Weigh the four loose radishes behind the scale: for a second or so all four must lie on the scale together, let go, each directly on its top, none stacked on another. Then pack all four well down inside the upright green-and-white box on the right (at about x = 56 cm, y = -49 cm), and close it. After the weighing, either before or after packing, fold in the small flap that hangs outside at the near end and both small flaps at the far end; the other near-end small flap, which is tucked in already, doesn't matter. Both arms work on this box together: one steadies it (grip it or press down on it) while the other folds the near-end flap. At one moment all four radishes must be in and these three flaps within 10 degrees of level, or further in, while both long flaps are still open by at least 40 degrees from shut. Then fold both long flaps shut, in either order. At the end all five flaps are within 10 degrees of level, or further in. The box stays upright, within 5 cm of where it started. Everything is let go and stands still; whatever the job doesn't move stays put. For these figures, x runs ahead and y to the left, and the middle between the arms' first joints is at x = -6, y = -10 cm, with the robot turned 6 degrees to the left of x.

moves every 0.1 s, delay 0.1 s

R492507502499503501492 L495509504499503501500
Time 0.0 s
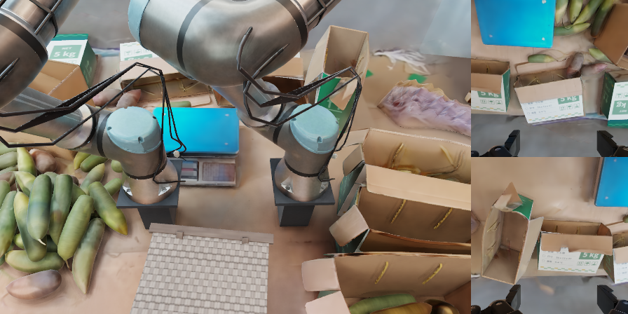C550 R559591485497588547400498499088 L422586484498586550400500495088

R484515505498506501492 L490518508497506501500
R466531509496512503492 L480537517494513502500
R452544514495518504490 L471554525491519503500
R438556517494523505500 L463569531489524504500
R429564519493526505500 L457579535488527504500
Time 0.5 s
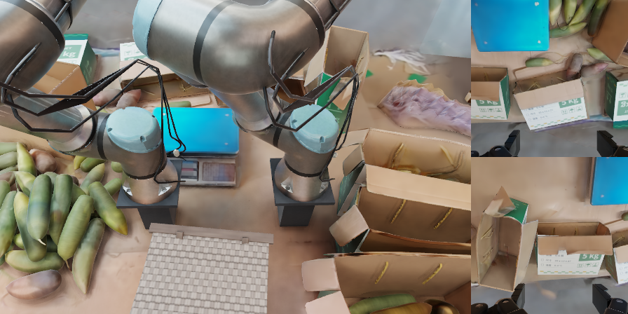C550 R552597487499590544400496507080 L418594488500589546400498505088

R423568520493528505500 L454585537487529504500
R420571521492529506500 L452589539486530505500
R419572521492530506500 L451590539486531505500
R418573521492530506500 L450591539486531505500
R418573521492530506500 L450590540486531504500
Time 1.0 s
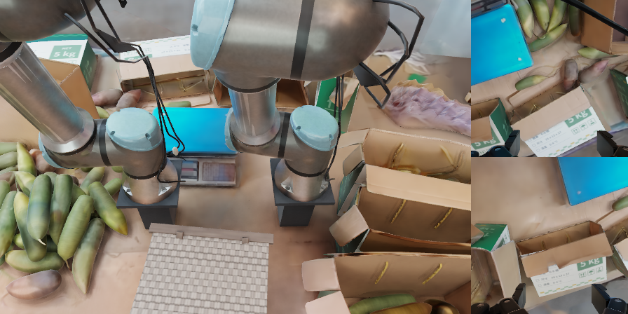C550 R530617494505593536407491536078 L405619499507594532406496535088

R417573520492530505500 L450590540486531504500
R417573520492530505500 L450590540486531504500
R417573521492530505500 L450590540486532505500
R417573521492530506500 L450590539486532505500
R417573521492530506500 L449591539486532505500
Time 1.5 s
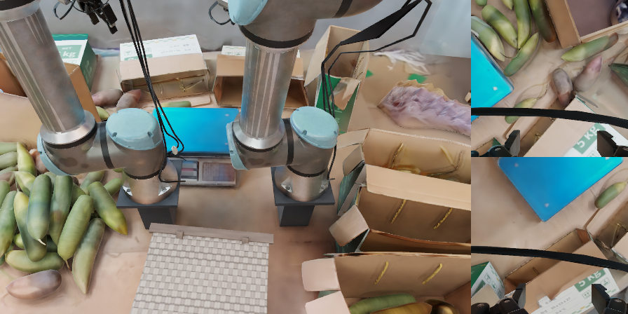C550 R505639500509596525424491564078 L391646511510598515423499563088

R417573521492530506500 L449591539486531505500
R418573521492530506500 L449591539486531505500
R418573521492530506500 L449592540485531505500
R417574521492530506500 L449593540485532505500
R417574521492530506500 L452594538486530505500
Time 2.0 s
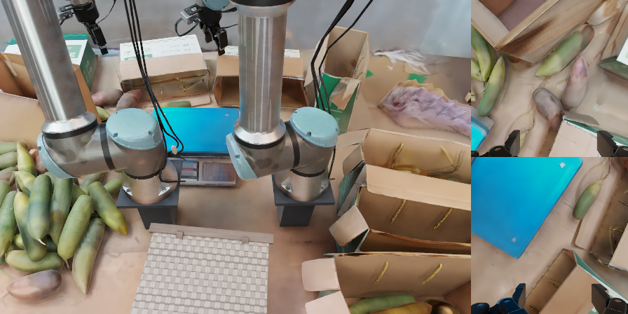C550 R481661507509599514448493585078 L375673524507600497447506585088

R417574521492530506500 L455594534487528504500
R416575522491530506500 L465587525490522503500
R416576522491531506500 L474581516492516502500
R420577521492529506500 L483568508495510502500
R425579519492527505500 L490557503497506501500
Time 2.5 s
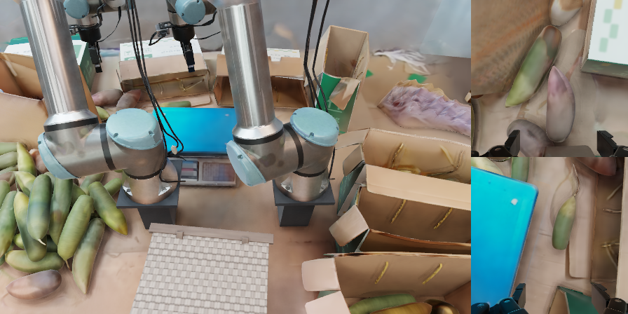C550 R456683514505600503477498597078 L364699533500599484470515594088

R442576514494521504500 L494539501499503501500
R457573510496516503500 L496525500
R473563505497510502500 L498514500
R485554502498506501500 L499508499
R492538501499503501500 L499505499
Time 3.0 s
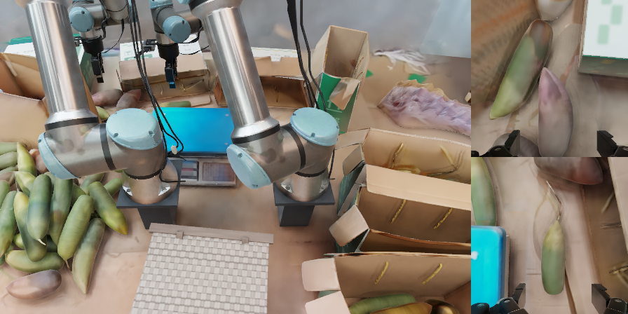C550 R439705518501600496498504600078 L362710534499598483474516595088

R496524500 L499503499
R498514500
R499507500
R499504499
R499503499
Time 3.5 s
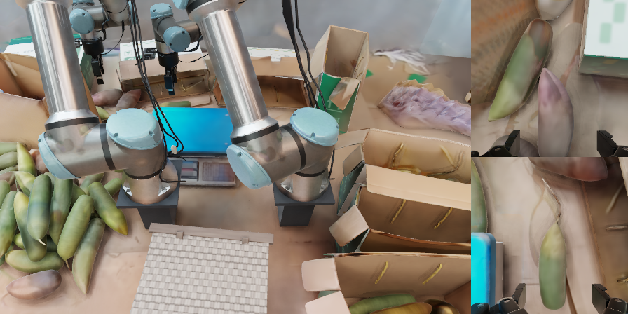C550 R438712518500600496500504600078 L362712533499598482474517595088

R500502499
hold
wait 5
R500511499 L498509498500499500500
R500522499 L496520496500498500500
R500539498 L495537493
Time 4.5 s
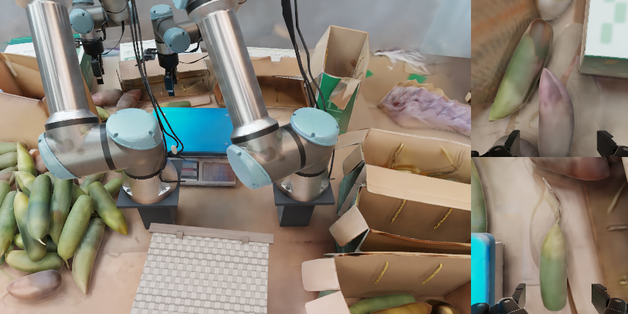C550 R438713518500600496500504600078 L361712533499598482474517595088

R499551497 L496553489499497500500
R500555497 L497557488
R500555497 L498558488
R500549497 L499551489
R500543498 L499546490
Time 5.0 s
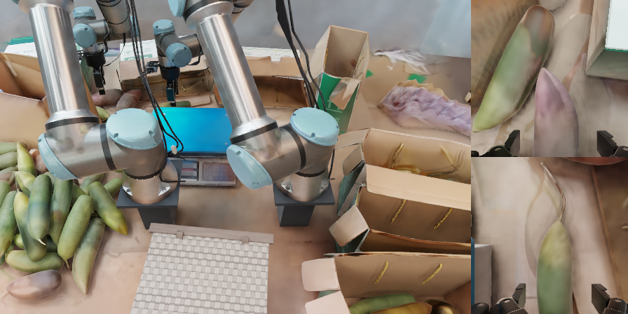C550 R438729517500600496500504600078 L360727531499598482472517594088

R500532498 L500535492
R500523498 L500526493
R499514499500500500460 L500517495500500500460
R499508499500500500460 L500511496500500500460
R499504500500500500460 L500507497500500500460
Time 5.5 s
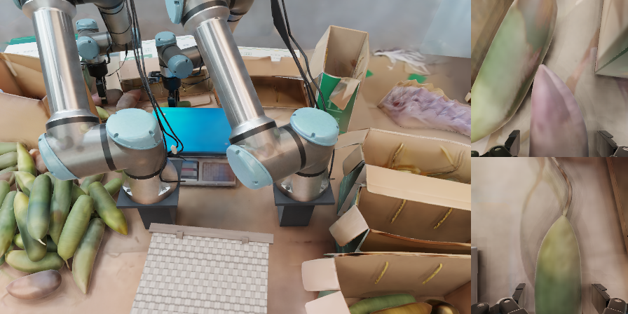C550 R438737516500600495500505600078 L360734529499598482471517594088

L501505497
R499501501501500500460 L501504497500500500460
R500500501501500500460 L501503498500500500460
R500500501501500500460 L501500496499500500460
R500500501500500500460 L501500496499500499460
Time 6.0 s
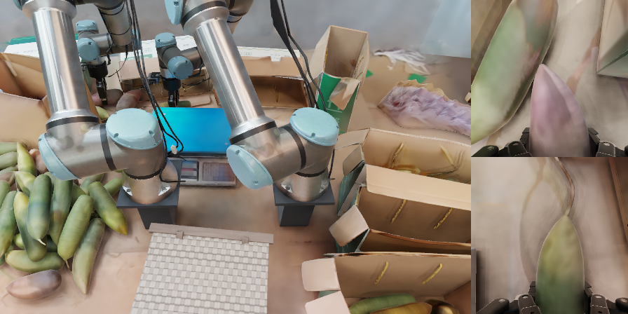C550 R438737516500600496500504600051 L360735529499599483471516594064

L501500496
L501500496
L501500496
L501500497
L501500497
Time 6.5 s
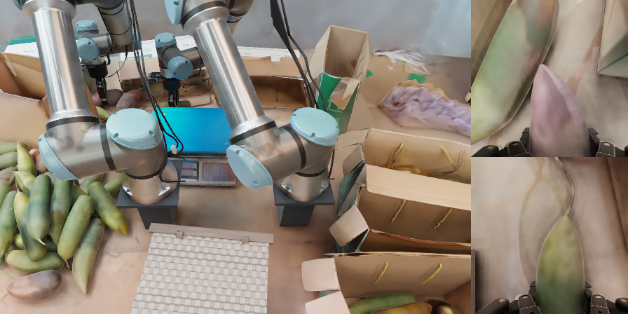C550 R438737516500600496500504600051 L360735529499598483471516594064

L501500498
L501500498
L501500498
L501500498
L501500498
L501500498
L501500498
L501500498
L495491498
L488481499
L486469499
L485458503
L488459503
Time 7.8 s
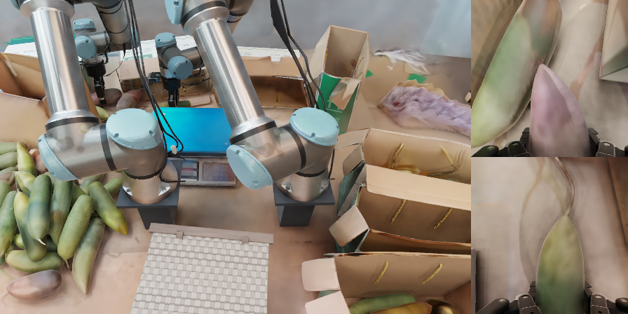C550 R438737516500600496500504600051 L358731528500598481471518594064

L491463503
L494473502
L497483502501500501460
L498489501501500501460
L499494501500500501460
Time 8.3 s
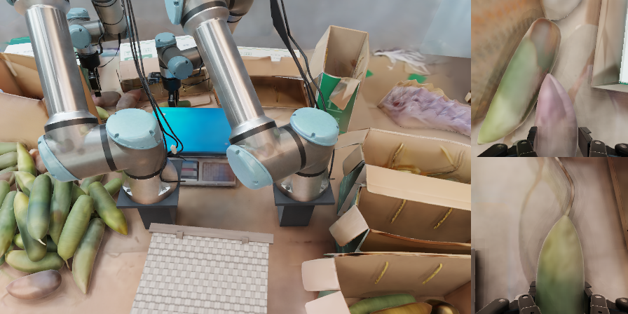C550 R438737516500600496500504600051 L356723528499598482471517594047

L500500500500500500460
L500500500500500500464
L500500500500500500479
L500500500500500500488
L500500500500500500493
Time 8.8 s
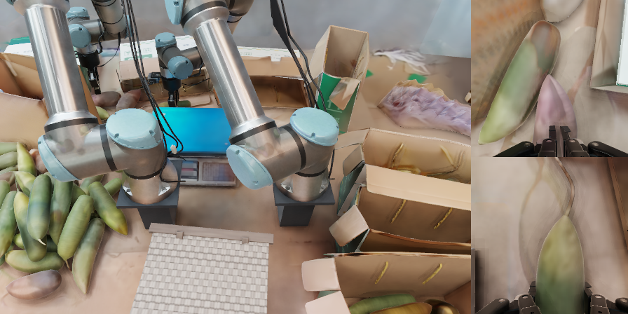C550 R438737516500600496500504600051 L356722528499598482471517594003

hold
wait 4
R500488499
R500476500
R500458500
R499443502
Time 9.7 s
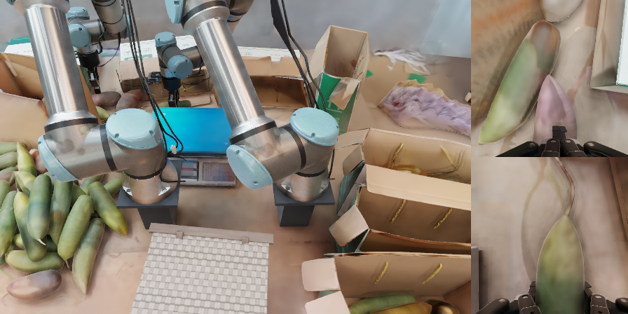C550 R438736516501600495500505600051 L356722528499598482471517594001

R499427501
R499415501
R500414490501498500490
R501417478501496500490
R503431450501491500490
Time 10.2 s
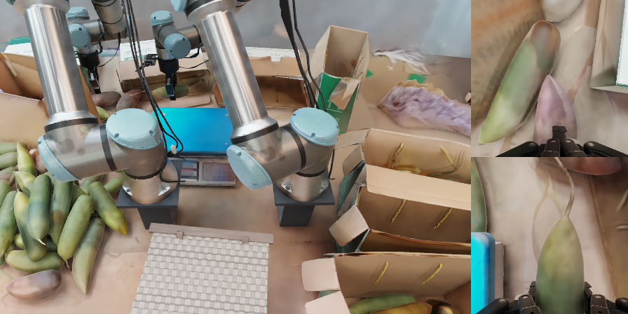C550 R438715515501600495500505600051 L356722528499598482471517594001

R505444427501487501490
R507456408501483501490
R508465397501481501490
R508470391501480501490 L506494500502501504540
R509472388500480500490 L512487500505503508540
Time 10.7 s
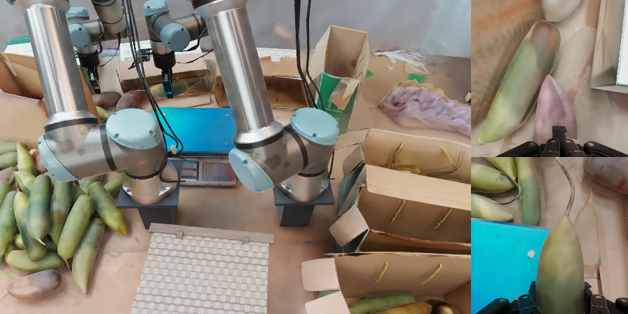C550 R440698493501600495486505599051 L356722528499598482471517594001

R509476390500481500490 L518479501507505512540
R509479392500481500490 L523473502509506515540
R508492407501483500490 L524472502510506515540
R506503421501486501490 L524472501510506515540
R504523445501490501490 L518479501507504511540
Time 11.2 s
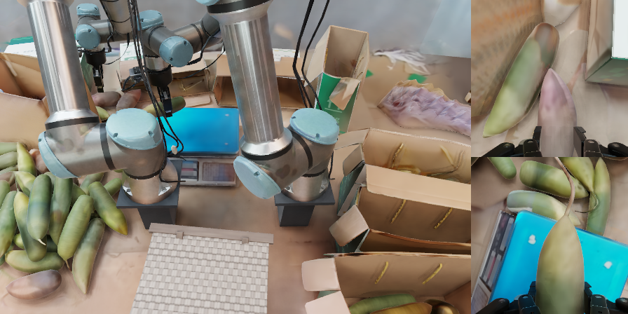C550 R442692461502600495467505594051 L361717528487599489474507596041

R502538465501493501490 L512485501505503508540
R501546480501496500490 L507491501503502505540
R500549490 L503495501502501502527
R500545495 L502497501501500501513
R499540498 L501498501500500500508
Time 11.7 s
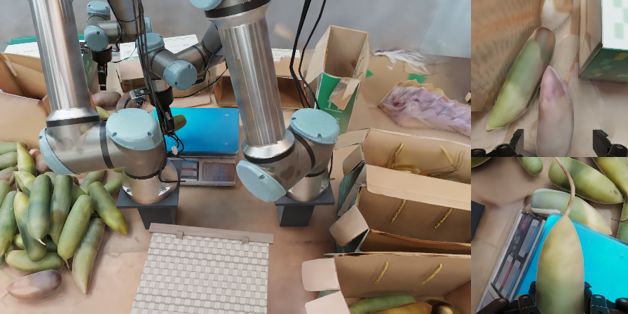C550 R443704450502600496461504592051 L364713528479598495477500597085

R499530500
R499521500
R499513501500500501520
R499507501500500501520
R499503501500500501520
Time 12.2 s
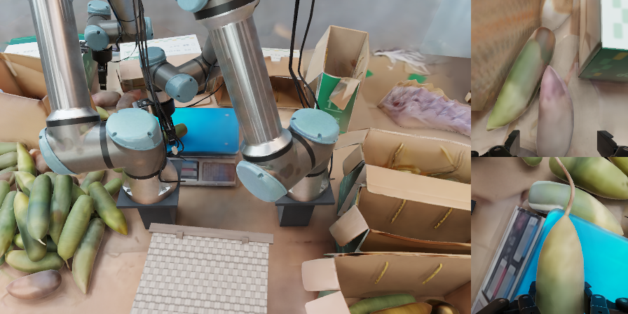C550 R443711449502600496461504592051 L365712528479598495477500597088

R499501501500500501520
R499489501500500500518
R499477502
R500456503
R501438505
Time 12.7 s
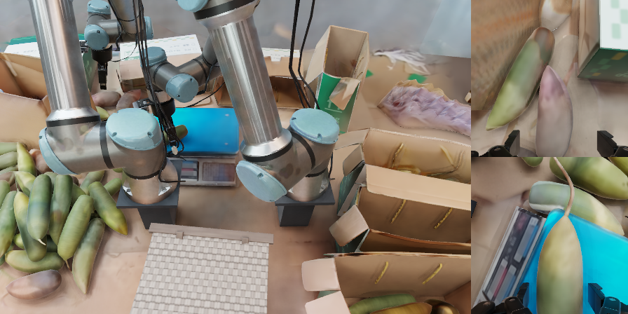C550 R443709449502600496461505592071 L365712529479598495477500597088

R513433510501498500475
R526434515501496501475
R547444523501493501475
R566454530501490501490
R581463535500488500488
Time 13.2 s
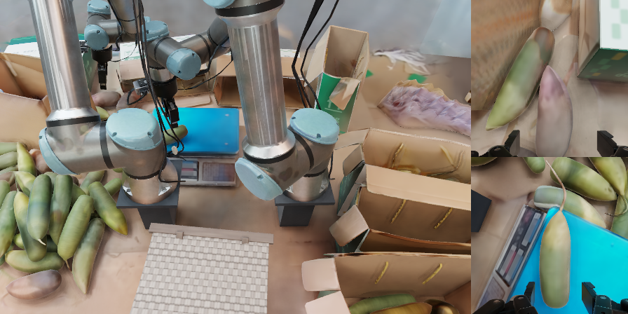C550 R449692453502600496458504591052 L365712529479598495477500597088

R590468538500487500500
R596471540500486500500
R598473540501486500500
R600473541501486501500
R600474541501486501500
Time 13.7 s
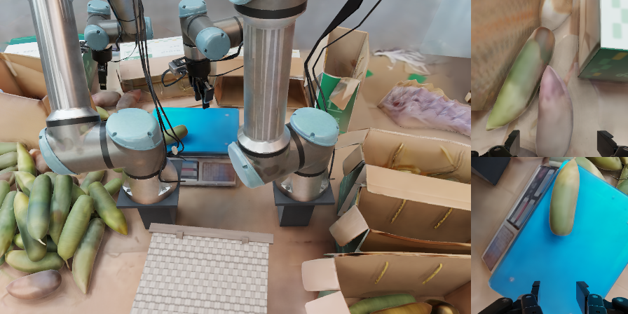C550 R479682466502600497445504583046 L365712528479598494477500597088

R600474541501486501500
R600474541501486500500
R601473540501486500500
R601473540500486500500
R601473541500485500500
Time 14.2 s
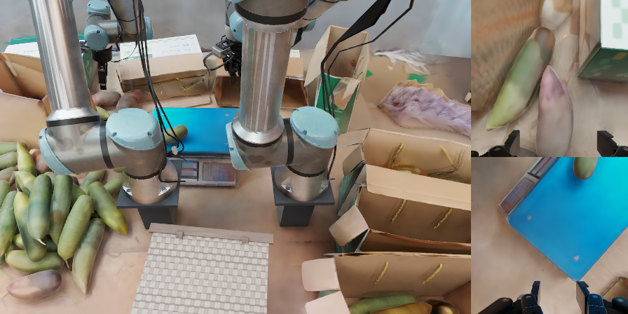C550 R509674479501600498433503574046 L365712528479598494477501597088

R601472542501485500500
R601472542501485500500
R601472542501486500500
R601472542501486500500
R601473542500486501500
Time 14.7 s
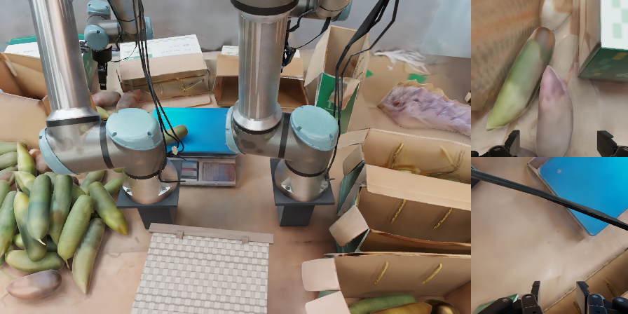C550 R539666492501600499423502563046 L365712528479598494477501597088

R601473541500486501500
R601473541500486501500
R601473541501486501500
R601473542501486500500
R602473542501486500500
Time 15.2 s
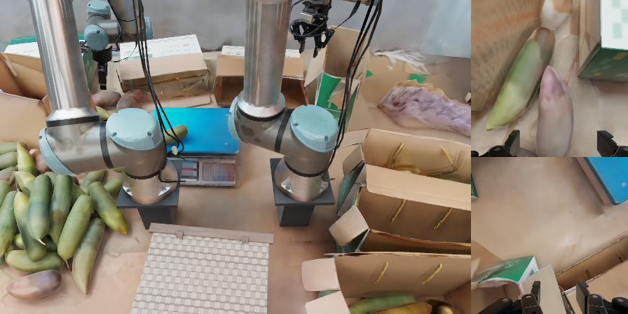C550 R566659503501600499415501553046 L365712528479598494477501597088

R602473542501486500500
R602473542500485500500
R601473542500485500500
R597474540500486500500
R593476538500487501500
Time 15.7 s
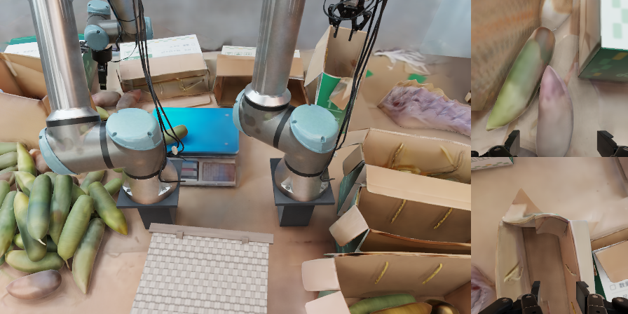C550 R596651516501600500408501539046 L365712528479598494477501597088

R576480531501489501500
R561484525501491501500
R540489516501494500500
R524493510500497500500
R513496505
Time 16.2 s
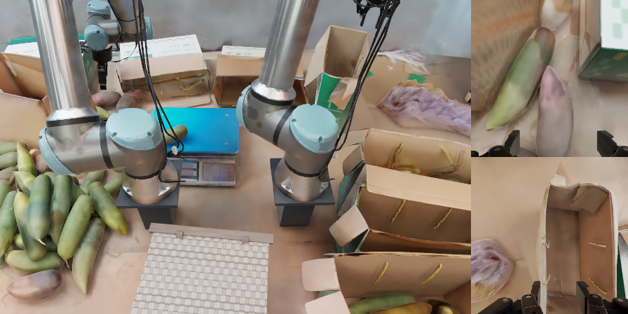C550 R618646525500600500404500529046 L365712528479598494477501597088

R506497503
R503498501
R502498501
hold
hold
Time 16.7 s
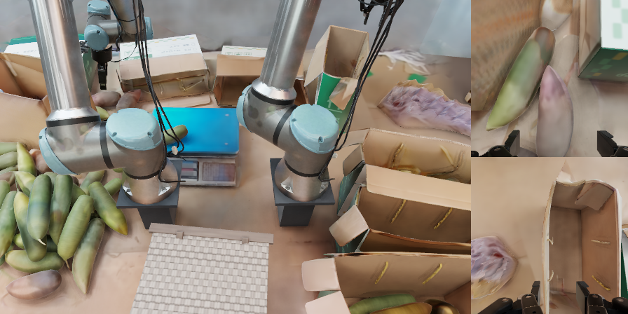C550 R620645526500600500404500528046 L365712528479598494477501597088

hold
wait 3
R502513499 L497511499501501501500
R506525498 L494523498501502501500
R510543496 L490539497500503501500
R514557495 L487553495500503500500
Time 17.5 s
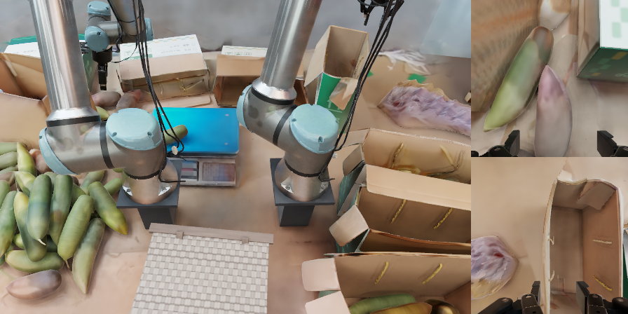C550 R621647526500600500404500528046 L364714529478597495478500597088

R514565495 L487556495
R512569496 L487556495
R508568497 L489549496
R505567498 L490543497
R503560498 L493533497
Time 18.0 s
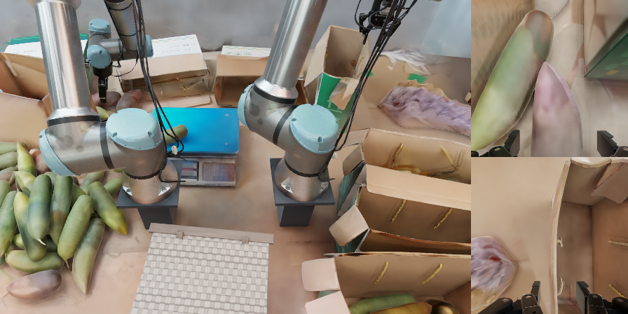C550 R625666525500600500404500528046 L360729528478597496480500598088

R501554499 L495524498
R500538499 L497516498
R500525499 L498509499
R500514499500499500460 L499505499500500500460
R500507499500499500460 L499503499500500500460
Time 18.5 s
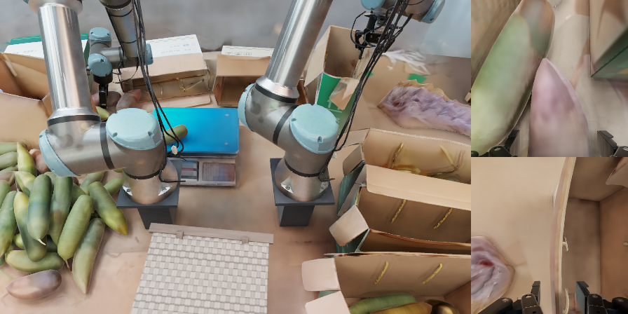C550 R625680524500600500404500528046 L359736527478597496480499598088

R500503500500499500460 L500502499500500500460
R500500500
R500497500500500500468 L500501499499500500460
R500494500500500500483 L500501499500500500460
R504493497500500500490 L500501499500500500460
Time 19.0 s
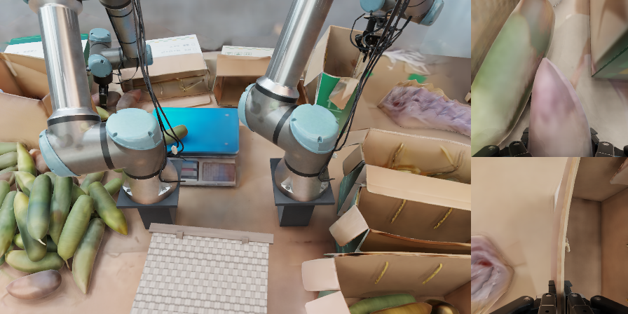C550 R625681524500600500404500528011 L359736527478597496480499598063

R508491495500500500490 L500501499500500500460
R510494495500500500490
R510497495
R508498497501500500530
R505498498501500500530
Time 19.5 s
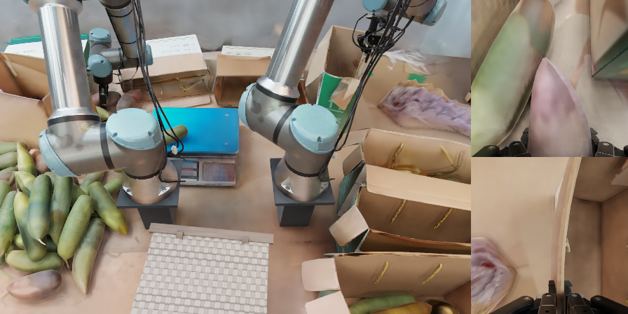C550 R627681523500600500404500527011 L359736527478597496480499598063

R503498500501500500530
R501498500500500500530
R500498500500500500520
R500498500500500500505
hold
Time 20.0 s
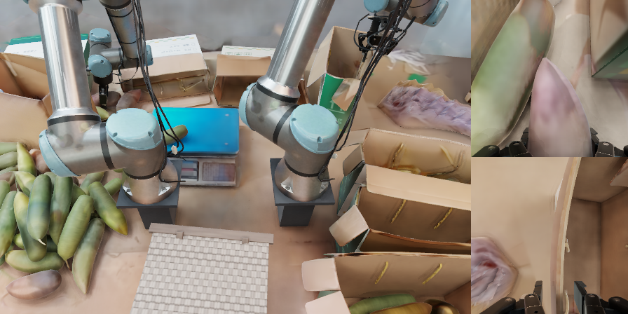C550 R628681523500600500404500527041 L359736527478597496480499598063

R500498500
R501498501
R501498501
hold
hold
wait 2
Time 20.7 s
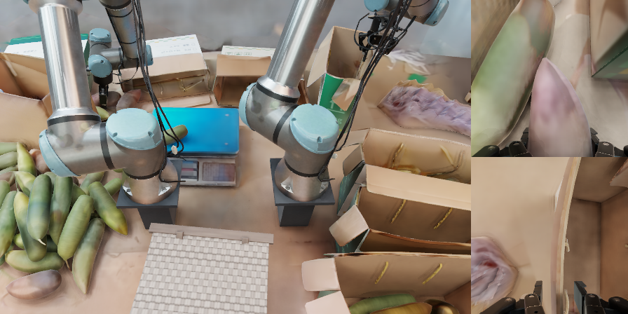C550 R628680523500600500404500527041 L359736527478597496480499598063

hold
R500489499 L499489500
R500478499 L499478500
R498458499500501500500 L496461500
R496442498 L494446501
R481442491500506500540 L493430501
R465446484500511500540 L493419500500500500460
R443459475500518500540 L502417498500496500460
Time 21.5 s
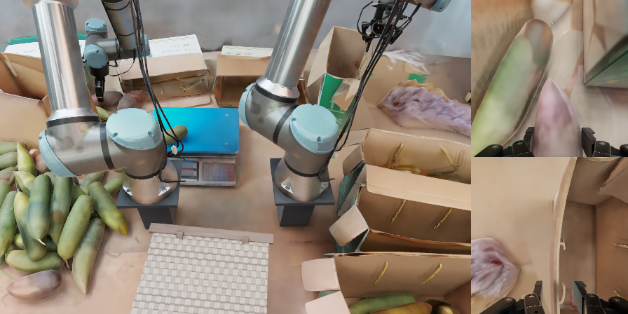C550 R627668522500600500404500529041 L357725527478597496480500598056

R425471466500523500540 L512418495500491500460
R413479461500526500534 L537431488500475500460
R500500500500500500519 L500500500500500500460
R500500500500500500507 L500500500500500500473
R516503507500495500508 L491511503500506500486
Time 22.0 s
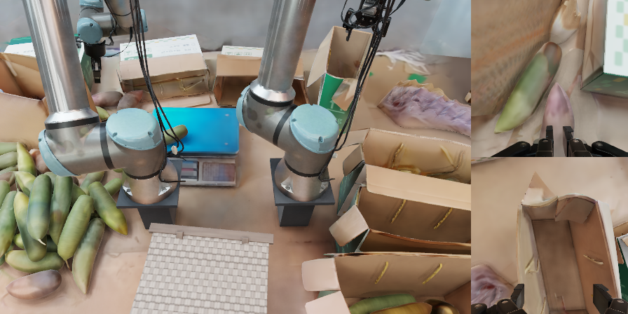C550 R610659515500600501411500546083 L361706526479597494470500596012

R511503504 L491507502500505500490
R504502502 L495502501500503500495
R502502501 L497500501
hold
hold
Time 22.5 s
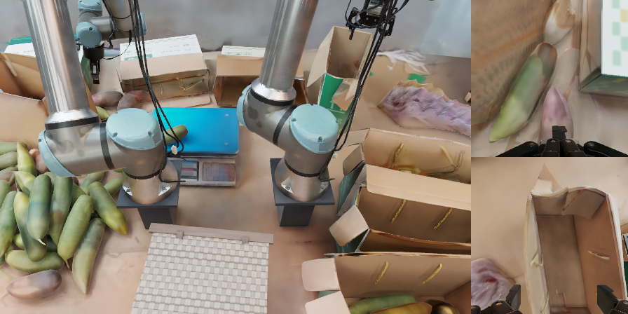C550 R614659516500600501409500542088 L359708526478598495475500597001

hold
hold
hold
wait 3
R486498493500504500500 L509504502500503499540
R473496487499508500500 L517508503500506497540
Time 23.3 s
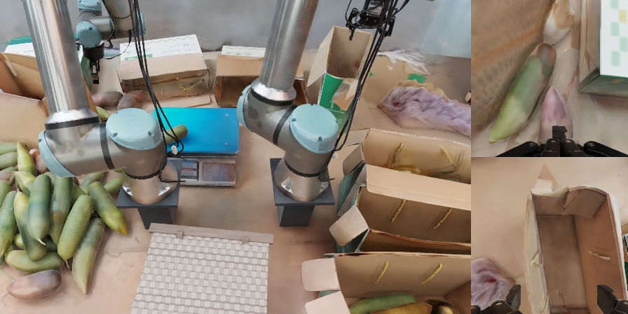C550 R614660516500600500409500542088 L358708527478598495475500597001

R449493477499515500500 L524511505501509496540
R430490469500521500500 L528515505501511495540
R416488462500525500500 L523512504500509496540
R407488458500528500500 L516509503500507497540
R403487456500530500500 L510506501500504498540
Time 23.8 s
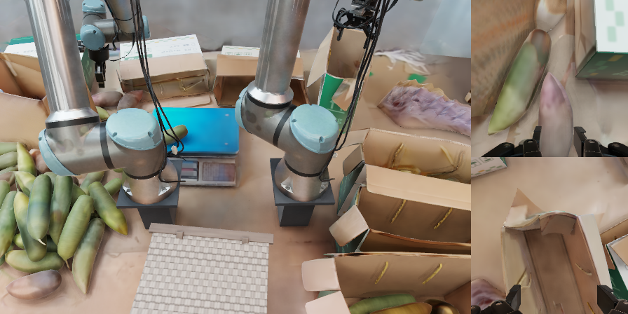C550 R598657510500600500418500557088 L364711528482598497483500599041

R401487455500530500500 L505504500500502499540
R400487454500531500500 L503502500500501499540
R400487454500531500500 L502502500500501500527
R404488456500529500500 L502501500500500500512
R408489458500528500500 L501501500500500500508
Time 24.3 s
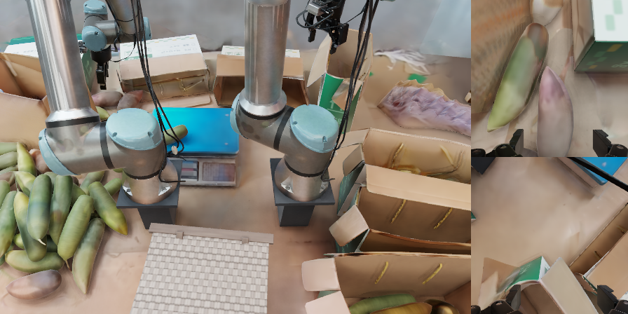C550 R569653497500600500439500579088 L366712528483598498486500599083

R425491465500523500500
R440493472500518500500
R461495481500512500500
R476497488500507500500
R487499493500504500500
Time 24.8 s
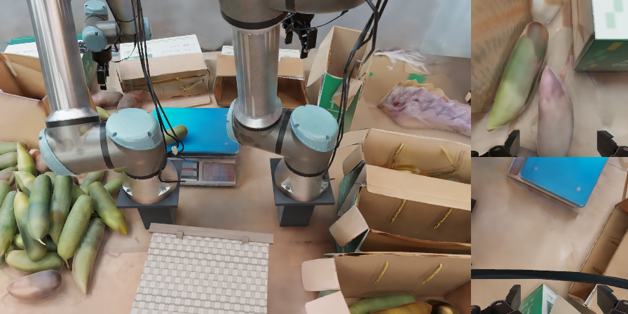C550 R548650487500600500459500591088 L366712528483598497486500599088

R493500496
R496500497
R498500498
hold
hold
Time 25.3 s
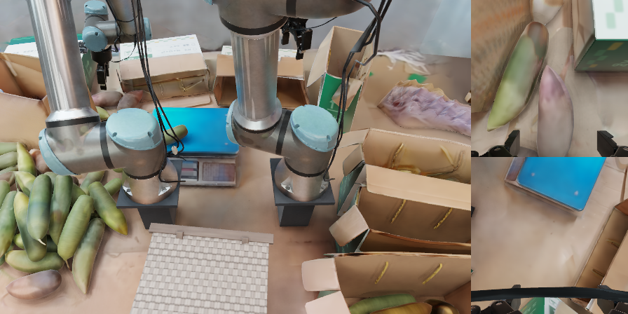C550 R545650486500600500461500592088 L366712528483598497485500599088

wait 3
L498511500
L496523500500501500500
L493539499
L491552499
L490556499
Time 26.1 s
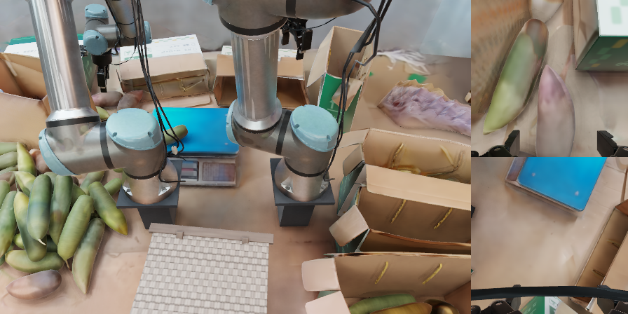C550 R545650486500600500461500592088 L365718528483598497486500599088

L490556499
L491549499
L493543498
L495532499
L496524499
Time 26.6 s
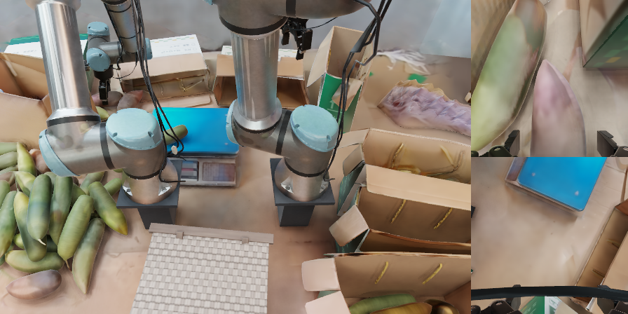C550 R545650486500600500461500592088 L362733528483598498486500599088

L498515499
L499509500
L499505500500501500460
L500502500500501500460
L500501500500500500460
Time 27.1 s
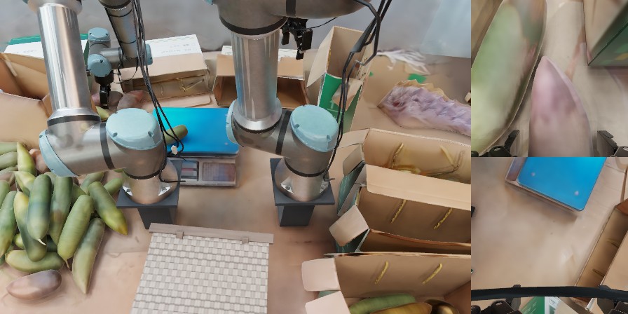C550 R545650486500600500461500592088 L362737528483598498486500599088

hold
L500500500500500500460
L500501499500500500460
L501500499500500500460
L498496500500500500460
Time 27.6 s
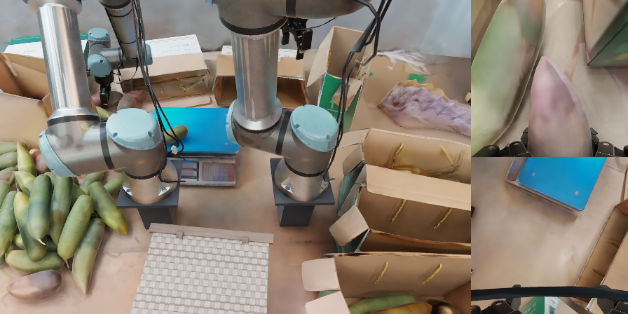C550 R545650486500600500461500592088 L362737528483598498487500599063

L495492502
L492488503
L489485504
L491486505
L493489504
L496493503
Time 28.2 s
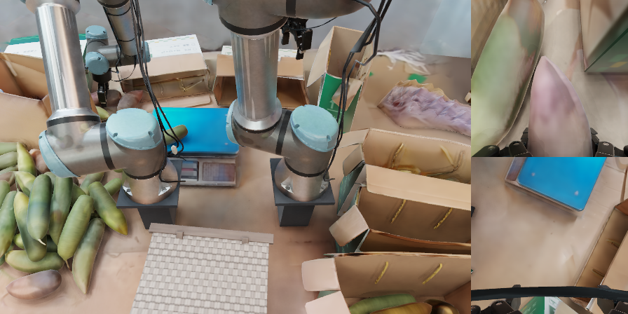C550 R545650486500600500461500592088 L359734528483598497487500599063

L498495502
L499496502
L499497502
L499497502
L500498501
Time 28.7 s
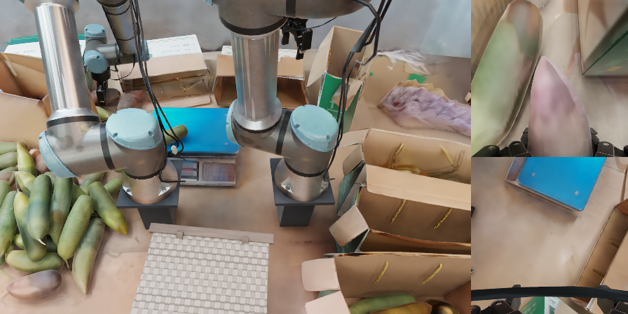C550 R545650486500600500461500592088 L359733529483598497487500599063

hold
hold
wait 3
L500491499
L500481500
L500468500
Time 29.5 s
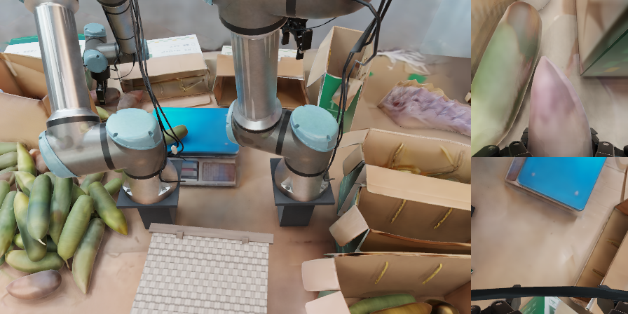C550 R545650486500600500461500592088 L359732529483598498487500599063

L500459500
L500446500
L500437500
L502428498500499500490
L504422497500497500490
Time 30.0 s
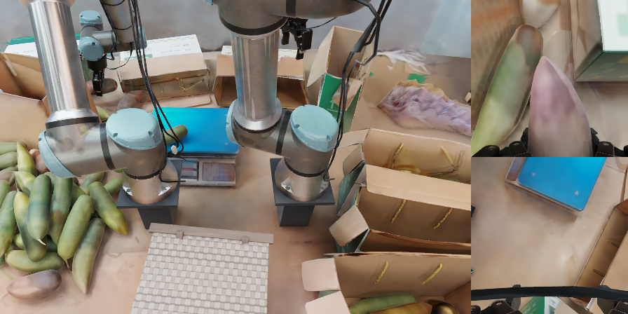C550 R545650486500600500461500592088 L359717529483598498487500599063

L523430488500485500490
L541440480500473500490
L562457469500459500490
L578470461500448500490
L588481456499442500490
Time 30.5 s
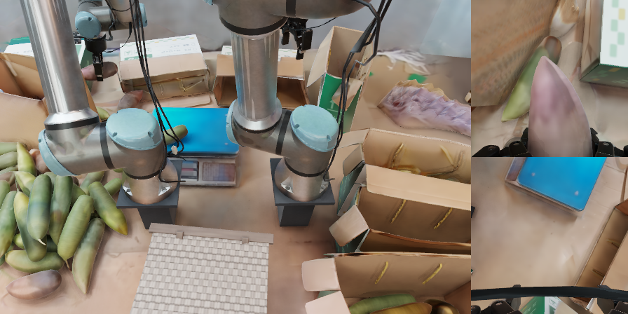C550 R545650486500600500461500592088 L367699525483598495467500595063

L593486454499438500490
L595490452499437500490
L595491451499437500490
L595492449500437500490
L594492447500437500490
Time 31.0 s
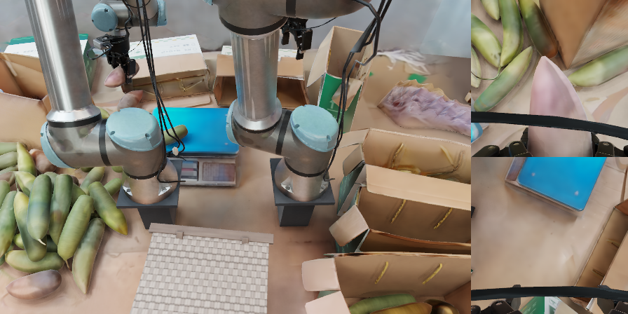C550 R545650486500600500461500592088 L398695510491598485414500551063

L594492444500437500490
L593492442499437500490
L593492440499437500490
L593492438499436500490
L593493435499437500490
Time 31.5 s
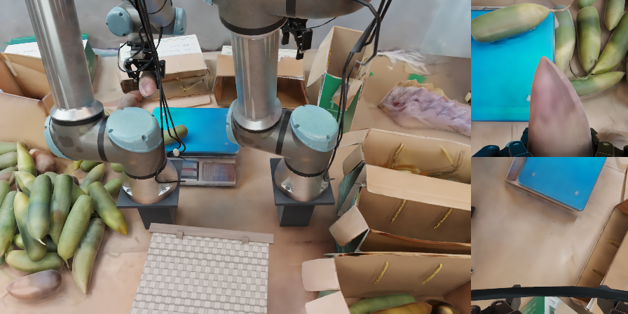C550 R545650486500600500461500592088 L423692495501599483400500494063

L592493433499437500490
L592493431499437500490
L591493429500438499490
L590492427500438499490
L591492425500437499490
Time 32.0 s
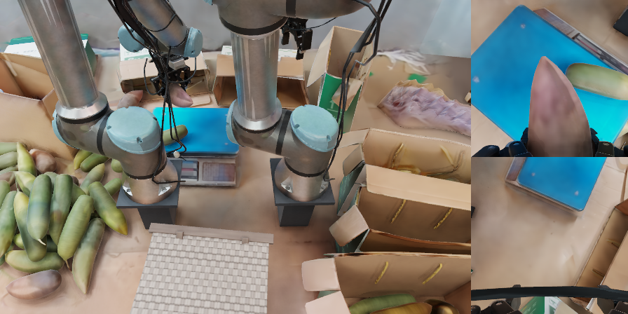C550 R545650486500600500461500592088 L450690476511599487424500435063

L589495425499438499490
L589498425499438499490
L579508433499444499490
L570519440499450499490
L554534453499461499490
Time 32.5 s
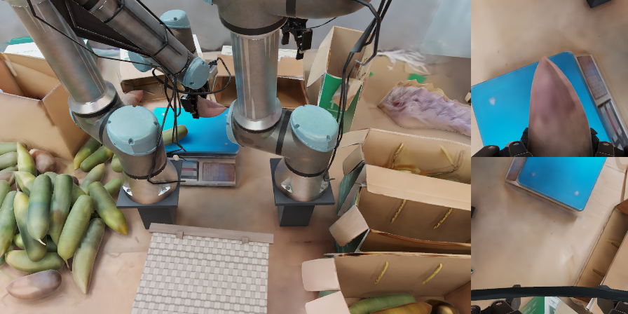C550 R545650486500600500461500592088 L475689456516599495471500404063

L539547466500472499490
L524552478500482499490
L512552487500491500490
L505545493500495500490
L501540496
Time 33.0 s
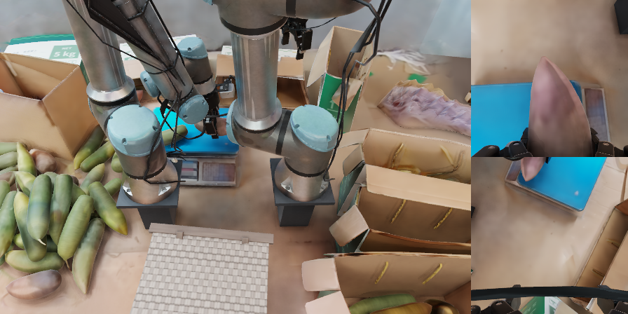C550 R545650486500600500461500592088 L484703448518598499495500400063

L500530498
L499522499
L499513499500500500520
L499508499500500500520
L500504499500500500520
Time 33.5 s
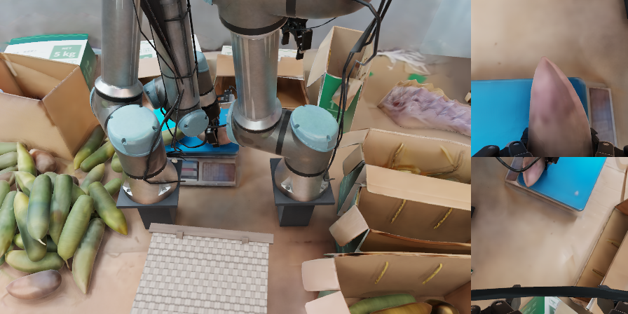C550 R545650486500600500461500592088 L485710448518598499496500400063

L500502500499500500520
L500501500499500501519
hold
hold
hold
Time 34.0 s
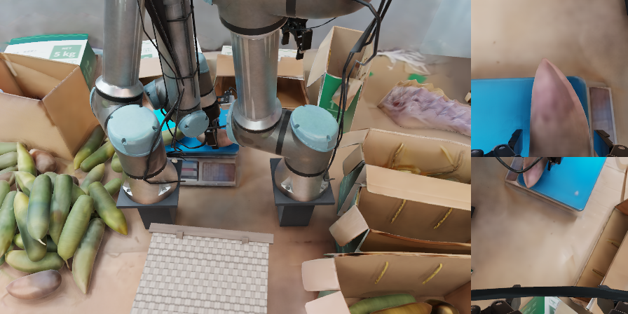C550 R545650486500600500461500592088 L484711448517598499496500400082

hold
hold
hold
hold
L498489500
L496478500
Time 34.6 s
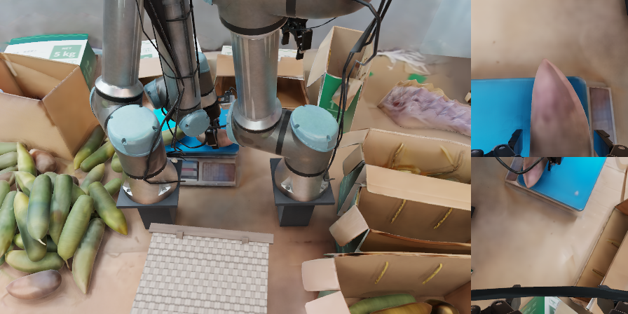C550 R545650486500600500461500592088 L484711448517599499496499400082

L490459501501501500500
L486444503501502500500
L471448513503511501506
L457456523505519503506
L439472535507530505506
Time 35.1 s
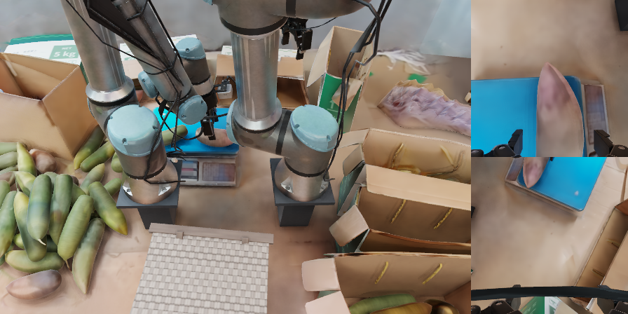C550 R545650486500600500461500592088 L480698450517599499491501400082

L426485546509538506506
L416495553511543507500
L411501557512547508500
L408504559512549508500
L406506560512550509500
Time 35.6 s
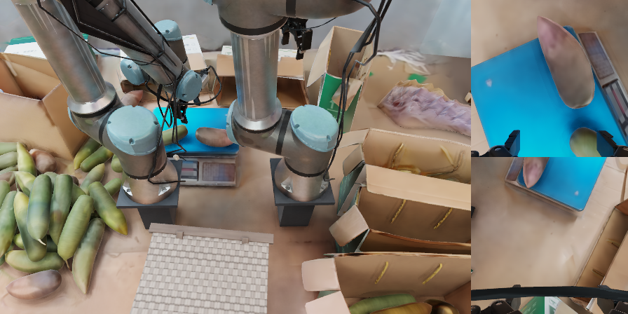C550 R545650486500600500461500592088 L460694463512599504455509411088

L405506561512551509500
L404506562513551509500
L402507563513552509500
L402507563513552509500
L401507563513552509500
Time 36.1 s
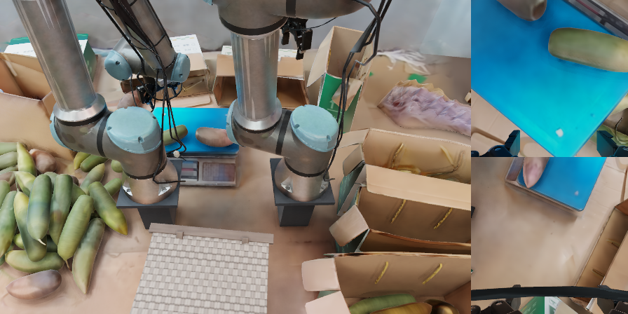C550 R545650486500600500461500592088 L433695481507599512417513446088

L401507563513552509500
L401508564513553509500
L401508564513553509500
L408514560513550509500
L415519557512546508500
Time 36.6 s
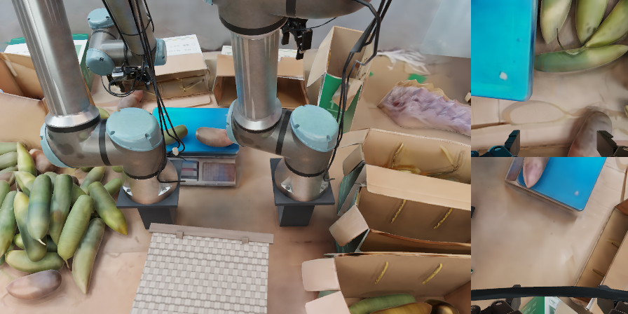C550 R545650486500600500461500592088 L405697501508597521400508499088

L435529545509535506500
L453538535507525504500
L472542523504516503500
L485543515502509502500
L493533509501505501500
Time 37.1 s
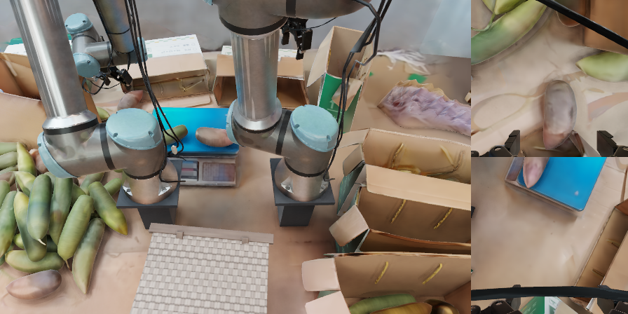C550 R545650486500600500461500592088 L386705514510596527406501533088

L497523505
L499513502
L500507501
L500504500
L500502500
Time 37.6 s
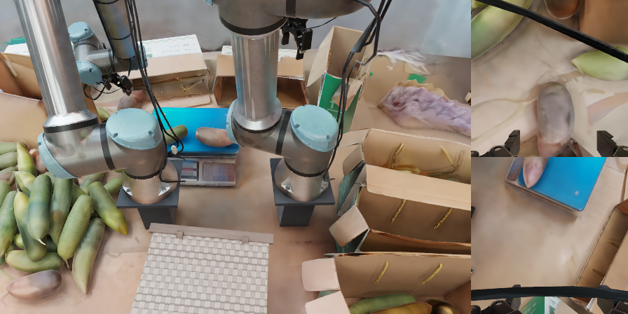C550 R545650486500600500461500592088 L385712515511596527407500536088

hold
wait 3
L501510503
L502521507
L503537512
L505550516500501500500
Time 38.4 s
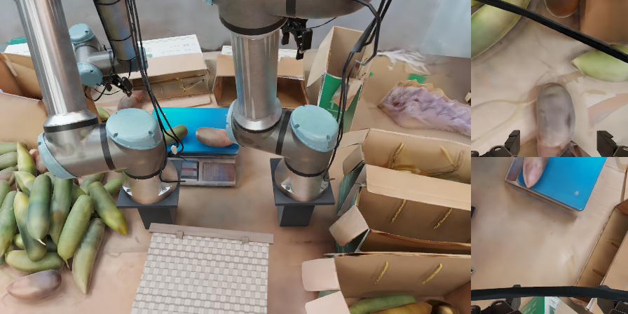C550 R545650486500600500461500592088 L385715516511596527407500536088

L506554517
L506554516
L506548514
L505542512
L504531509
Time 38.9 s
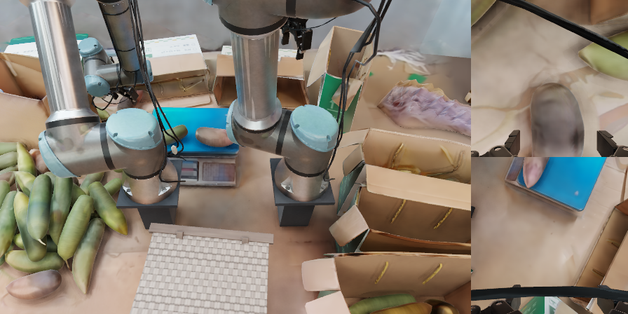C550 R545650486500600500461500592088 L387729521511596527407500537088

L503523506
L502514504
L502508502
L501504501500500500460
L501502501500500500460
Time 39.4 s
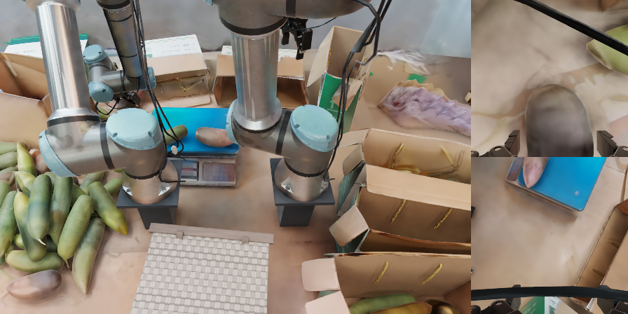C550 R545650486500600500461500592088 L388736522511596527407500537088

L501501501500500500460
hold
L501501500500500500460
L500500500500500500460
L500500500500500500460
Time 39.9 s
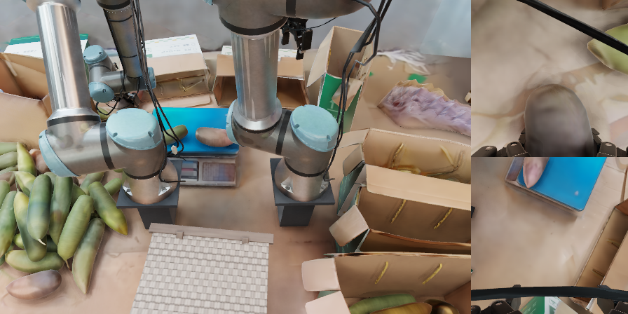C550 R545650486500600500461500592088 L388736523511596527407500537066

L505499494500500500460
L509497488
L514494481
L517492476
L517486476
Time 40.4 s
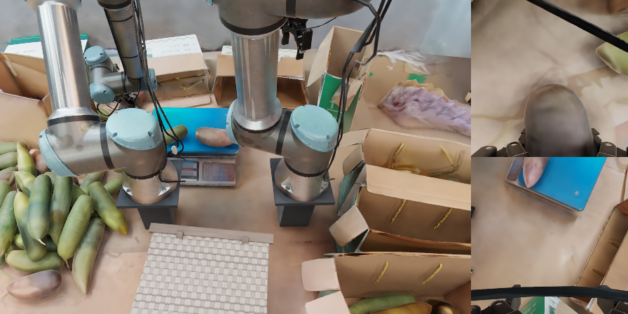C550 R545650486500600500461500592088 L389736520511596527407500537066

L516481477
L514471478
L512463479
L509451484
L506442487
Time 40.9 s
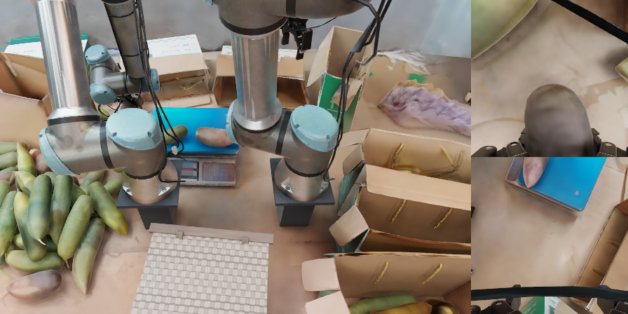C550 R545650486500600500461500592088 L394730513511596527407500537066

L503431492
L502421494
L514423491500504500490
L526427486500508500490
L551442477500515500490
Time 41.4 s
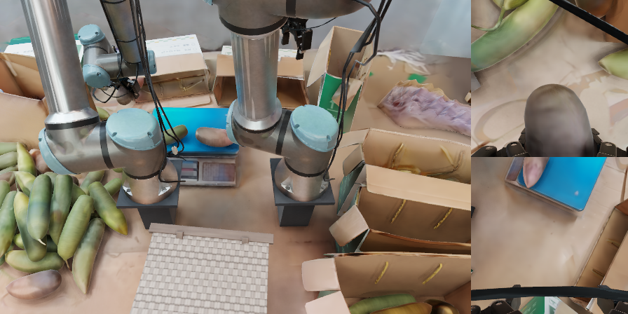C550 R545650486500600500461500592088 L397707511512596527408500538066

L572456468500521500490
L588468462500526500490
L598477458500529500490
L602481456500530500490
L604484455500530500490
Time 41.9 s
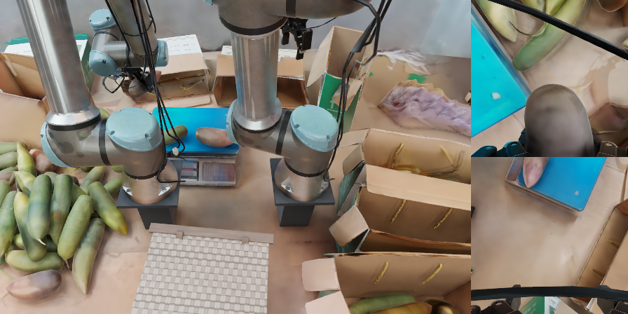C550 R545650486500600500461500592088 L421696501518596523420500559066

L604485454500531500490
L605485454500531500490
L605485454500531500490
L605485454501531500490
L601488455501530500490
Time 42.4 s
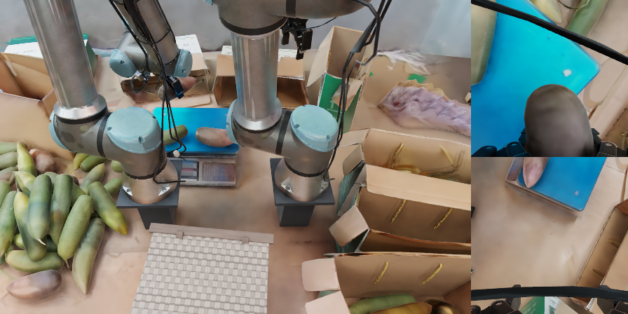C550 R545650486500600500461500592088 L449692489523596517440500580066

L598491456501529500490
L583503462500524500490
L569514468500520500490
L548530478500514500490
L530544485500509500490
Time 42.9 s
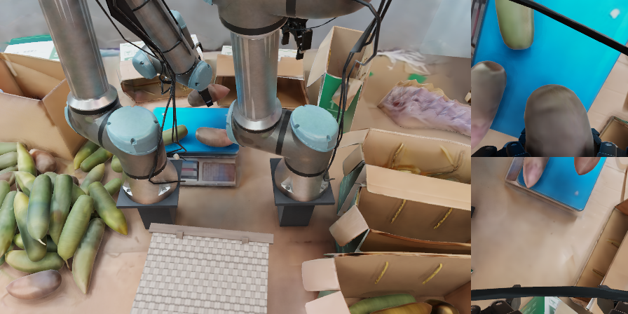C550 R545650486500600500461500592088 L479692476528596510466500594066

L516549491500505500490
L507550495
L503544497
L501539498
L500529499
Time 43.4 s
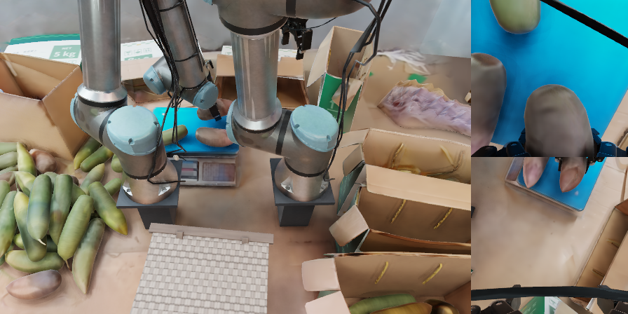C550 R545650486500600500461500592088 L483706474528596509470500595066

L499521499
L499513499500500500520
L499507499500500500520
L499503499500500500520
L499501500500500500520
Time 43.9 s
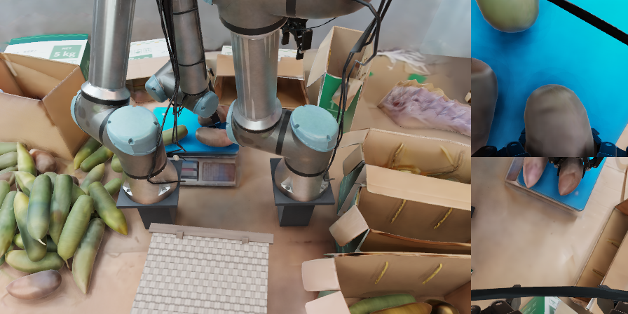C550 R545650486500600500461500592088 L483711474528596509470500595067

L499501500500500500519
hold
hold
hold
hold
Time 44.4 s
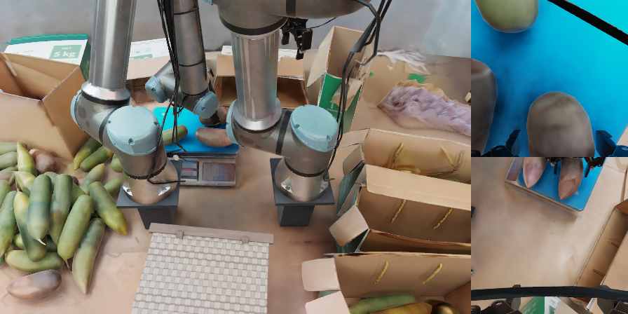C550 R545650486500600500461500592088 L483711474528596509470500595086

L496488498
L493476497
L486457496
L479443496500501501500
L460447501499502506500
L444456505499504510500
L424472512498506516460
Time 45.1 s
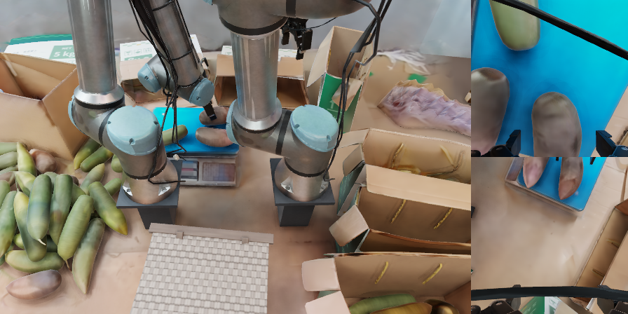C550 R545650486500600500461500592088 L476698474526596508471500596086

L409485517497508520460
L398494521496509523460
L392499523496509525490
L389501524496510526460
L387502524496510526460
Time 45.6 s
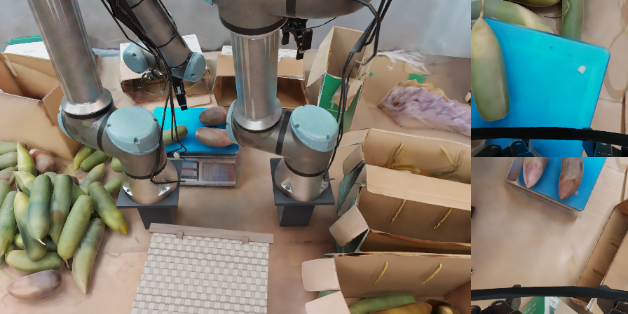C550 R545650486500600500461500592088 L447695480504600504480497598046

L386503524496510526460
L386503524495510527460
L386503525495510527462
L385504525495510527476
L389508524496509526490
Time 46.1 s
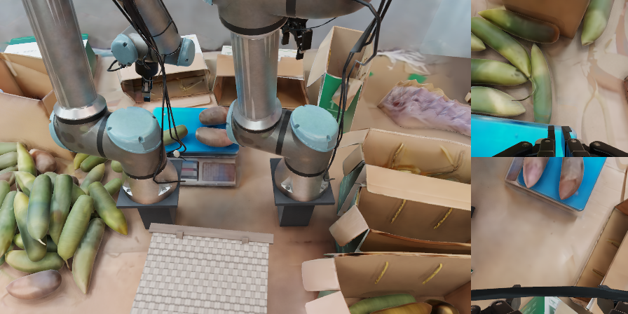C550 R545650486500600500461500592088 L413696487476597501491497600006

L393513523496509524494
L413524518497507519500
L431534514497505514500
L453538508498503509500
L468540505499502505500
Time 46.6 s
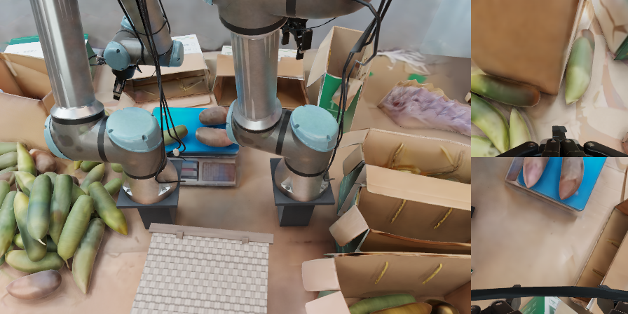C550 R545650486500600500461500592088 L387702493458591500498500600001

L481530503500501503500
L489520502
L495511502
L498505501
L499502501
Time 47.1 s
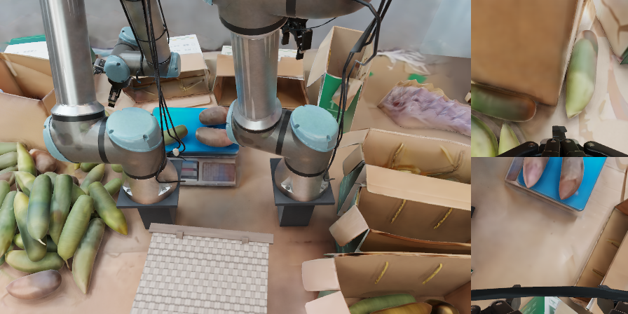C550 R545650486500600500461500592088 L381710493455589500500500600001

hold
hold
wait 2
L496508501
L491517501
L484530501
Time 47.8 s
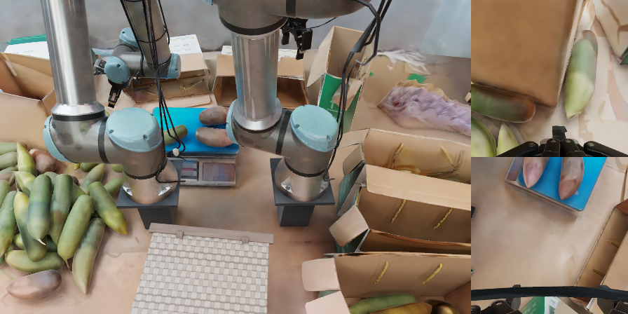C550 R545650486500600500461500592088 L381711494455589500500500600001

L479540501
L477544501
L477544501
L479540500
L481537500
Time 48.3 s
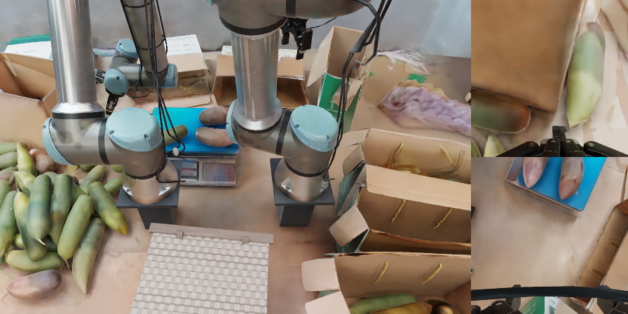C550 R545650486500600500461500592088 L374723494455589500500500600001

L484532500
L485529499
L489521508500499498500
L493514516500498496500
L496508525500497494500
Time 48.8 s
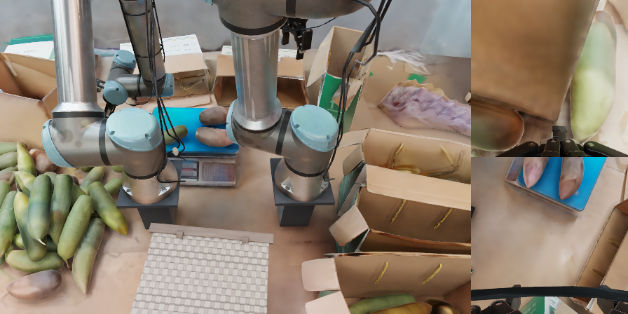C550 R545650486500600500461500592088 L370731495455589500499500600001

L498504530500497493500
L499502534500496492500
L499501535500496491500
L499501536500496491500
L499501537500496491500
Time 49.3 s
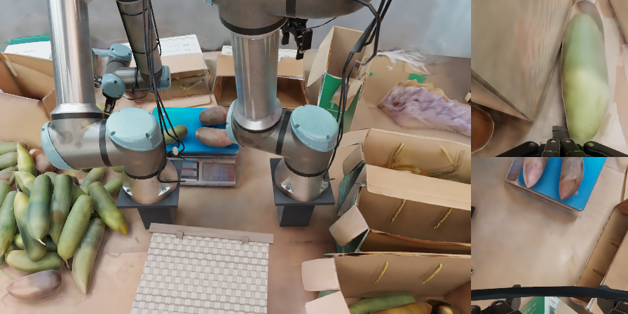C550 R545650486500600500461500592088 L369733505462593498496500600000

L500501536500496491500
L500500535500496492500
L500499524500497494500
L500498513500498496500
L500488506
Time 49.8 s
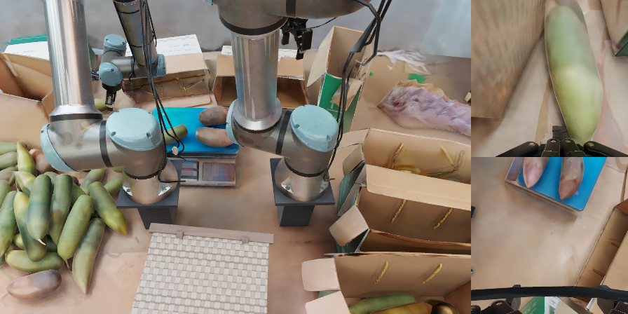C550 R545650486500600500461500592088 L369732514470595497492500600000

L500477502
L498464501500499500540
L496455500501498500540
L487457502500496502540
L479461506500494504540
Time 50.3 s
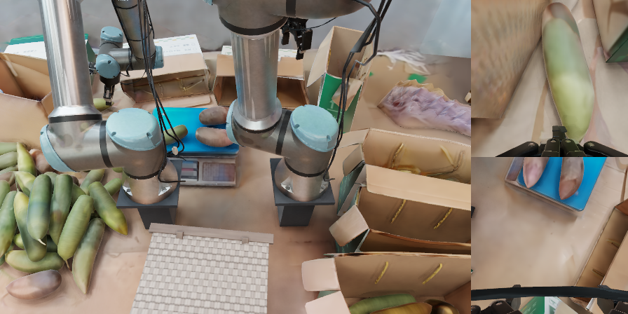C550 R545650486500600500461500592088 L368724515470595497491500600012

L470468510499493506540
L464473514499491507540
L463478515499491507540
L463482515499491507540
L473487511499493506535
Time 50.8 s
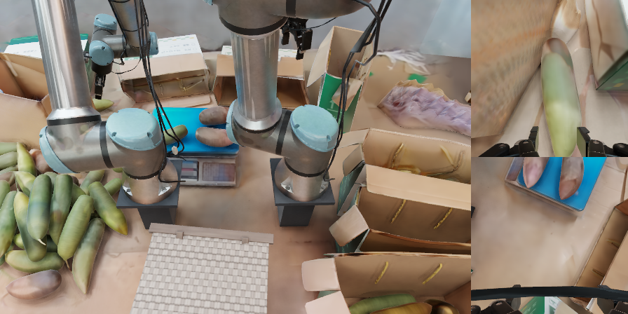C550 R545650486500600500461500592088 L360716518465594494484500599055

L482493507499496504521
L490497504500498502507
L495499501
L498500500
hold
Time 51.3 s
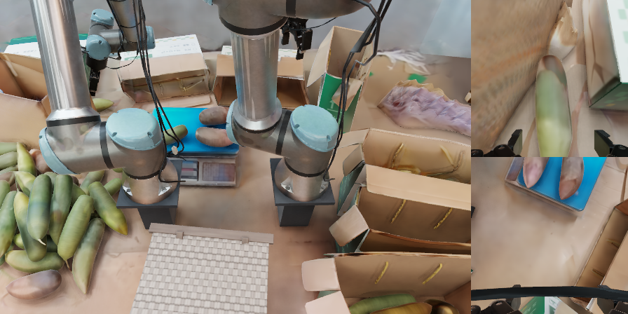C550 R545650486500600500461500592088 L354713520462592492479500598083

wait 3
L495510497499498501500
L491519495499496502500
L484532493499495503500
L479541493499494504500
L479542493499496503500
L481540494500497502500
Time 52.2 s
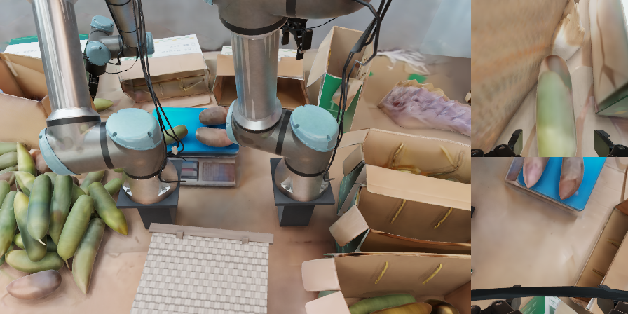C550 R545650486500600500461500592088 L350721519460591489475500597083

L484535495
L486530496
L488525497
L490522498
L491519498
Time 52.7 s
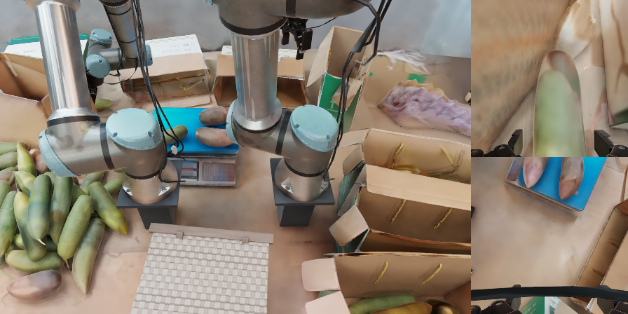C550 R545650486500600500461500592088 L346731517459591489474500597083

L492518499
L493515499
L494512499
L496508500
L497505500
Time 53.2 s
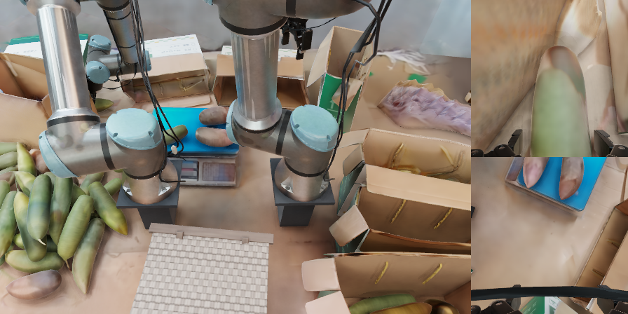C550 R545650486500600500461500592088 L344736517459591489474500597083

L498502501500500500460
L499501501500500500460
L500500501500500500460
hold
L500500500500500500460
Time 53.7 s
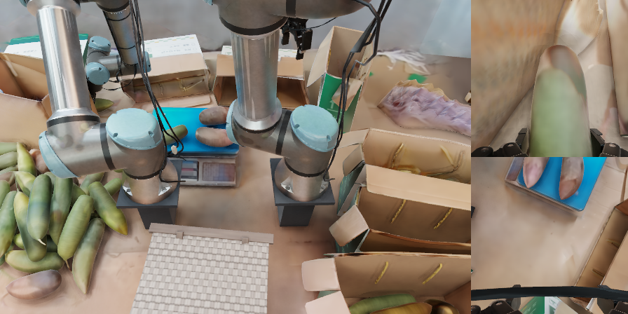C550 R545650486500600500461500592088 L343737517459591489474500597065

L500500500500500500460
L500500500500500500460
L506497503500500500460
L512494506
L516488507
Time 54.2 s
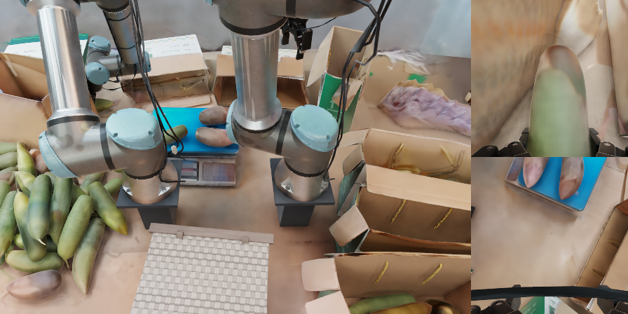C550 R545650486500600500461500592088 L344737517459591489474500596065

L520482509
L519470508
L518461507
L513450505
L510441503
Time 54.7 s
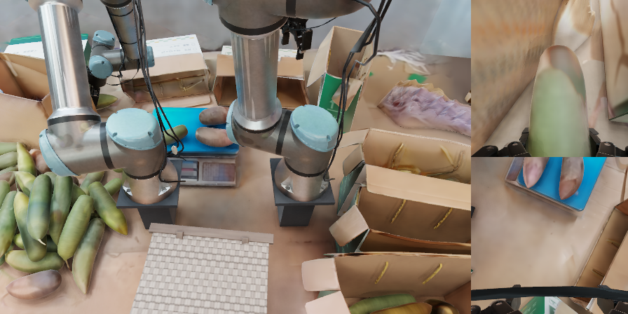C550 R545650486500600500461500592088 L349729519459591489474500597065

L506430502
L504421501
L510419499
L517420498
L542435492500497500490
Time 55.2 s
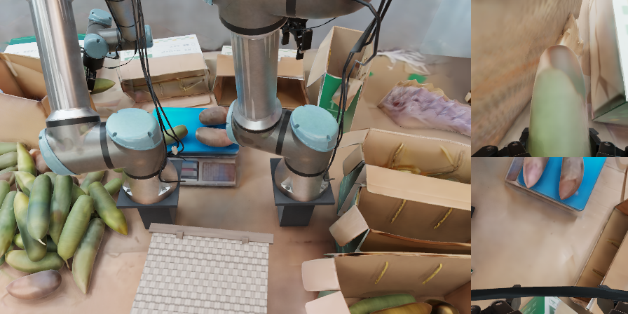C550 R545650486500600500461500592088 L351710519459591489474500597065

L566449488500496500490
L586464483500494500490
L599474480500494500490
L604481476500493500490
L606485473501493500490
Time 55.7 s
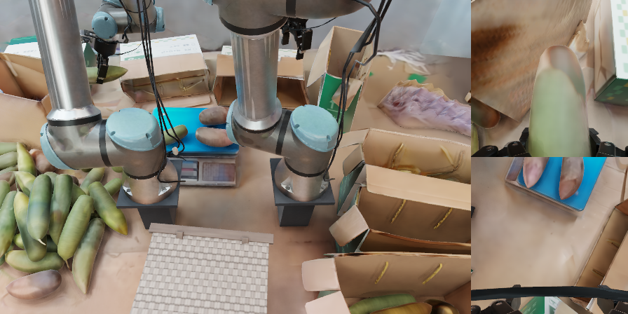C550 R545650486500600500461500592088 L374695515460591486469501595065

L606487467501493500490
L606488463501493500490
L605489456500494500490
L604489452500494500490
L603489446500494500490
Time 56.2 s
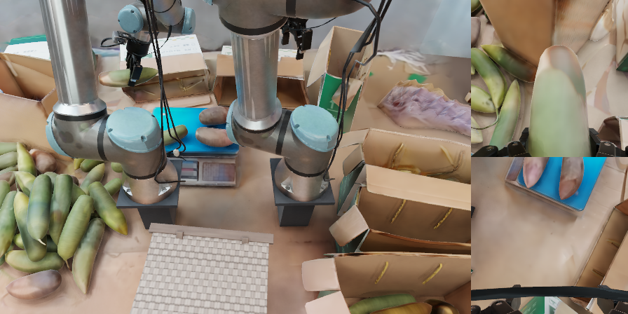C550 R545650486500600500461500592088 L406692504461591484463500593065

L601489442500493501490
L598492441500493501490
L594494441500494500490
L580505449500495500490
L566515457501496500490
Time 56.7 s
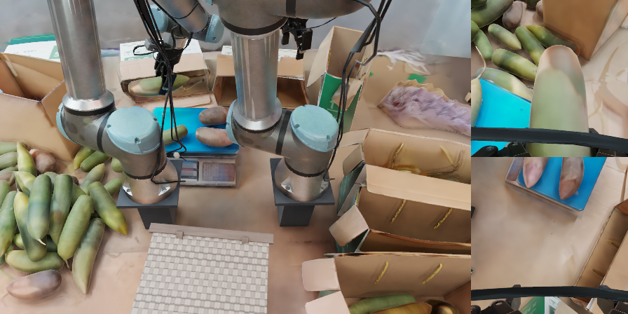C550 R545650486500600500461500592088 L436689488462591481456501590065

L546531470501497500490
L529544480
L516549488
L508551493
L504545496
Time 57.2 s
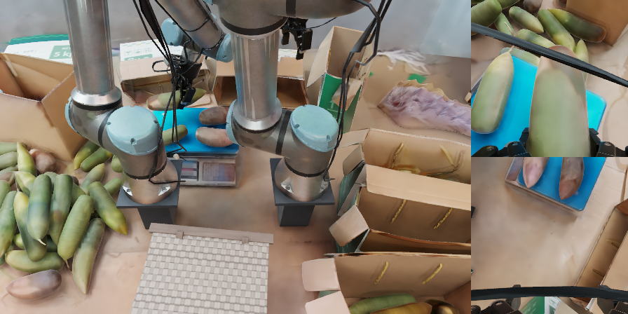C550 R545650486500600500461500592088 L446699481462591481454500589065

L502540498
L501530499
L501521499
L501513499500500500520
L501507499500500500520
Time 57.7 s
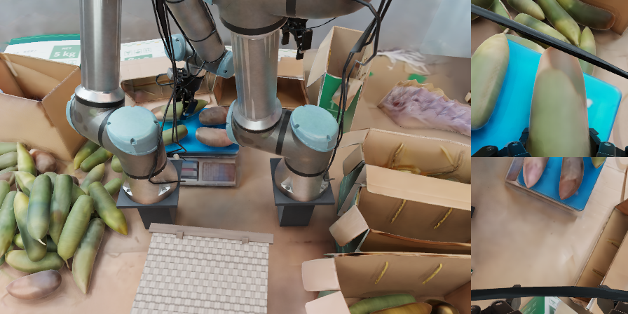C550 R545650486500600500461500592088 L447710480462591481454500589065

L500504499500500500520
L500502500500500500520
L500501500500500500519
hold
hold
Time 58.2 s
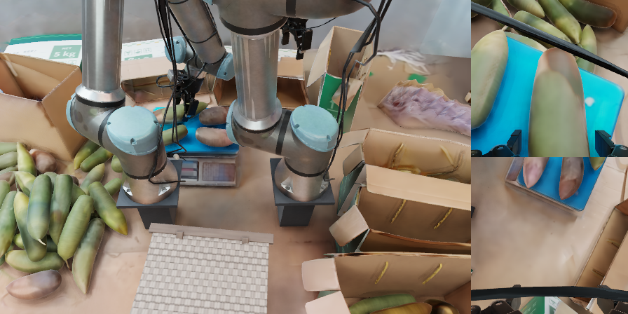C550 R545650486500600500461500592088 L447711480462591481454500589084

hold
L504489502
L509479504
L515461508500499500500
L520447513501498500500
L509442516503488500500
L496440518505479501500
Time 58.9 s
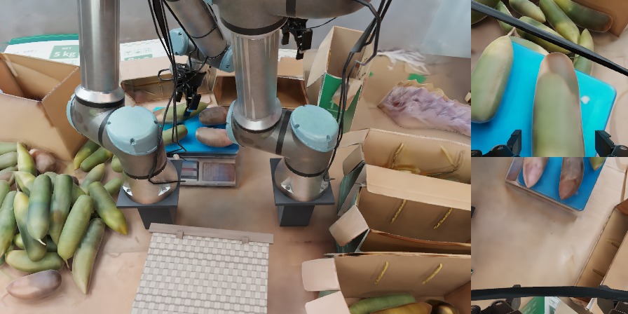C550 R545650486500600500461500592088 L450702482462590480453500588084

R490504499 L476444519508465501500
R480507497 L458449520510455502500
R459515493500502500500 L446453521512447502500
R441522489 L439455521513443503500
R425528485500504500500 L435456521514441503500
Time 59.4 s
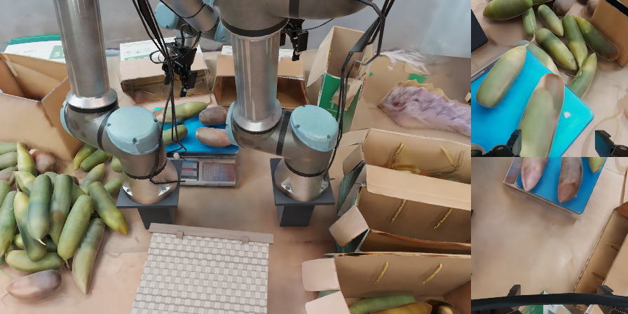C550 R539652485500600500462500592088 L441687488470592475421491561084

R414532483500504500500 L434457521514440503500
R407534481500504500500 L433457521514439503500
R403535480500504500500 L432457522514439503500
R401536480500505500500 L432457522514439503500
R399538479499505500500 L432457522514439503500
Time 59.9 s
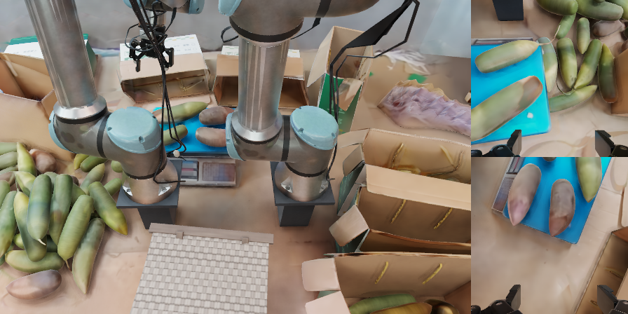C550 R515661481500600500465500594088 L423676494482595473402484508084

R405541480499504500500 L432457522514439503500
R412545481499504500500 L432457522514439503500
R432549486 L431457522514439503500
R451552490 L431457522514439503500
R470549493 L431457522514439503500
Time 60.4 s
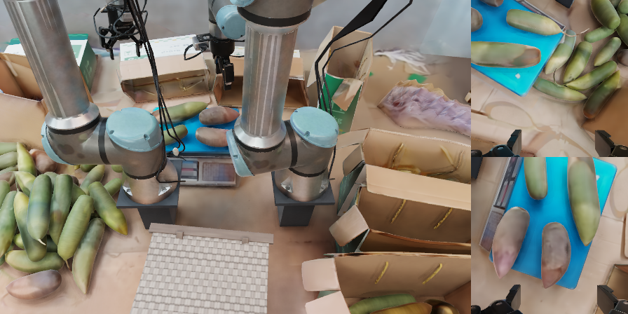C550 R488674476500600500469501595088 L403663500495598480418484445084

R483546495 L431456522514439503500
R492533497 L433458522514440503500
R496522498 L434459521513442502500
R498512499 L445466518511451502500
R499506499 L454472514509460501500
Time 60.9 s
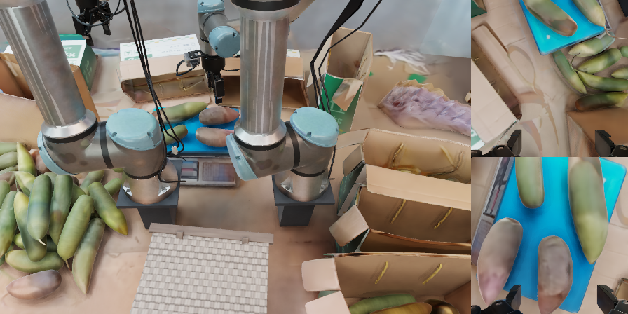C550 R483686475500600500470500595088 L381650508500600494472495404084

R499503499 L469481510506473501500
R500502499 L481488506504484501500
L489493503502491501500
L495496502501496500500
L497498501
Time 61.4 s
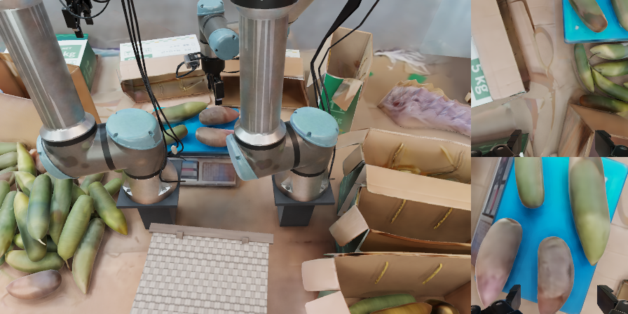C550 R482687474500600499470501595088 L374646510500600499494499400084

L498498501
hold
hold
hold
hold
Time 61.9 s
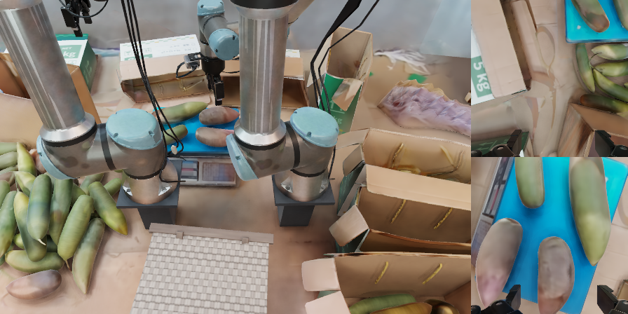C550 R482687474500600499470501595088 L373645510500600500495500400084

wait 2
R502511501
R503522502
R504539502
R504552502
R503556501
R502556501
R501550500
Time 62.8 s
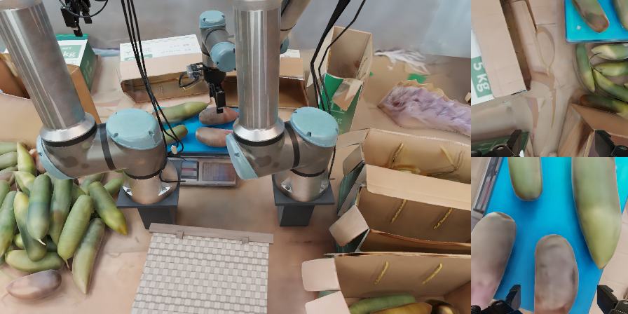C550 R483700475500600499470501595088 L373645510500600499495500400084

R501544500
R501533499
R501524499
R500515499
R500509500
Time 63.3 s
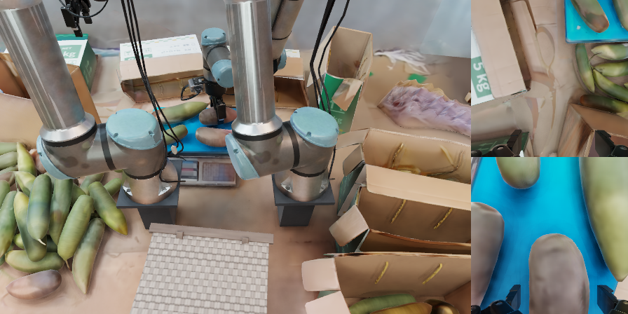C550 R484710475500600499470501595088 L373645510500600499495499400084

R500505500501500500460
R500503500501500500460
R500502500501500500460
hold
R500501499500500500460
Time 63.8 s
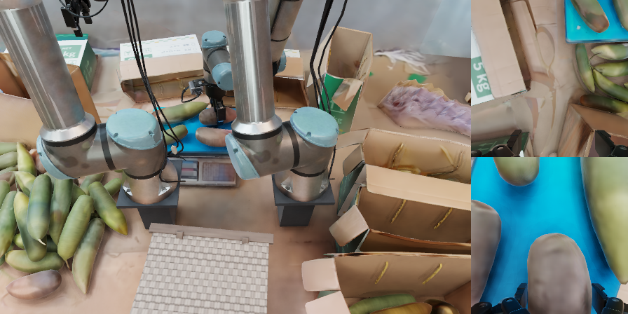C550 R484711475500600500470500595070 L373645510500600499495499400084

R500500500500500500460
R500500500500500500460
R500500500500500500460
R500488500
R500476500
R500453500
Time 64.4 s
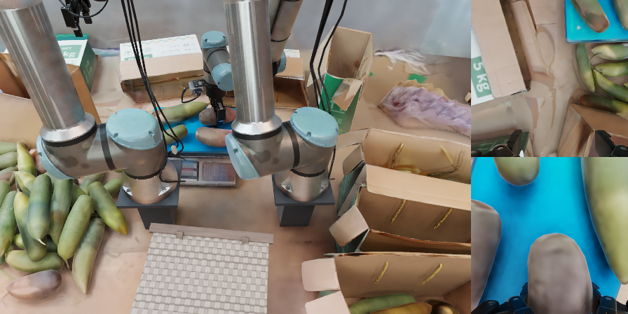C550 R484711475500600500470500595065 L373645510500600499495499400084

R500434501
R508424506500499500490
R516420509
R534429519500496500490
R549438528500494501490
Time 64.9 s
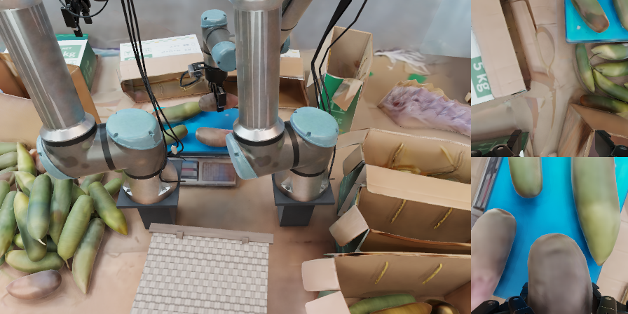C550 R485693476500600500469500595065 L373645510500600499495499400084

R567450538500491501490
R579458545500489501490
R587464549500488500490
R592467552500488500490
R595468553500488500490
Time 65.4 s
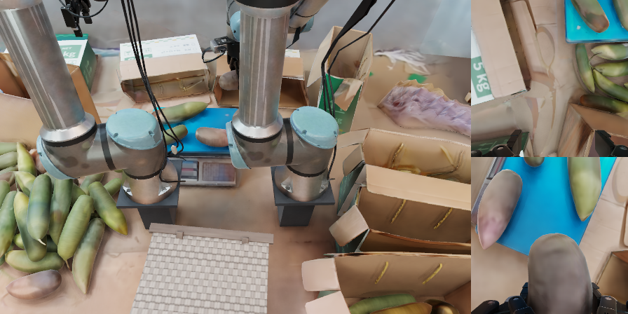C550 R505679487500600500461500592065 L373645510500600499495499400084

R596469553500488500490
R597469554500488500490
R597470553500487500490
R597470553500487500490
R597470553500487500490
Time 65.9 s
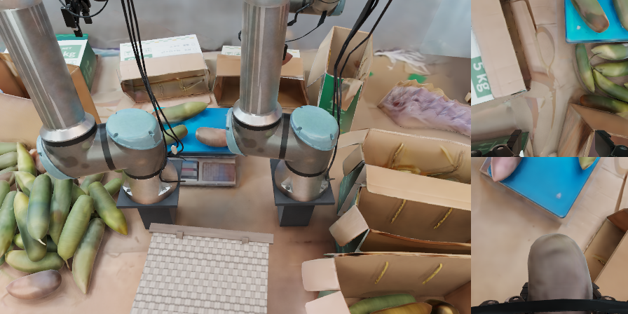C550 R536669505500600500448500586065 L373645510500600499495499400084

R599470555500487500490
R601470556500487500490
R604471557500488500490
R607472558500488500490
R605476557500489500490
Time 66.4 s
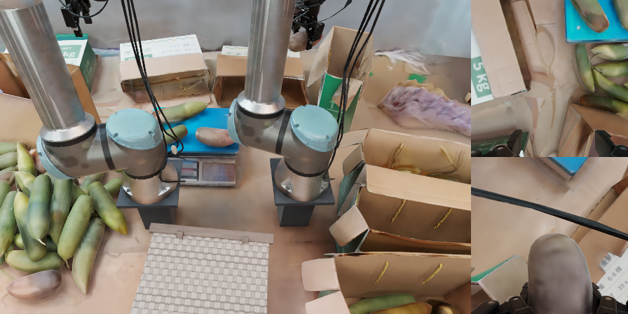C550 R566660522500600500437500578065 L373645510500600499495499400084

R602480555500490500490
R595486551500493500490
R589492548500495500490
R584498546500497500490
R582502545
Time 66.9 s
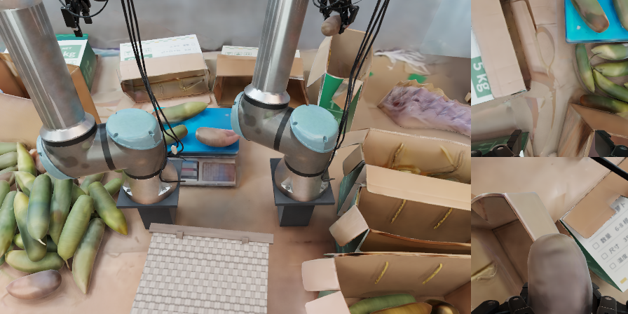C550 R595656538500600500431500572065 L373645510500600499495499400084

R569503538
R557504531
R539502520
R524501512
R513500506
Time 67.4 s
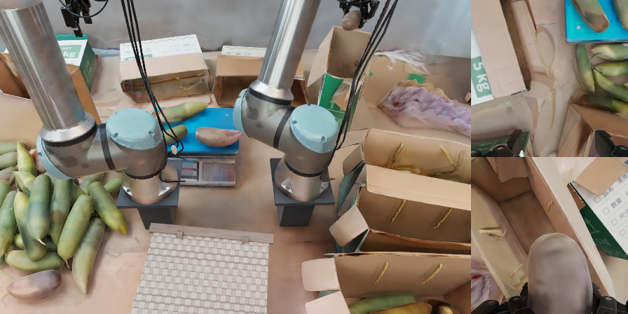C550 R611657547500600500431500572065 L373645510500600499495499400084

R507499503
R504499501
R502498500
hold
hold
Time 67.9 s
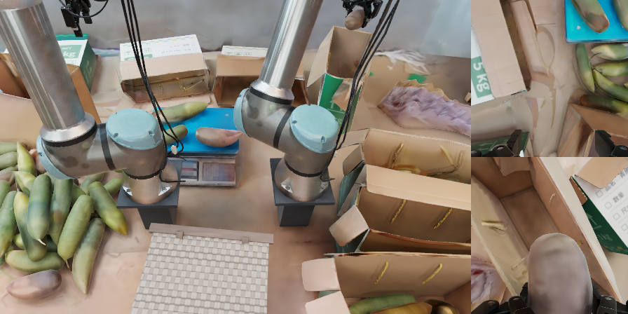C550 R614657549500600500430500572065 L373645510500600499495499400084

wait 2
R499510500
R500520500501501500490
R500534500
R500546500
R500557500
R500565500
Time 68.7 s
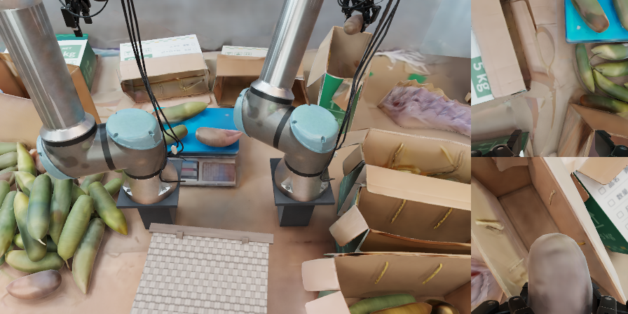C550 R614665549500600500431500572065 L373645510500600499495499400084

R500570500
R499573500
R499574500
R499575499
R499575499
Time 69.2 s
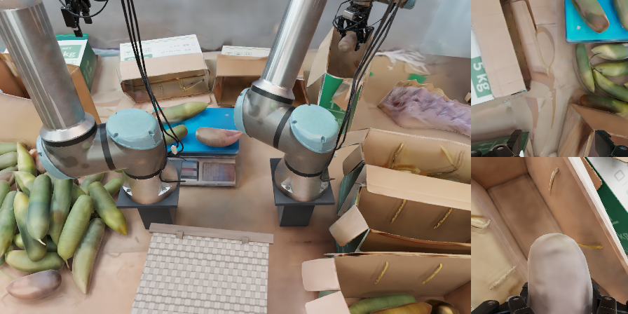C550 R614684549500600500431500572065 L373645510500600499495499400084

R499576499
R499576499
R499576499
R499573499
R499571499
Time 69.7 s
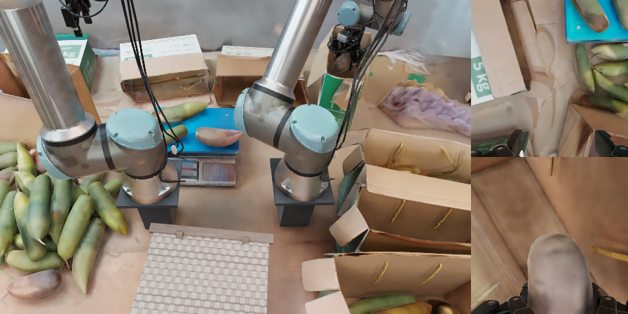C550 R614708549500600500431500572065 L373645510500600499495499400084

R499563499
R499557499
R499548499
R499542499
R499530500
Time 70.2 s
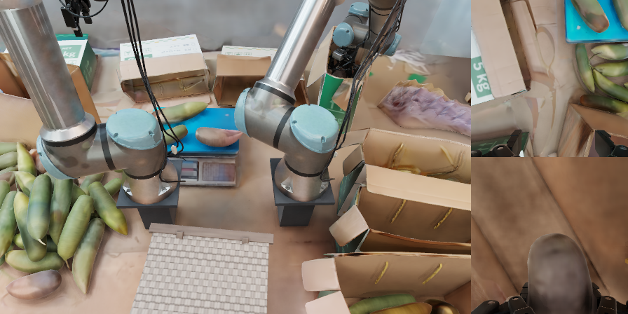C550 R614724549500600500431500572065 L373645510500600499495499400084

R499520500
R500511500500501500514
R499506500500501500509
R499504500500501500509
R500502500500501500509
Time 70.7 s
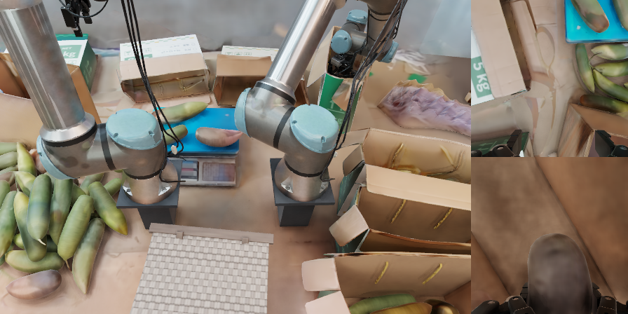C550 R614729549500600500431500573066 L373645510500600499495499400084

R500502500500500500508
hold
hold
hold
hold
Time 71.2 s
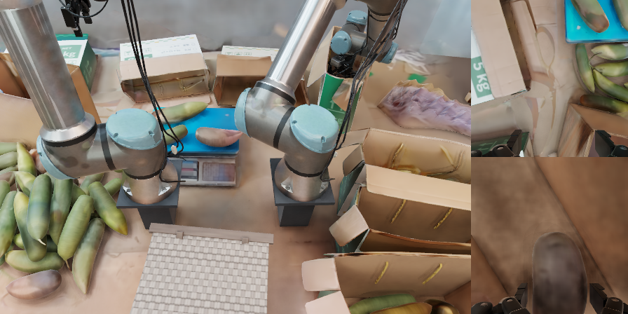C550 R614730549500600500432500573074 L373645510500600499495499400084

hold
R500488500
R500476500
R500453500
R500433500
R499419500
R499410500
R499406499
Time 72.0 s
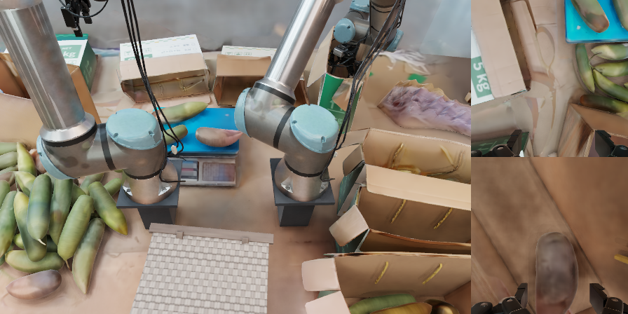C550 R614716549500600500431500573074 L373645510500600499495499400084

R500403500
R500402500
R500401500
R500401500
R499400499
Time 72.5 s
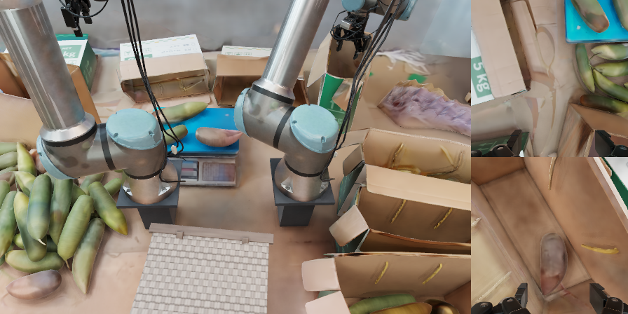C550 R614685549500600500431500573074 L373645510500600499495499400084

R493408494500502500514
R487415489500503500514
R468438475500506500514
R451460462500509500514
R435480449500511500500
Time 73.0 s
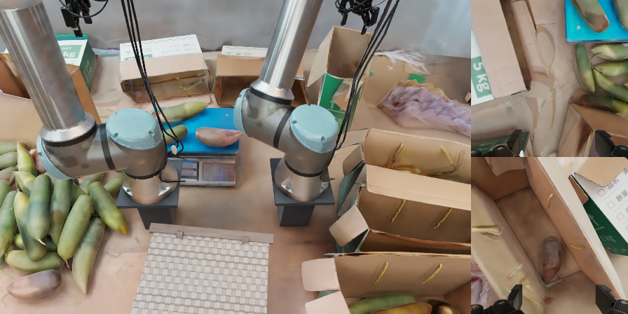C550 R611662546500600500433500574087 L373645510500600499495499400084

R424495440500513500500
R417503435500514500500
R414507432500515500500
R412509431500516500500
R412510430500516500500
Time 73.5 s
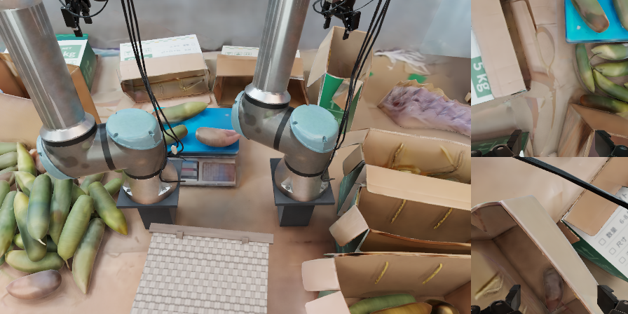C550 R589660529500600500443500582088 L373645510500600499495499400084

R412510430500516500500
R412511429500516500500
R412511429500516500500
R412511429500516500500
R412511429500515500500
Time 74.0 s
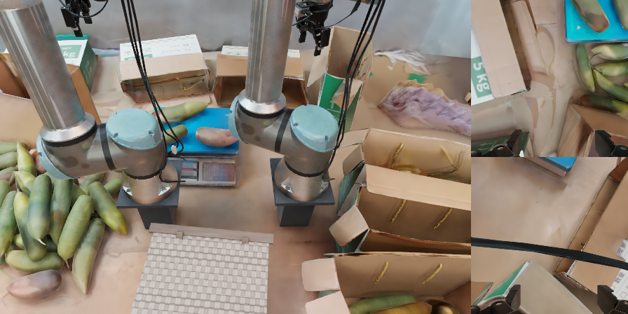C550 R562663508500600500458500591088 L373645510500600499495499400084

R412511429500515500500
R412511429500515500500
R412512429500516500500
R412512429500516500500
R412512429500516500500
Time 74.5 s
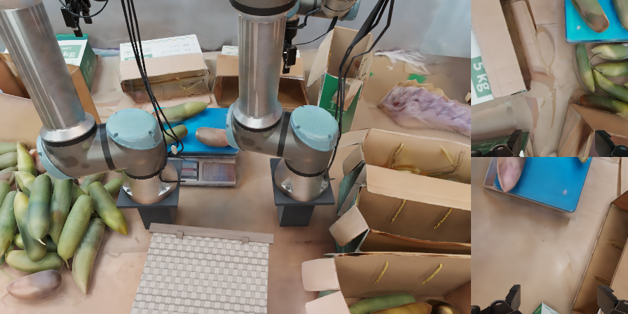C550 R535666488500600500473500596088 L373645510500600499495499400084

R412512429500516500500
R413511429500516500500
R412512429500516500500
R412512428500516500500
R416517431500515500500
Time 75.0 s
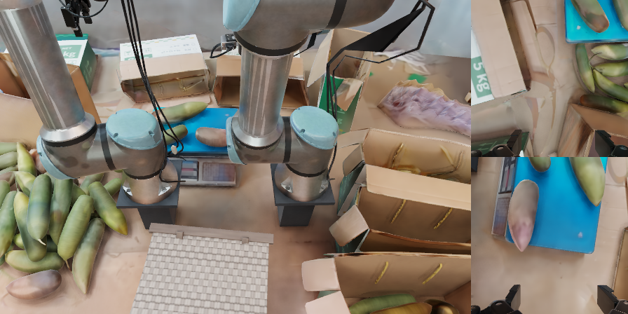C550 R506670465500600500491500600088 L373645510500600499495499400084

R421521434500514500500
R439531448500511500500
R455540461500508500500
R472543475500505500500
R484543485500503500500
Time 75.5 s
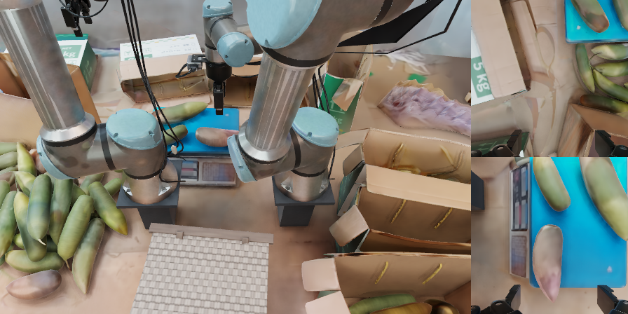C550 R487677450500600500502500600088 L373645510500600499495499400084

R492532492
R497521495
R499512497
R500506498
R500503499
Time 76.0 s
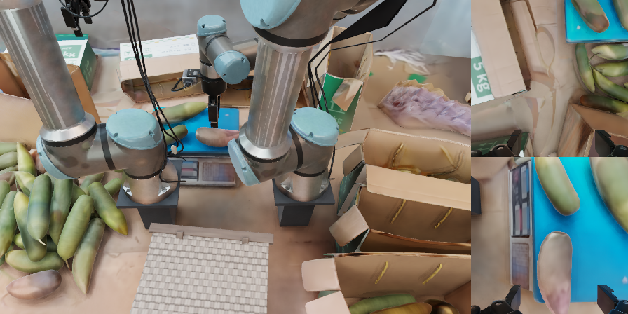C550 R484686447500600500504500600088 L373645510500600499495499400084

hold
hold
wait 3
R500511499
R499523499
R499539499
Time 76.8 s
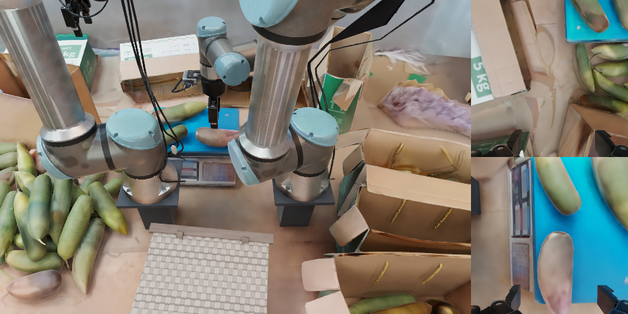C550 R484688447500600500504500600088 L373645510500600499495499400084

R499552499
R499555499
R500555499
R500549499
R500543499
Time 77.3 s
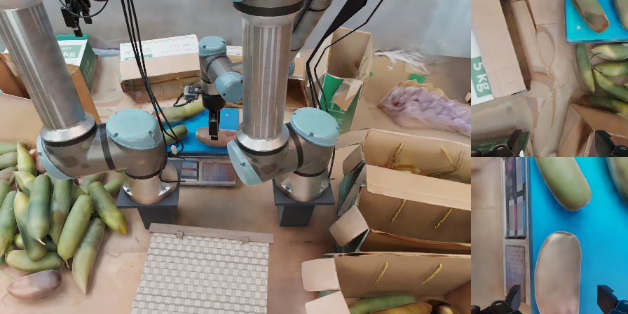C550 R484702447500600500504500600088 L373645510500600499495499400084

R500532500
R500523500
R500515500
R500508500
R500504500500500499460
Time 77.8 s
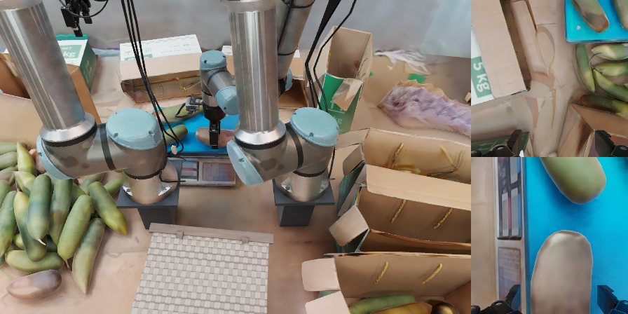C550 R484711447500600500504500600088 L373645510500600499495499400084

R500502500500500499460
R500501500500500499460
hold
R500500501500500500460
R501499499500500500460
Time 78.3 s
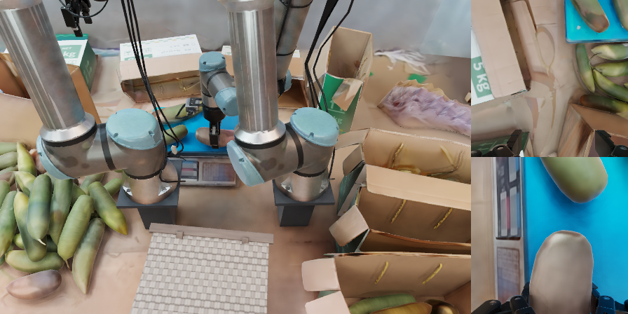C550 R484712447500600500504500600063 L373645510500600499495499400084

R501498499500500500460
R500498500500500501460
hold
hold
hold
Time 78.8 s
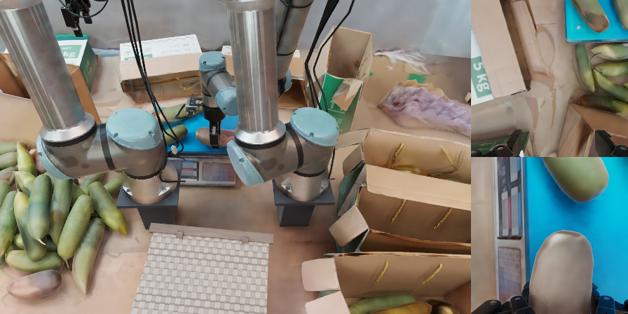C550 R484711447500600500504500600063 L373645510500600499495499400084

hold
hold
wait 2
R500488500
R500475500
R501452500
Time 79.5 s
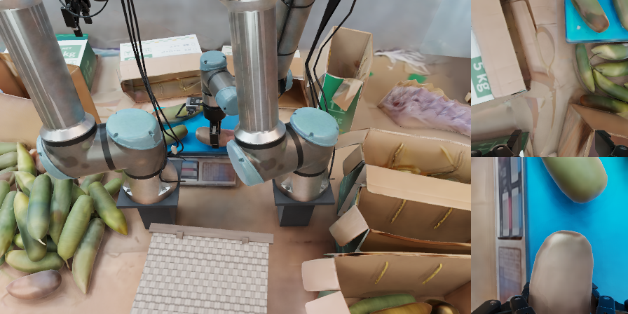C550 R484710446500600500504500600063 L373645510500600499495499400084

R501433501
R509423506501498500490
R518420510501495500490
R536429521500490500490
R553439530500486499490
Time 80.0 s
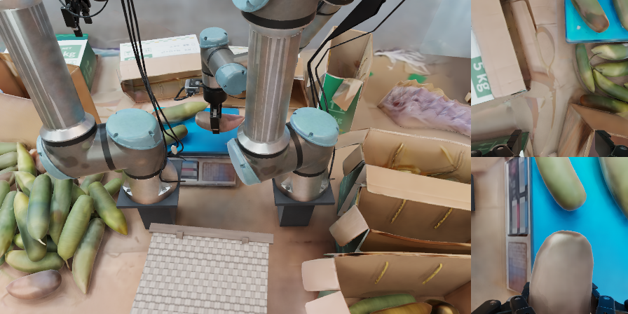C550 R486692448499600500502500600063 L373645510500600499495499400084

R570450540500482499490
R581458547500479500490
R589463552500477500490
R593465554500476500490
R596467555500475500490
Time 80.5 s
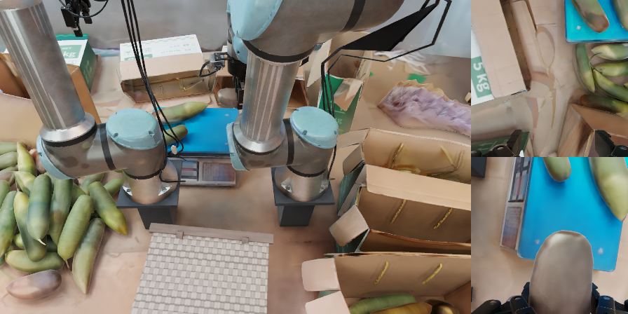C550 R506677460500600500484500599063 L373645510500600499495499400084

R597467556501475500490
R598467556501475500490
R598467556500475500490
R600468557500475500490
R601468558500475500490
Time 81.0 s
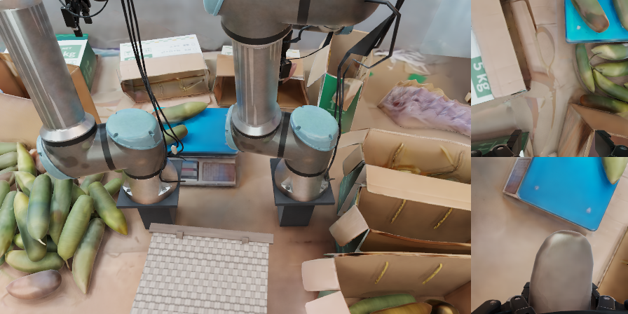C550 R537666479500600500456500590063 L373645510500600499495499400084

R605468560500475500490
R608469562500475500490
R606474561500478500490
R604478560500480500490
R597486555500485500490
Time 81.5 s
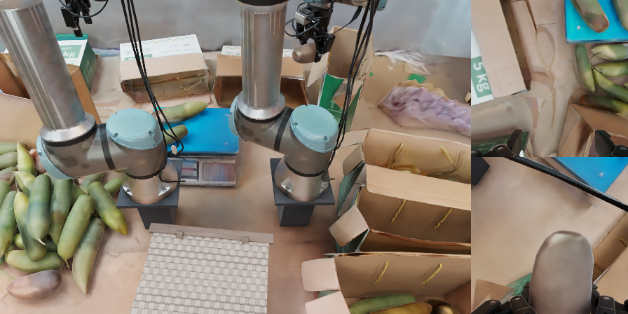C550 R565657495500600500437500577063 L373645510500600499495499400084

R591492552500489500490
R587498550500493500490
R584503549500496500490
R571505541
R559505534
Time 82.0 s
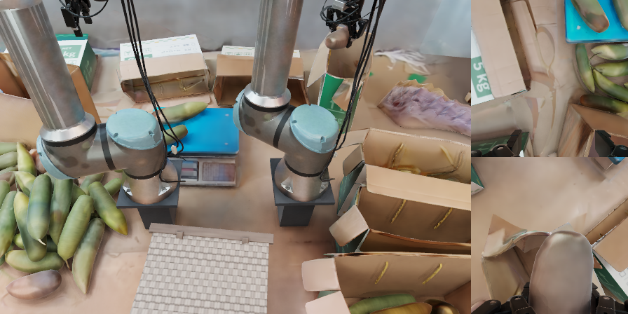C550 R595655512499600500428500570063 L373645510500600499495499400084

R540504523
R525503514
R513502508
R507501504
R503501502
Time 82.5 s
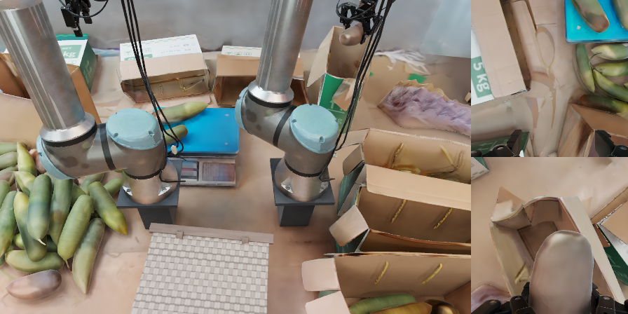C550 R604656518499600500428500569063 L373645510500600499495499400084

R502501502
hold
hold
hold
hold
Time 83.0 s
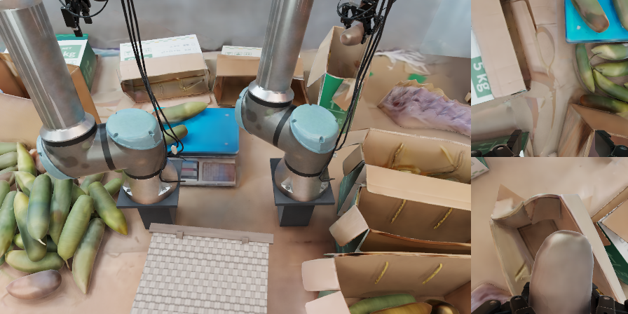C550 R605656518499600500428500569063 L373645510500600499495499400084

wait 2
R499509500
R499519501
R499533502
R499544502
R499555501
R499563500
R499569500
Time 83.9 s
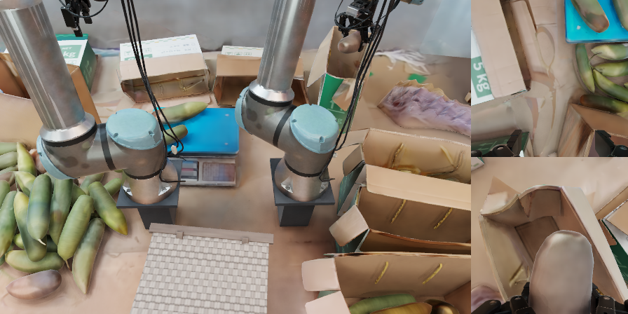C550 R605666519500600500428500569063 L373645510500600499495499400084

R499573499
R499574499
R499575499
R499575499
R499575499
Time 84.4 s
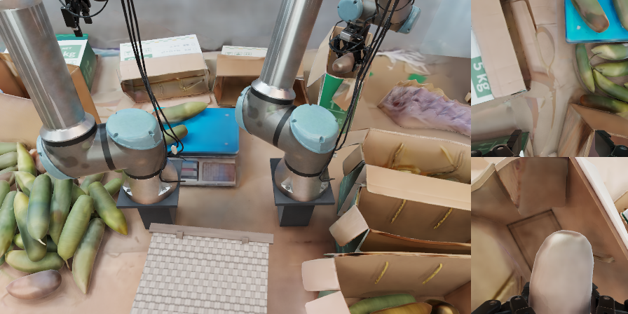C550 R605687519500600500428500569063 L373645510500600499495499400084

R499576499
R499576498
R498574498
R498571498
R499564498
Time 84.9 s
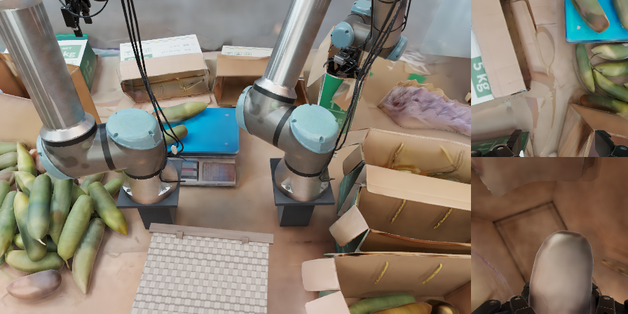C550 R605710519500600500428500569063 L373645510500600499495499400084

R499557499
R499548499
R499542499
R499529499
R500519499
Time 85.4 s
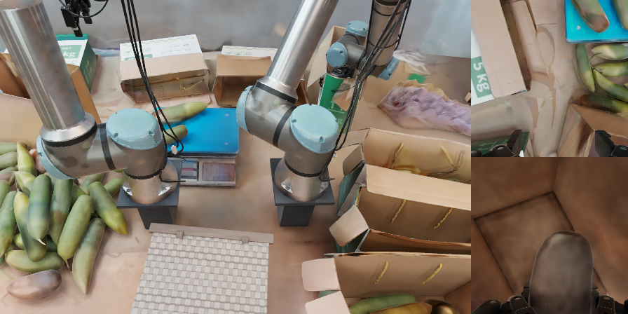C550 R605726519500600500428500569063 L373645510500600499495499400084

R500510499500500499514
R500505500500500499509
R500502500500500500509
R499501500500500500509
R499501499500500500508
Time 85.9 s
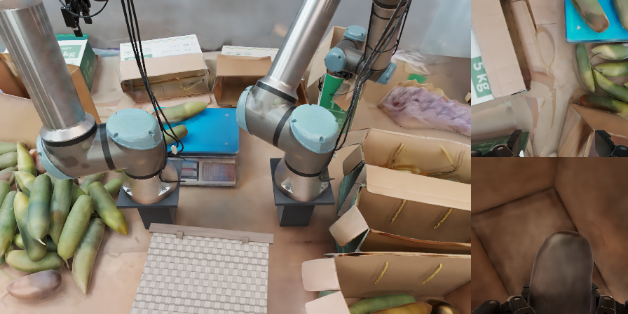C550 R605730519500600500428500569069 L373645510500600499495499400084

hold
hold
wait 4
R500487501
R500475501
R500451500
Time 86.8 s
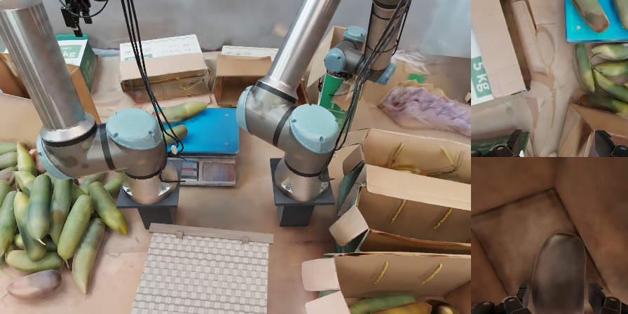C550 R605729519500600500428500569072 L373645510500600499495499400084

R500431501
R500416500
R500407500
R500402500
R501399500
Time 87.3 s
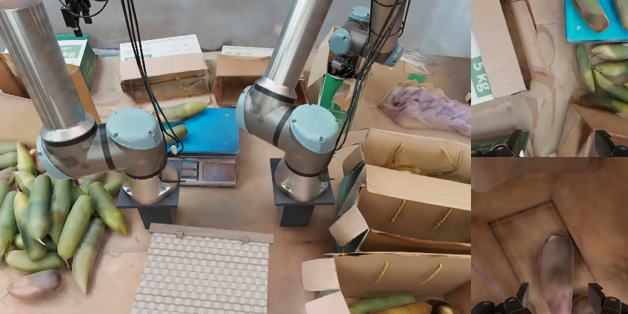C550 R605710519500600500428500569072 L373645510500600499495499400084

R500398500
R500398500
R500398500
R500397500
R487410496500500500517
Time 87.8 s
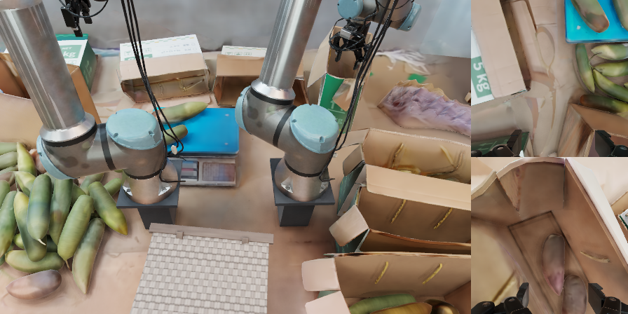C550 R605680519500600500428500569072 L373645510500600499495499400084

R474422493500501500517
R449448487500503500517
R428470482500504500517
R410488478500505500500
R399500474500506500500
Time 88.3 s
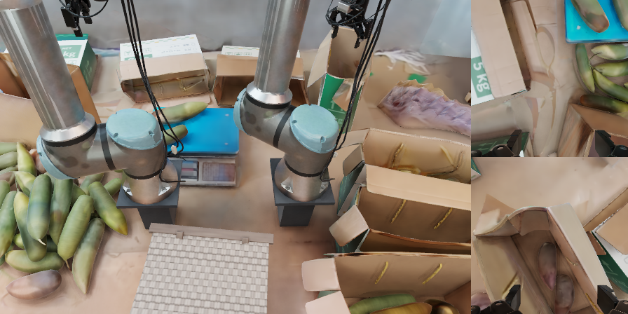C550 R592659516500600500430500571088 L373645510500600499495499400084

R393506472500506500500
R390508472500506500500
R389510471500506500500
R388510471500506500500
R388511471501506500500
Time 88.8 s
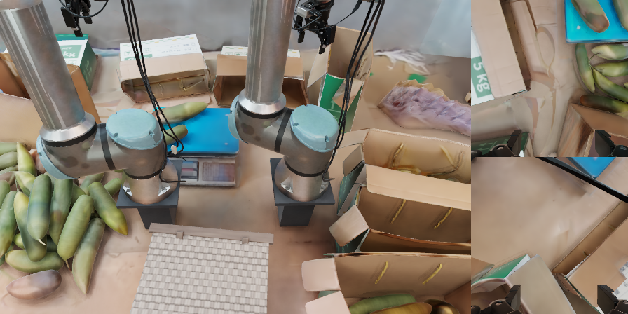C550 R562661509500600499434500575088 L373645510500600499495499400084

R388511471501507500500
R388511471501507500500
R388511471500507500500
R388511471500506500500
R388511471500506500500
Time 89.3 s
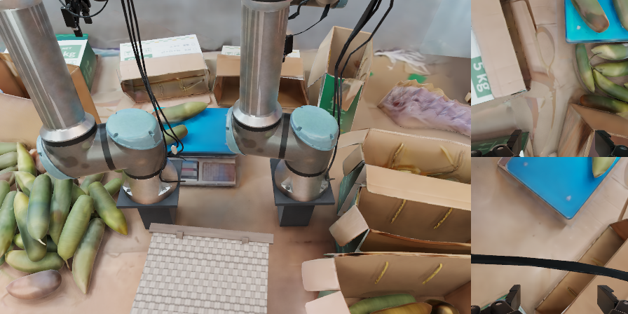C550 R525665500500600500440500580088 L373645510500600499495499400084

R388511471500506500500
R387512470500506500500
R387512470500507500500
R387511471500507500500
R386511471500507500500
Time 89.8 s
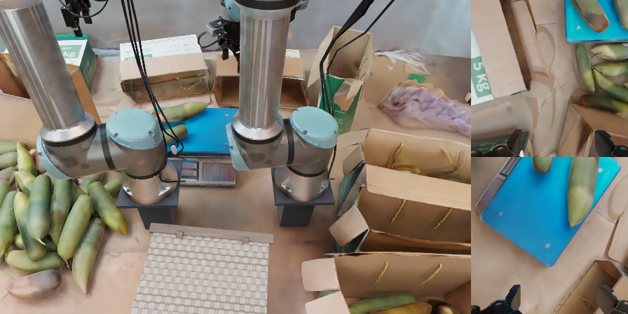C550 R491669491500600500445500584088 L373645510500600499495499400084

R386511471500507500500
R390516472500506500500
R394520473501506500500
R416530479501504500500
R436539484501503500500
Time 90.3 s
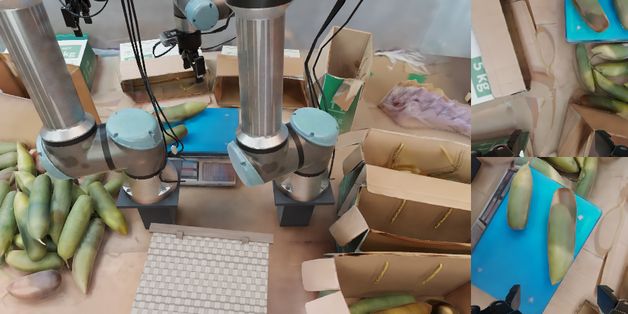C550 R461673484500600499450500587088 L373645510500600499495499400084

R459543490
R476544494
R488533497
R495522498
R498513499
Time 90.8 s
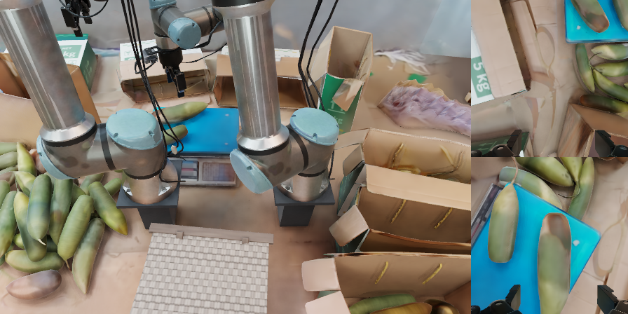C550 R449685480500600500452500588088 L373645510500600499495499400084

R499506500
R500503500
hold
hold
hold
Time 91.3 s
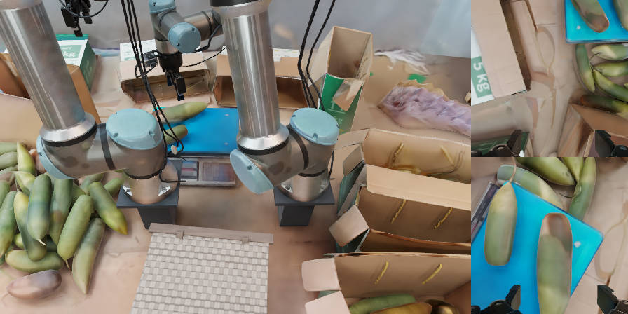C550 R448687480500600500452500588088 L373645510500600499495499400084

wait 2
R497510499500501500500
R494521497
R493538496500502500500
R493552496
R495556497
R497556498
R499550498
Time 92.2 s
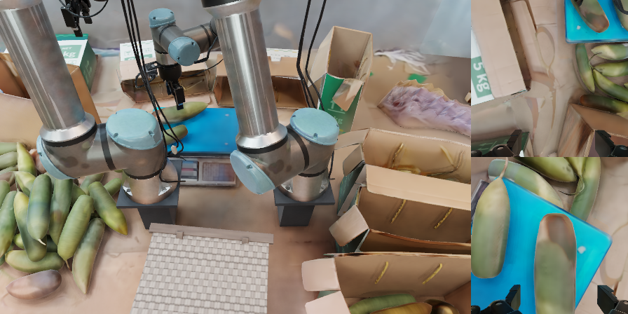C550 R446700479500600500454500589088 L373645510500600499495499400084

R500544499
R500533499
R500524499
R500515500
R500509500
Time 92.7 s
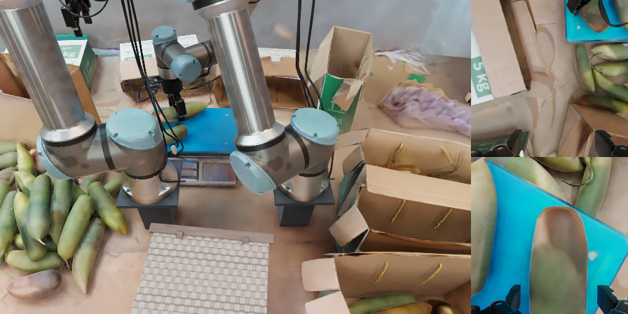C550 R446711479500600500454500589088 L373645510500600499495499400084

R500504500500500500460
R500502500500500500460
R500501500500500500460
hold
R500500500500500500460
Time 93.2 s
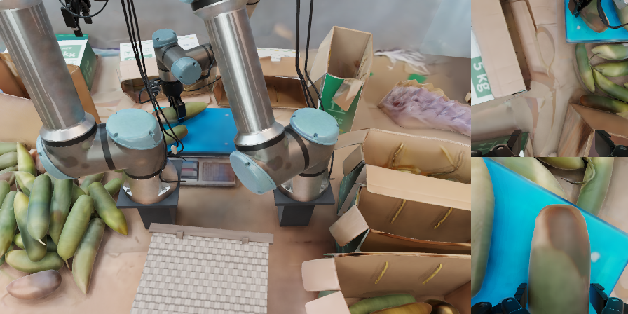C550 R446712479500600500454500589070 L373645510500600499495499400084

R500499499500500500460
R500499499500500500460
R500487499500500500460
R500474499
R500451500
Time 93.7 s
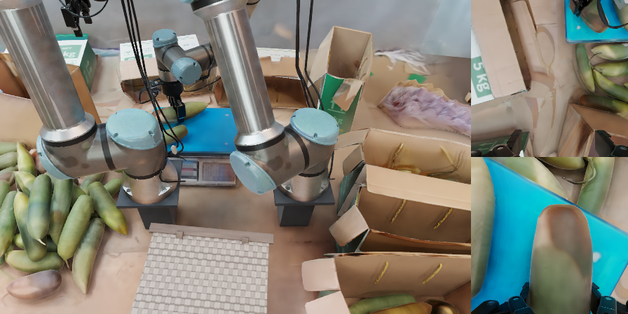C550 R447712479500600500454500589066 L373645510500600499495499400084

R500430501
R509421505
R519418507500499500490
R540429514500497500490
R558440519500495500490
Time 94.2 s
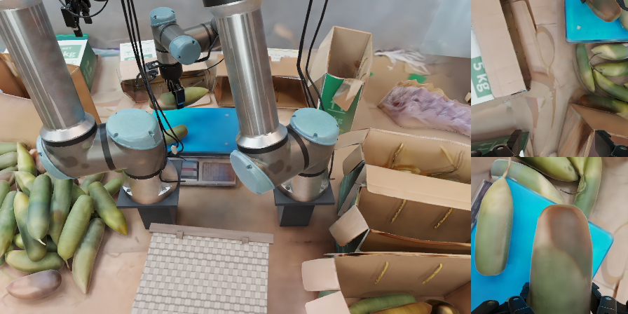C550 R450691480500600500453501588066 L373645510500600499495499400084

R577452525500493501490
R591462528500492500490
R600467531500492501490
R605470532500491500490
R607471532500491500490
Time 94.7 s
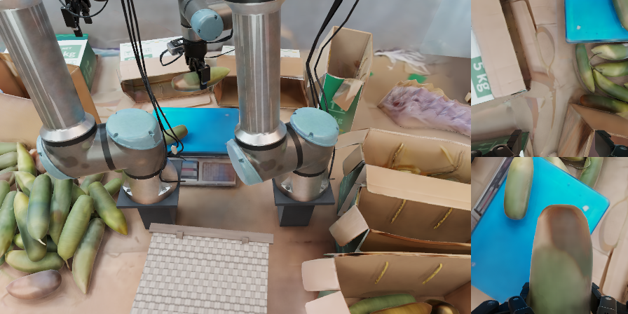C550 R471679487500600500448501585066 L373645510500600499495499400084

R608472532500491500490
R608472532500491500490
R609473532500491500490
R609473532500491500490
R609473532501491500490
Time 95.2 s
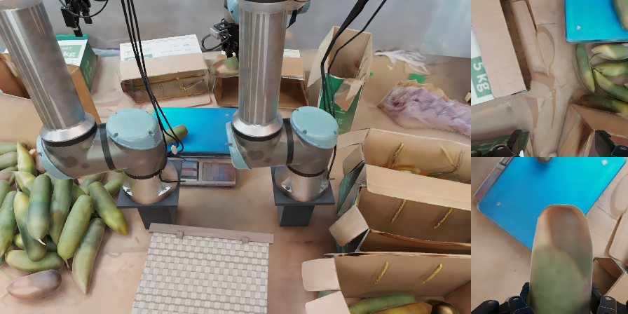C550 R507671498500600499439501579066 L373645510500600499495499400084

R609472533501491500490
R609471533501491500490
R611471534501491500490
R612471534500491500490
R616472535500491500490
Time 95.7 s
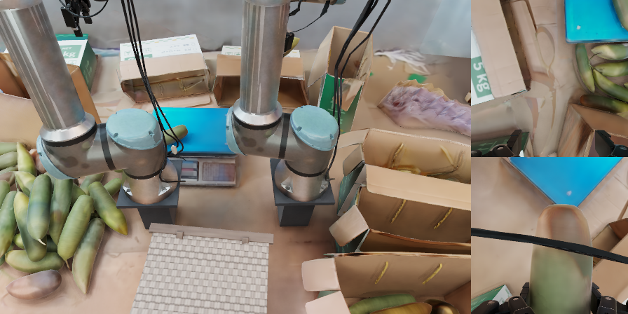C550 R540663508500600500432500573066 L373645510500600499495499400084

R620474536500491500490
R618477535500492500490
R616481535500493500490
R608487532500494500490
R601492530500496500490
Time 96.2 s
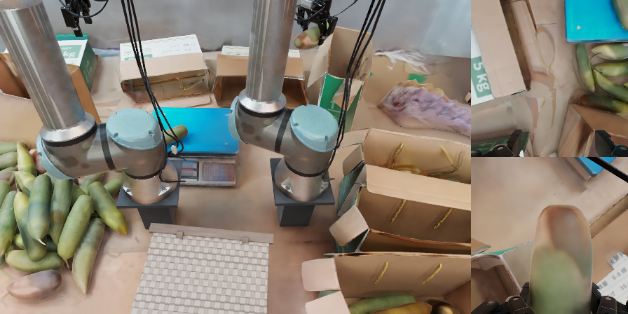C550 R571657518500600499426500568066 L373645510500600499495499400084

R596497528
R594501528
R579503523
R566503519
R544502513
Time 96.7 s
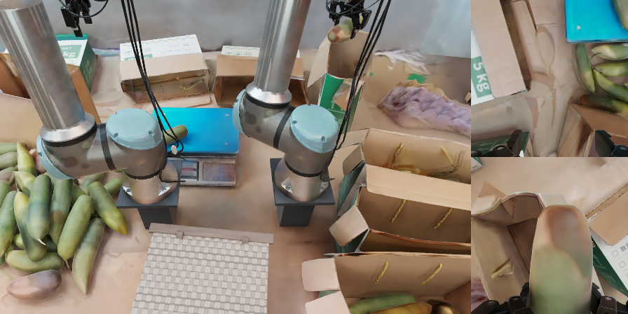C550 R599656527500600499425500566066 L373645510500600499495499400084

R527501508
R515500504
R508499502
R504498501
R502498501
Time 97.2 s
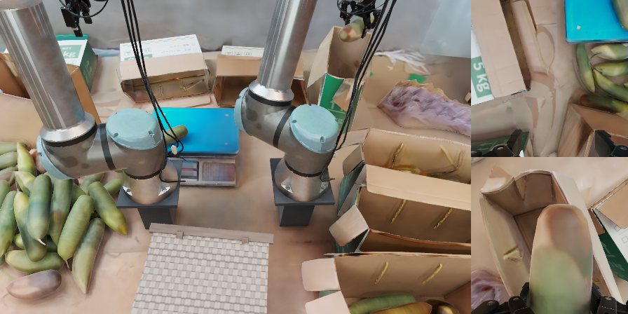C550 R608657529500600499425500566066 L373645510500600499495499400084

hold
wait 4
R499510499
R499520499
R499533499
R500544499
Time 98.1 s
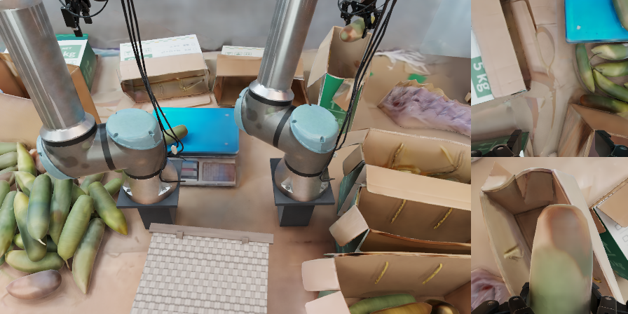C550 R608659529500600500424500566066 L373645510500600499495499400084

R500555499
R500563499
R500569499
R500572499
R499573499
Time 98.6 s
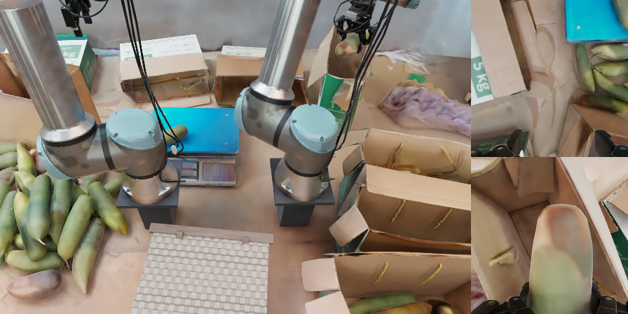C550 R608674529500600500424500566066 L373645510500600499495499400084

R499574499
R499574499
R499574499
R499572499
R499569499
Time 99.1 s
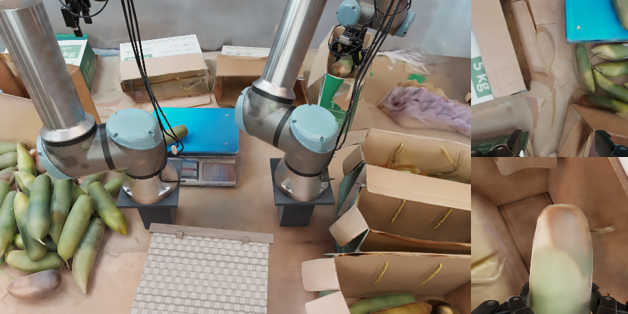C550 R608696529500600500424500566066 L373645510500600499495499400084

R499562499
R499556499
R499547499
R499541499
R500529499
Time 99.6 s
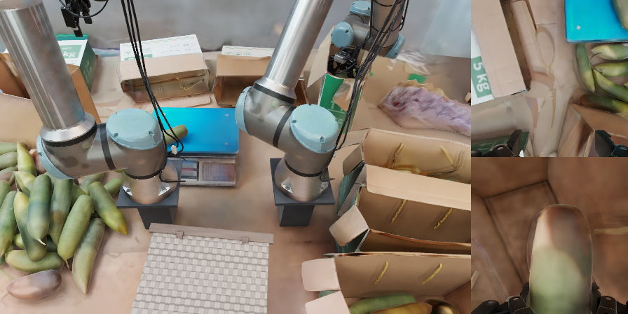C550 R608714529500600500424500566066 L373645510500600499495499400084

R500519499
R500511499500499500514
R500506499500499500509
R500504499500499500509
R499502499500500500509
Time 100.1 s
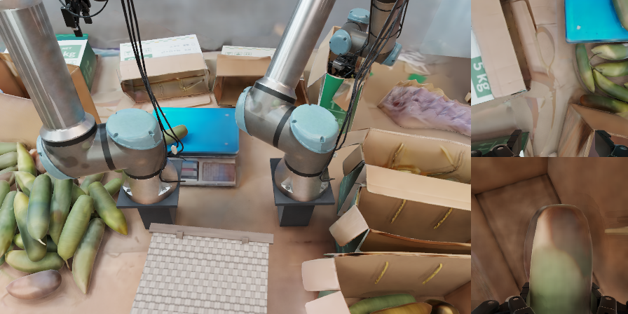C550 R608719529500600500424500565066 L373645510500600499495499400084

R500501499500500500508
hold
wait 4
R500487501
R500475501
R500452501
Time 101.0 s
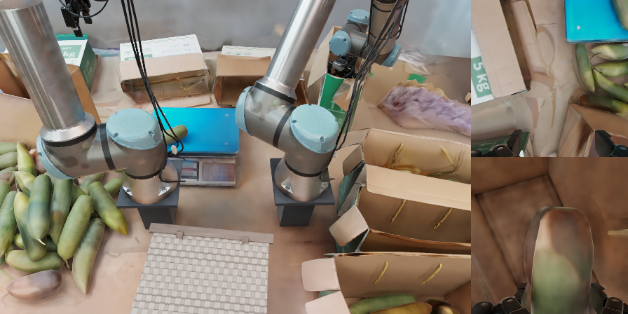C550 R608720529500600499424500565074 L373645510500600499495499400084

R500432502
R500417502
R500408501
R500403501
R500400501
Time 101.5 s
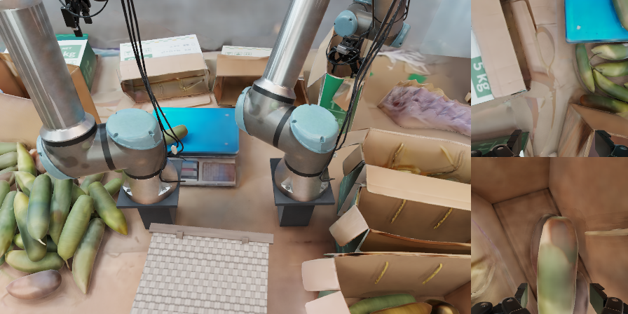C550 R608697529500600499424500565074 L373645510500600499495499400084

R500399501
R500399501
R492406497501501500514
R485413493501501500514
R463437482501503500514
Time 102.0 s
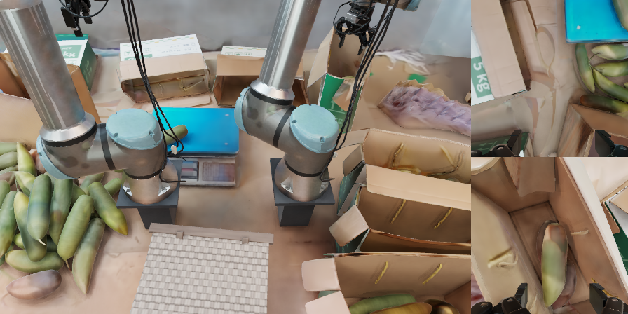C550 R608671529500600499424500565074 L373645510500600499495499400084

R443459473500504500514
R424479464500506500500
R411494457500507500500
R403502453500508500500
R400507452501508500500
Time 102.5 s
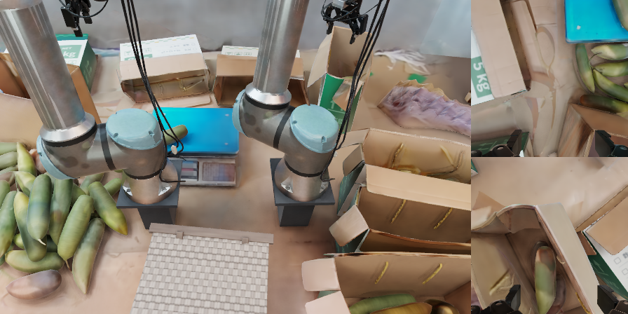C550 R591659520500600499428500569088 L373645510500600499495499400084

R398509451501508500500
R397510450501508500500
R397510450500508500500
R397510449500508500500
R397510449500508500500
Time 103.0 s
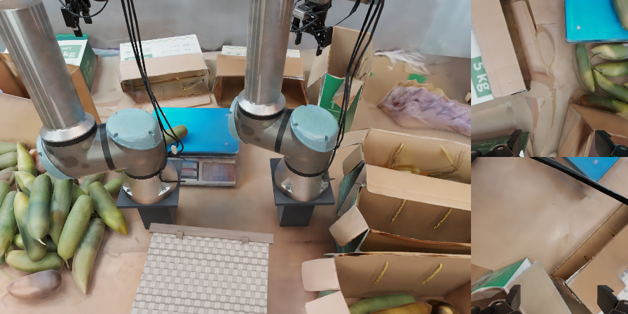C550 R560662506500600500434500575088 L373645510500600499495499400084

R397510449500508500500
R397510449500508500500
R397510449500508500500
R397510449501508500500
R397510449501508500500
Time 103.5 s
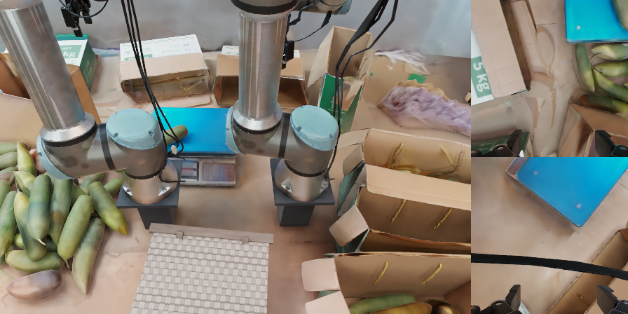C550 R529665491500600499440500580088 L373645510500600499495499400084

R397510448501508500500
R397510448500508500500
R397510448500508500500
R397510448500508500500
R397511448500508500500
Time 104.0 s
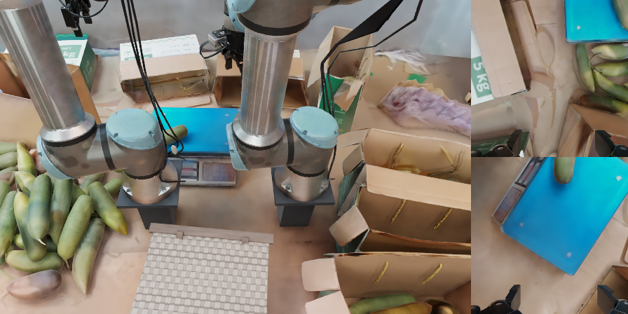C550 R498668476500600500447500585088 L373645510500600499495499400084

R396510448500508500500
R395510449501508500500
R395510448501508500500
R399515450501508500500
R404519452500508500500
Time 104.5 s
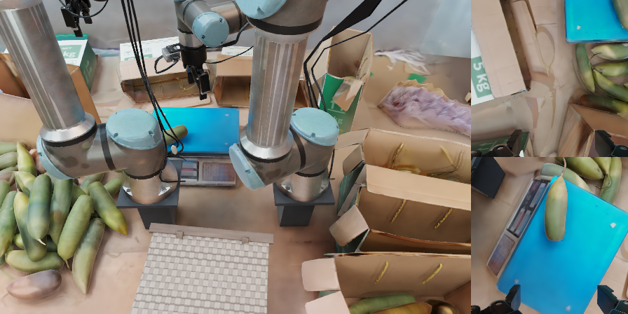C550 R466671460500600500455500589088 L373645510500600499495499400084

R424530462500506500500
R442538471500505500500
R463542482
R478543489
R488532494
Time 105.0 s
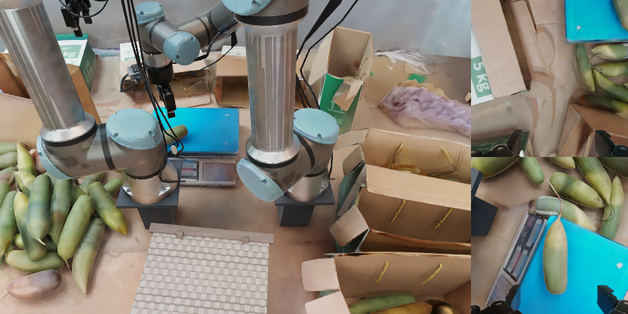C550 R445680450500600500461500592088 L373645510500600499495499400084

R494522497
R497513498
R498506499
R499503499
hold
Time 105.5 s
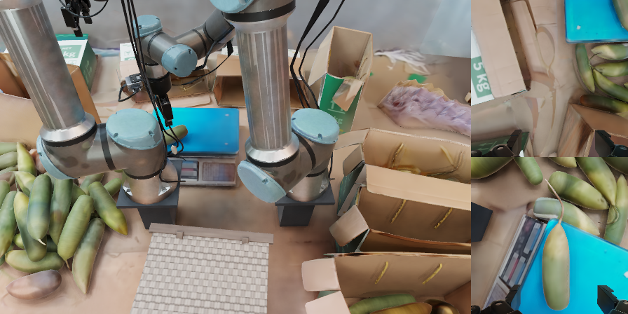C550 R443687449500600500461500592088 L373645510500600499495499400084

hold
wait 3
R500512500
R500523501
R500540501
R500552501
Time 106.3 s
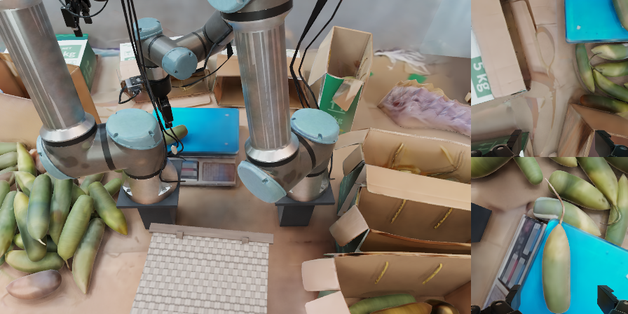C550 R443691449500600500461500592088 L373645510500600499495499400084

R500556501
R500555501
R501549500
R501543500
R501532500
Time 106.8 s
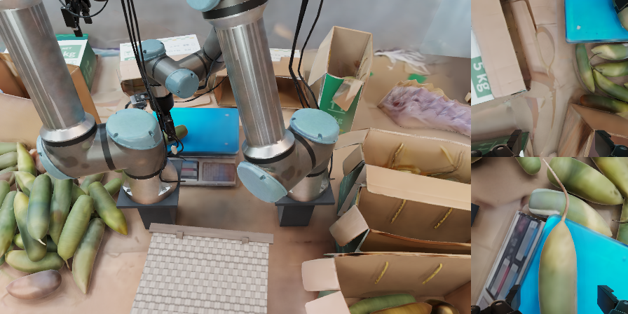C550 R443705449500600500461500592088 L373645510500600499495499400084

R501524500
R500515500
R500508501
R500504501500500500460
R500502501500500500460
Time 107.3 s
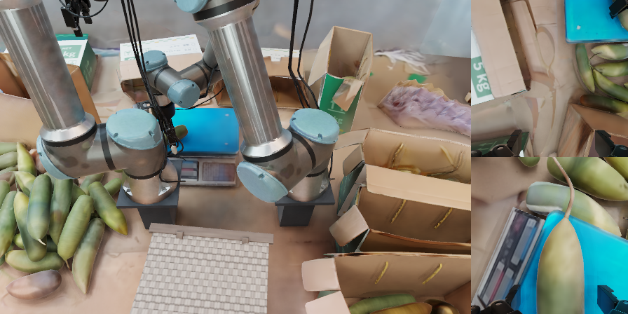C550 R443712449500600500461500592088 L373645510500600499495499400084

R500501501500500500460
hold
R500500501500500500460
R500500501500500500460
R500500500500500500460
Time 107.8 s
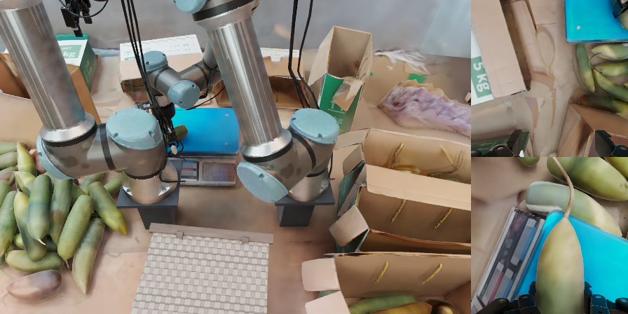C550 R443713449500600500461500592051 L373645510500600499495499400084

R500500500500500500460
R500487500500500500460
R500475500
R501451501
R501431501
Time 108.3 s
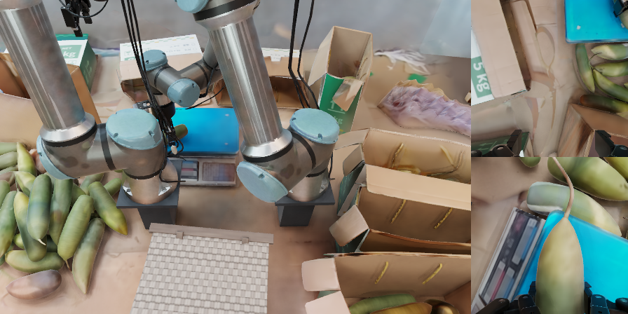C550 R443709449500600500461501592051 L373645510500600499495499400084

R509422506500498501490
R518420511500497501490
R538431522500494500490
R554443532501492500490
R572456542501489500490
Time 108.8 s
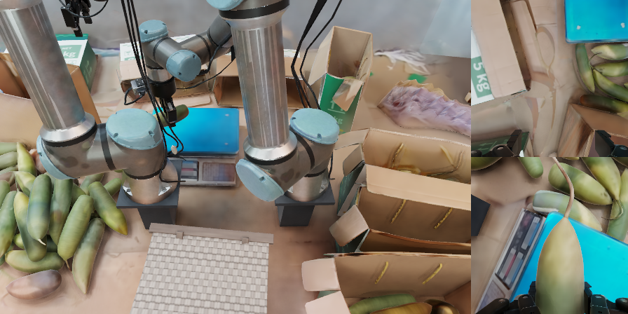C550 R449687453500600500458500591051 L373645510500600499495499400084

R584466548501487500490
R592472552500486500490
R596476554500486500490
R598477555500485500490
R599478555500485500490
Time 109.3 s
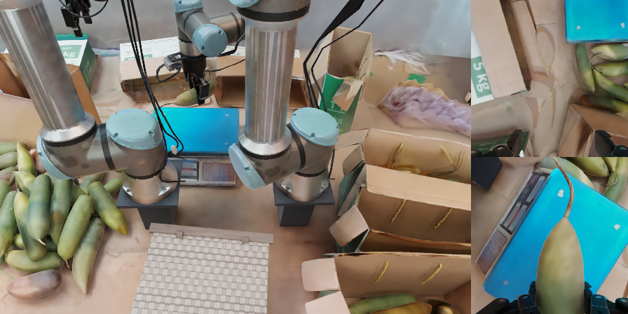C550 R475678468500600500446500584051 L373645510500600499495499400084

R600478556500485500490
R600478556500485500490
R600478556500485500490
R600477557500485500490
R600477557500485500490
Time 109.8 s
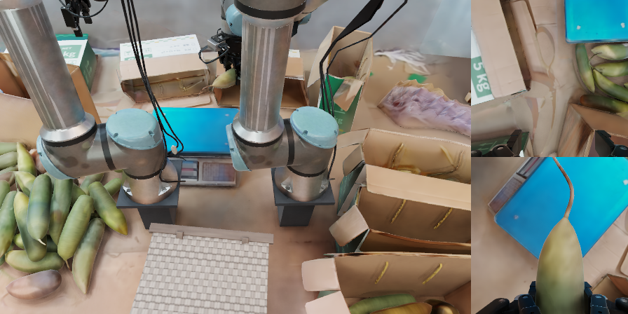C550 R504672486500600500433500575051 L373645510500600499495499400084

R600476557500485500490
R601477557500485500490
R601477557500485500490
R601478557500485500490
R601478557500485500490
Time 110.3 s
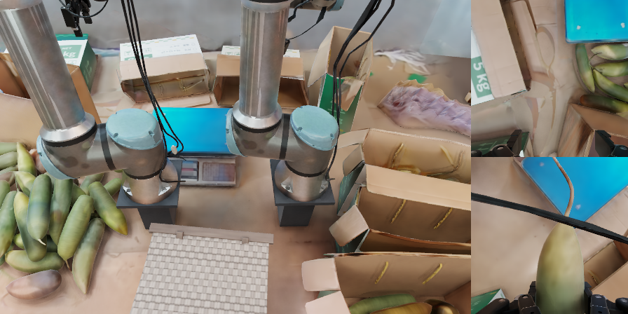C550 R531666502500600500424500564051 L373645510500600499495499400084

R601478558500485500490
R602477558500485500490
R606478560500485500490
R609479562500485500490
R608482561500487500490
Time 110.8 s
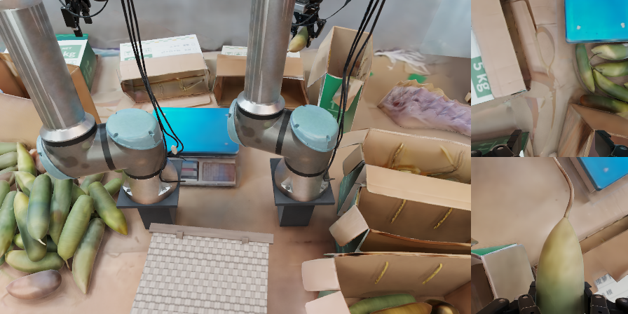C550 R562659520500600500414500552051 L373645510500600499495499400084

R605485560500488500490
R598490556500491500490
R592495552500493500490
R587500550500496500490
R584504548
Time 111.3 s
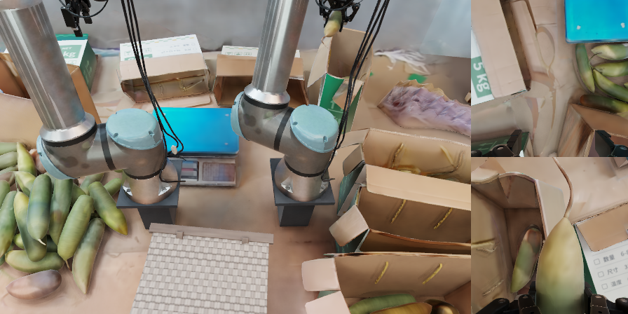C550 R595655539500600500409500541051 L373645510500600499495499400084

R571505541
R558505533
R539503522
R524502513
R513501507
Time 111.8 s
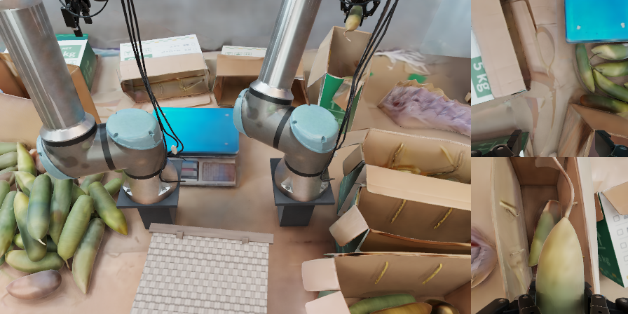C550 R612657549500600500408500540051 L373645510500600499495499400084

R506500503
R503500501
hold
hold
hold
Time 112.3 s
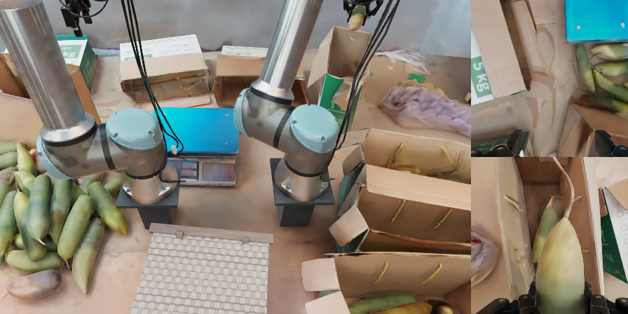C550 R615657550500600500408500540051 L373645510500600499495499400084

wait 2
R499509500
R499518500
R499532501
R499543500
R499553500
R499560500
R499566500
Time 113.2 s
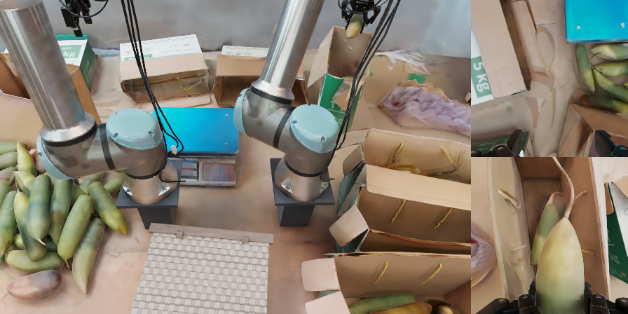C550 R615666550500600500408500540051 L373645510500600499495499400084

R499569500
R499571500
R499572500
R499569500
R498566499
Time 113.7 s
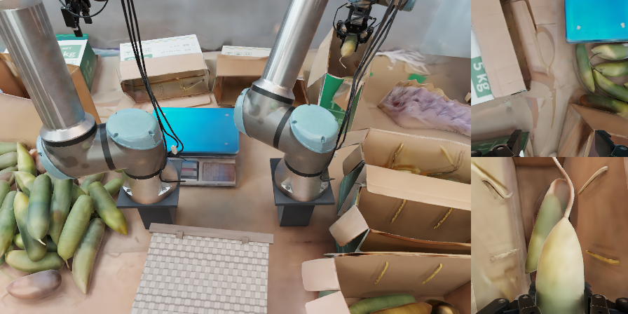C550 R615689550500600500408500540051 L373645510500600499495499400084

R498559499
R498553499
R498545499
R499539500
R499528500
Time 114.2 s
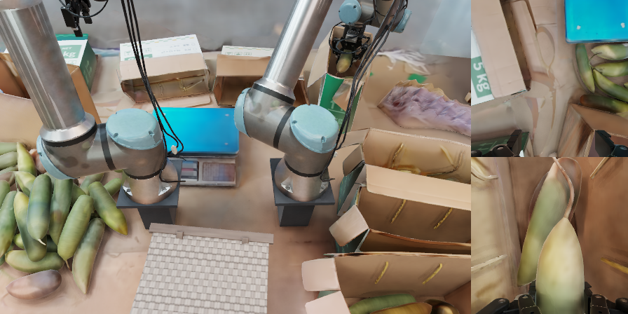C550 R615704550500600500408500540051 L373645510500600499495499400084

R499518500
R499510500500499500514
R499505500500499500509
R499502500500499500509
R499501500500500500509
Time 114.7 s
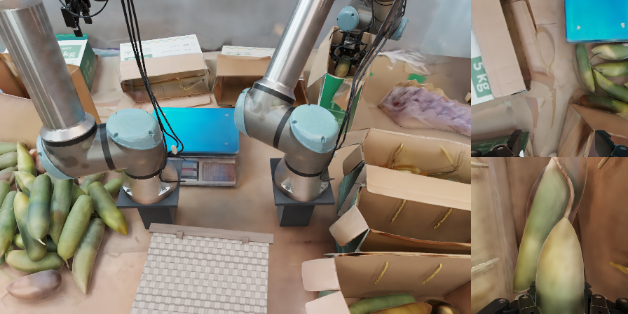C550 R615709550500600500408500540052 L373645510500600499495499400084

R499499500500500500508
hold
hold
hold
hold
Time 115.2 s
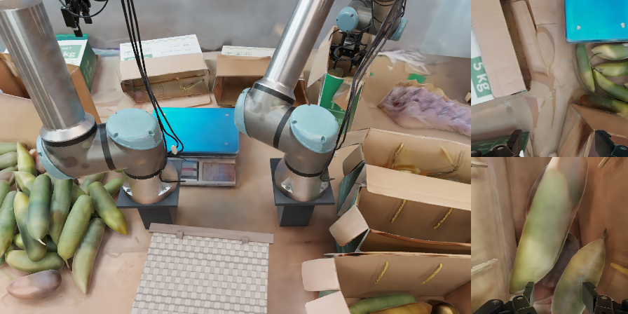C550 R615710550500600500408500540060 L373645510500600499495499400084

hold
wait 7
R500488500
R500475500
R500452500
R500433500
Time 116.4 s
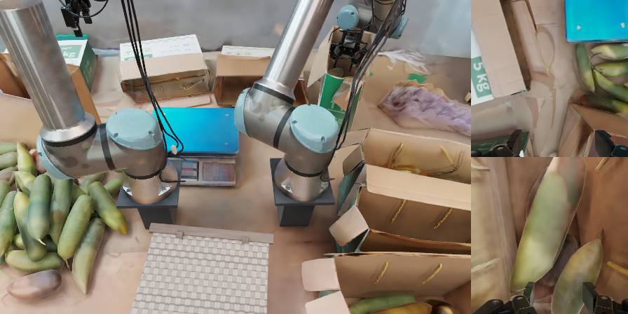C550 R614706550500600500408500540060 L373645510500600499495499400084

R501417500
R501408500
R501405499
R501404499
R500415499500502500460
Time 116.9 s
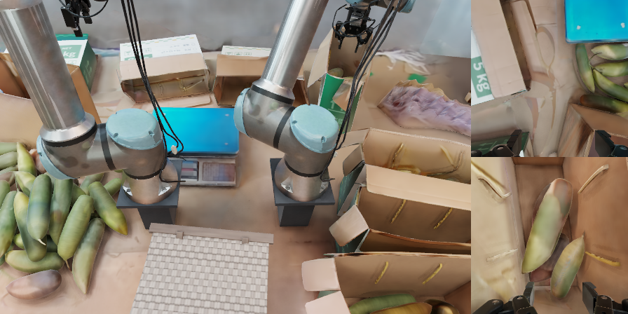C550 R614680551500600500408500540060 L373645510500600499495499400084

R499426500500504500460
R497440505500515500460
R495450509500524500490
R491460516500541500460
R488468521500554500470
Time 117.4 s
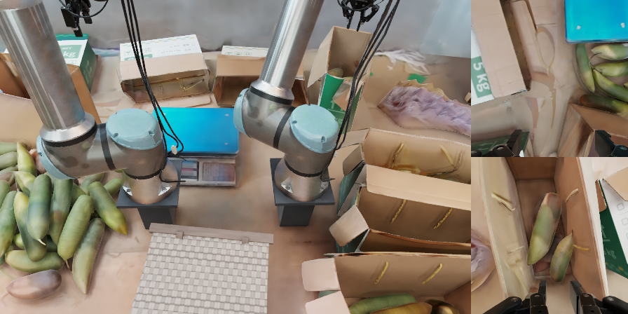C550 R613660552499600500415500552019 L373645510500600499495499400084

R485476525500563499481
R484482526500567499481
R484489527501568499491
R484492527502567498500
R485495527503567497500
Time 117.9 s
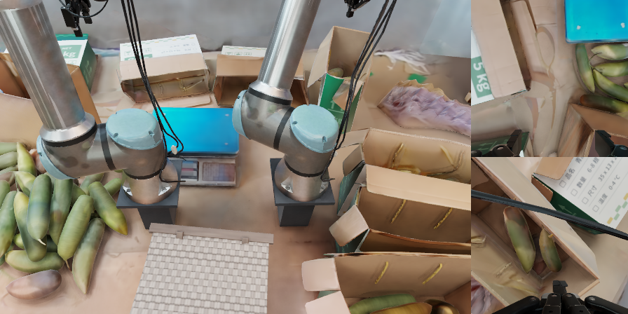C550 R609653559500600501459499591001 L373645510500600499495499400084

R485497527504566495500
R486499527506566493500
R486501527507566491500
R486502527508565489500
R486503527509565487500
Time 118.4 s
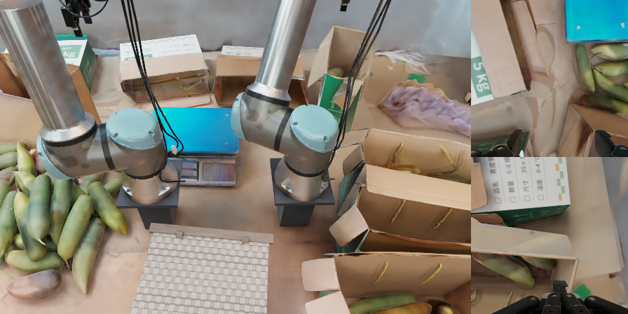C550 R604652567508600503527495596001 L373645510500600499495499400084

R486504526510564485500
R487505526510564483500
R487506526510563482500
R487506525510562482500
R489505521508552485500
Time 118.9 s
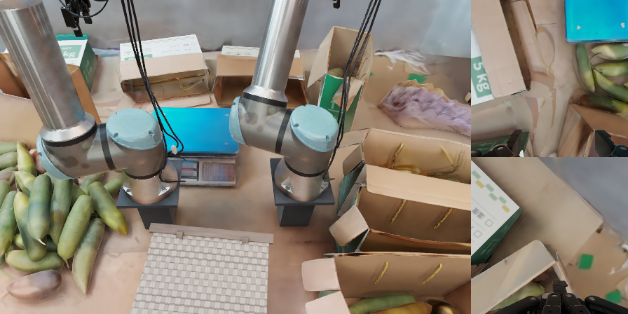C550 R600653576527596501582476552001 L373645510500600499495499400084

R491505517507543487500
R494504511504528492500
R497503507502517495500
R499503503501509497500
R501503501500505498500
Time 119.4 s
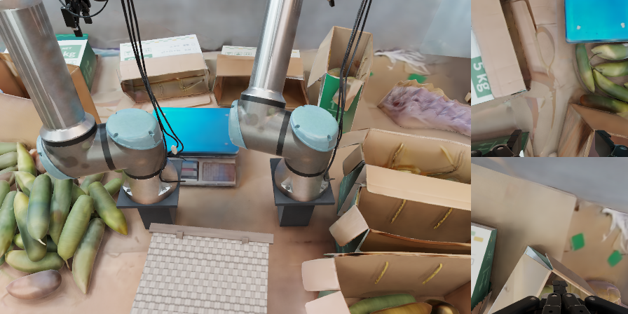C550 R597653580536593495592465520001 L373645510500600499495499400084

R501503500
R501503500
R501502500
hold
hold
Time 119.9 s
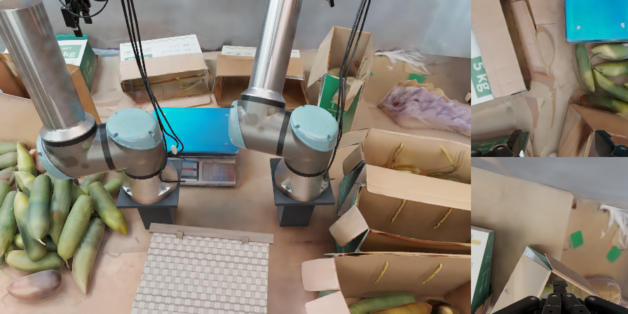C550 R597654580537593494592464517001 L373645510500600499495499400084

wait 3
R500511504499502494500
R499522508499505488500
R498542515497509477500
R497558521496513468500
R498570520496516464500
R500577518496517462500
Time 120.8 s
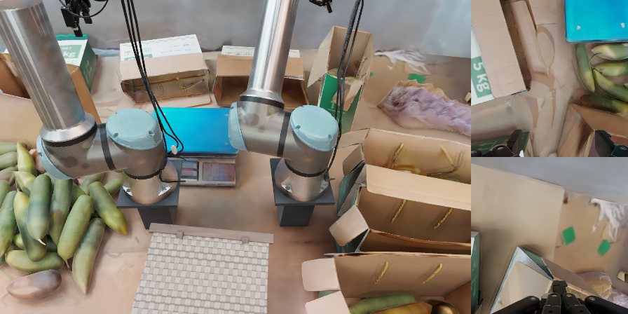C550 R597665584554583487584447512001 L373645510500600499495499400084

R504580511496517466500
R508581504497517469500
R512575498497515475500
R515569493498514478500
R519556490499512483500
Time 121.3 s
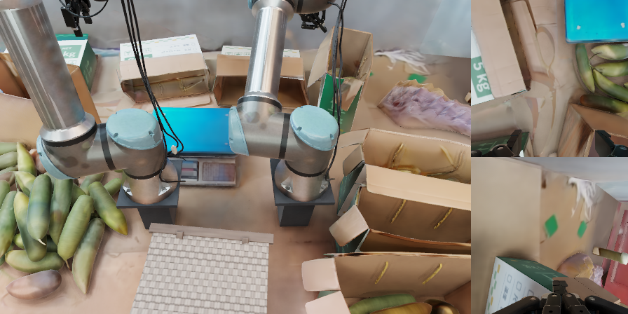C550 R599689586574561472564423501001 L373645510500600499495499400084

R521546488499511486500
R523533487500509490500
R524523486500508492500
R521512488500506495500
R517504490500505496500
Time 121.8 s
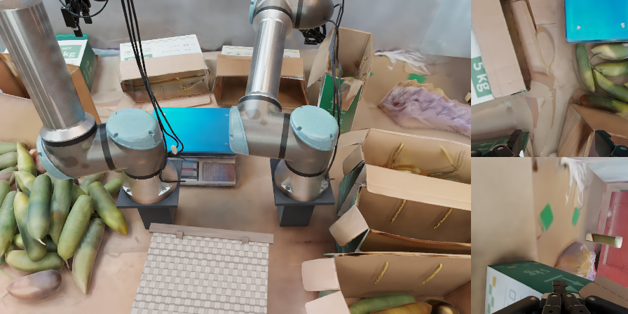C550 R606700582578551464554416496001 L373645510500600499495499400084

R512495495500503498500
R508489498
R507485504499498500500
R507482508499496501500
R508477513498492502500
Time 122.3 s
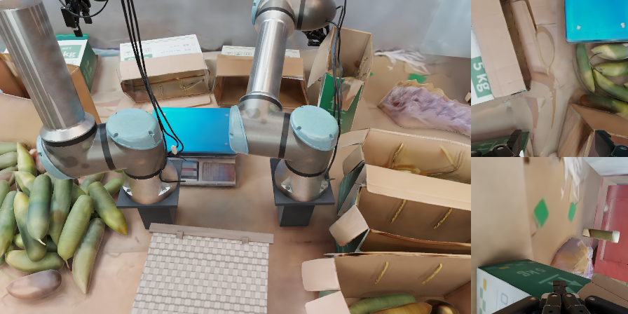C550 R608699581578550462552415496001 L373645510500600499495499400084

R509474517498488504500
R510469520497484506500
R510465521497481507500
R509460520496479509500
R508455519496478510500
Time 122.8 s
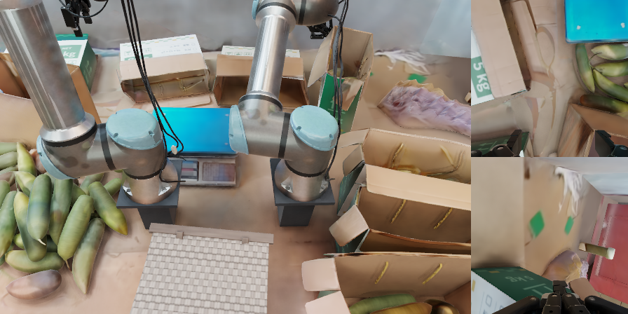C550 R611692586580553471556418505000 L373645510500600499495499400084

R506450514497480511500
R504447510498483513500
R500446501500487515500
R497447494501491517500
R493450484503494520500
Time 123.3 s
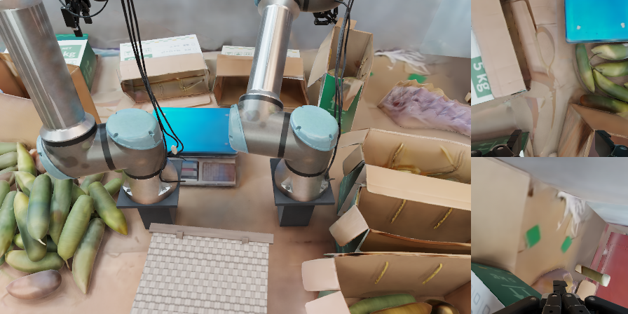C550 R612676590576564486565427520000 L373645510500600499495499400084

R489454476504497522500
R486462466504498524500
R483468459505499525500
R482480454505500527500
R482490450505500529500
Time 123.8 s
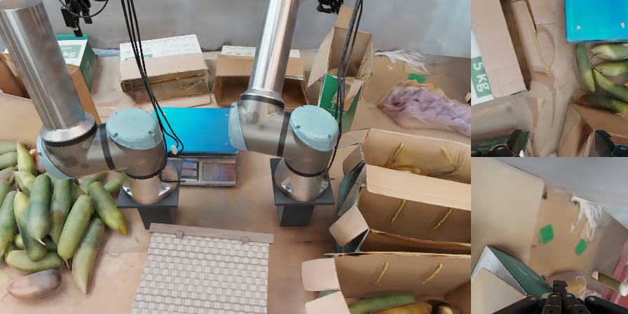C550 R609666582561579490579442520000 L373645510500600499495499400084

R485503452505500531500
R487513454505500532500
R492524461506500532500
R496532468506500532500
R500535478506500529500
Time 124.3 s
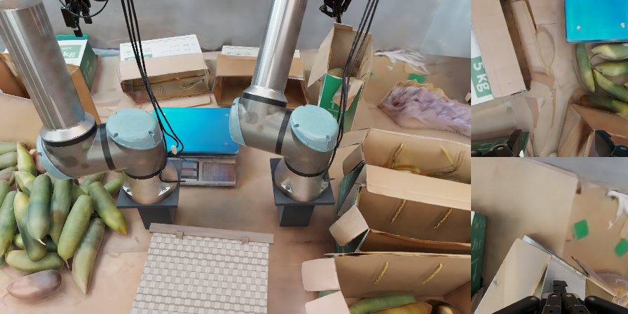C550 R605668568533594494593469518000 L373645510500600499495499400084

R503536485505500526500
R503526492504500519500
R503517496502500512500
R502511498501501507500
R501506498500501504500
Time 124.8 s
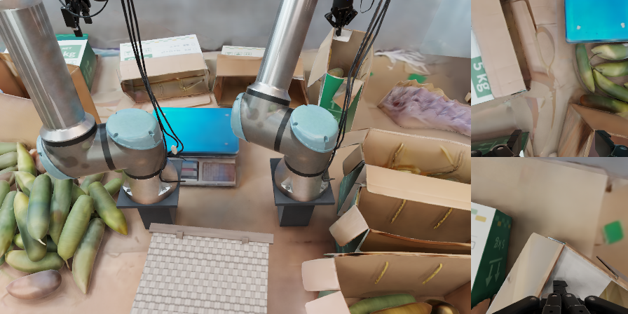C550 R605677564509600499598491517000 L373645510500600499495499400084

R500503499
hold
hold
hold
hold
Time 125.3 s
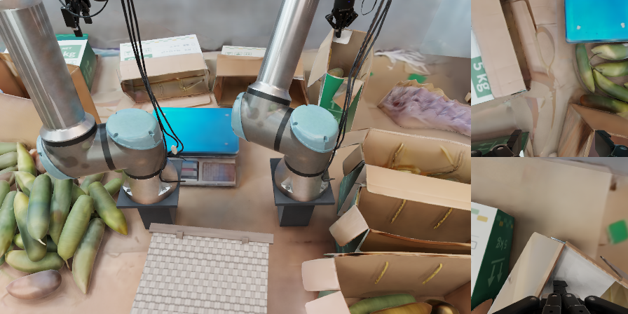C550 R605678564506600498598494516000 L373645510500600499495499400084

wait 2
R500489500
R500478500
R502461499501501500500
R505447500501503501500
R516448498502514505500
R527453496503525509500
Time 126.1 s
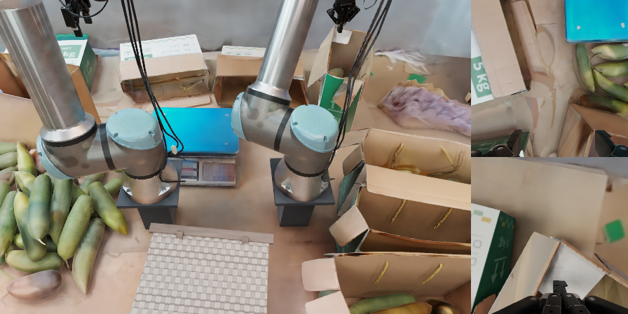C550 R606669564505600498599495514000 L373645510500600499495499400084

R539463495504537513500
R548472494504546516500
R554478493505552518500
R558483493505555520500
R560486492505557521500
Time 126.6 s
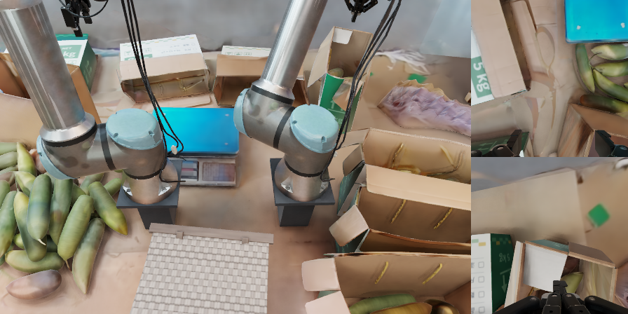C550 R617660562493600503597508477000 L373645510500600499495499400084

R561486492505557521500
R560487493505556521500
R558487493505555520500
R549490494504546517500
R540492495503537514500
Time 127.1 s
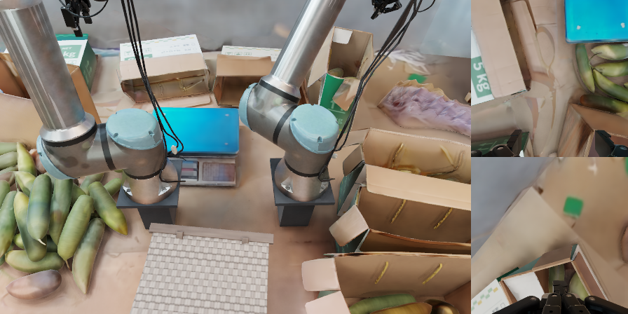C550 R635656560477596517564528429000 L373645510500600499495499400084

R527494497502524509500
R517496498502515506500
R509498499501508503500
R504499500501504502500
hold
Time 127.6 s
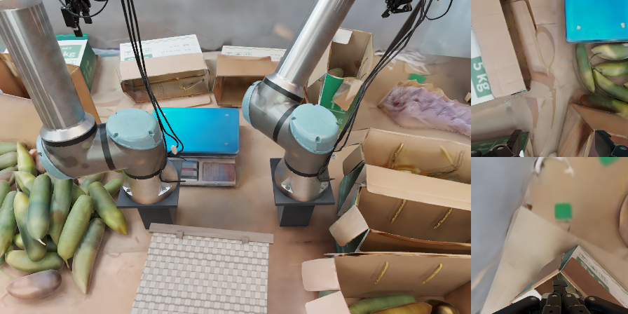C550 R643654559474593526540535416000 L373645510500600499495499400084

hold
hold
hold
hold
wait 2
R504511502504497504500 L512501501500500499460
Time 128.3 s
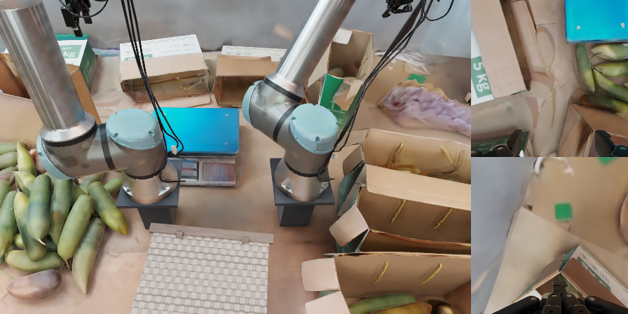C550 R644654559473592527539536415000 L373645510500600499495499400084

R508522504509495508500 L524501503500501497460
R514542508517491516500 L549502507499501494460
R519558510524487522500 L571502510499502491490
R517570511526485525500 L590502512498503488460
R515576512528484526500 L602502513498503486460
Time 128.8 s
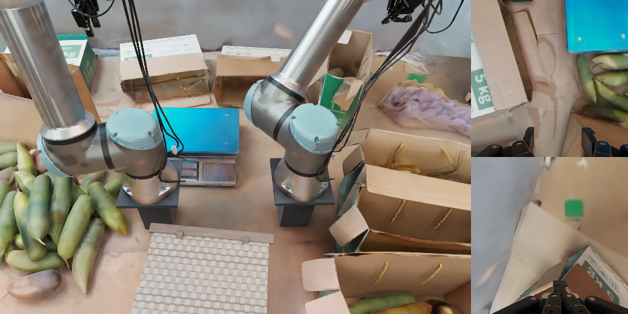C550 R647665561457583536540553425000 L386646512506600499494499400045

R506579511525484523500 L610502514498503485460
R499580510523484521500 L613502514498503485460
R491574509519486517500 L615502515497503485464
R486568508516486514500 L616502515497503485477
R481556508513488511500 L616502515497503485492
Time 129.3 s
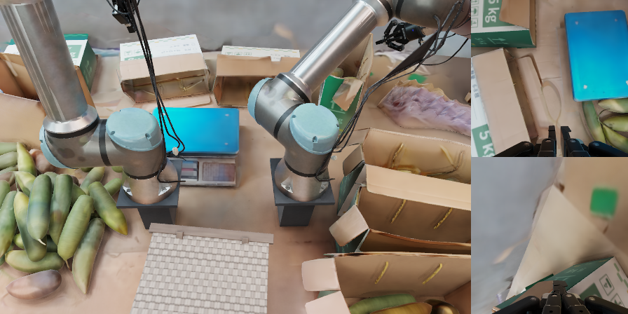C550 R647687564436562544536576446000 L415646516519598497491498400007

R477546509511489508500 L617504515497504484500
R475533509508491506500 L617504515497504484500
R473522510506492504500 L617504515497504484500
R477511509504494503500 L616504515497504485500
R482503508503495502500 L616503515497503485500
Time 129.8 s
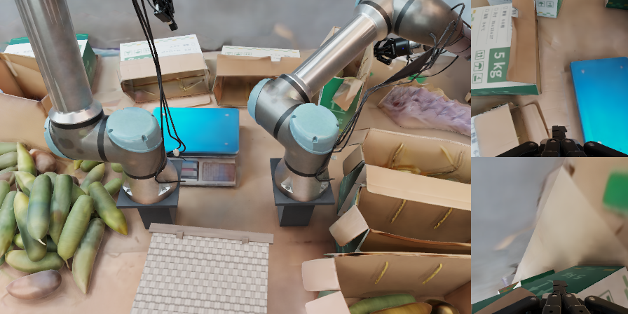C550 R641700566426552543535584458000 L450647521535593493486497401001

R488494507502498501500 L616502515498503485500
R494488506 L617502515498503484500
R499484508500502501500 L617502515498503484500
R502480510499504501500 L617502515497504484500
R505477514497508500500 L617502515497504484500
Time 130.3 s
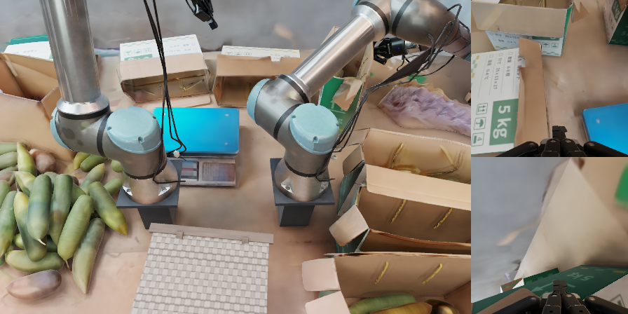C550 R637699568424550542534585460000 L489648526550586489482498402001

R508475517495512500500 L617502515497504485500
R509469520493516499500 L616502515497504485500
R510465521491519499500 L616503515497503485500
R510459520490521498500 L616503515497503485500
R510454519489522497500 L616503515497503484500
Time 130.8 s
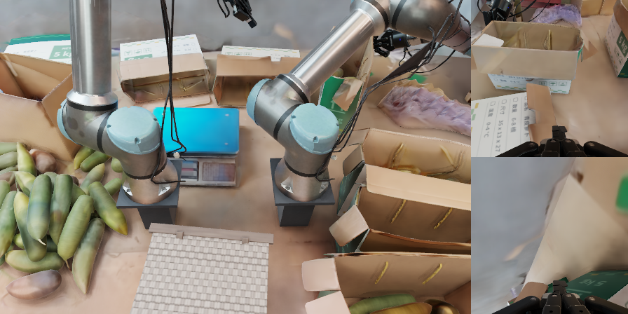C550 R640691573431553550527582450000 L523649531563576484478498402001

R507449514489520496500 L616503515498504485500
R505447509488517494500 L616504514498504485500
R501446501488513491500 L611508512498503486500
R497446494487510489500 L607513510498503488500
R492450484486506486500 L598520506498502490500
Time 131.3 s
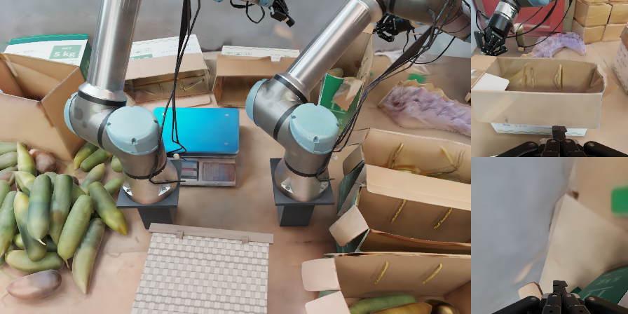C550 R642678576443562554522574437000 L554650536572566481475499403001

R488454476484504485500 L591526502498502493500
R483461468483502483500 L583533499499501495500
R480468462482501482500 L577538496499501497500
R476480458480500480500 L565536495
R474489455479500479500 L554533495
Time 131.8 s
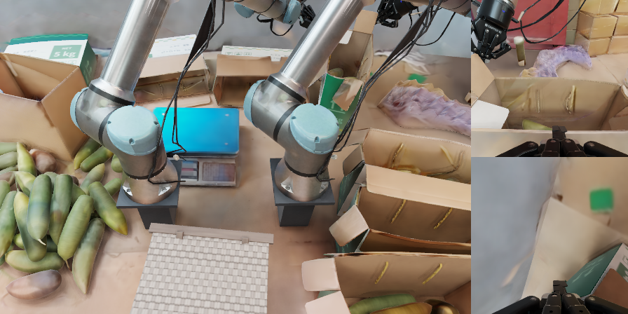C550 R637665568458580542530556423000 L583659536577560479473500404001

R473503458478500478500 L537524496
R473512461477500477500 L523516497
R475523469477500477500 L513509498
R478531477478500477500 L506505499
R482534486480500479500 L503503500
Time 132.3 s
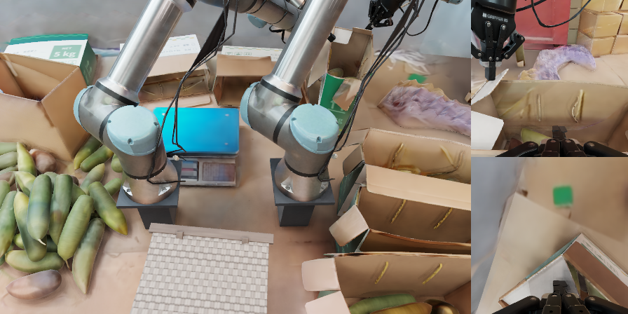C550 R630668557476594523540531414000 L592664535577560478473500404001

R487535493481500480500 L502502500
R491526498487500486500
R495519500491500490500
R497510501495500495500
R499504501498500497500
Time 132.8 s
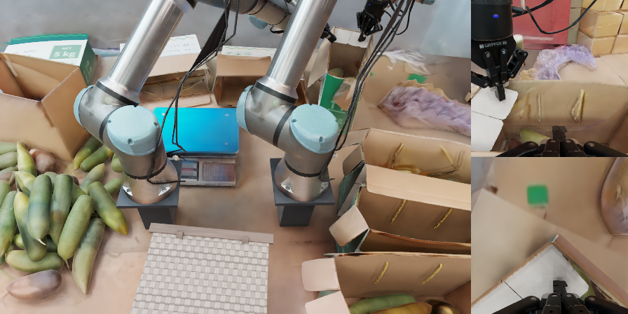C550 R626677554493600506544509410000 L593665535577560478473500404001

hold
hold
hold
hold
hold
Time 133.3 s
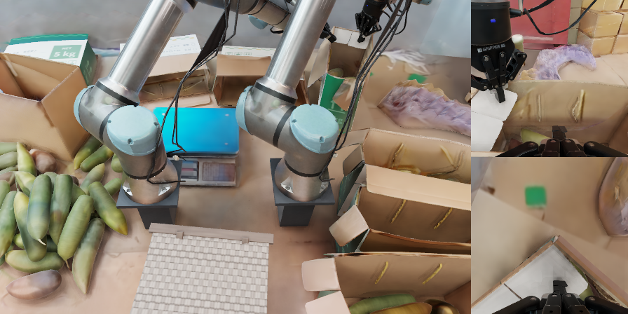C550 R626678554495600505544507410000 L593665535577560478473500404001

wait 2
R500488500 L503508500
R500475500 L506516499
R500458495500497500500 L508522499
R501442491500493499500 L509525498501500500500
R500447472500479498500 L508523498
R501456454500466498500 L507521499
R500468436499454497500 L506519499
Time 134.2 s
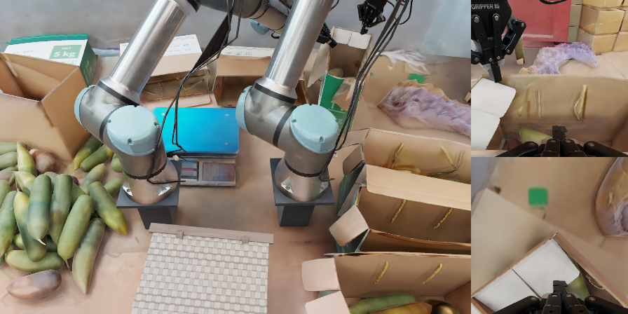C550 R626665551495600504553506415000 L595671535577560479473500404001

R500478424499445496500 L505518499
R499485418501441496500 L504514499
R500489417503439496500 L503510499
R499492416507439498500 L501508499
R499494417510440499500 L500507500
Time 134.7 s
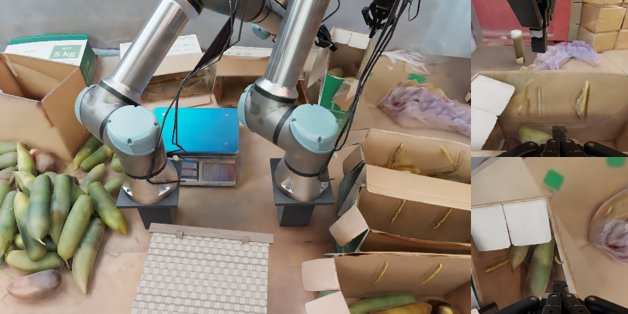C550 R626660530497600503588504453000 L596674535577560479473501404001

R498496418515440501500 L499507500
R498497418519441503500 L499506500
R497499419524441507500 L499506500
R497501419528442509500 L499506500
R496502421532443512500 L499506500
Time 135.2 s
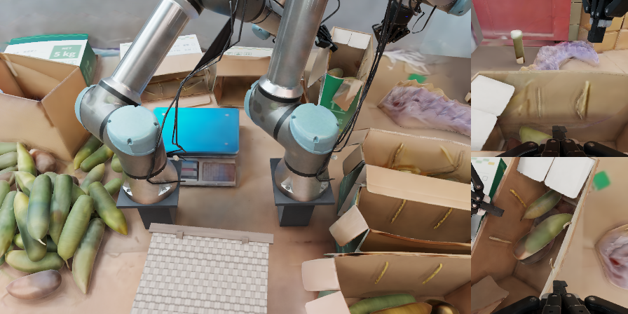C550 R625659503487598516597510521000 L596674535577560479473501404001

R496503421534444515500 L499506499
R496502422535445516500 L499506499
R496502423536445517500 L499506499
R496501433532452516500 L499506500
R496501442529459514500 L499506500
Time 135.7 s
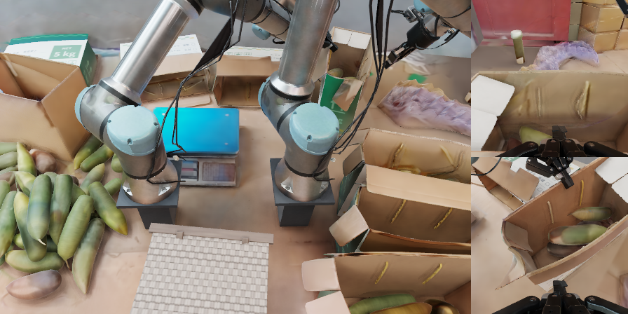C550 R624661484463588529575510565000 L596674535577560479473501404001

R498499458522471510500 L499506500
R499498474514482506500 L499506500
R500498486508490503500 L499506500
R500499493504495502500 L499506500
R501499497502498501500 L499506499
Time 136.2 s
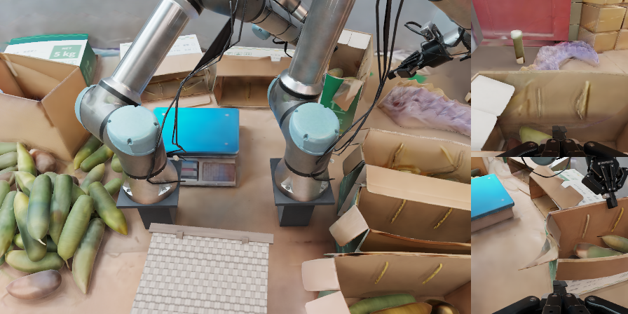C550 R623661472445577532552501585000 L596674535577560479473501404001

R501499498 L499506499
L499506499
L499506500
L499506500
L499506500
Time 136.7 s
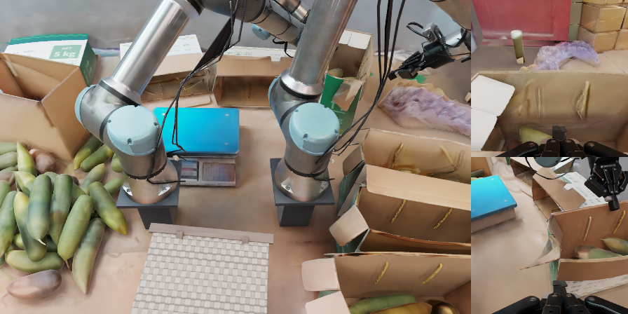C550 R624661471444576533551500586000 L596674535577560479473501404001

L499506500
L499506499
L499506499
R498512498502500504500 L499506499
R496523494505499508500 L499506499
R493542490509499515500 L499506499
R490557485512499521500 L499506500
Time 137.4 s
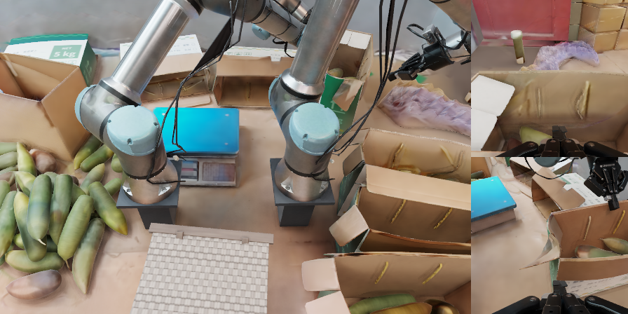C550 R623664470442573534551500586000 L596674535577560479473501404001

R485564486513499523500 L499506500
R480566488514499524500 L499506500
R472563494513499522500 L499506500
R466560500512499520500 L499506499
R462552505510500517500 L499506499
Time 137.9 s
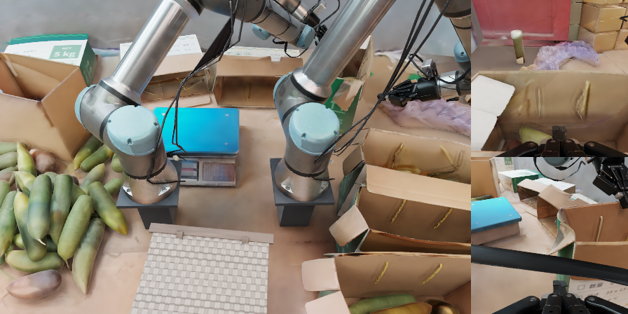C550 R618683467426553542550500587000 L596674535577560479473501404001

R460545508508500514500 L499506499
R459535510506500511500 L499506500
R458527511505500508500 L499506500
R458519512504500506500 L499506500
R458513512503500504500 L499506499
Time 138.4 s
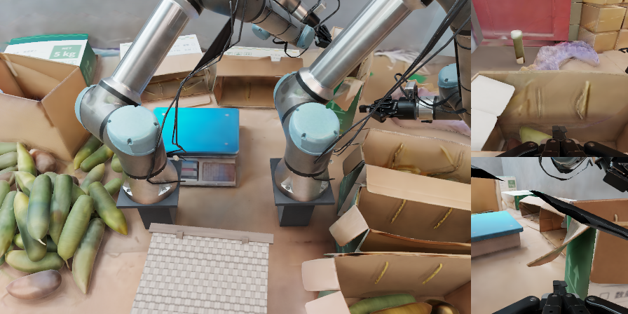C550 R607694470421541545550500587000 L596674535577560479473501404001

R461505510 L499506499
R464500508 L499506499
R472490504500500500500 L499506499
R479482500499500498500 L499506500
R485474495498500497500 L499506500
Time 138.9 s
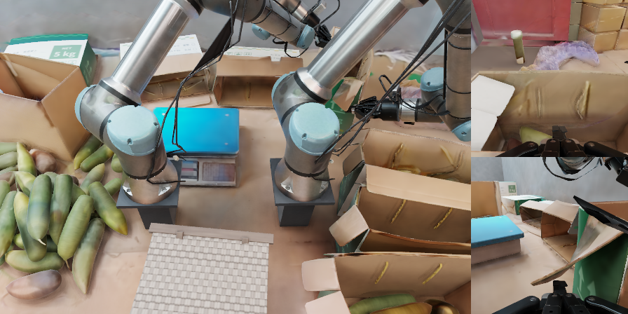C550 R597695472420538546550500587000 L596674535577560479473501404001

R489467491497500495500 L499506500
R491461489496499494500 L499506499
R494456487496499493500 L499506499
R496452489495500491500 L499506499
R497450491494500489500 L499506500
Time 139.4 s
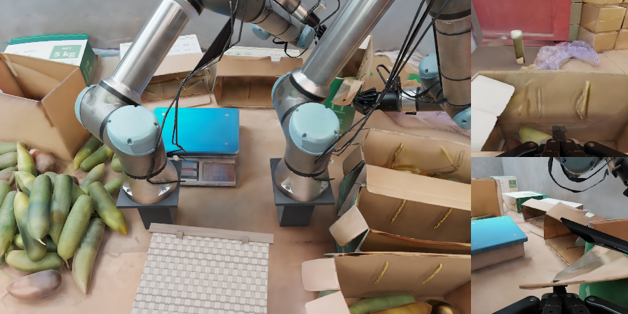C550 R593684470422545544550500587000 L596674535577560479473501404001

R499449498493500487500 L499506500
R501448503492500485500 L499506500
R503450513491500484500 L499506500
R505452520490500483500 L499506500
R509458529489500481500 L499506499
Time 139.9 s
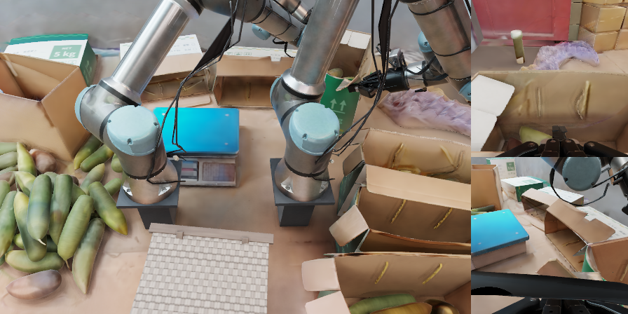C550 R594669471430559540550500587000 L596674535577560479473501404001

R511463535489500480500 L499506499
R513472541488500479500 L499505499
R514479546488500479500 L499505500
R515490549488500479500 L499506500
R515500550488500478500 L499506500
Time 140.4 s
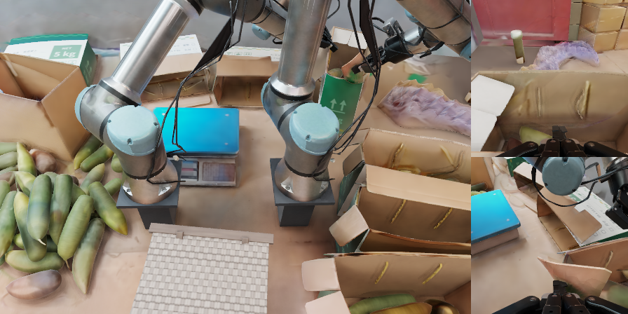C550 R597660481443575532550501587000 L596674535577560479473501404001

R515511548488500478500 L499506500
R514521546488500477500 L499505500
R512530540488500477500 L499505499
R510537534487500477500 L499505499
R507543525488500478500 L499505499
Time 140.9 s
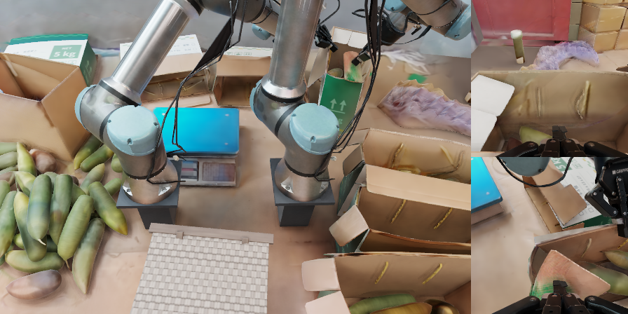C550 R602664494462590521550500587000 L596674535577560479473501404001

R505547516488500478500 L499505500
R502546508489500481500 L499505500
R500544501490500483500 L499505500
R499533499493500488500 L499505500
R499522498495500492500 L499505500
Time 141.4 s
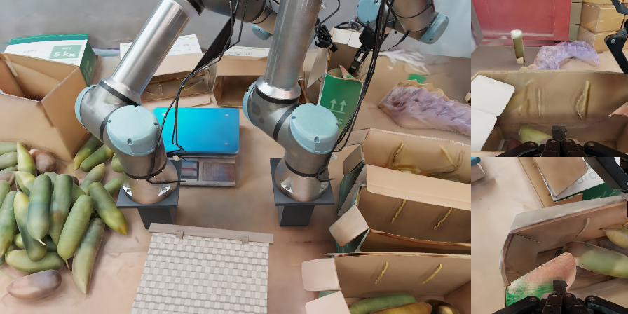C550 R603677499482598510550500587000 L596674535577560479473501404001

R499513498497500496500 L499505500
R499507499 L499505499
R499504499 L499505499
R499502499 L499505499
R499502499 L499505500
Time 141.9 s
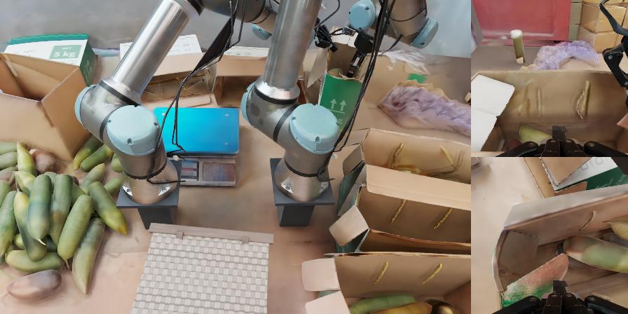C550 R603681499488599507550500586000 L596674535577560479473501404001

L499505500
L499505500
L499505500
L499505500
L499505500
L499505499
R500487500 L495494500
R500475500 L491483500
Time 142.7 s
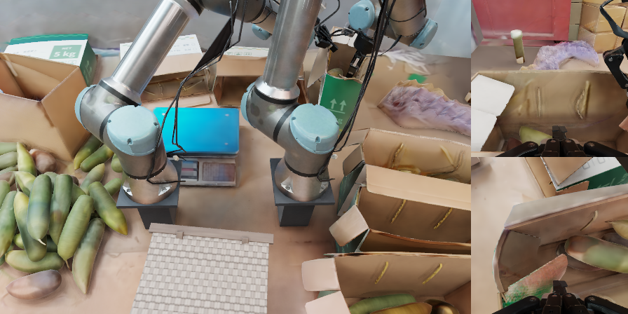C550 R603682499487599506550501587000 L596674535577560479473501404001

R502454501 L475469503
R504437502501500500500 L460457507
R520440510506501508500 L442451512
R536448518511503515500 L428450515
R559463529517505525500 L416455516500500500540
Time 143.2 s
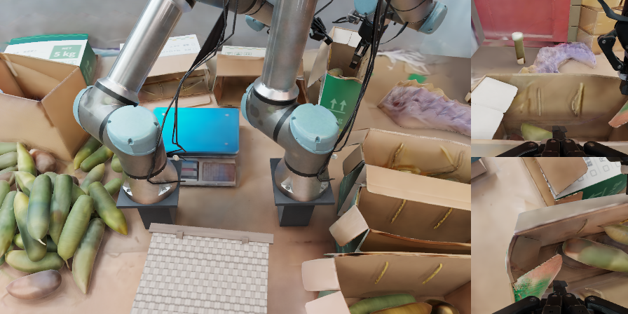C550 R604669500485599508550501587000 L588666536577560479473500404001

R576476537522506533500 L408459516500500500540
R586485541524507536500 L400466515500500499540
R590490542525508538500 L394471513500500499540
R578493536522507532500 L390477511500500499540
R564495529518506526500 L388482510500500500540
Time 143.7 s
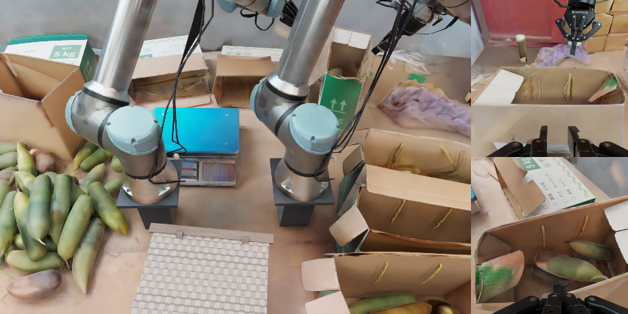C550 R625662510455585529555500584000 L560654541577560479473500404034

R544497519512504517500 L387485509500500500540
R527498511507503510500 L388487508500500500540
R515499506504502505500 L388488507500500500540
R508500503502501502500 L388488507500500499526
R504500501 L388488507500500499512
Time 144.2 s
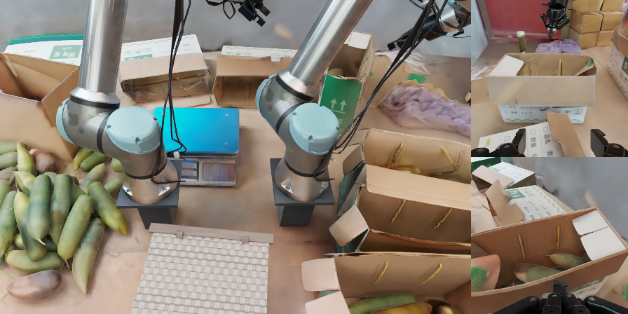C550 R637661516443571541558500581000 L526650544577561479473500404078

R502500501 L388489507500500499508
L388489507
L388488507
L393488507
L397489507
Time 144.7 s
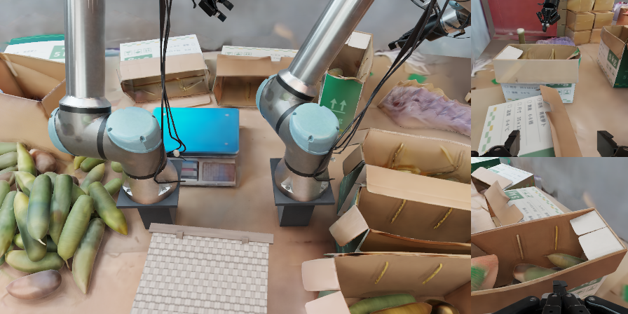C550 R638661516443571541558500581000 L489647547577560478473500404088

L415490505
L432493504
L455496503
L473498502
L485499501
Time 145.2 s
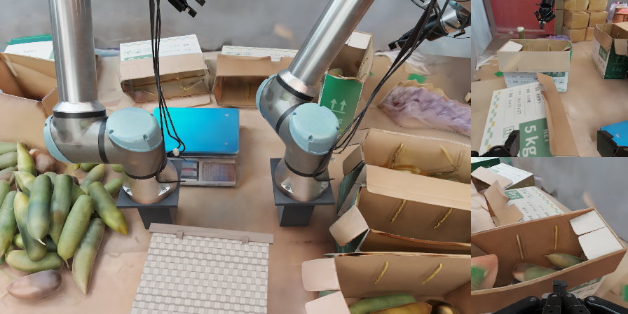C550 R638661516443571541558500581000 L469645548577560479473500404088

L492500501
L496500501
L498501501
hold
hold
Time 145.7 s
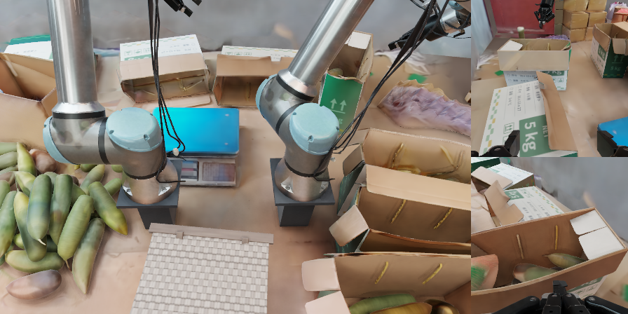C550 R638661516443571541558500581000 L466644549577560479473500404088

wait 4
R501510500504500507500
R502520499509500513500
R504538499516500523500
R506553499523501532500
R505562499525501535500
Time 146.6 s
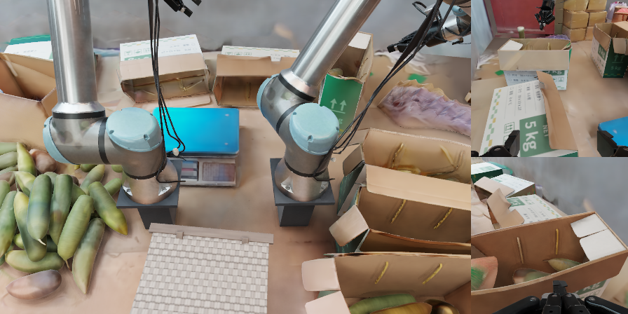C550 R638665516436562545558500582000 L466645549577560479473501404088

R503567500526501536500
R498568502523502532500
R494567503521502528500
R490559504516502522500
R488551504512501517500
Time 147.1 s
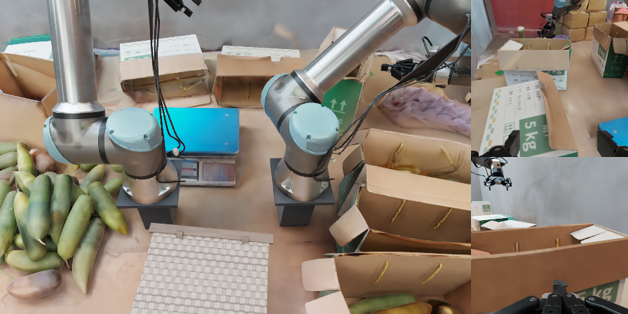C550 R637686517420521557558500581000 L466645549577560479473500404088

R484541505509501512500
R480533506506501509500
R476525508504500505500
R473519509502500503500
R475512508
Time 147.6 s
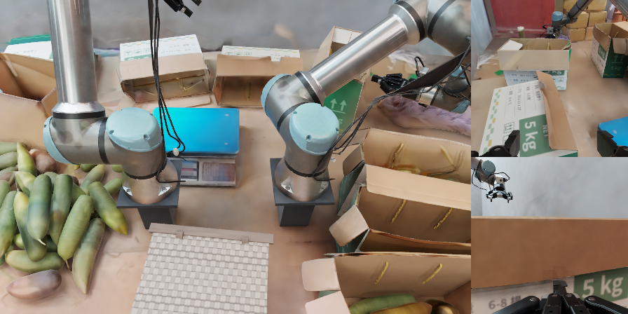C550 R633696518419508559559500581000 L466645549577560479473500404088

R478506507
R485500504
R492493503
R501490500
R508489498
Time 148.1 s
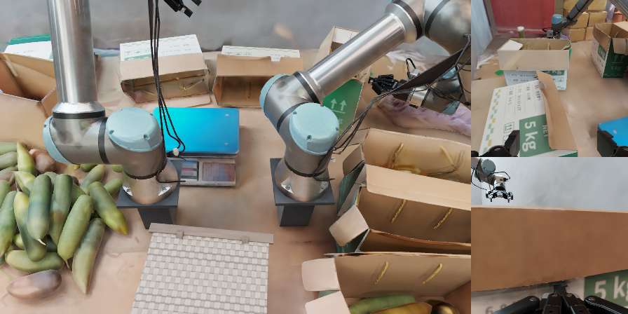C550 R627697520419507559559500581000 L466645549577560479473500404088

R514488496
R519487494
R523485493
R525482492
R525479492
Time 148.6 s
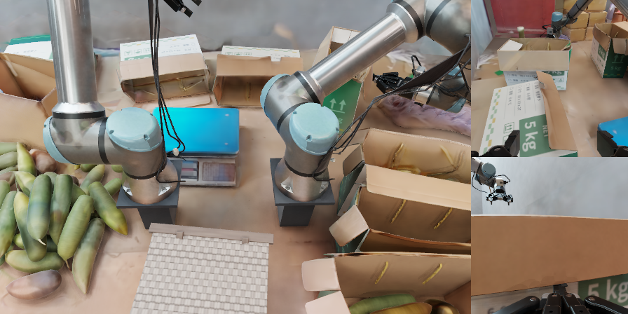C550 R631694519419507559559500581000 L466645549577560479473500404088

R525475492
R523471492
R521467493
R517464494
R513462495
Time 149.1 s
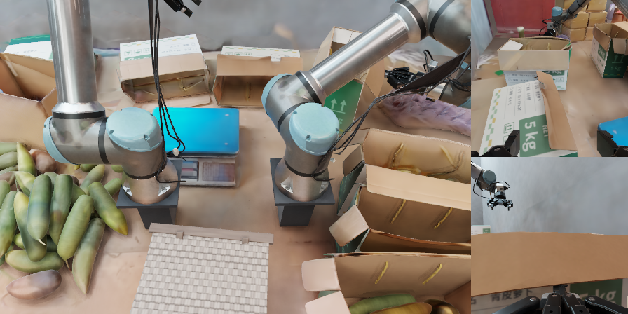C550 R638686517419507559559500581000 L466645549577560479473500404088

R508459497499500498500
R504457499498500497500
R498457501496500494500
R492458502494500492500
R485460505492500489500
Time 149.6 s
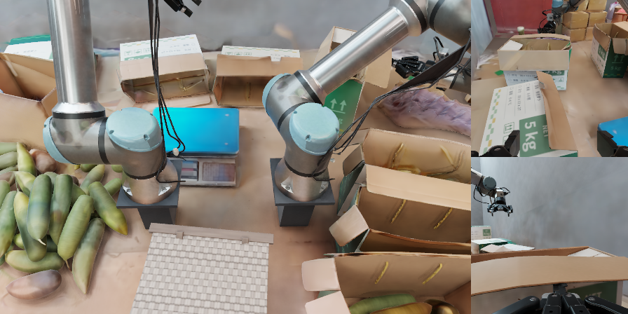C550 R640674516419510558559500581000 L466645549577560479473500404088

R478461507490500486500
R470465509488500484500
R464468511487500482500
R458476513486500481500
R454483515486500480500
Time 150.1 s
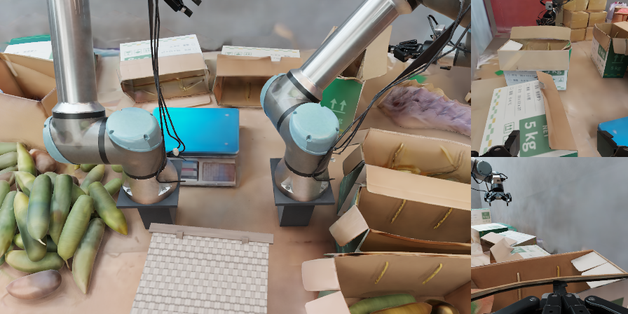C550 R633663518422528556558500581000 L466645549577560479473500404088

R452495515486500480500
R451504516486501479500
R454514515486501479500
R458521514486501479500
R466526511486501480500
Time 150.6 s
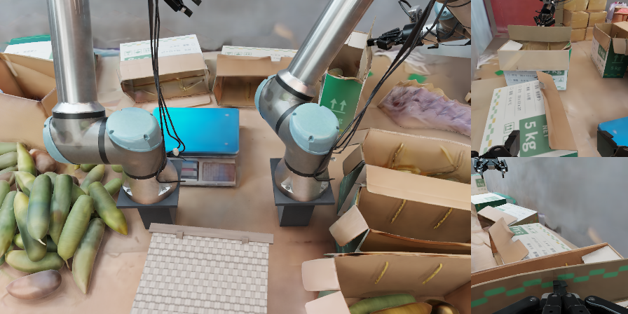C550 R619661523430551550558500581000 L466645549577560479473500404088

R473529509487500482500
R482531506487500483500
R488532504488500484500
R493532503489500485500
R496530502490500486500
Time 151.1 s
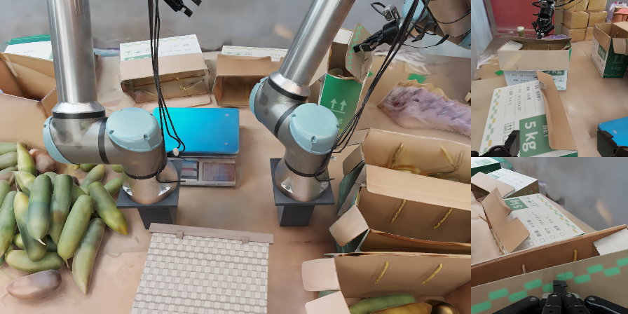C550 R611670525442570542558500581000 L466645549577560479473500404088

R498523501493500489500
R499515500495500493500
R499509500497500496500
R500505500
R500503500
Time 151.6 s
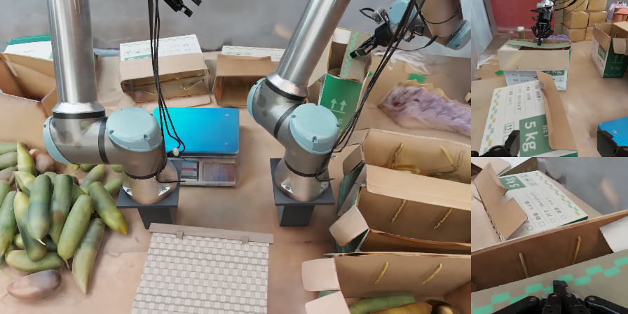C550 R610676526450578536558500581000 L466645549577560479473500404088

R500503500
R500502500
hold
hold
hold
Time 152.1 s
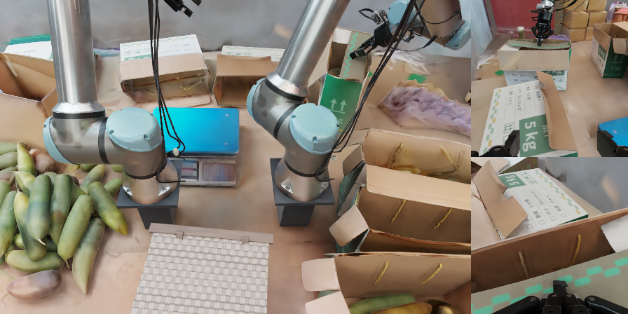C550 R610677526450579536558500581000 L466645549577560479473500404088

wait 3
R500487500
R500474500
R496457496500504500500
R493444492500508499500
R477451477498523499500
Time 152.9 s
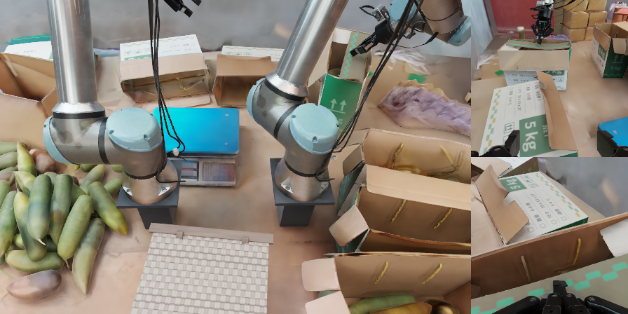C550 R609670525450579536560501580000 L466645549577560479473500404088

R463463463496537498500
R449477450495549498500
R440487441494558497500
R435493435494562497500
R432496431494565497500
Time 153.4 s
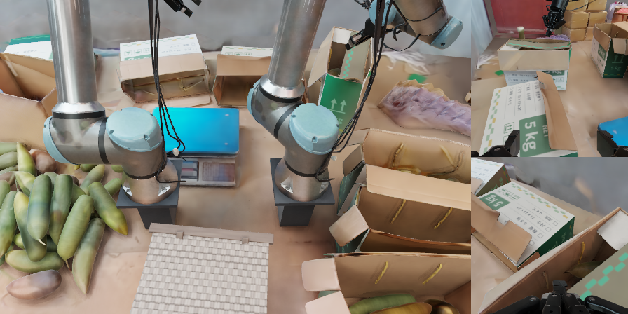C550 R596661512471582549588503547000 L466645549577560479473500404088

R432498431494565497500
R434498431494564497500
R445499442496555498500
R456499452497545498500
R471499468499531498500
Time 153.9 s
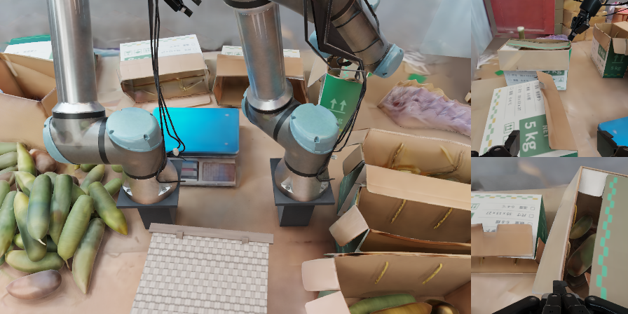C550 R578661494504586550599501490000 L466645549577560479473500404088

R483499480500519499500
R491498489500510499500
R496499495500505500500
R498499498
hold
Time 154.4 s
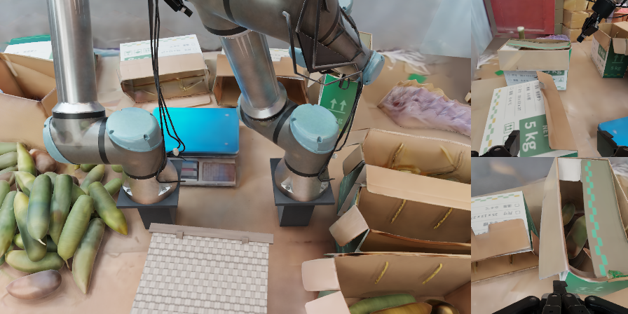C550 R573661488515587548595500470000 L466645549577560479473500404088

hold
hold
hold
hold
R500512501501499499500
R500525501502499499500
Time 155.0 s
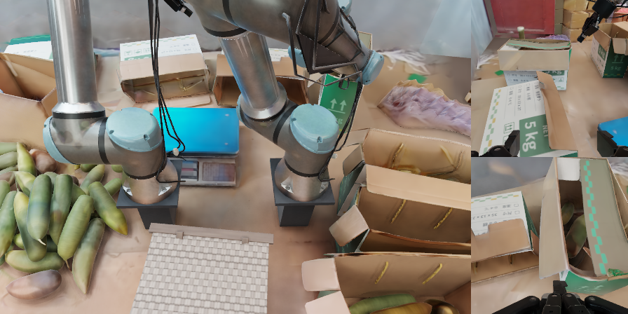C550 R572661488515587547595500469000 L466645549577560479473500404088

R500546502504500498500
R500563503505500498500
R499576504506500498500
R498584504507500498500
R498583505507500498500
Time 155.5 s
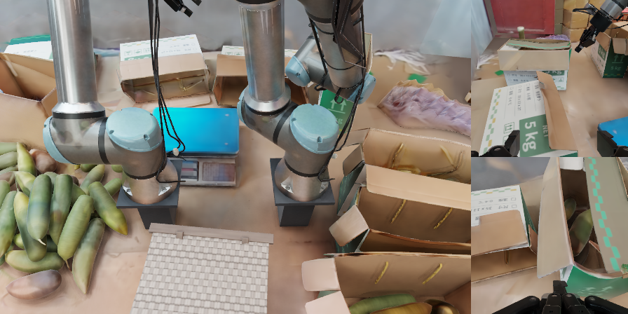C550 R573675489517585551595500469000 L466645549577560479473500404088

R498581506506500498500
R500567511505501499500
R502555516503501499500
R503537521
R505522525
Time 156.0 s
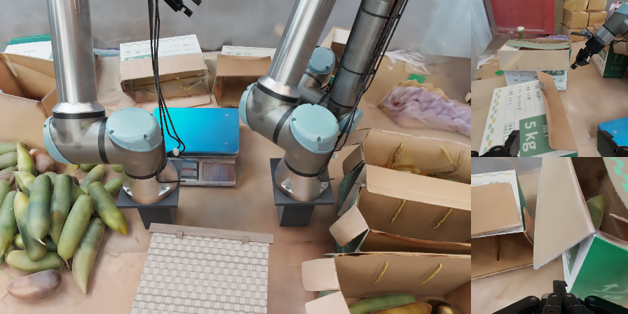C550 R573696492518581555595500469000 L466645549577560479473500404088

R501507524
R498496522
R491487517
R487480514
R483475511
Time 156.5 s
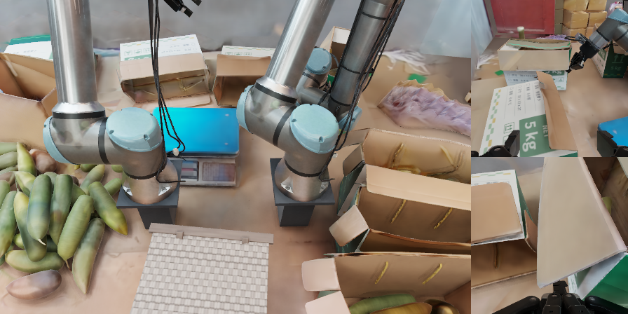C550 R573699499518581555595500468000 L466645549577560479473500404088

R481471509
R481466508
R482463507
R485459505
R488456504
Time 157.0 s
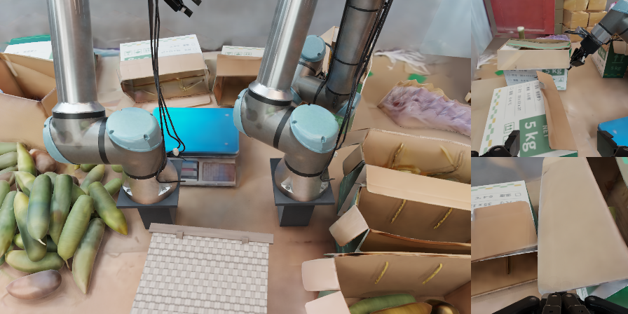C550 R567690501518581555595500468000 L466645549577560479473500404088

R495452502
R500450501
R509449498
R516450496499500500500
R525454494497500501500
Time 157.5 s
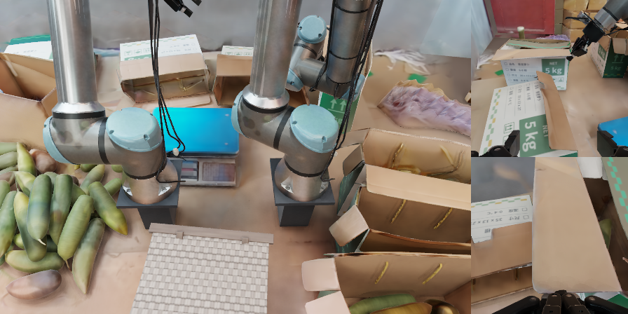C550 R566676502518581555595500468000 L466645549577560479473500404088

R532457492496500502500
R540463491494500502500
R545469490493500503500
R549478490492499503500
R552487490491499503500
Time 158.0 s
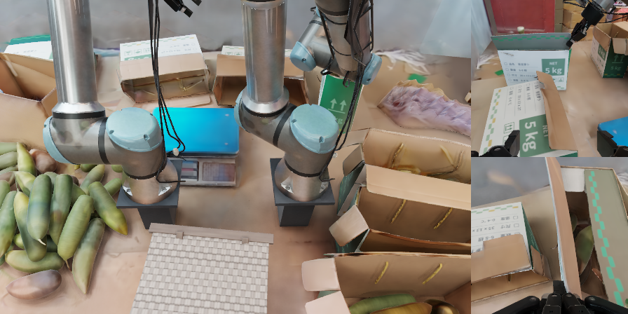C550 R576665499517584551595500468000 L466645549577560479473500404088

R550498491490500503500
R548507493489500503500
R542516495490500503500
R536522497490500503500
R529527499491500503500
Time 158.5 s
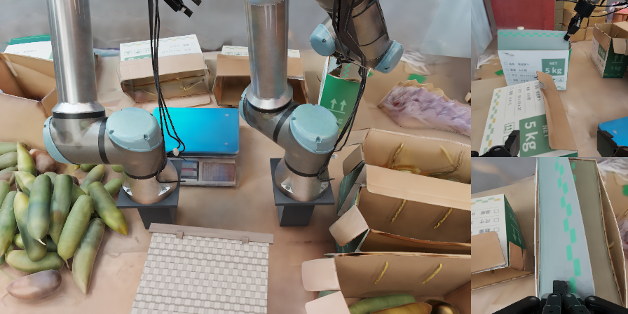C550 R590664497514590542595500469000 L466645549577560479473500404088

R523530500492500503500
R518531502493500502500
R515530502494500502500
R511522502495500501500
R507515502497500501500
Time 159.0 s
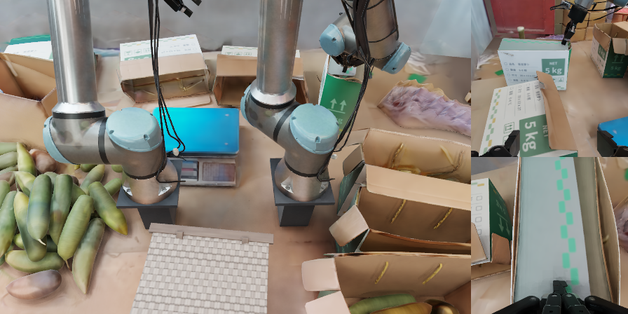C550 R597674497511593534595500469000 L466645549577560479473500404088

R505508502
R503504501
R502502501
hold
hold
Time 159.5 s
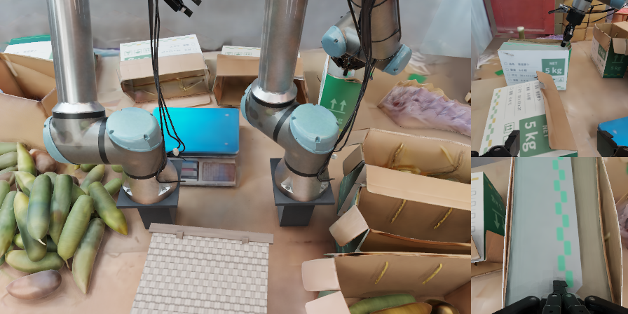C550 R598676497510594532595500469000 L466645549577560479473500404088

R501487501
R501475500
R500451501499500500540
R501432501499500500540
R502414504496500501540
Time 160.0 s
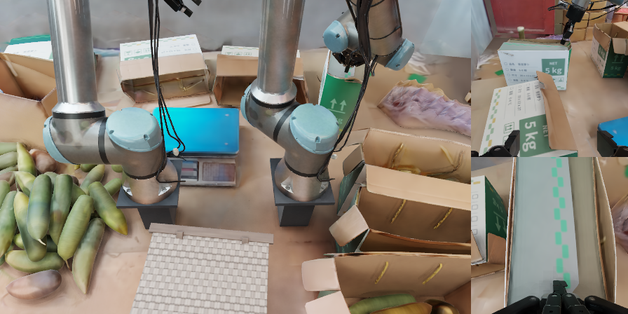C550 R598671497510594532595500469000 L466645549577560479473500404088

R502402506495500502540
R502398507493500502540
R502396508492500503540
R501412506493500502540
R500428505494500502540
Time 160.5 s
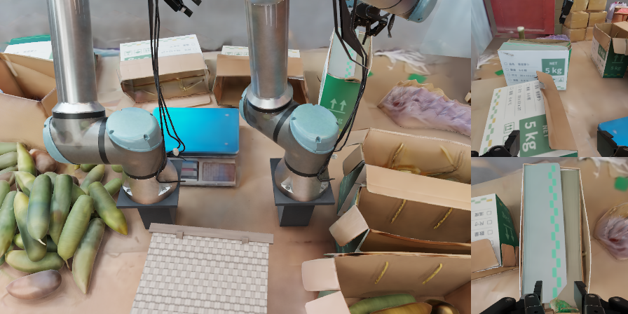C550 R600640500508596526595500469051 L466645549577560479473500404088

R499452503496500501537
R499471501498500501523
R499484500499500500510
R499492500500500500507
R499496500
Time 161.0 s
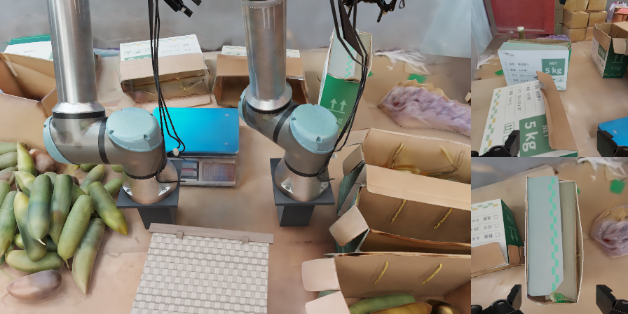C550 R600629501508597523595500469088 L466645549577560479473500404088

R499497500
R499498500
R499499500
hold
hold
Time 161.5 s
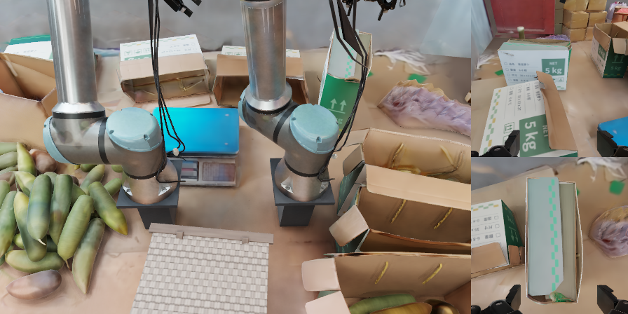C550 R600628501508597523595500469088 L466645549577560479473500404088

hold
hold
hold
hold
hold
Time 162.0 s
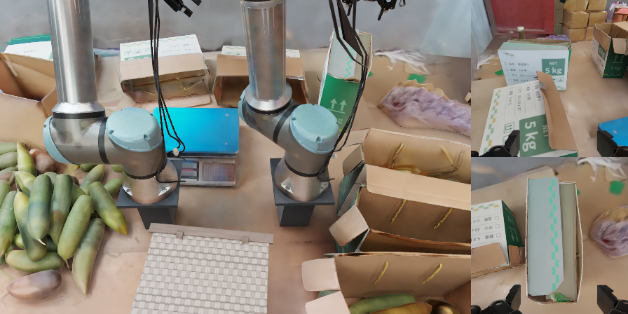C550 R600628501508597523595500469088 L466645549577560479473500404088

hold
hold
hold
hold
hold
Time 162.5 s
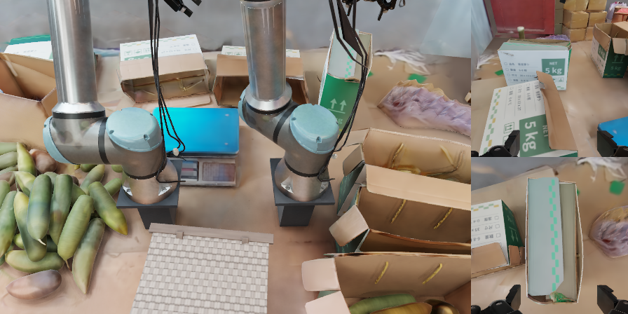C550 R600628501508597523595500469088 L466645549577560479473500404088

done
